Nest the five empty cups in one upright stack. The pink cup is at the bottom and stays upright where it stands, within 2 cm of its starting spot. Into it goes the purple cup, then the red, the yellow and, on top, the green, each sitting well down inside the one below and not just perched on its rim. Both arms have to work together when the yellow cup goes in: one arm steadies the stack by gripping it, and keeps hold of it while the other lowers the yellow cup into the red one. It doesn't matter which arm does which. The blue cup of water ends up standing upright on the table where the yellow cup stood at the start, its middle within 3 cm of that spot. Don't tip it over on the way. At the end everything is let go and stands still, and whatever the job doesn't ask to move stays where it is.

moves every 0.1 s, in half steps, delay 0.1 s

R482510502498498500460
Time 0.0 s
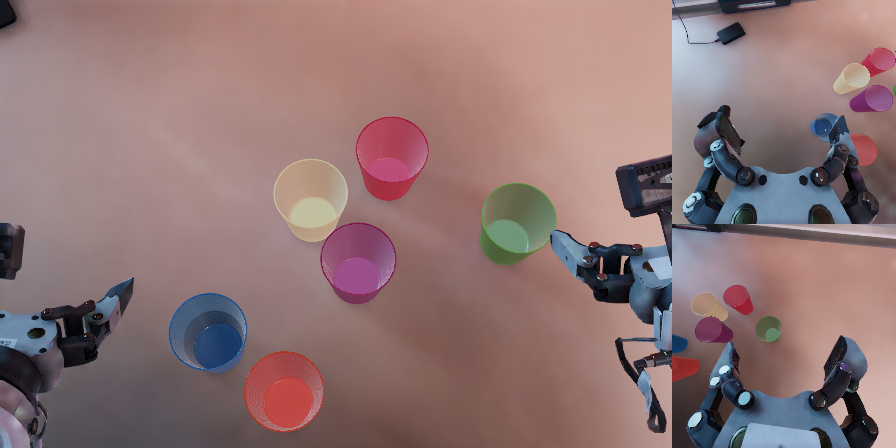C571 R560676316480556580597499525121e583675196 L438677303503559581600502495121e442671180

R461520504498496502460
R441530505496494504460
R433534506494492503460
R443528505496492504460
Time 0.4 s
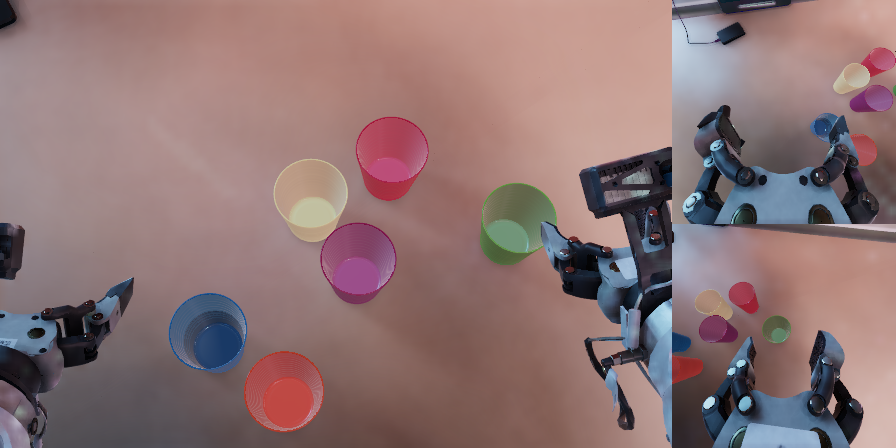C571 R552681317477558578596500527072e581675197 L438677303503559581600502495121e442671180

R443526507496492504463
R437532506494492503479
R437530506491490505491
R437530506491490505500
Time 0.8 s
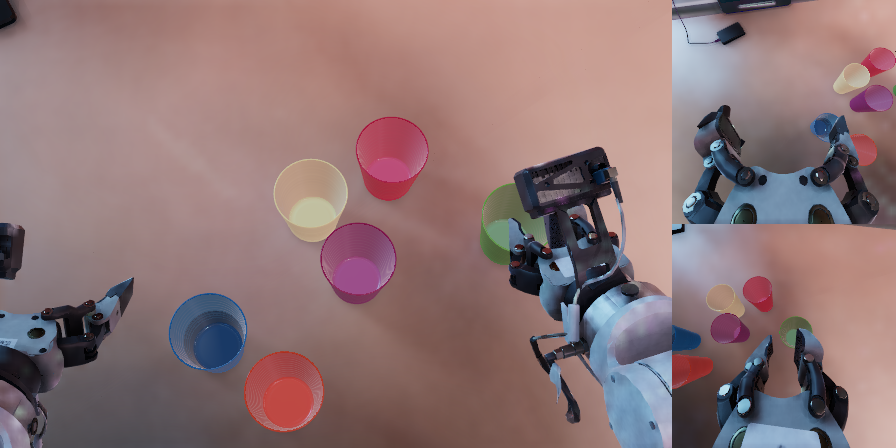C571 R541687318472561574594504533029e577676200 L438677303503559581600502495121e442671180

R435532506491490505500
R435530504493490505500
R437528506494490503500
R435530506494490503500
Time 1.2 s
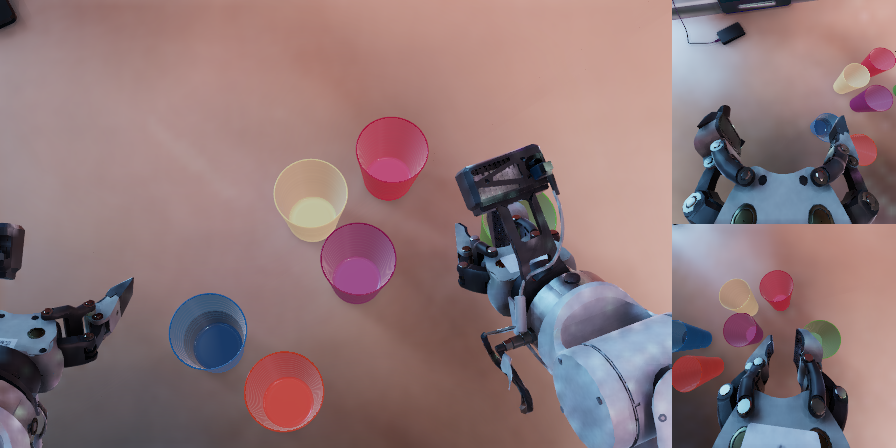C571 R529693319465564569592509538029e573676204 L438677303503559581600502495121e442671180

R439528506494490503500
R461516504496494504500
R470512503
R468512503500496502500
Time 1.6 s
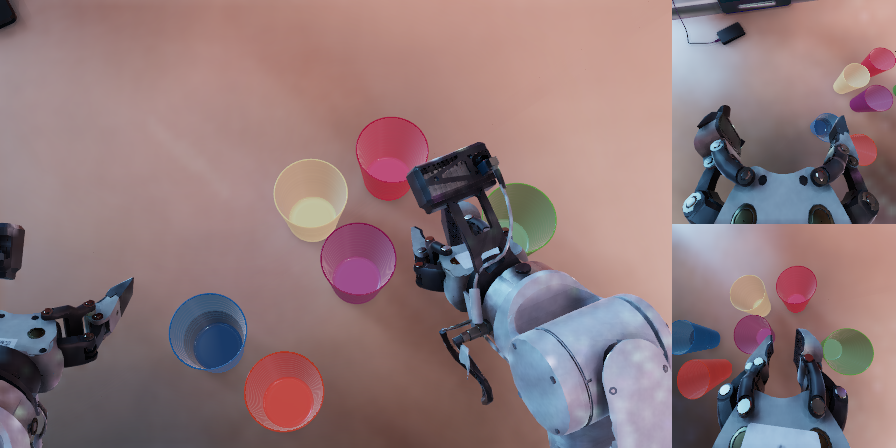C571 R520698320461565565590512542029e570676207 L438677303503559581600502495121e442671180

R468514501
R474510504498498502500
R478508502
R482506502500498500500
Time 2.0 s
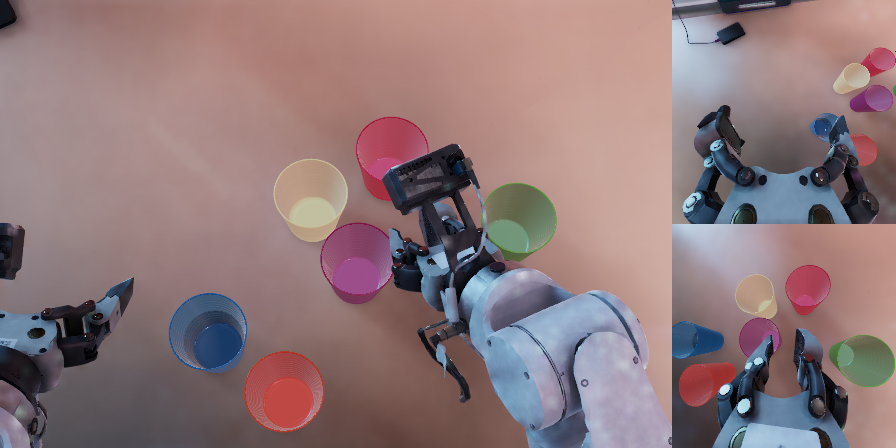C571 R515701321459566563589513544029e568675209 L438677303503559581600502495121e442671180

R484506501
R484508501498498502500
R482506500
R486504503
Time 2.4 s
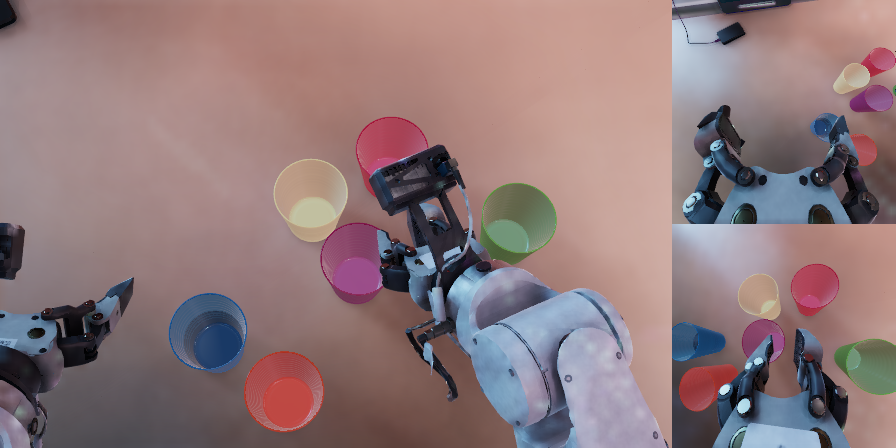C571 R512702321459566562588513545029e567675209 L438677303503559581600502495121e442671180

R492502501
hold
hold
hold
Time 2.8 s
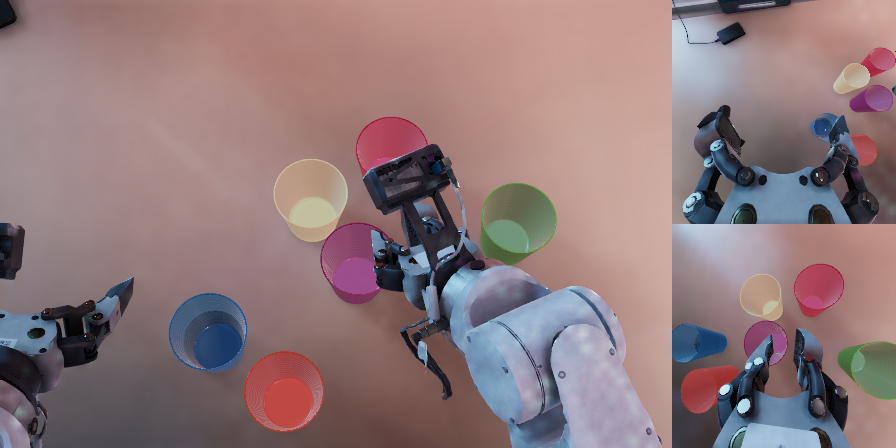C571 R511703321458566562588514545029e566675210 L438677303503559581600502495121e442671180

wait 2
R498512500
R498522502
R498522498
R498518498
R498516498
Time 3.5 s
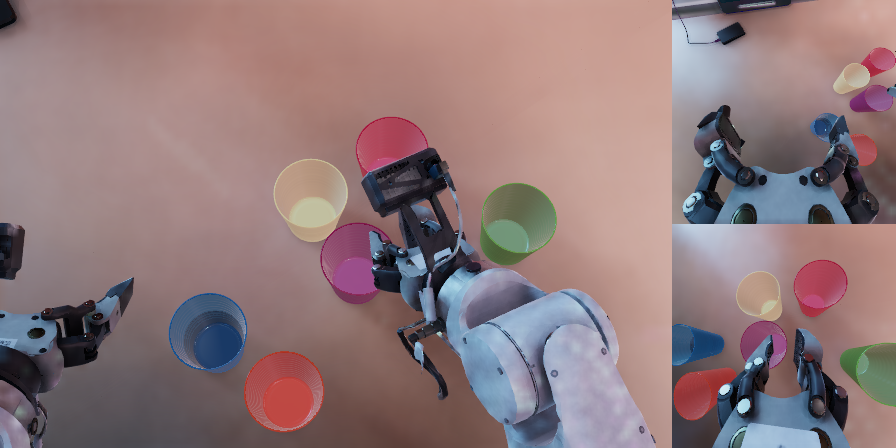C571 R511706322458566562588514545029e566675210 L438677303503559581600502495121e442671180

R500518498
R500518498
R500520498
R500518498
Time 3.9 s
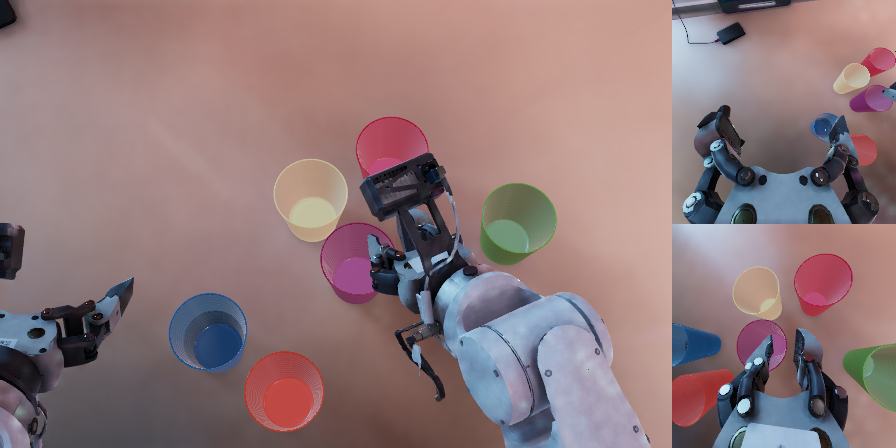C571 R510708322458566562588514545029e566675210 L438677303503559581600502495121e442671180

R500512498
R500506498
hold
hold
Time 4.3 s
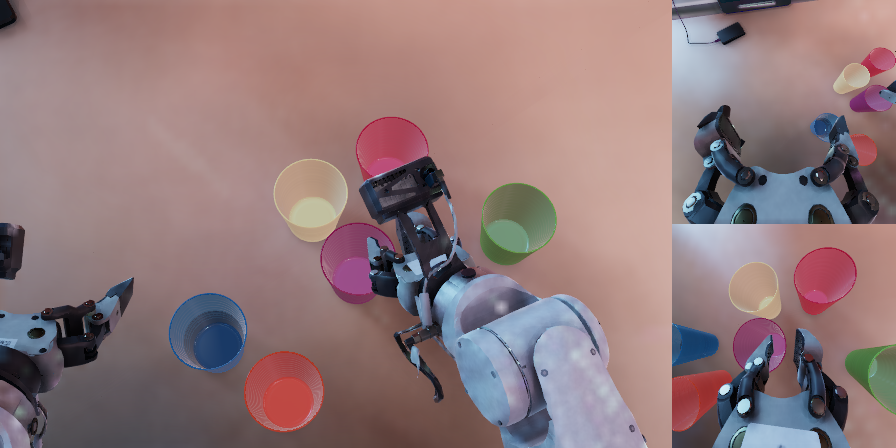C571 R510710322458566562588514545029e566675209 L438677303503559581600502495121e442671180

hold
R502502498500498500471
R502502500500498500471
R502502500500500500483
hold
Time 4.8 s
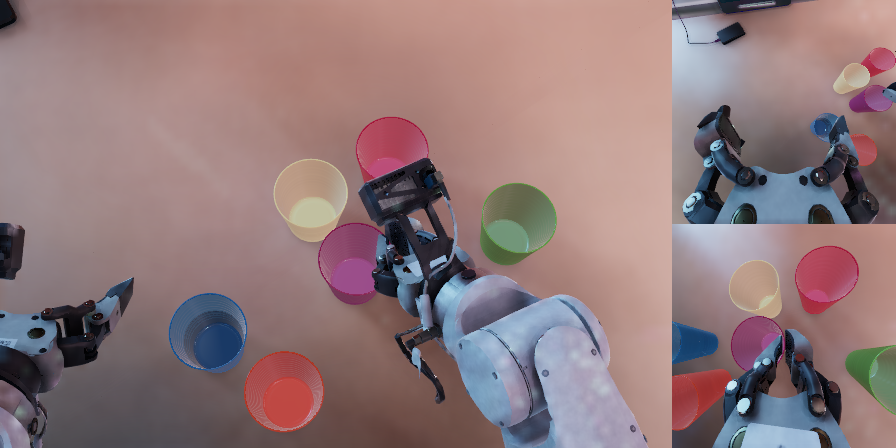C571 R510711321457566562588514546003e566675209 L438677303503559581600502495121e442671180

hold
hold
R500476502
R502454502
R501420508
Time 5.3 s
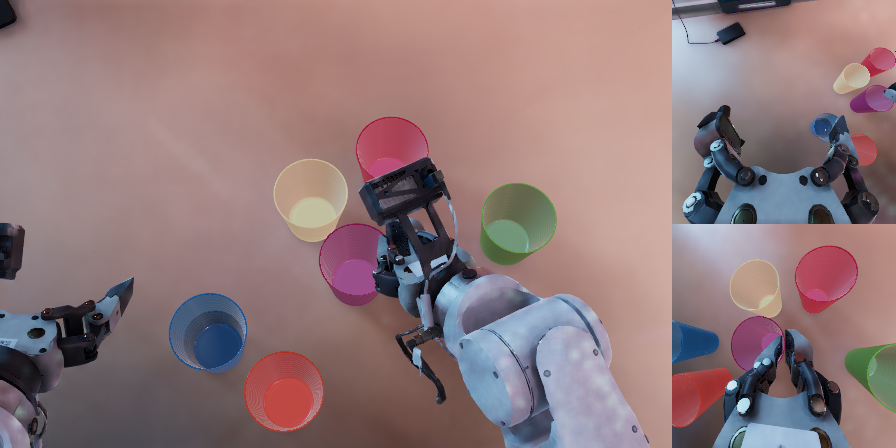C571 R511709321458567561588514545003e566675210 L438677303503559581600502495121e442671180

R501404514
R500390518
R500386518
R499426514
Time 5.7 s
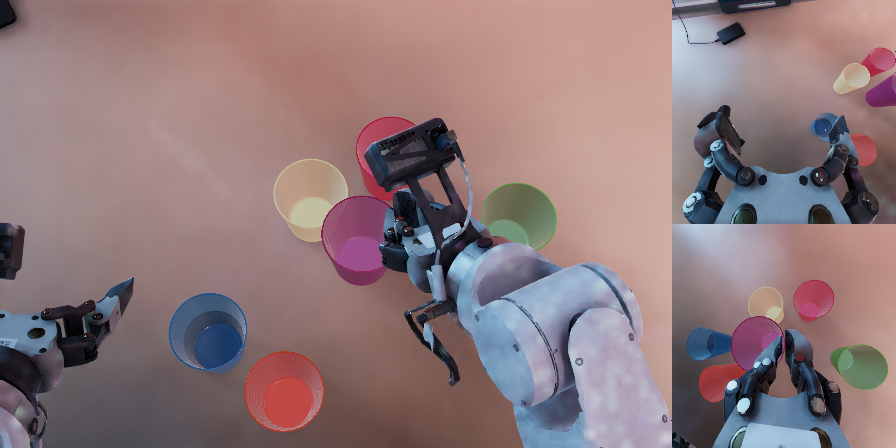C571 R512691323458567561588514545003e565674214 L438677303503559581600502495121e442671180

R497468510
hold
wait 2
R508498525
R516498550500502500498
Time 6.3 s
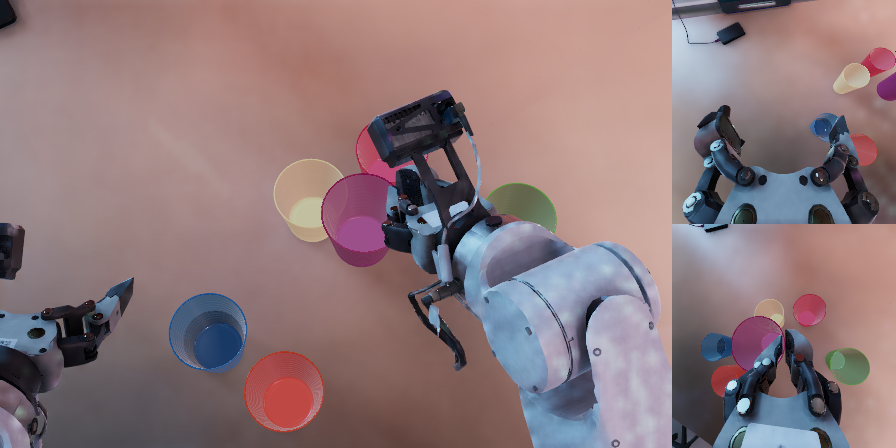C571 R512685325457566562588514546003e564673218 L438677303503559581600502495121e442671180

R524496568
R523496572500504500498
R527496575500506500498
R518496548
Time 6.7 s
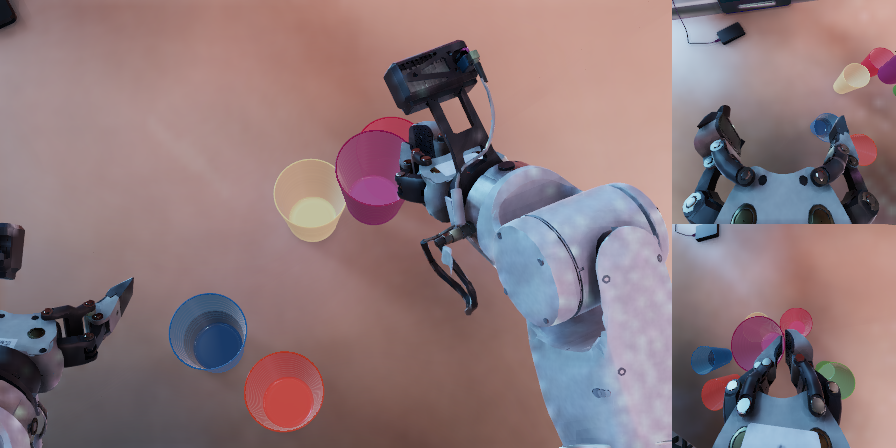C571 R515685337459566562589515543003e564670227 L438677303503559581600502495121e442671180

R518502546
R521510558500502498498
R520504546
R512506527
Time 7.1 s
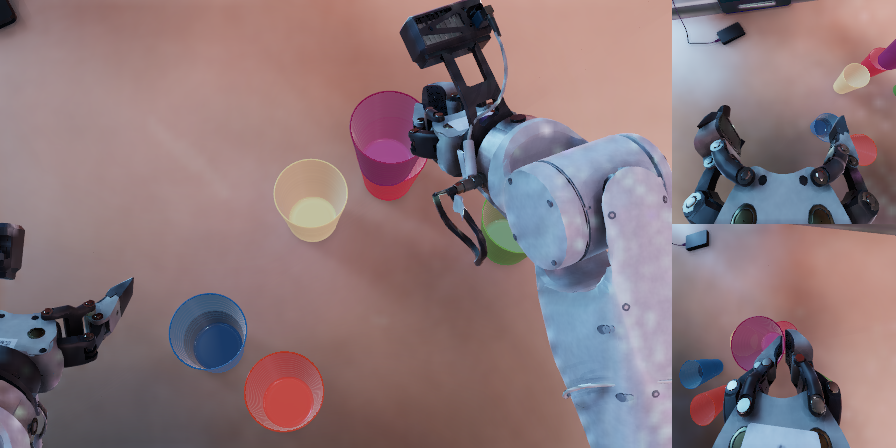C571 R519686347460567563590514542003e564667234 L438677303503559581600502495121e442671180

R508516523
R508532517
R507538511
R504546504
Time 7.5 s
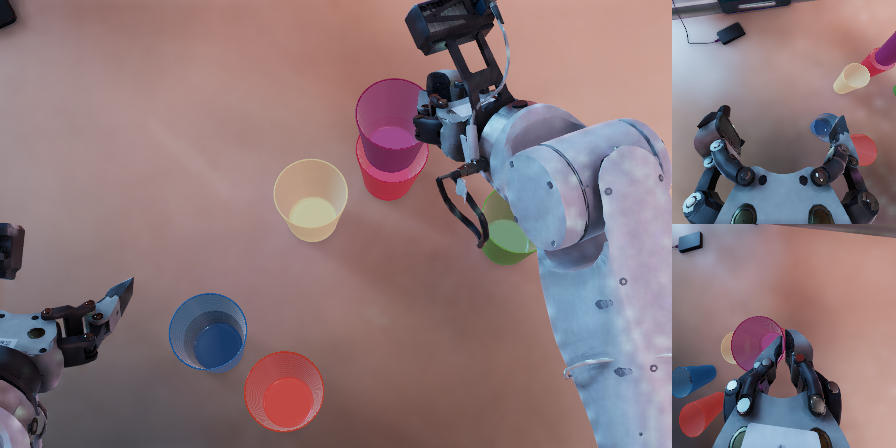C571 R520690351460566564590514542003e564665237 L438677303503559581600502495121e442671180

R504546500
R502542498
R502534498
R502528498
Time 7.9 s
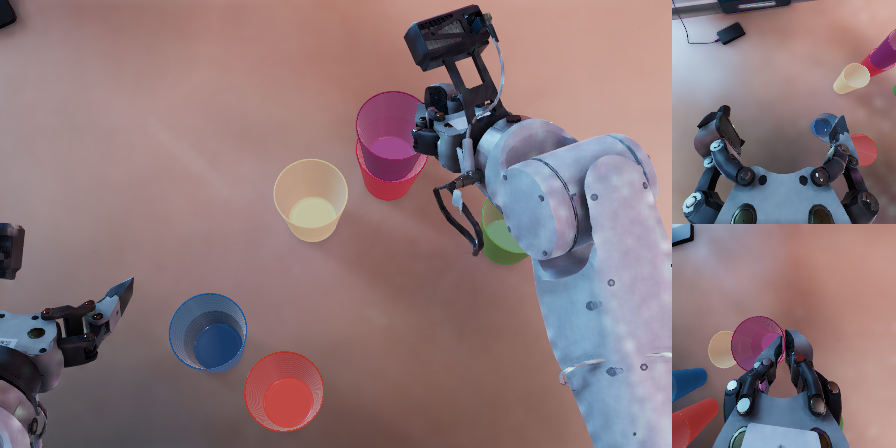C571 R520698352460566564590514541003e565666236 L438677303503559581600502495121e442671180

R502522498
R502518500
R500518500
R502516500
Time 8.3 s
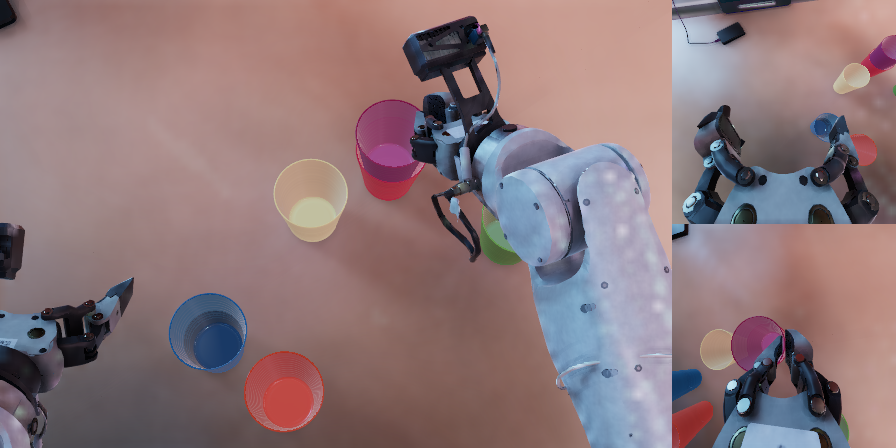C571 R520702351460566563590514541003e565666235 L438677303503559581600502495121e442671180

R502516498
R502512498
R500508498
hold
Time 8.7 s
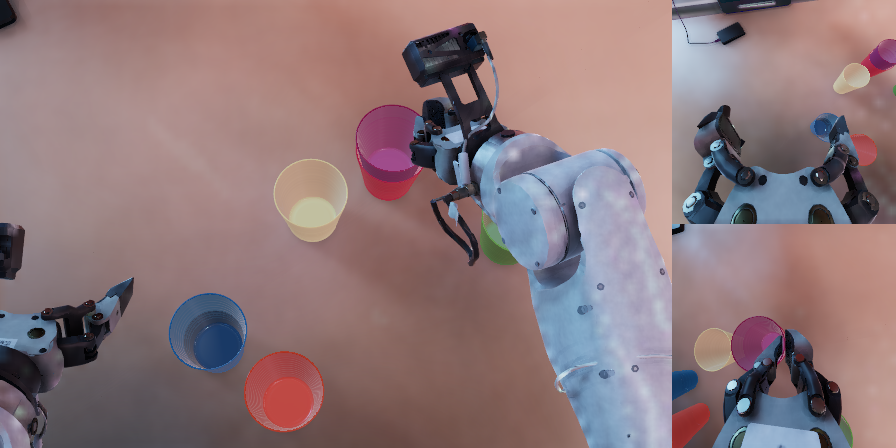C571 R520704351460566563590514541003e565666235 L438677303503559581600502495121e442671180

hold
hold
R502500500502500500526
R502500500500500500526
R500480500500500500520
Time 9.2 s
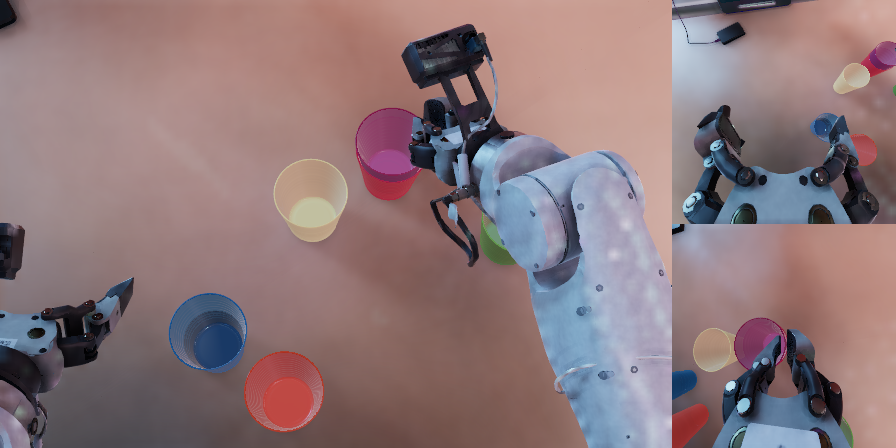C571 R520704351460566564590514541015e565666235 L438677303503559581600502495121e442671180

R500458500
R498456500
R496470498
R493484489
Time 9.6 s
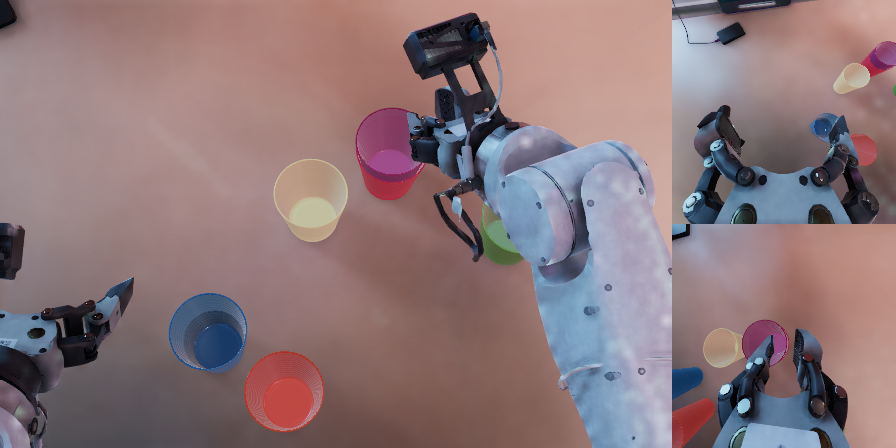C571 R520698351461566564590513542027e565667235 L438677303503559581600502495121e442671180

R490488483
R478492460500496502500
R467496439500492500500
R473502449500494500500
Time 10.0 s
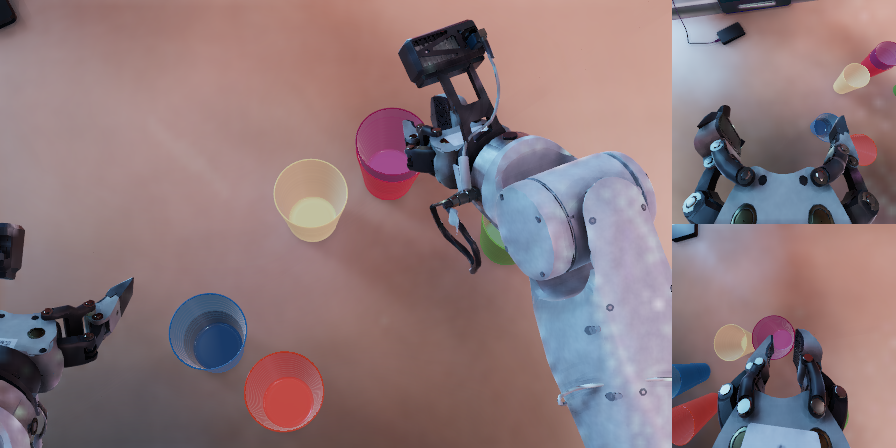C571 R518696346460566563589513543027e565668231 L438677303503559581600502495121e442671180

R474504451500494502500
R471504441500492502500
R464508428498488500500
R474508453498492500500
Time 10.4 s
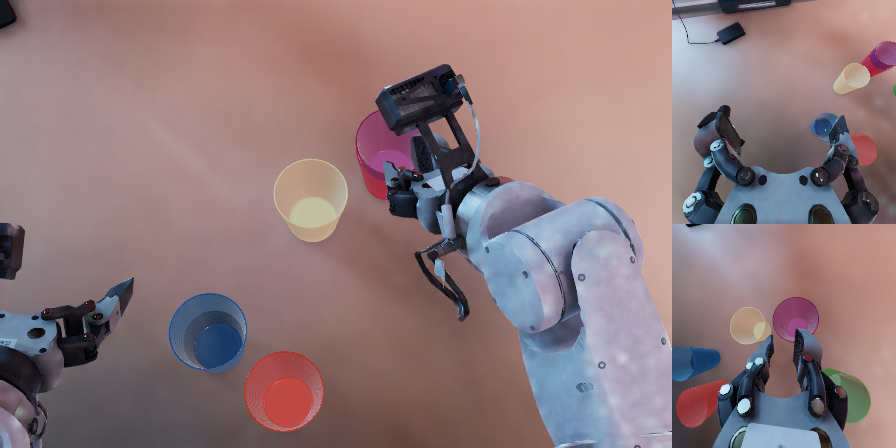C571 R513697335456566561587514548027e565672224 L438677303503559581600502495121e442671180

R476506458500492502500
R473504445502490502500
R466508429500488500500
R478506454500492500500
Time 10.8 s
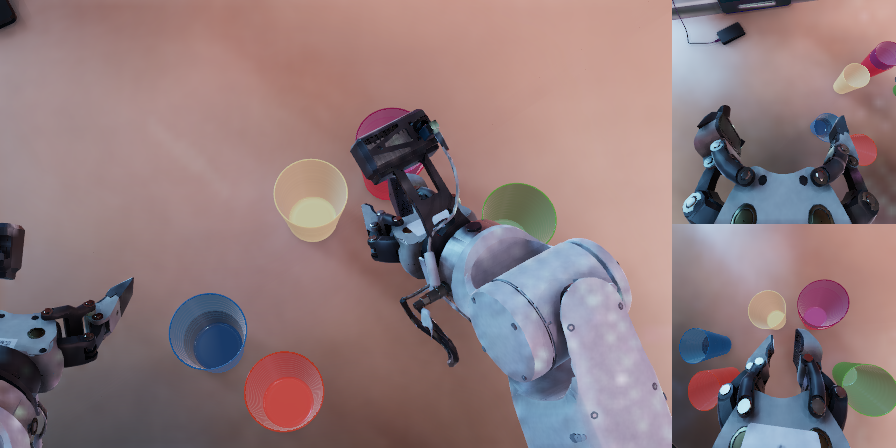C571 R507698324452566558583514553027e565674217 L438677303503559581600502495121e442671180

R478506456500492500500
R475504445500490500500
R466508431500488500500
R480506456500494500500
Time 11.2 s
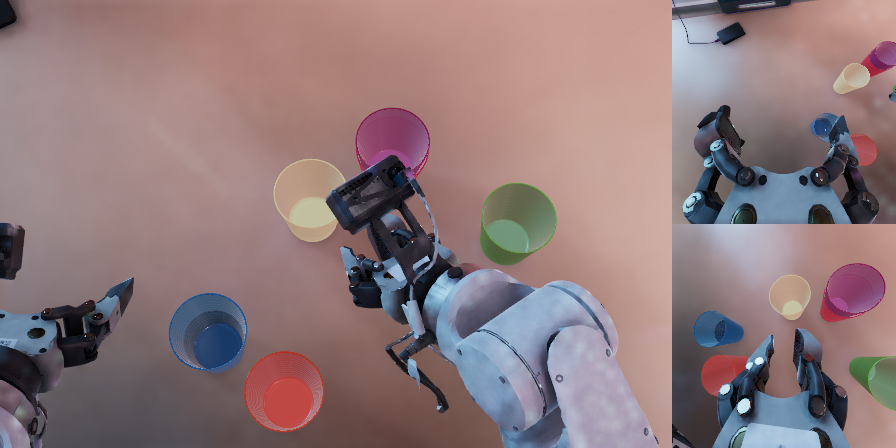C571 R502699314448566555580514559027e566675210 L438677303503559581600502495121e442671180

R480506454500494500500
R475504445500492500500
R468508435500490502500
R480506456500492502500
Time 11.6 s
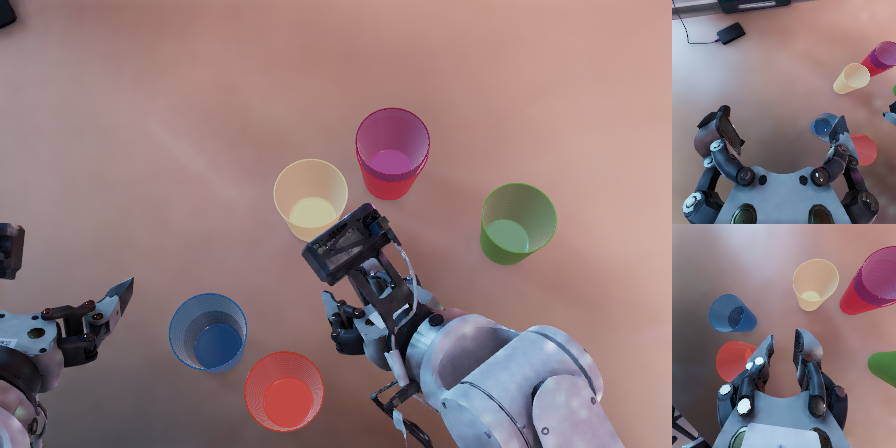C571 R497700304446566552576513563027e567676203 L438677303503559581600502495121e442671180

R485504463
R485502466500496500500
R483504466
R486502475
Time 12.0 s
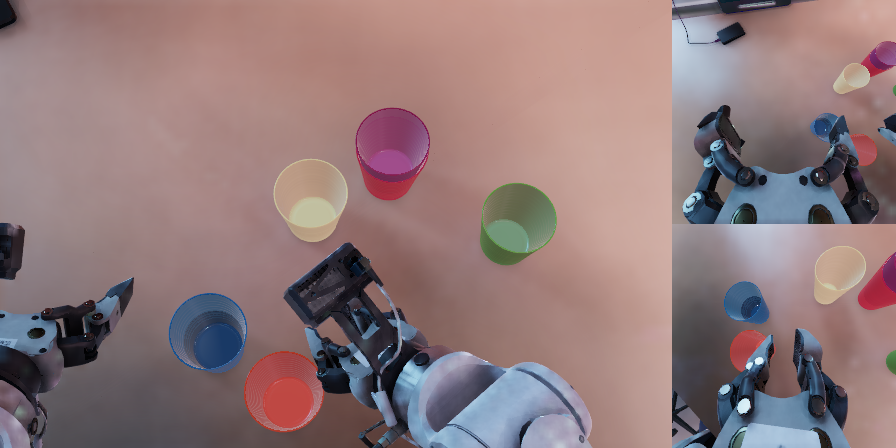C571 R494702296444566549574514566027e568676198 L438677303503559581600502495121e442671180

R490500479
R492500483500498500500
R491500485
R493500485
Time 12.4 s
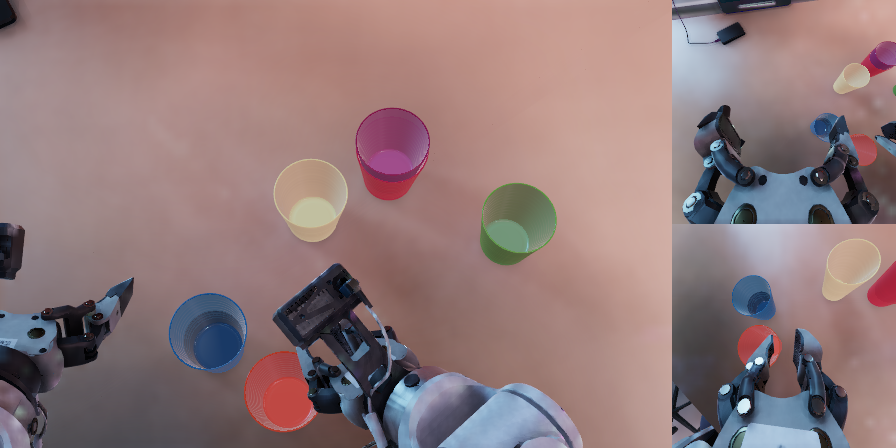C571 R492702292443566549573513567027e568676196 L438677303503559581600502495121e442671180

R493500485500498502500
R493500487
R495500491
R496498496
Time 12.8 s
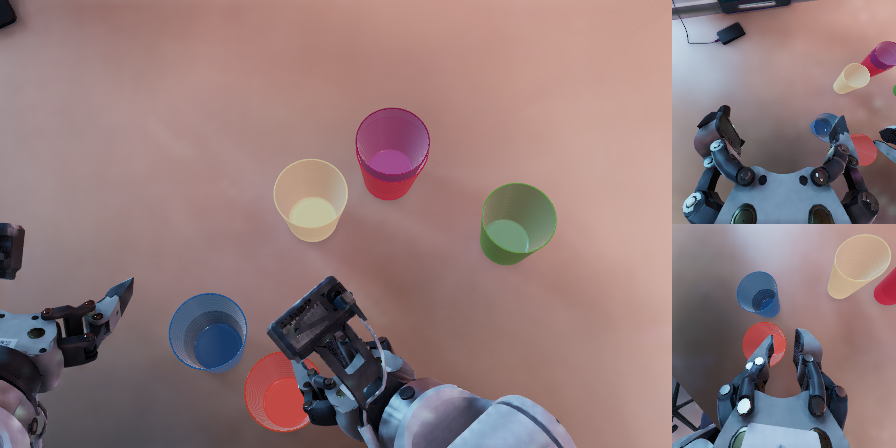C571 R491703290443566548572514568027e568676194 L438677303503559581600502495121e442671180

hold
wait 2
R500510500
R500522500
R502524498
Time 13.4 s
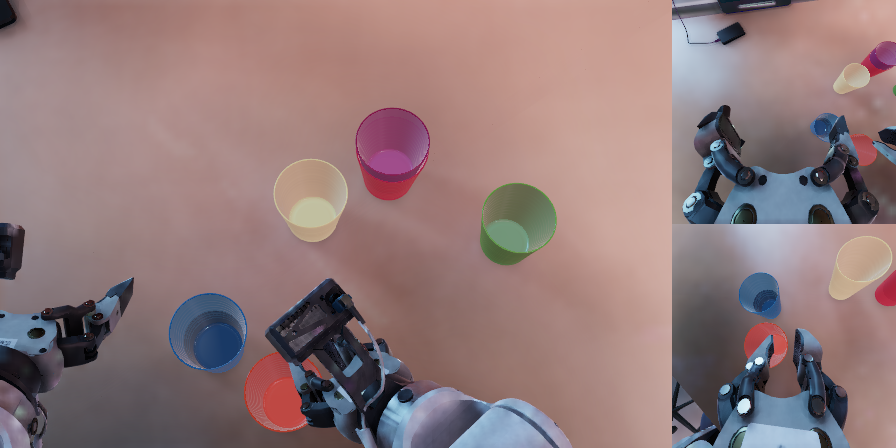C571 R490703290442566549572514567027e568676194 L438677303503559581600502495121e442671180

R502520498
R502518500
R502520500
R502520500
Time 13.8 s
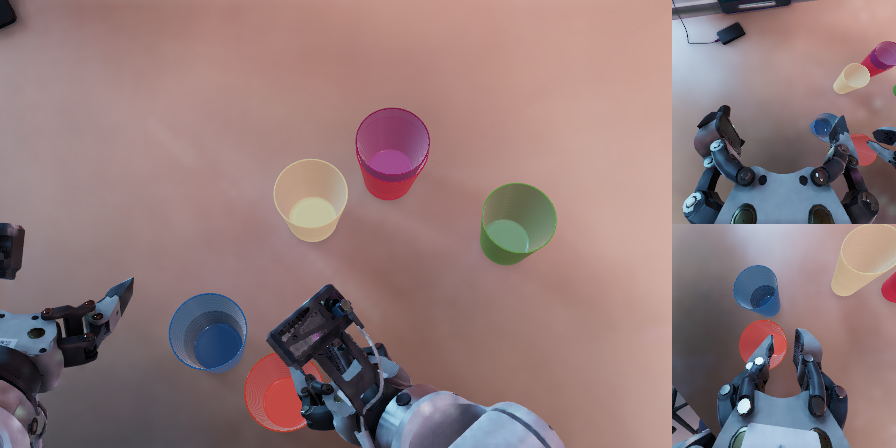C571 R490707290442566548572514568027e569676193 L438677303503559581600502495121e442671180

R502518500
R502518500
R502514500
R504508500
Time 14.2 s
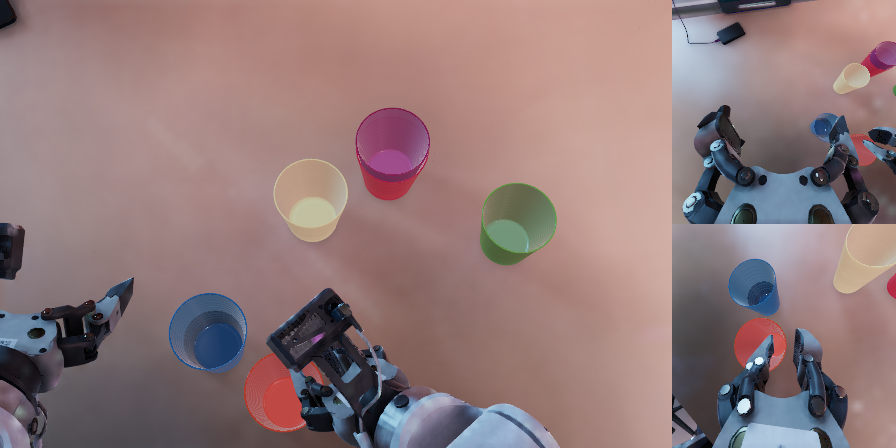C571 R490710290442566548572514568027e569676193 L438677303503559581600502495121e442671180

R504504500
hold
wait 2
R500502500500500500472
R500502500500500500472
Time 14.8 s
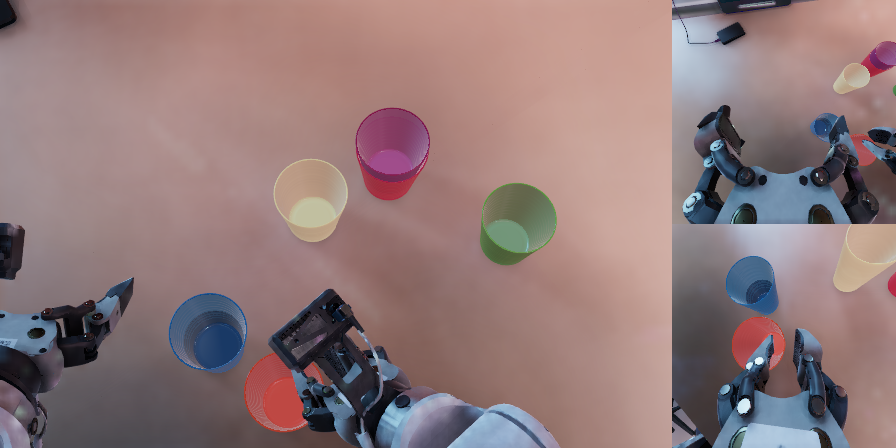C571 R491710290442566548572514567022e569676193 L438677303503559581600502495121e442671180

R500500500500500500483
hold
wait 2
R500486502
R502470502
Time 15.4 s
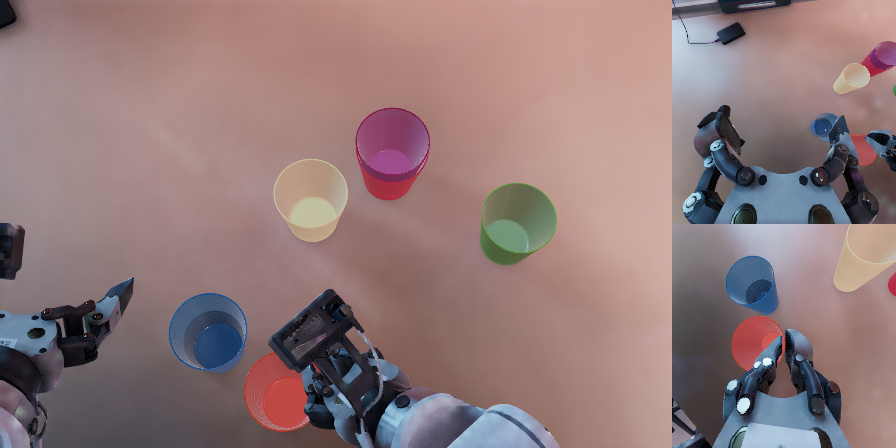C571 R491710290442566548572514568003e569676193 L438677303503559581600502495121e442671180

R506450521
R511438537
R519426558
R524420568
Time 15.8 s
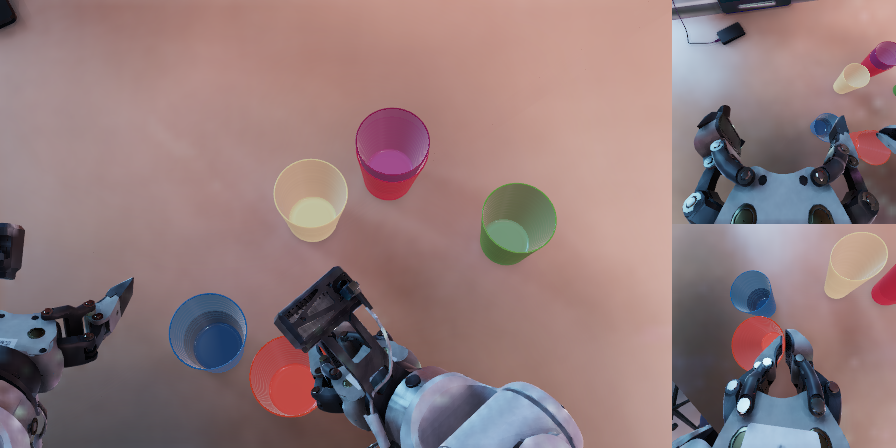C571 R493702293443567547572514568003e568676198 L438677303503559581600502495121e442671180

R527416577
R527416577
R527418577
R529420577
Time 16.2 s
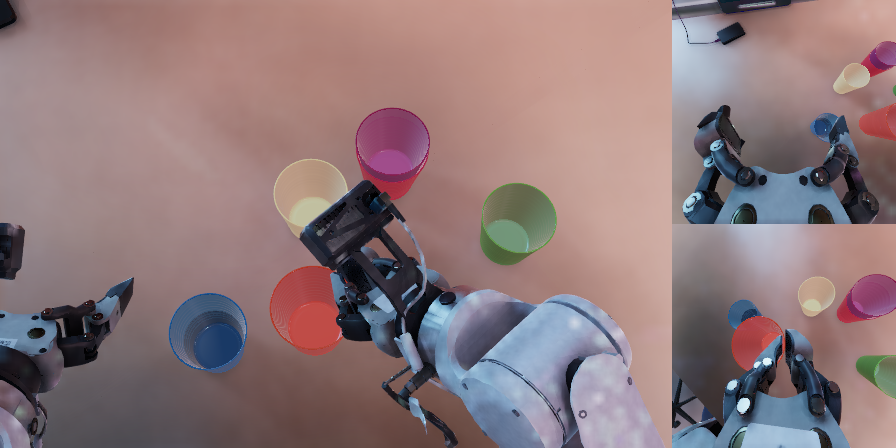C571 R499688307443567547572514568003e566675210 L438677303503559581600502495121e442671180

R516448550
R504476520e508494527
R496498500e509498509
hold
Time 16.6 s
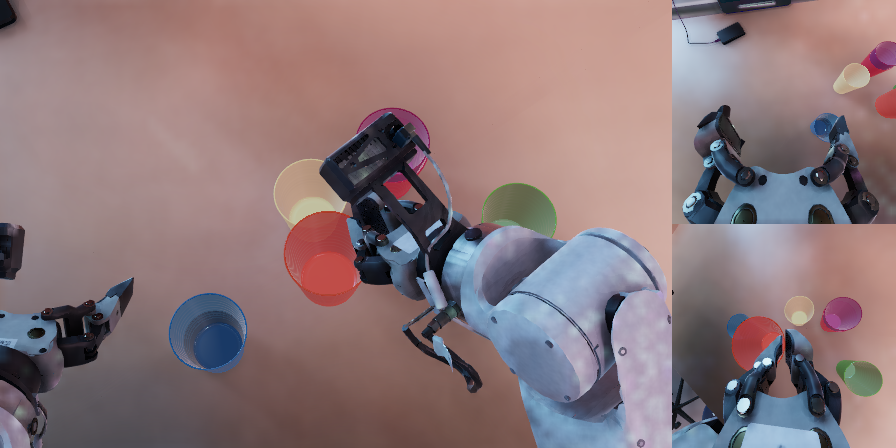C571 R502680315442566548573514567003e565673220 L438677303503559581600502495121e442671180

hold
hold
R510498525500502500497
R522498548500506500497
R534496565500512500497
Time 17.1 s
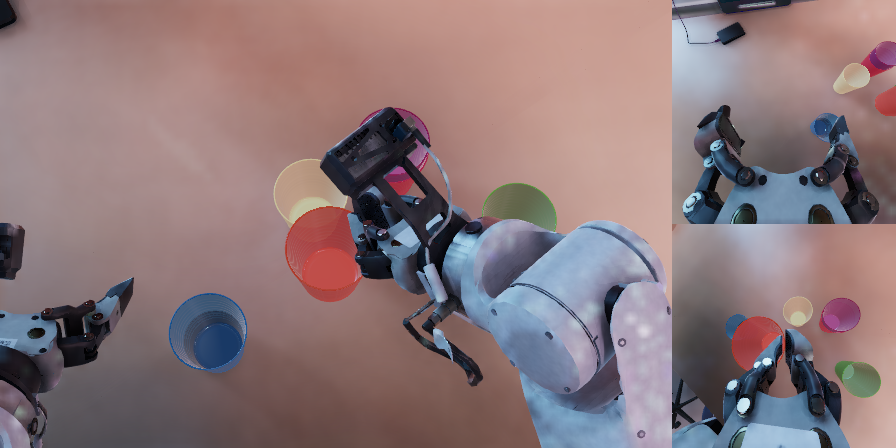C571 R503680317443566549573514567003e566672222 L438677303503559581600502495121e442671180

R536498570500514500497
R536498572500514500497e518482546
R524498544500508500497e521488532
R526498545502508498497
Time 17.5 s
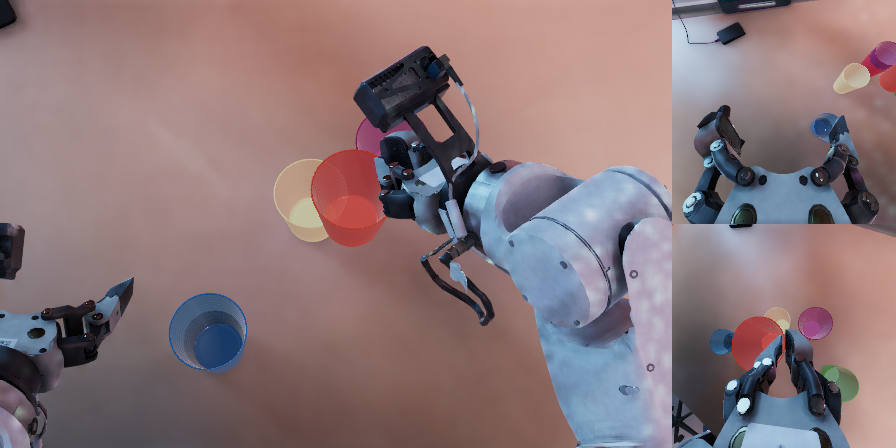C571 R509679330447566553578515560003e567669229 L438677303503559581600502495121e442671180

R527500557500512498497
R536498570500514498497
R526496549500510500497
R524502546500508500497
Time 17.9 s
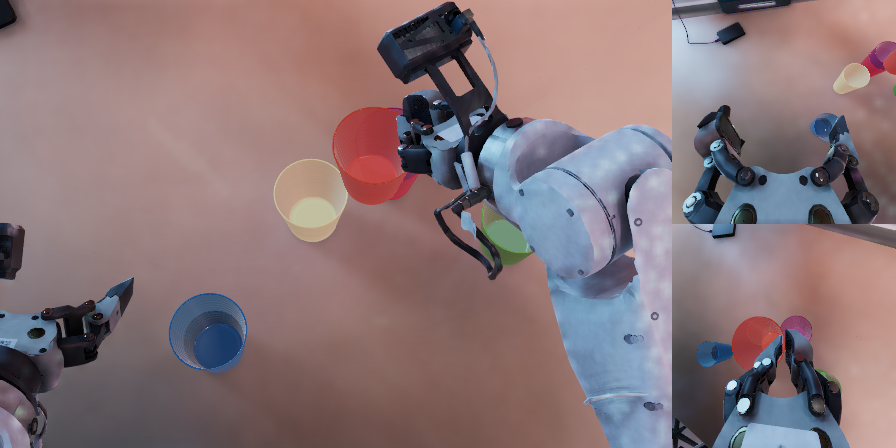C571 R514679340451566557583514555003e568666235 L438677303503559581600502495121e442671180

R529510557500508500497
R524506544500506500497
R518510528
R510516521
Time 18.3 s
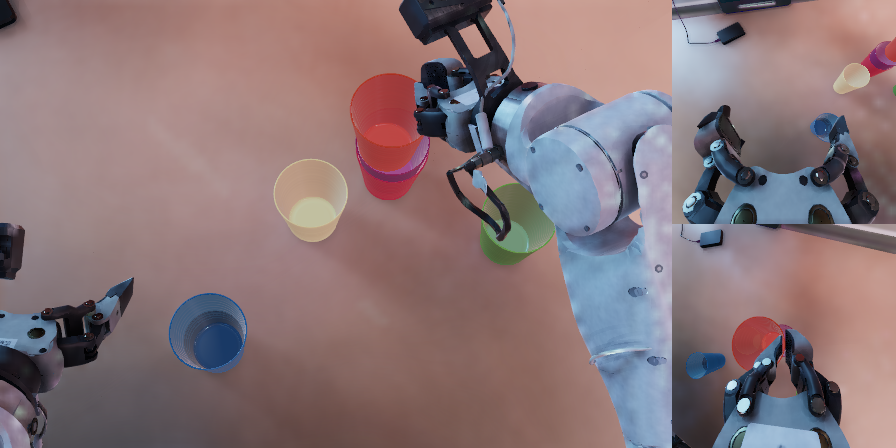C571 R518681349453566559585514551003e568664240 L438677303503559581600502495121e442671180

R510530517
R509538511
R506546505
R504548500
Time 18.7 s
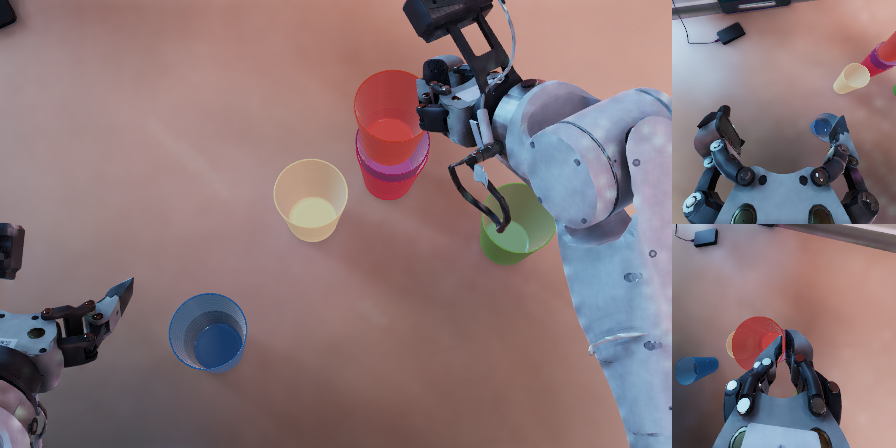C571 R519686352453566559585514551003e568663241 L438677303503559581600502495121e442671180

R502542496
R502534496
R502528498
R502524498
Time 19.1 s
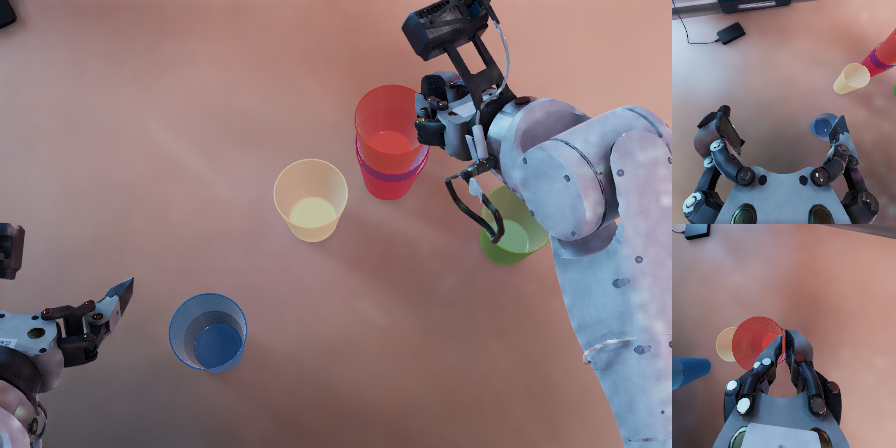C571 R519693352453566559585514551003e569664240 L438677303503559581600502495121e442671180

R502520498
R502518498
R502518500
R502518500
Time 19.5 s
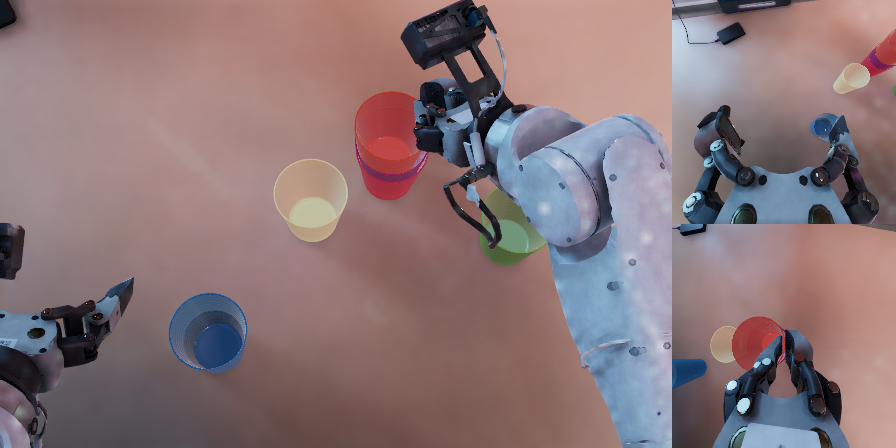C571 R519697352454566559585514551003e569664239 L438677303503559581600502495121e442671180

R502514498
R502508498
R502504498
hold
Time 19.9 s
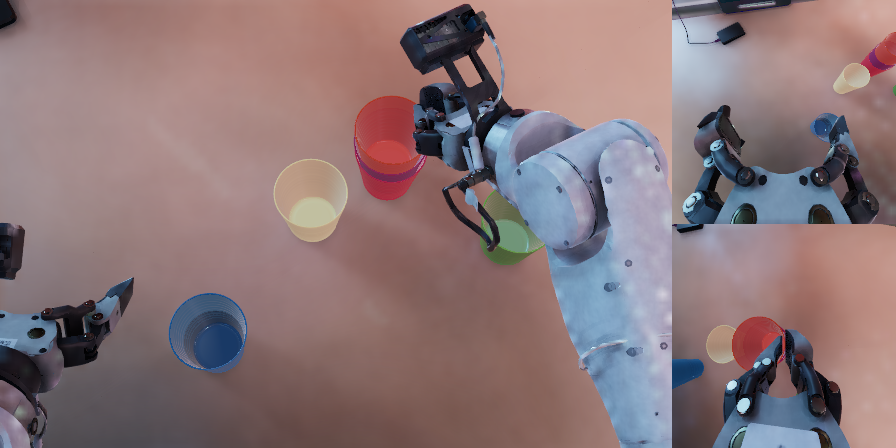C571 R519698352454566559585514551003e569664239 L438677303503559581600502495121e442671180

hold
R502502500500500498525 L500500500500500500460
R500500500500500500525 L500500500500500500460
R500478500504498502520 L519510514500502500460
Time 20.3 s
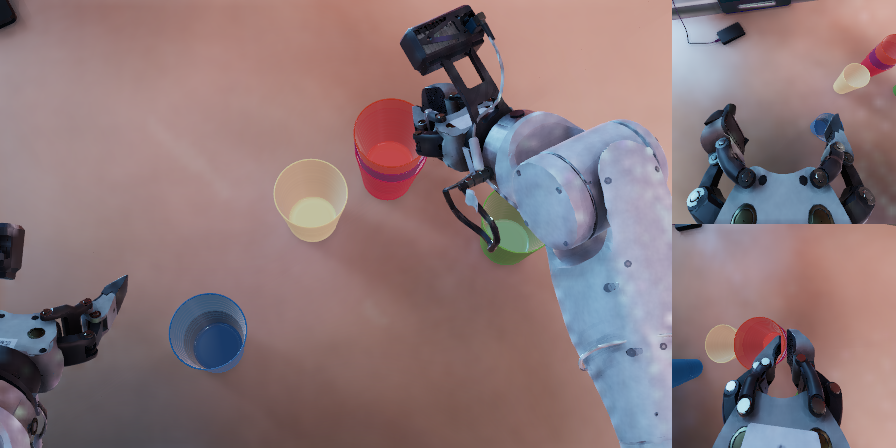C571 R519699352454566559585514551015e569664239 L438677303503559581600502495101e442671180

R500456500506496505505 L536520527498502498460
R502462500506496505500 L553528537496504496460
R504480498506498503500 L556530541496506496462
R504492496504498502500 L556528541496508496478
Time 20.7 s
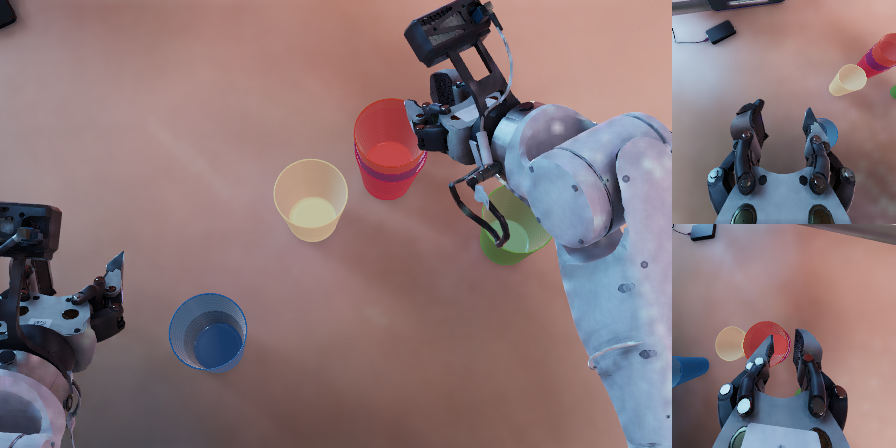C571 R519693352451563560583514553027e570665239 L445681308505560580600500493044e444671184

R503492492504498504500 L554528541497508494491
R505490492506496505500 L556528543497506494500
R505492490508496505500 L556530543495506493500
R507496495 L538516526496506496500
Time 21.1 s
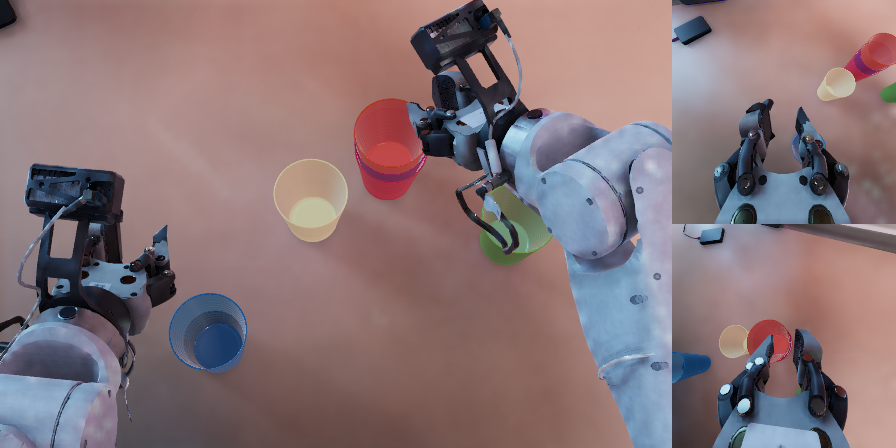C571 R519691350448560561582514556027e572666236 L455687316511562577599496489029e447671192

R507498485507494507500 L536516527498506496500
R508494477513490509500 L547524534496506496500
R517498471515490511500 L560532542494508495500
R510502481509494507500 L538516528498506496500
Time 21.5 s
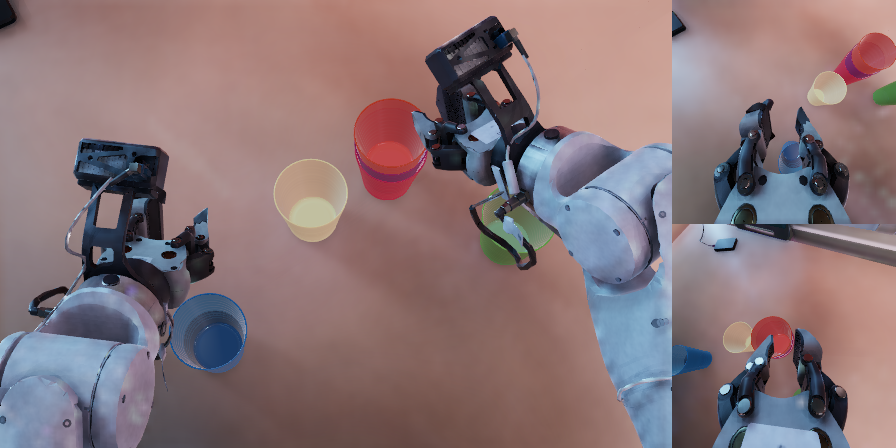C571 R520690347441552562577514562027e575668232 L464692322516564575599493485029e449671198

R512504483509494507500 L536516527498504496500
R508496477515490509500 L545524534496506496500
R517502473513492509500 L555528537496508496500
R512504481507494507500 L536516527
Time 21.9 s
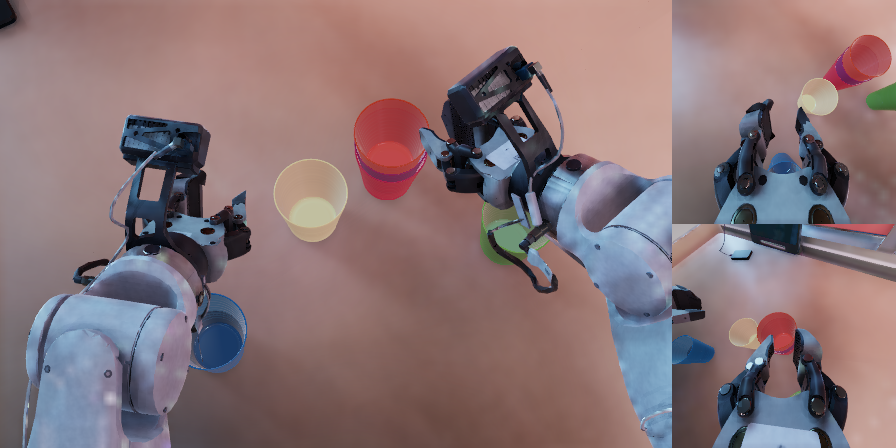C571 R522689343434542563573513568027e579670226 L472697328521565573598489481029e452670204

R510500483507494507500 L530512521498504498500
R510498483509494507500 L530514521
R512502481508496505500 L530514521
R509502485506498503500 L523510516498502498500
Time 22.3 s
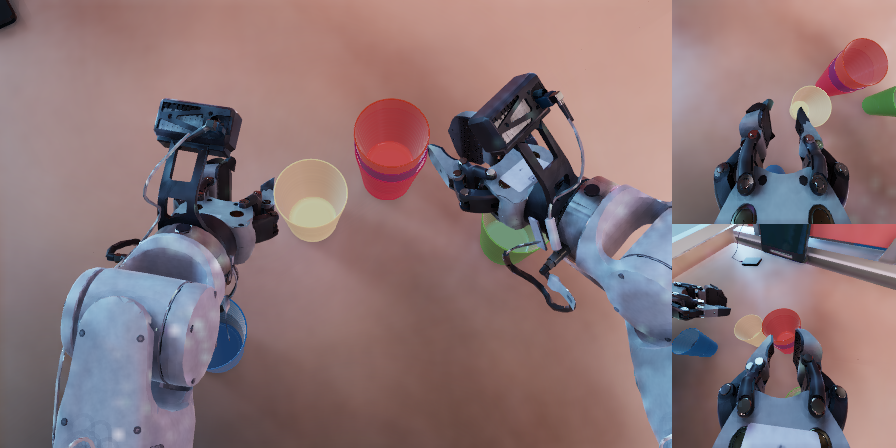C571 R523689339430535562569512572027e582671222 L478700333524565572597488479029e454668209

R507500489504498502500 L519508514
R505500490504498502500 L515506511
R505498492504498502500 L513506509
R505498492504498502500 L513504509
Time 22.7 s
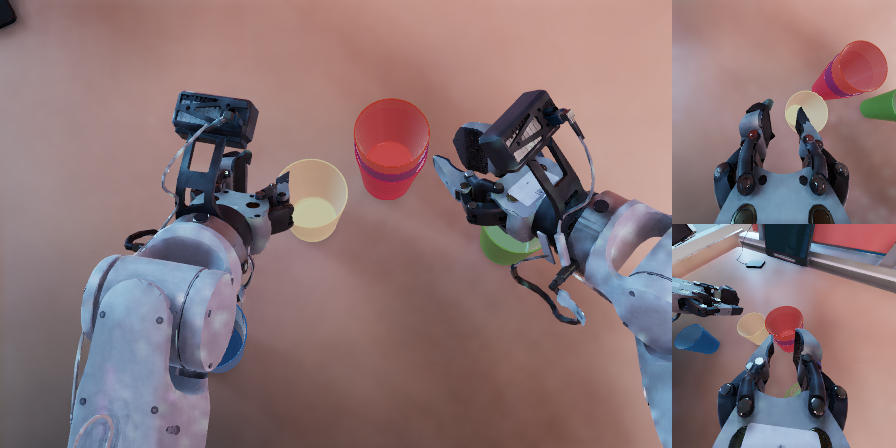C571 R524689336428532561567511573027e583672220 L481702335525566571597487479029e455667212

R507498493504498502500 L513504509498502500500e491496513
R507500493 L513504509e491496515
R504500496502498502500 L505502507
L504502502
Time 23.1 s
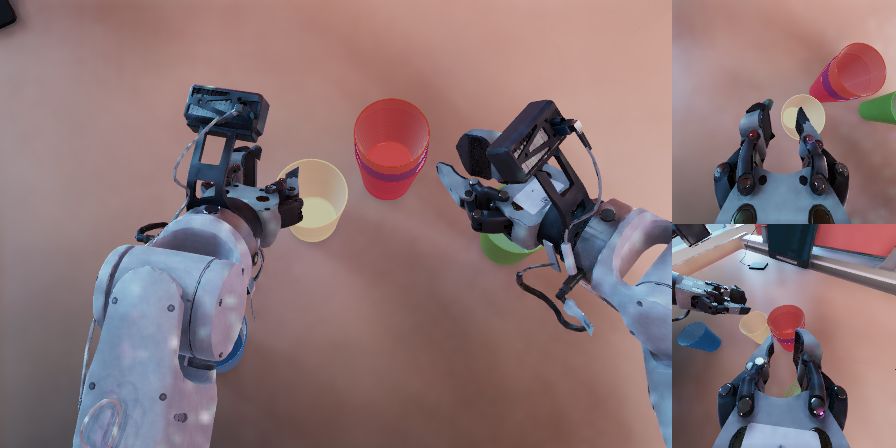C571 R525689335426529561566510575027e584672219 L483703337525566570597486478029e455666214

hold
hold
hold
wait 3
R491518507500500500540 L500506500
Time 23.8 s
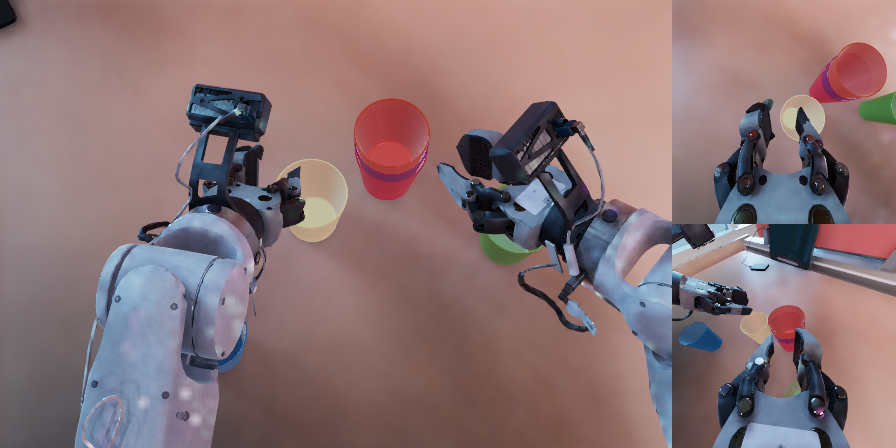C571 R525689335426529561565510575027e584672219 L484703337525566570597486478029e455666215

R483536514500500500540 L500514500
R470548519498500500540 L500522500
R464542523498500500540 L500524498
R468532519500500500532 L500518498
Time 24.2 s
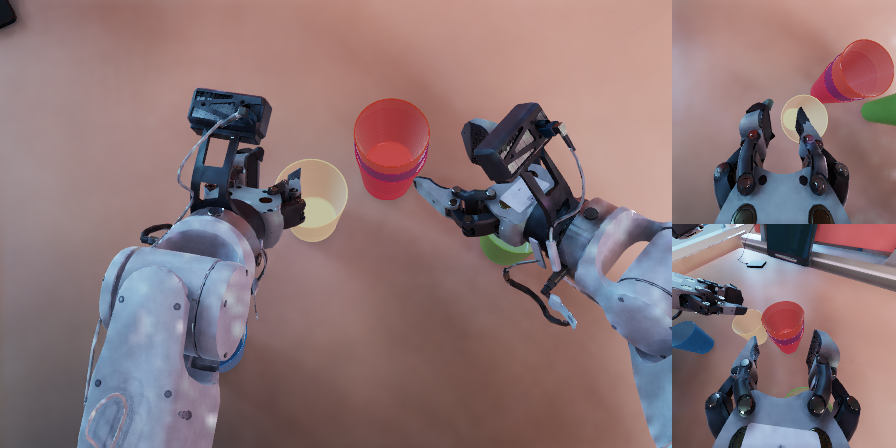C571 R522696338426529561566510574076e582672222 L484705337525566571597486478029e455666215

R470520517500498500518 L500514498
R474516518498498500505 L500514498
R474508516 L500514498
R479506512 L498512498
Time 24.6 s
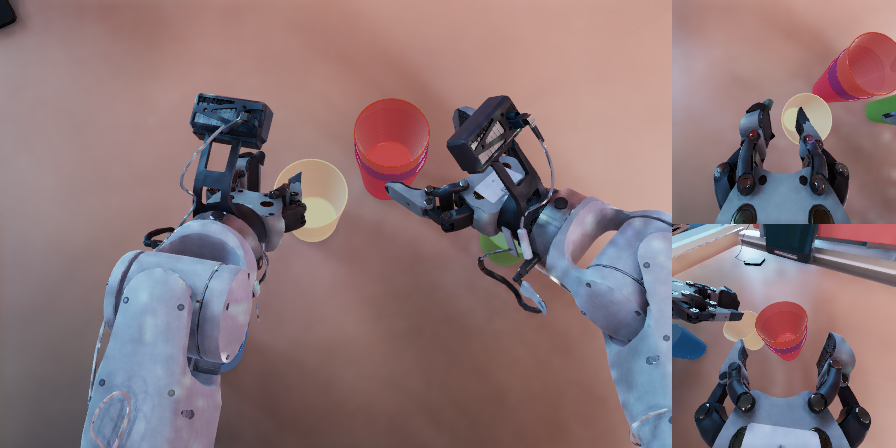C571 R518700342426529561566511575101e579670227 L484708337525566571597486478029e455666215

R481506508e499494514 L498508498
R483506508 L498508498
R487508507 L498508498
R489508509 L498508498
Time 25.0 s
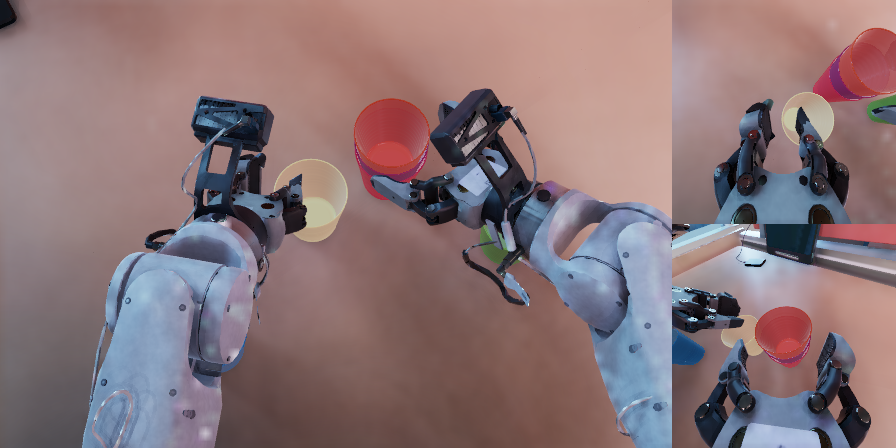C571 R514701344426529561565511575101e578669230 L484709337525566571597486478029e455666215

R485506507 L498508498
R488502503 L498508498e488502499
R492500501 L498506498e488502499
R494502499
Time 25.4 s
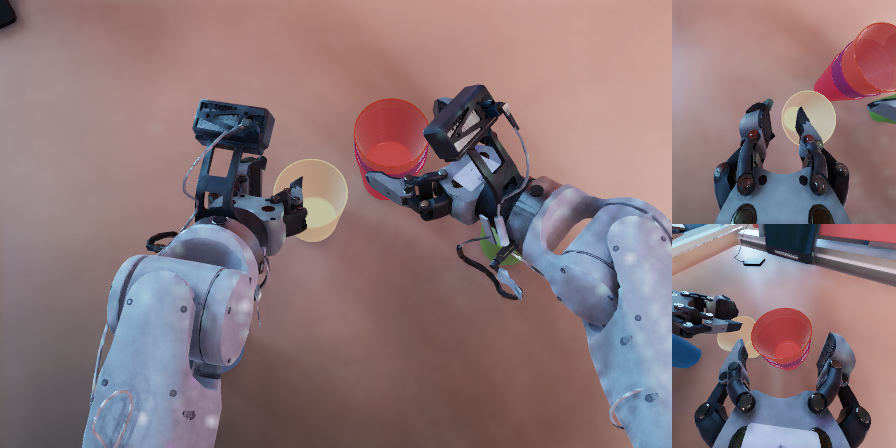C571 R513702346426529561566511575101e577668231 L484710337525566570597486478029e454666215

R494500497
R494502497
R496500498
hold
hold
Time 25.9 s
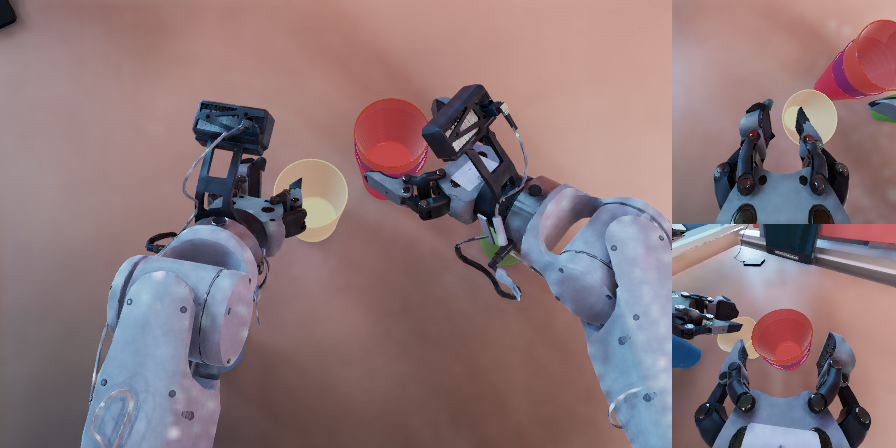C571 R513702346426529561565511575101e577668231 L484710337525566570597487478029e453666215

hold
R498500500500500500470 L500500500500500498471
R500500500500500500470 L500498500500500500471
R500500500500500500479 L500500498500500500482
R500500500500500500494
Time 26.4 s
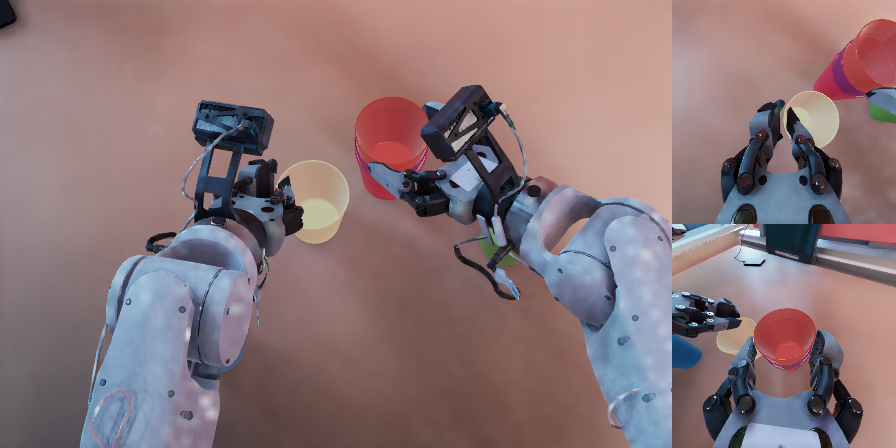C571 R513702345426529561565511575077e577668231 L484710337526566570597486478003e453666215

R500500500500500500494
R500500500500500500495
R500500500500500500505 L500478500
L500454500
L500432502
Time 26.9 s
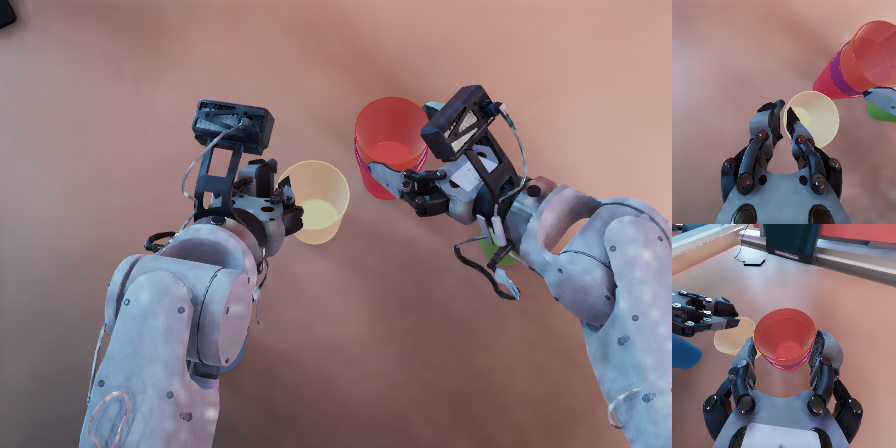C571 R513702345426529561565511575077e577668231 L484708336526567570597486478003e453666215

L500426504
L499432506
L502432504
L502428502
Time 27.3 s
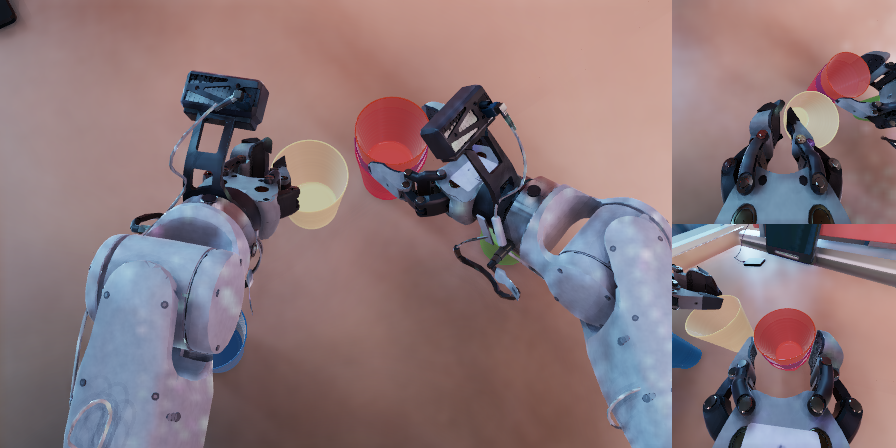C571 R513702345426529561565511575077e577668231 L483696336525567570597487478003e453666216

L502428504
L502452504
L502462502
L502464500
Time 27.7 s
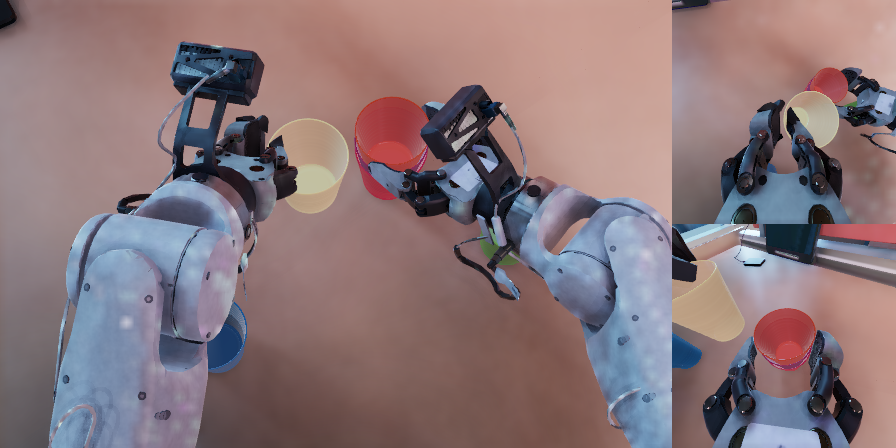C571 R513702345426529561565511575077e577668231 L483685336525567570597487478003e453665218

L502462504
L502470504
L502474502
L502478502
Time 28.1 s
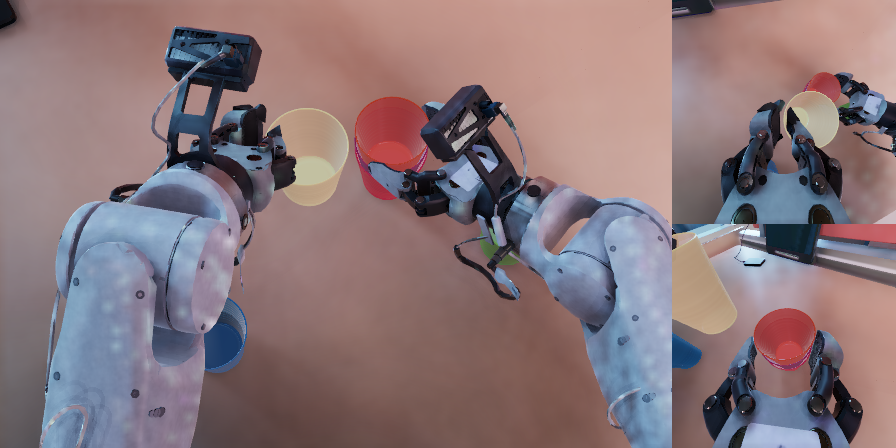C571 R513702345426529561565511575077e577668231 L483679337525567570597487478003e453664220

L502480502
L502482500e489496507
L502480500e489496507
L502484500
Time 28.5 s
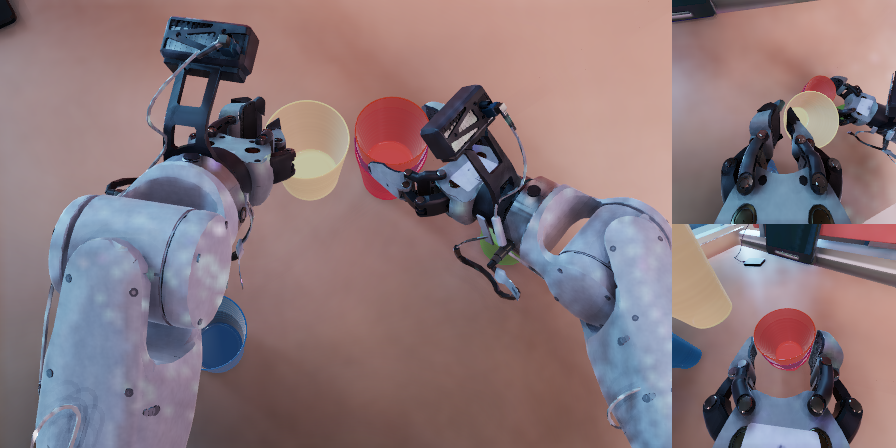C571 R513702345426529561565511575077e577668231 L483676337526566570597486478003e453664221

L504488502
L504494500
L502498500
hold
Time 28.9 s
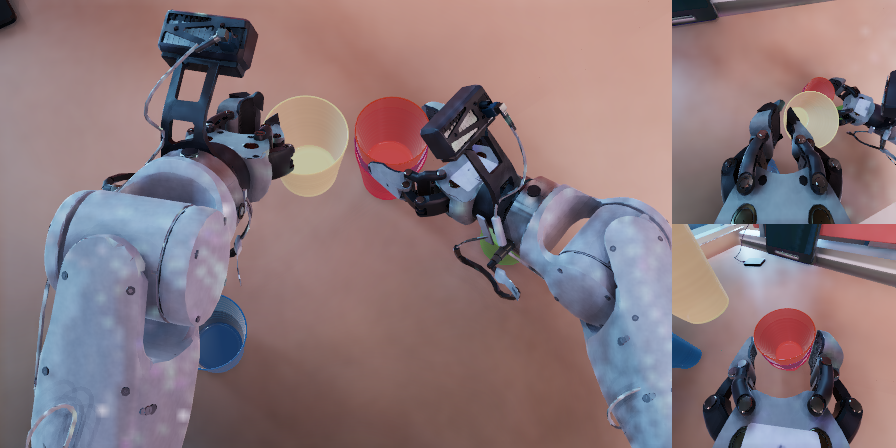C571 R513702345426529561565511575077e577668231 L483674337525566570597486478003e453663222

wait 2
L523498514500502500498
L544498526500506500498
L561498536500508500498
L563500540500510500498
L559500538500510500498
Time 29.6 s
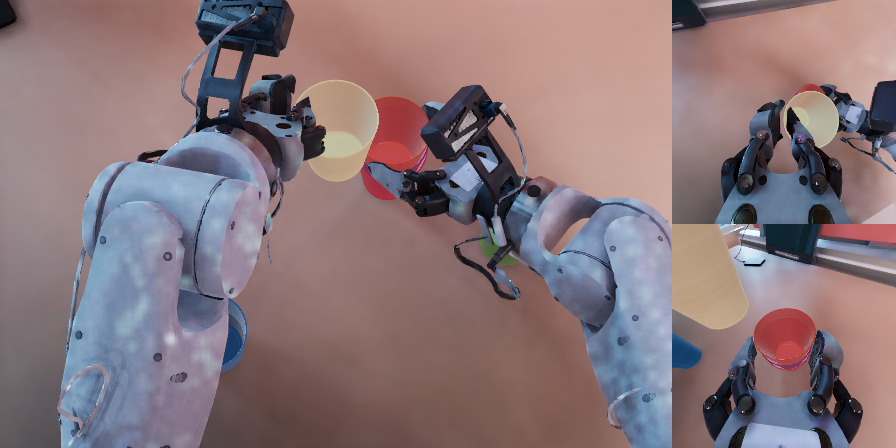C571 R513702345426529561565511575077e577668231 L492674342528566569596486475003e455660227

L553506535500508500498
L553512535500508500498e505472537
L542518524500506500498e497478528
L523520516
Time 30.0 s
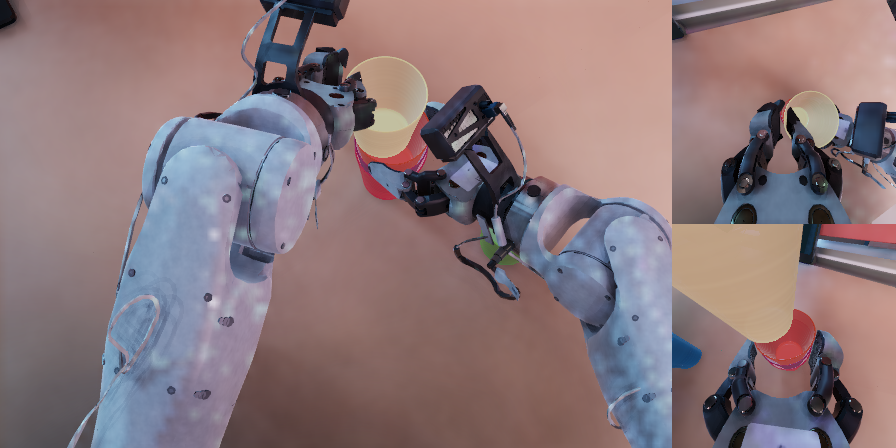C571 R513702345426529561565511575077e577668231 L503676349533566568594485469003e458655233

L509532509
L508542505
L504548500
L502548496
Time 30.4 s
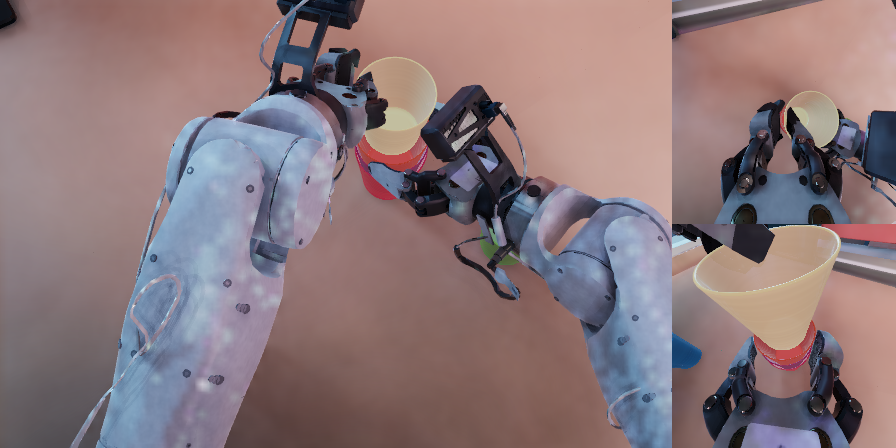C571 R513702345426529561565511575077e577668231 L505682351533566568594486469003e458654235

L502540496e486502499
L502532498e486500501
L496526500
L498518500
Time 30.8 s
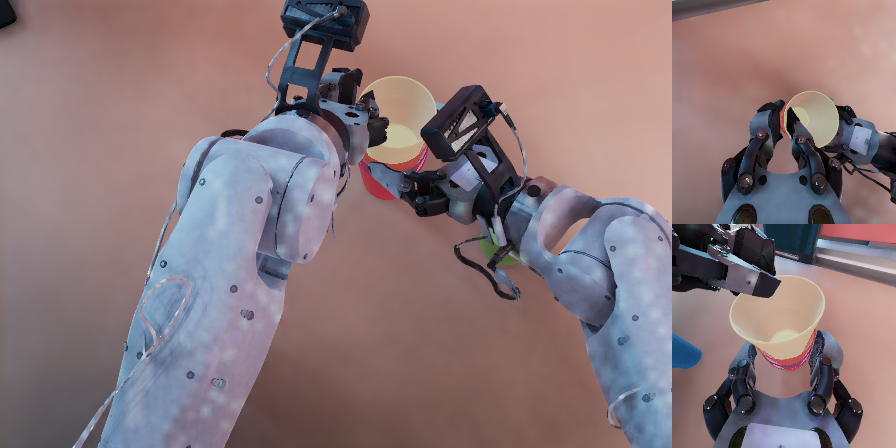C571 R513702345426529561565511575077e577668231 L505689351533566568594486469003e457655234

L500518500
L500520498
L500520498
L500518498
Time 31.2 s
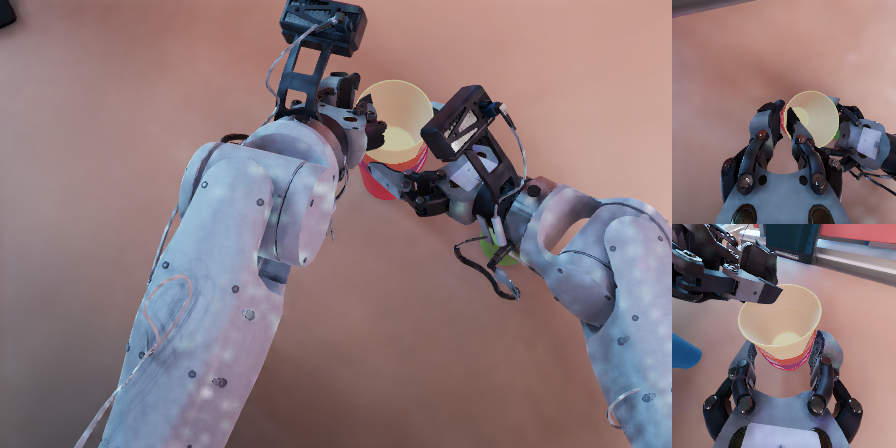C571 R513702345426529561565511575077e577668231 L505692351532566568594486469003e457655234

L502514498
L502508498e490498503
L502504498e490498503
hold
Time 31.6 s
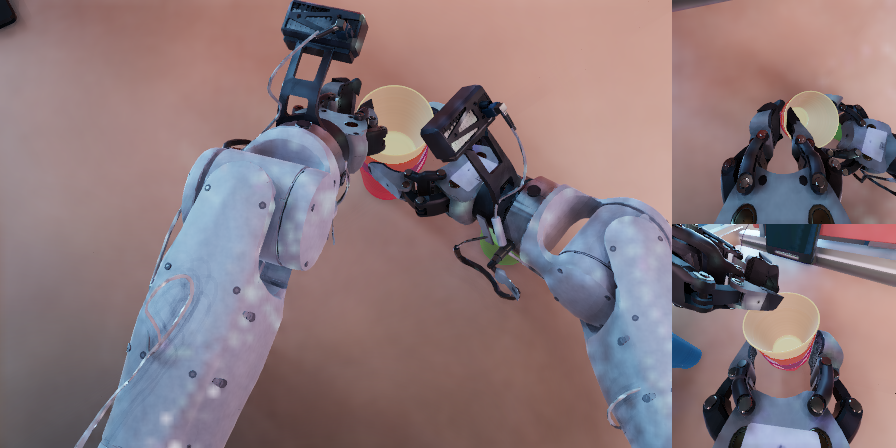C571 R513702345426529561565511575077e577668231 L505694351533566568594485469003e456655234

hold
hold
L500500500500500502526
L500500500500500502526
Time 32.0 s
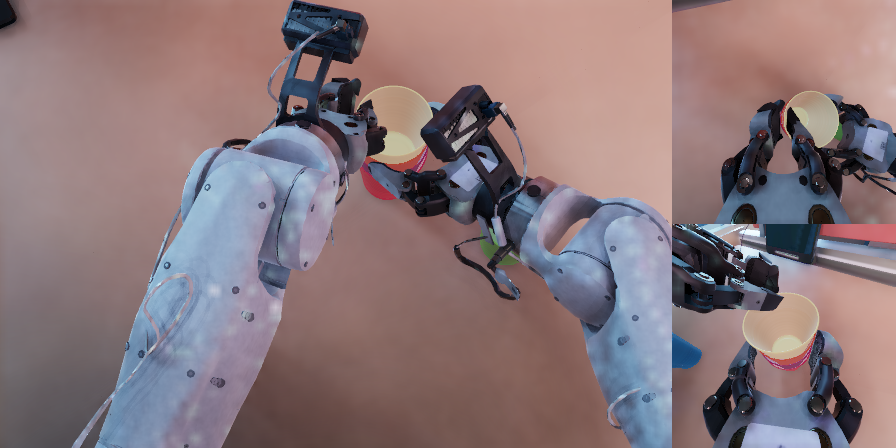C571 R513702345426529561565511575077e577668231 L505694351533566568594486469005e456655234

L500478498500500500520
L498456498500500500505
L489434487
L478428476
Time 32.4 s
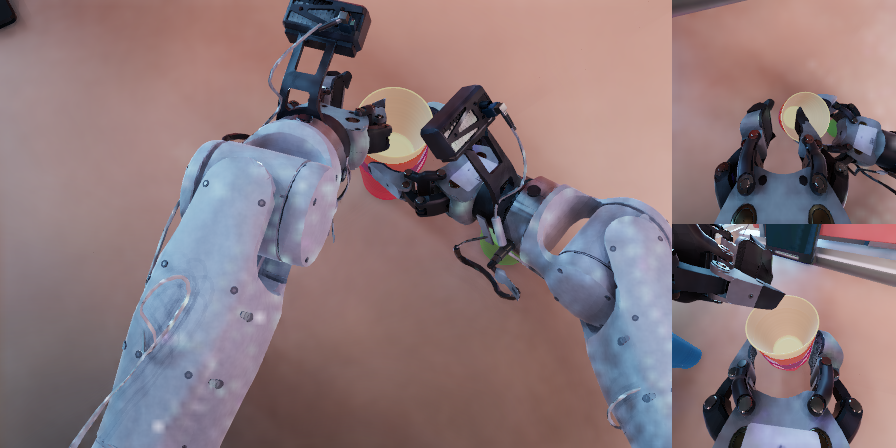C571 R513702345426529561565511575077e577668231 L505689350532567567594486468027e455655234

L484456482
L493486493
L498504496
hold
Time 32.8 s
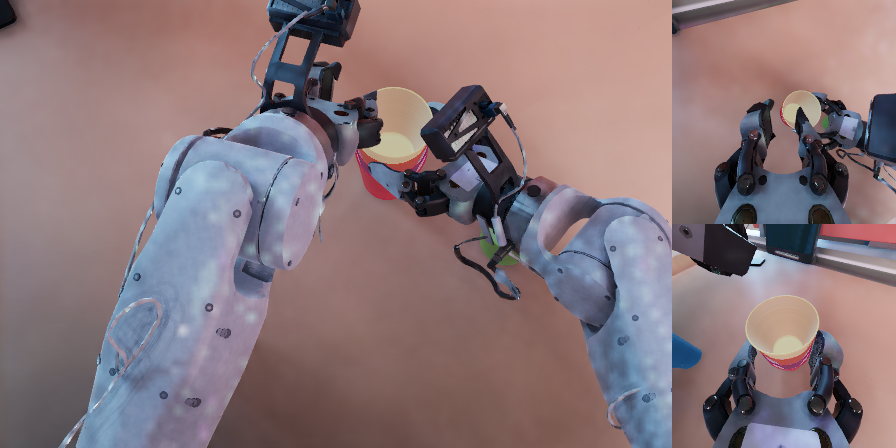C571 R513702345426529561565511575077e577668231 L503681347532566568594487468027e453656233

hold
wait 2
R500500500500500500520
R500500500500500500520
R513482487498500496515
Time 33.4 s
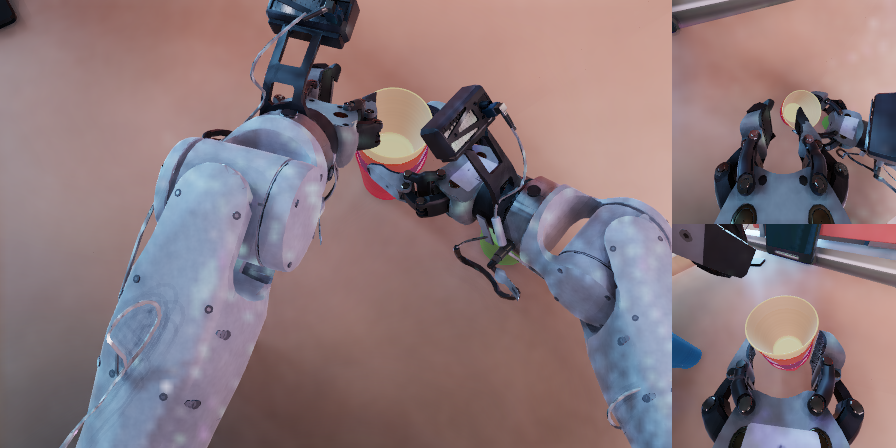C571 R513702345426529561565511575087e577669231 L502681347532566568594486468027e453656233

R528462476497500494500
R543444470487500485500
R549440464480498476500
R530452481489498485500
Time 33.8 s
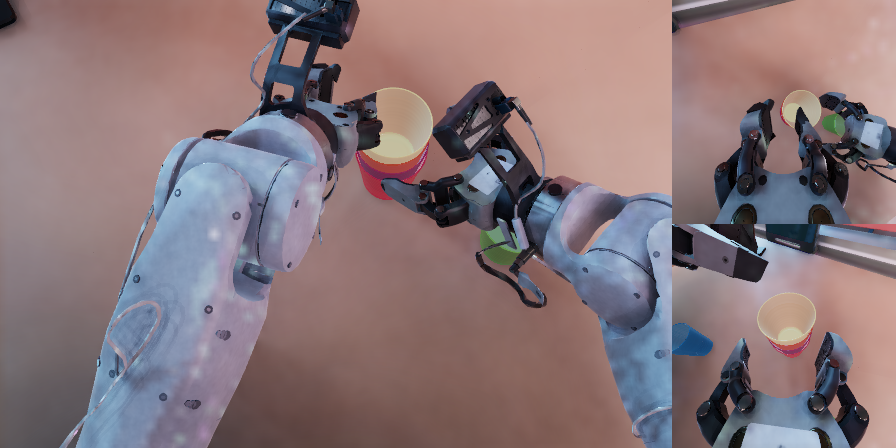C571 R518695340428541557566512575096e580670227 L502681347532566568594486468028e453656233

R514478497
R504500500
hold
hold
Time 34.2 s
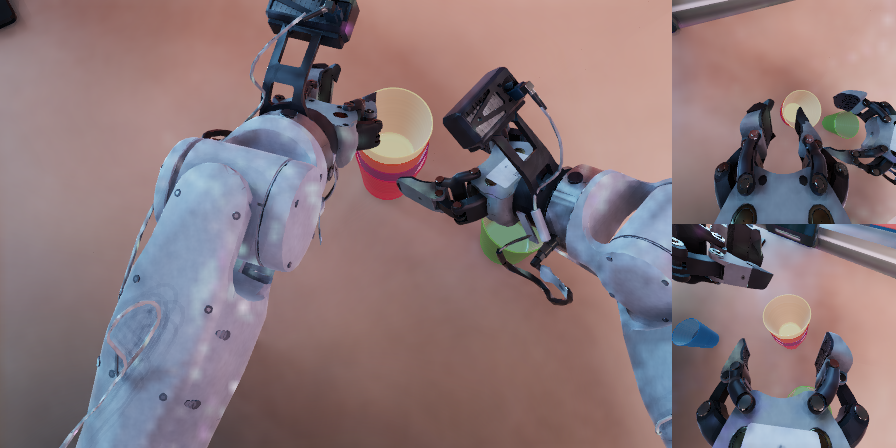C571 R520691338430545555566511575096e582670227 L502681347532566568594486468028e452656232

hold
R514504497500502498460 L485506485
R524508496498504498460 L471514469
R533512495494508497460 L456522456500498500500
R533512493494510497462 L454524450
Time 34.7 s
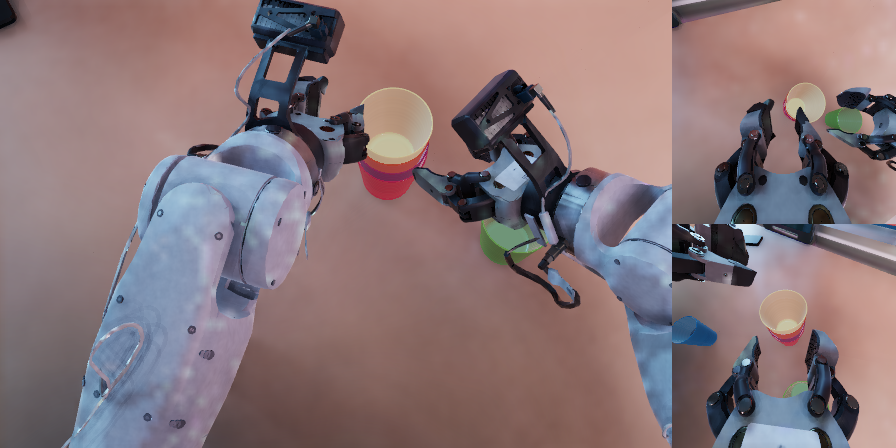C571 R523692338431546556567511573060e583670225 L498683343532566568594486469028e450659229

R527508494496508498474 L460522456500498500500
R529510493494508497487 L460522456500496500500
R533510493492510495500 L456522452
R533512493492510495500 L456524452500496500500
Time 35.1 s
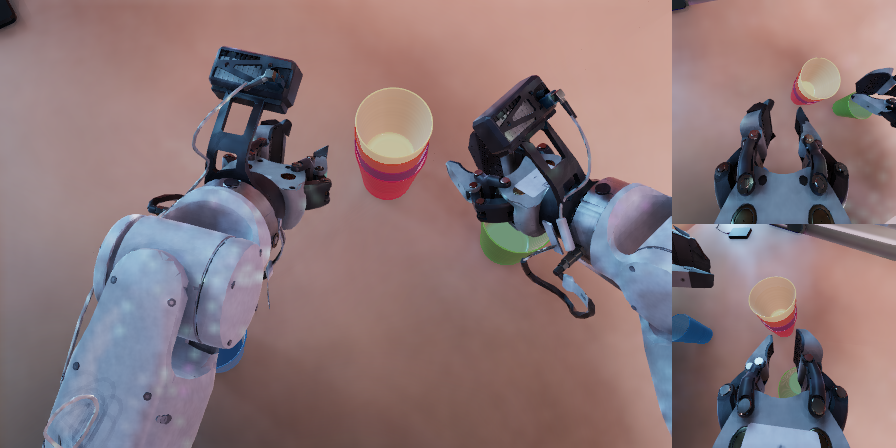C571 R529694337436550558572512568028e584671223 L490687334531566569595486471028e444664219

R531510495494510495500 L454524452500494500500
R533512495494512495500 L454522450
R531510495494512495500 L454522452500496500500
R531512493492512495500 L454522452500496502500
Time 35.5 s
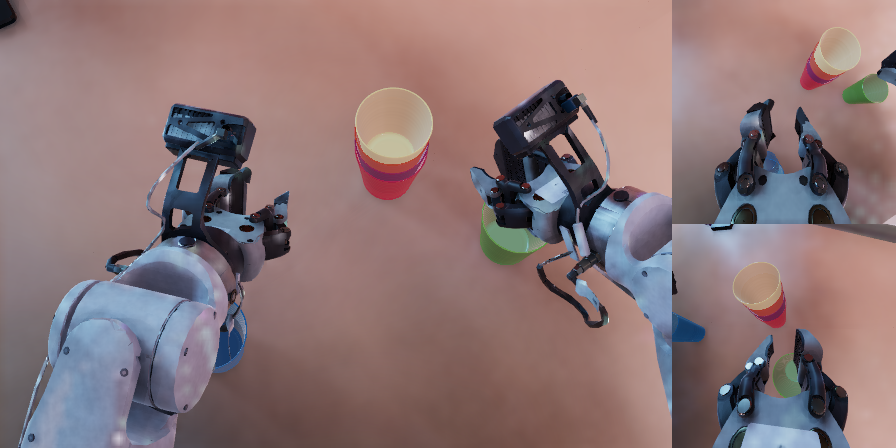C571 R535696336442555561578513562028e585671220 L481691324528566570596486474028e438668207

R533510493492512495500 L455524448500496500500
R531510495492510495500 L456524452500496500500
R533512493492510495500 L456524452498496500500
R535512493494512495500 L456522452500496500500
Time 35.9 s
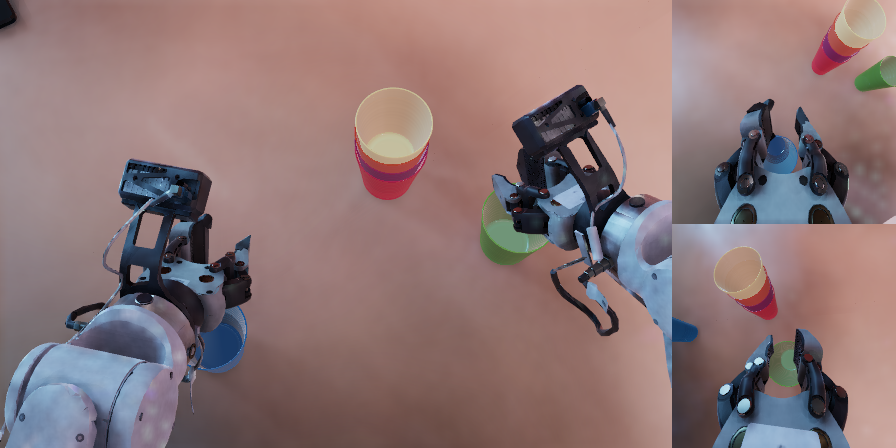C571 R541698334449560562583514555028e586672218 L472696315526566570596486477028e433669196

R533512493494512495500 L458520454
R520508496496506498500 L475516470
R518506498496504498500 L478510476500498500500
R520506496496504498500 L480508478
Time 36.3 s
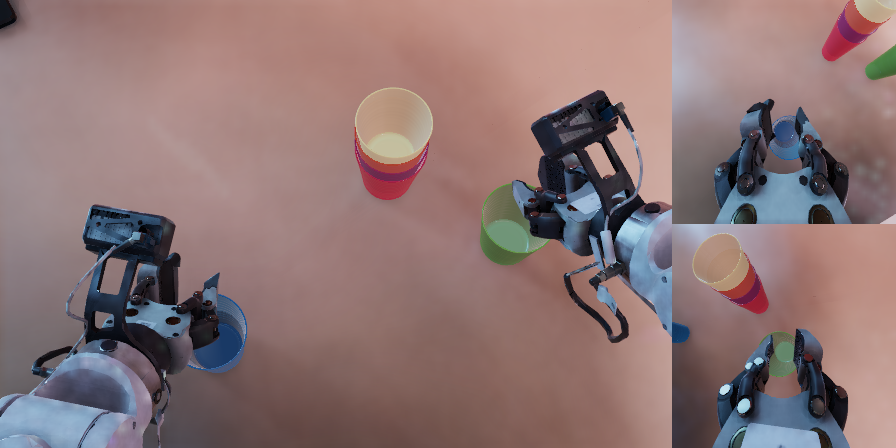C571 R546700333454563562586514549028e586672217 L465699307525566571597486479028e430668186

R518506496498504498500 L480512476
R516506497498504500500 L484510482
R514506497 L487506485
R512504499498504500500 L489504489e505500484
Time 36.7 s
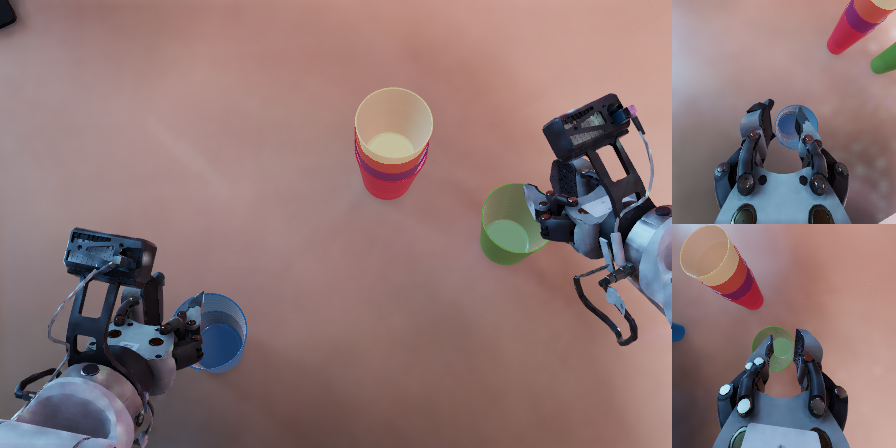C571 R549701333456565562587514547028e587672216 L461701303524566571597486480028e428668182

R510504497 L491504489e505500486
R508502499 L491504491500498500500
R510504499498502498500 L493504491
R510504499 L493502491
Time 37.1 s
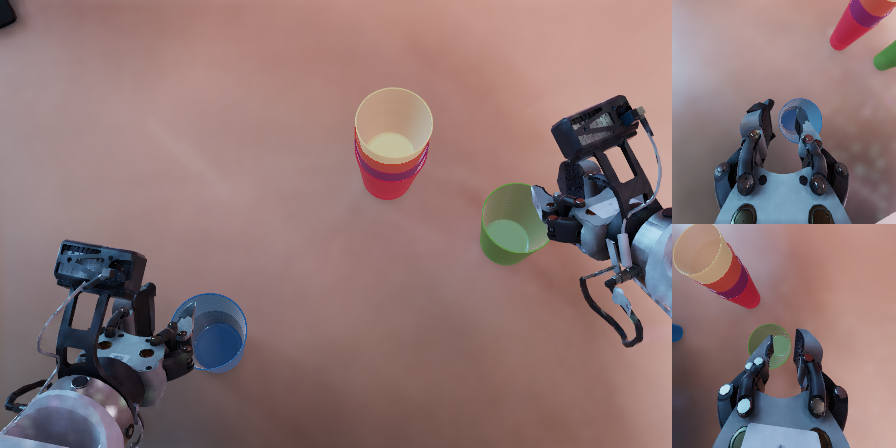C571 R551702332457566562588514545028e587672216 L459702301524566571597486480028e428667179

R506502499 L494502495
hold
hold
hold
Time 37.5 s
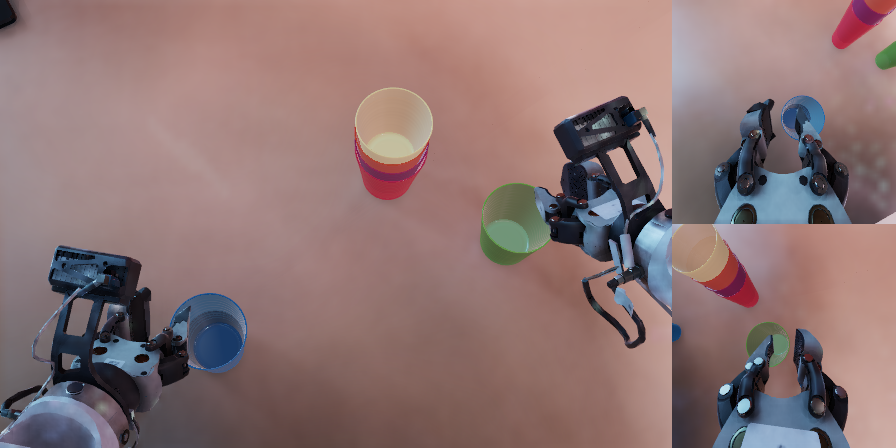C571 R552702332458566562588514544028e588672215 L458702300524566571597486481028e428667178

hold
R502514500 L500514500
R502524500 L500526500
R502522498 L500526496
R500518498 L504522496
R498518500 L504520498
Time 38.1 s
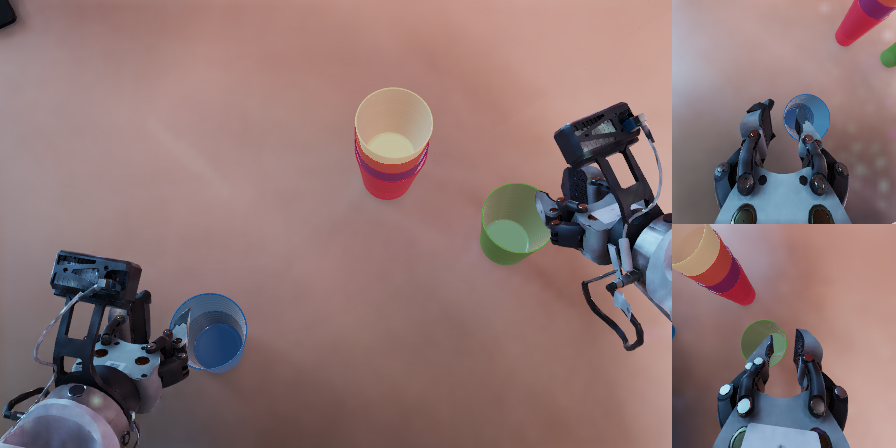C571 R553705332459566563589514544028e588672215 L457705300524566572597486481028e428667177

R498520498 L504522498
R498516498 L504518498
R498514498 L504518498
R498516500 L504518498
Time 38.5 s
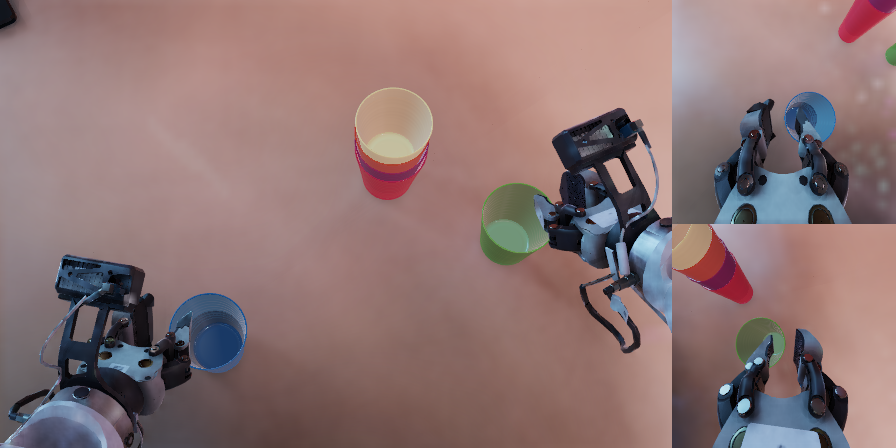C571 R553708332459566563589514544028e588672215 L457709300524566572597486481028e428667177

R498516500 L504518498
R496510498 L504512498
R496504498 L504506498
R496502500 L504502498
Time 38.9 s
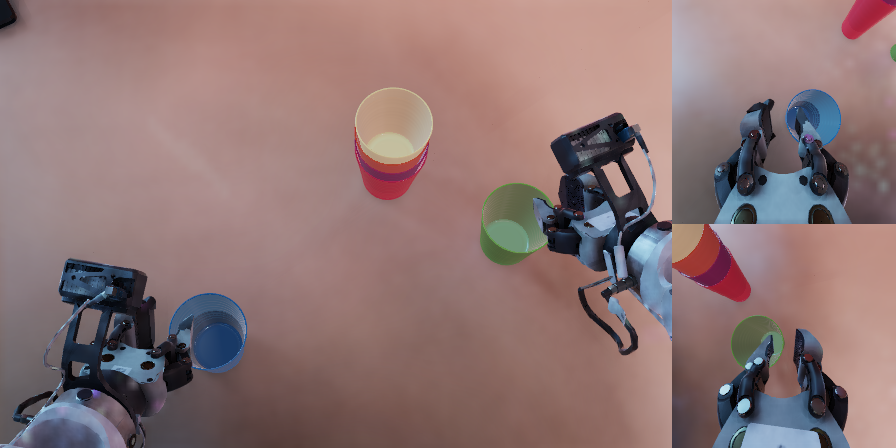C571 R553710332459566562589514544028e588672214 L457711300524566571597486481028e429667177

L504502498
L504502498
hold
hold
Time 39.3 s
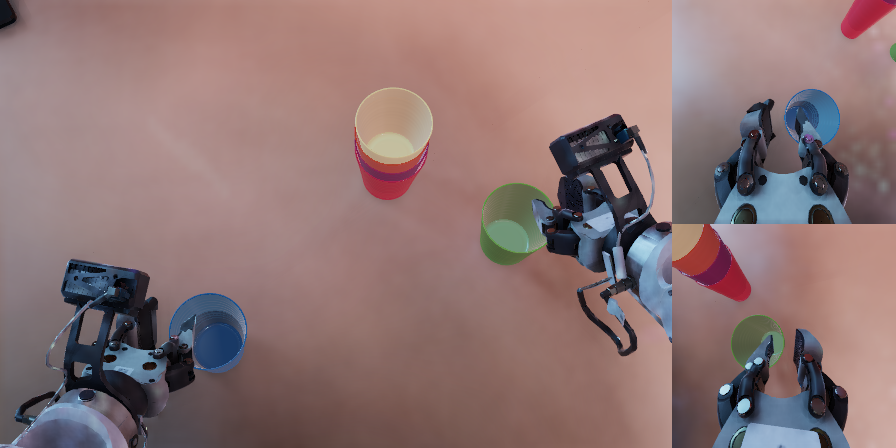C571 R553710332459566562589514544028e588673214 L458711300524566571597486480028e429667177

hold
hold
R500500500500500500472 L500500500500500500472
R500500500500500500472 L500500500500500500472
R500500500500500500483 L500500500500500500483
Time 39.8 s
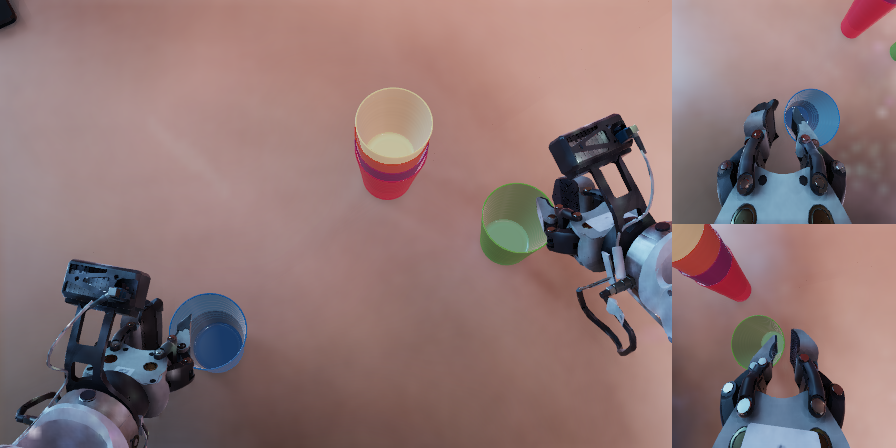C571 R553710332458566562589514544010e588673214 L458711300524566571597486480011e429667177

hold
hold
hold
R498474502 L500488502
R496446502 L502478502
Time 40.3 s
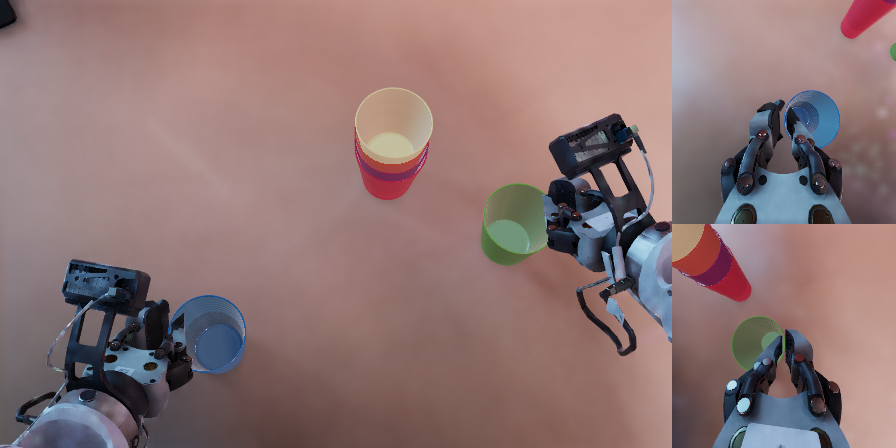C571 R553710332459567562589514544003e588672215 L458711300524566571597486480004e429667177

R489422509 L501474506
R487420513 L503476512
R485420513 L503480514
R489446509 L503484510
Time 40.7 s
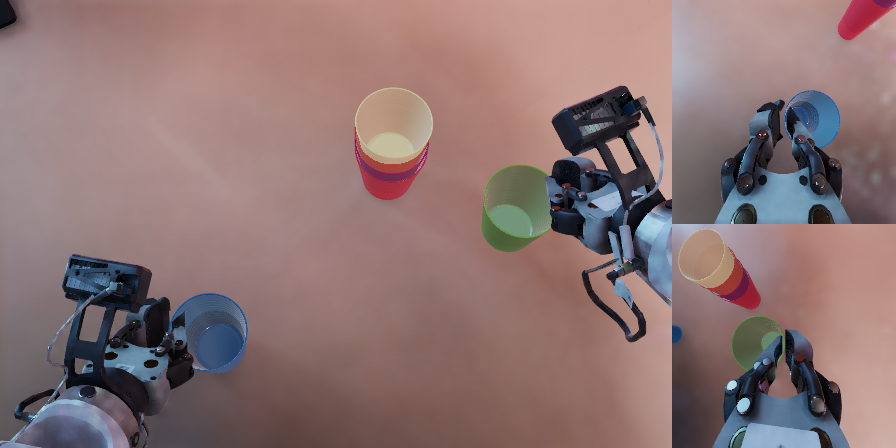C571 R551697333459567562589514544003e587672218 L459709300524567570597486480004e429667178

R489446509 L510484519
R485438509 L518482528
R481422512 L521478534
R485442509 L514484525
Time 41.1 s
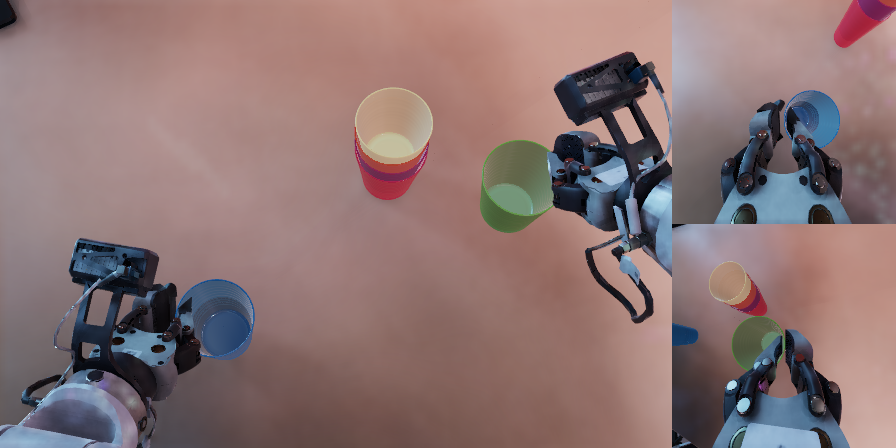C571 R549686334459567562589514544003e586671222 L461706304524567571597486480004e430668181

R489454507 L516486528
R489458505e516488522 L517488530
R489458507e522486522 L519486532
R497468506 L514488527
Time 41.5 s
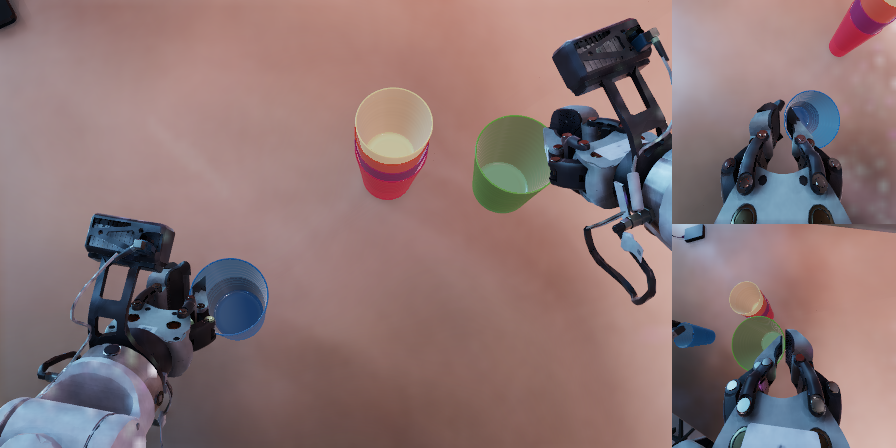C571 R546677336458566562589515544003e586669227 L464705309524566571597486480004e432669187

R498474504 L512490521
R496476502 L510490517
R498480502e525488510 L509492515
R498482502e531486511 L507492515
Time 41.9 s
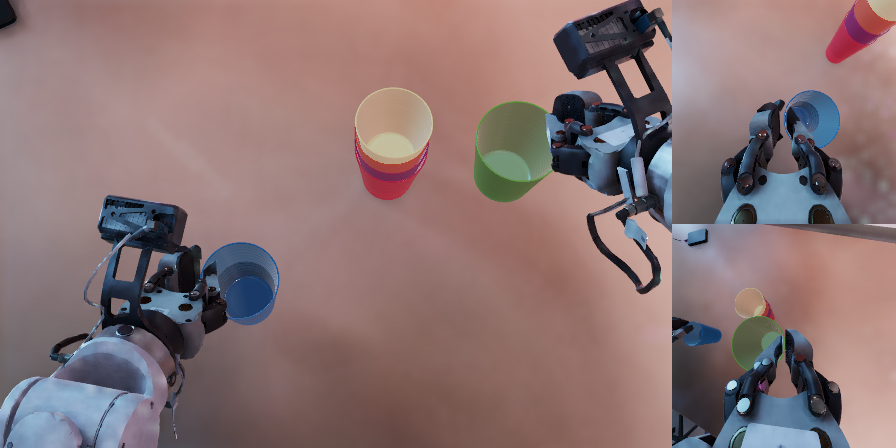C571 R545672336458566562589514544003e588667230 L467704312524566571597486480004e433669190

R504484502 L507492515
R500484502 L507492515
R498488502 L505492512
R498492500e520490504 L501494508
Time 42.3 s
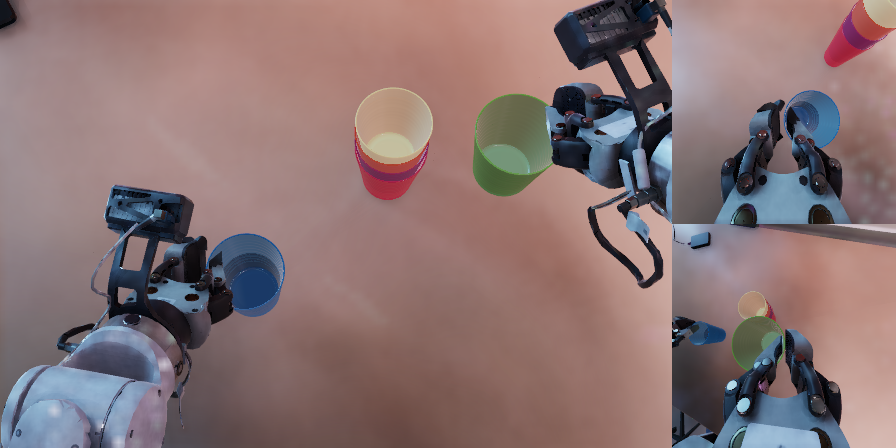C571 R545670337458566562589514544003e591665232 L468703314524566571597486480004e434670193

R500496498e520492502 L500494504
R504498500 L500494502
L500494504
L500494504
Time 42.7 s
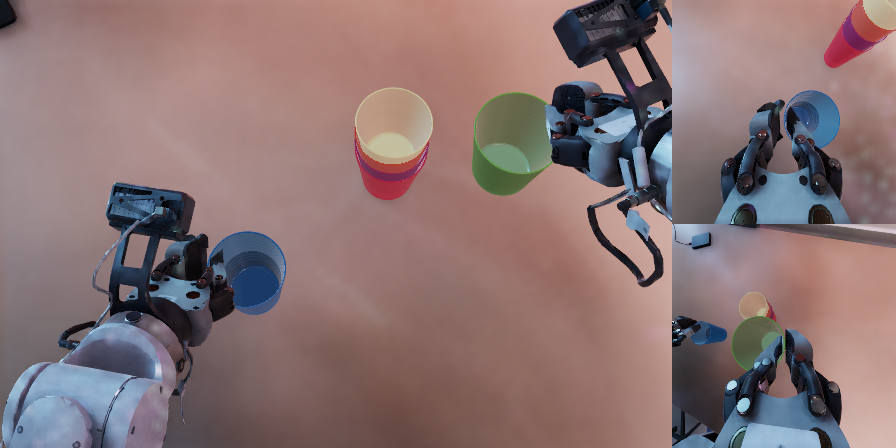C571 R545669337458566562589514544003e593664232 L468703314524566571597486480004e434670193

L500496502
hold
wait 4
R477500514 L512500519
R455500526 L525502538500502500497
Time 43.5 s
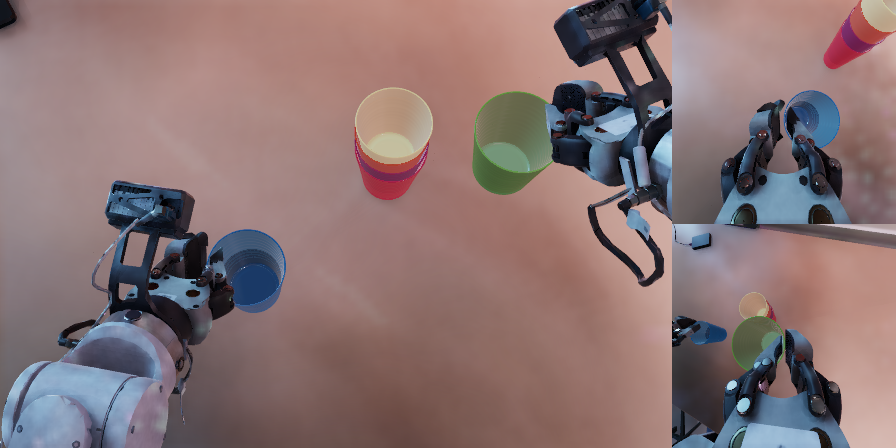C571 R544669337459566562589514544003e592664233 L468703315524566571597486480004e435669194

R437498534500502500497 L532500547500506500497
R432498538 L530500545500506500497
R428498538500502502497e468480541 L528500543500506500497
R456500522e489484527 L520502526
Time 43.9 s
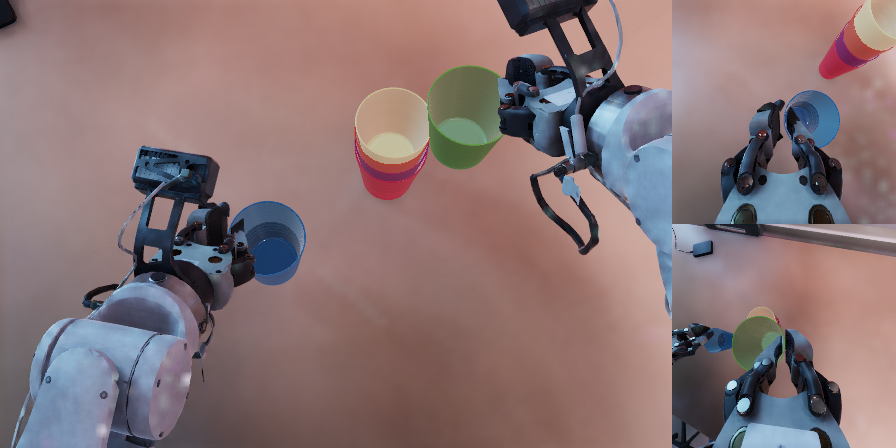C571 R533669344460566563590514542003e586662239 L474703323526566570596486478004e438669202

R458506522 L523502534500504500497
R449512531 L534506549500506500497
R456508522 L527500539500506500497
R471510513 L521506532
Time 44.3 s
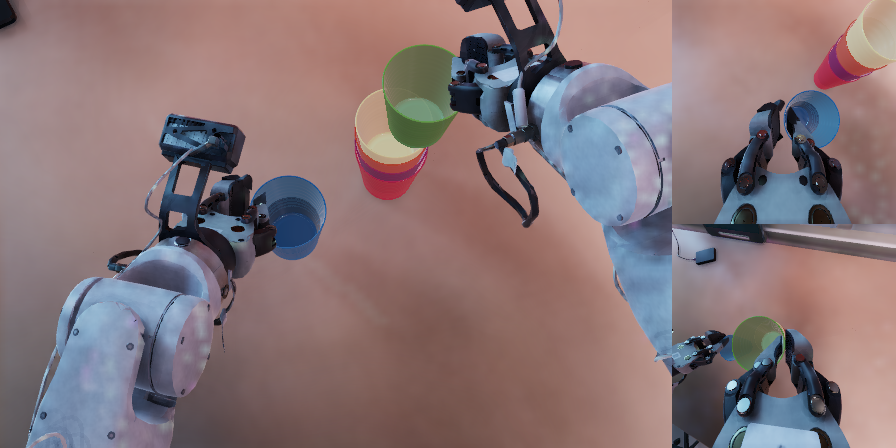C571 R524670349460566563590514542003e582659244 L479704331528566570596486475004e441667210

R481518512 L523516534500504500497
R481534508 L523520530
R488542503 L514520521
R494550499 L507520511
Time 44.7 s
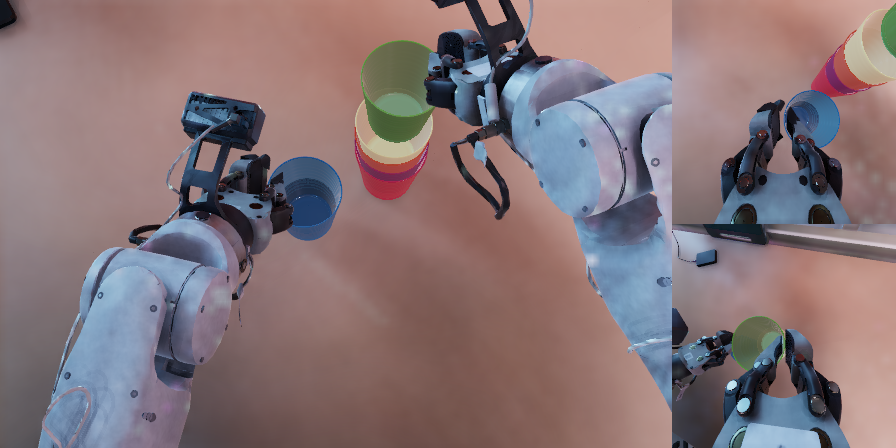C571 R520674352460566564590514542003e579659245 L482706337529566569595486473004e443665216

R496550498 L506516505
R498544498 L504512502
R498536496 L504510500
R498530496 L502508500
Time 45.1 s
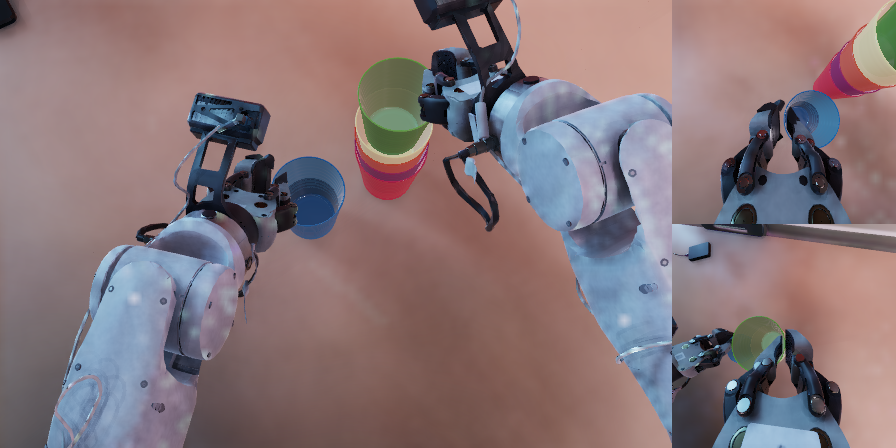C571 R520681352460566564590514542003e579661243 L483709338529566569595486473004e444665217

R498524498 L502506500
R498522498 L502506500
R498520498 L502504500
R496520498 L502504500
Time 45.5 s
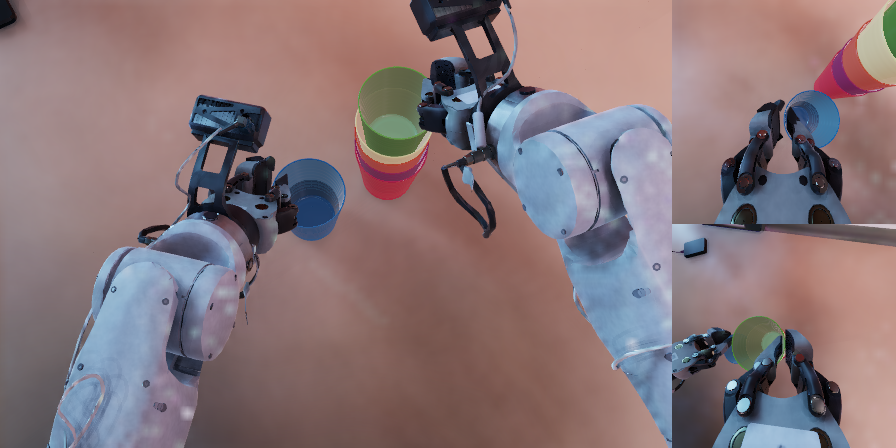C571 R520685352460566564590514542003e579661242 L483711338529566569595486473004e444665217

R498520498 L502504502
R498516498 L502504502
R498510498
R498506498
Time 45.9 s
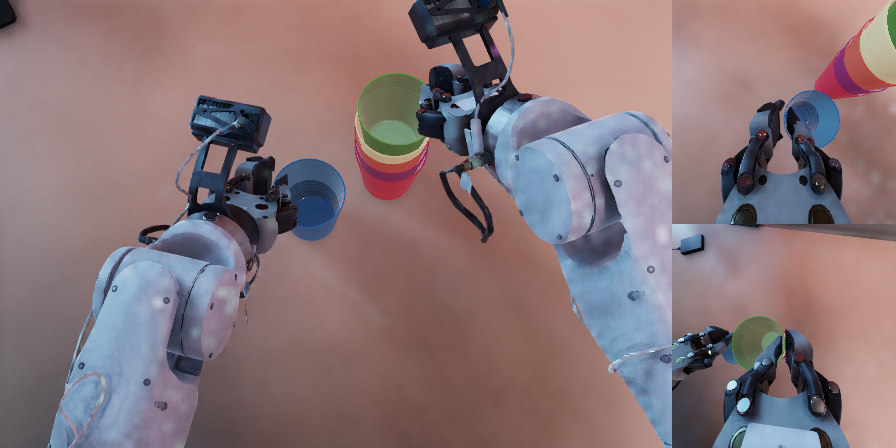C571 R520688352460566564590514542003e578662242 L483711338529566569595486473004e444665218

R498504498
R498504498
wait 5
R500500500500502500540 L500500498500500500540
R500498500500502500540 L500500498500500500540
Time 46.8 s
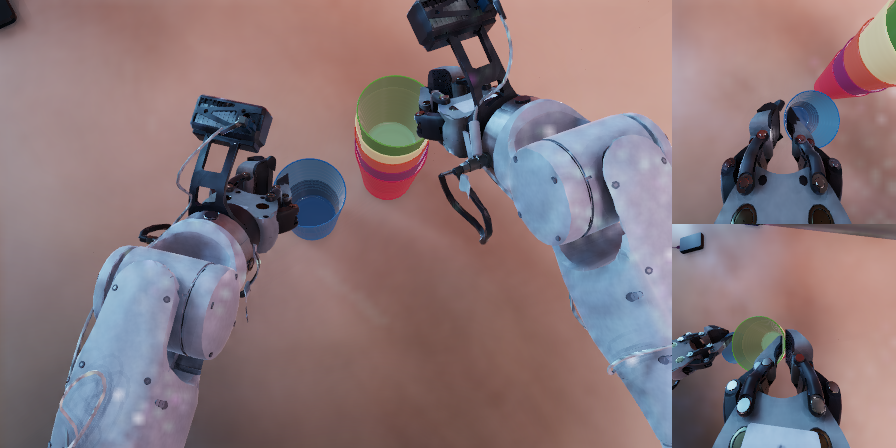C571 R520688352460566563590514542007e578662242 L483711338530566569595486473007e444665218

R498478500500500500540 L500480498500500500540
R500458500500500500529 L500460498500500500530
R511438495502502500516 L489444491500498500517
R521432486502502500507 L478440482500498500508
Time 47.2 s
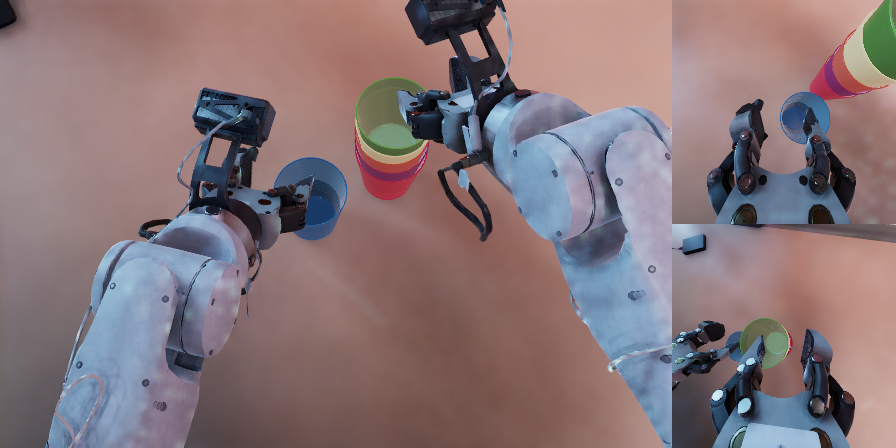C571 R520684351460567563590514542055e579661242 L484706337530566569595486472055e444665217

R539422473 L463428466
R551416465 L454420456
R538446479 L466448473
R516480495 L487482491
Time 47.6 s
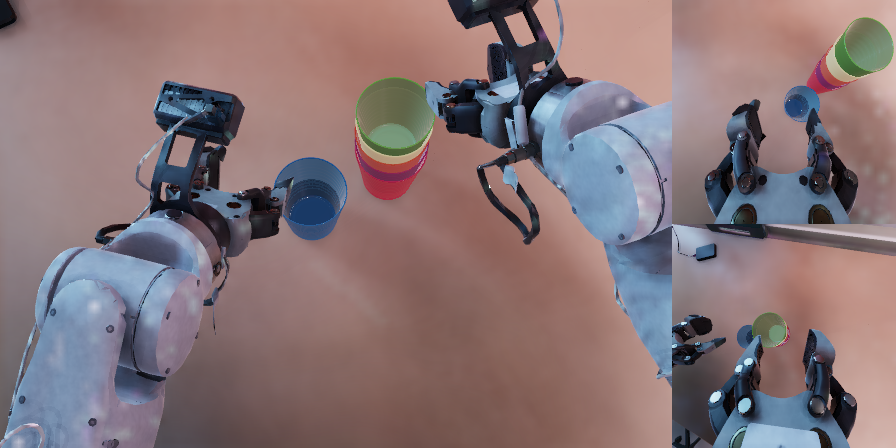C571 R526670345460566564590514542059e583661242 L478692331530566569595486472059e439666213

R504500498 L496502496
L496502498
hold
hold
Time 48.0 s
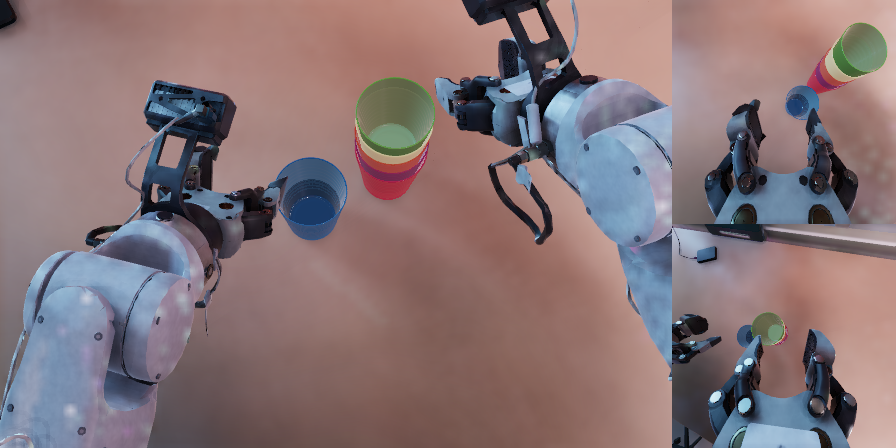C571 R527668345460566564590514542059e584661242 L477691330530566569595486472059e439666212

hold
hold
hold
hold
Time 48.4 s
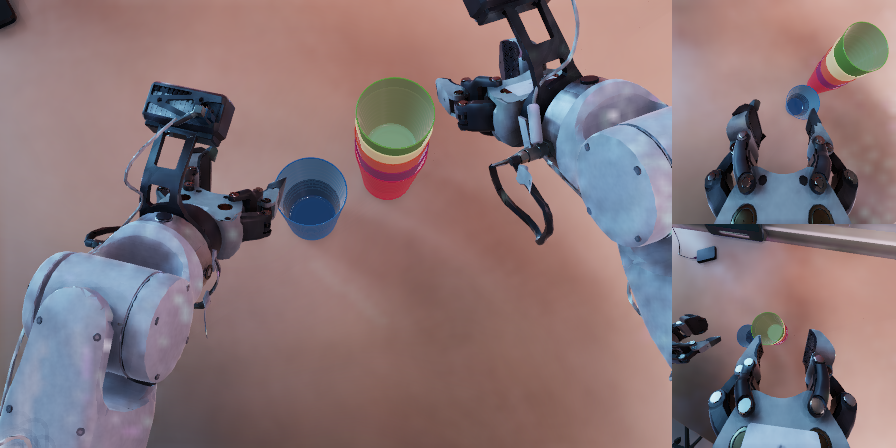C571 R527668345461566564590514541059e584661242 L477691330529566569595486473059e439666212

hold
hold
hold
hold
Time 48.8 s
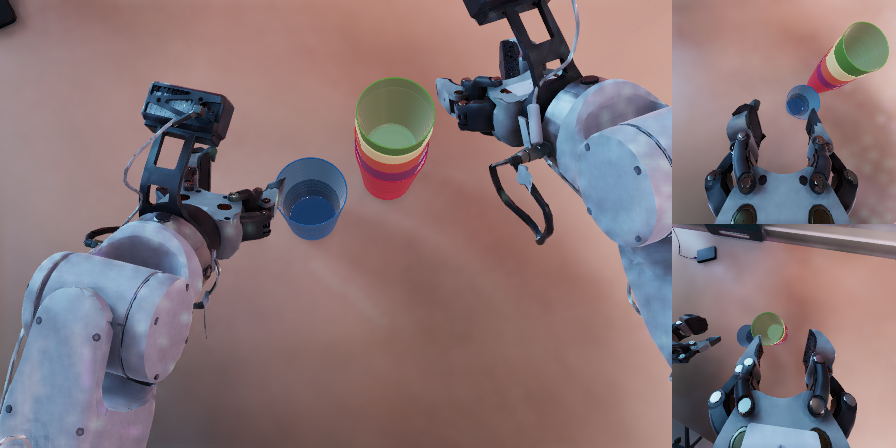C571 R527668345461566564590514541059e584661242 L477691330529566569595486473059e439666212

hold
hold
hold
hold
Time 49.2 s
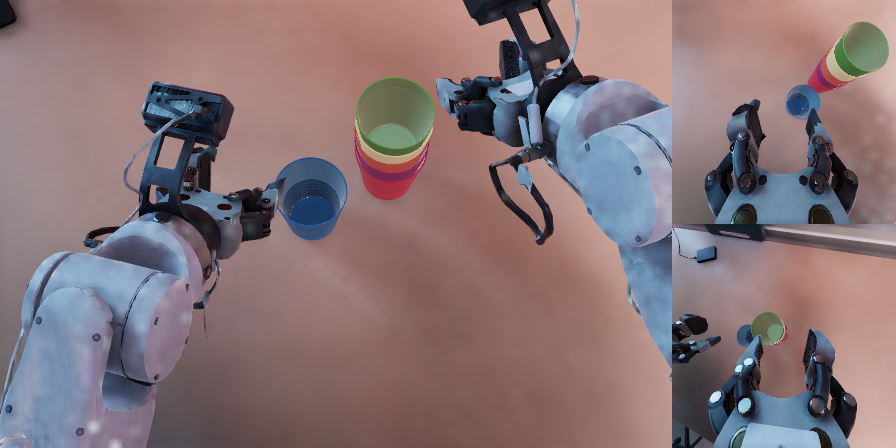C571 R527668345461566564590514541059e584661242 L477691330529566569595486473059e439666212

done
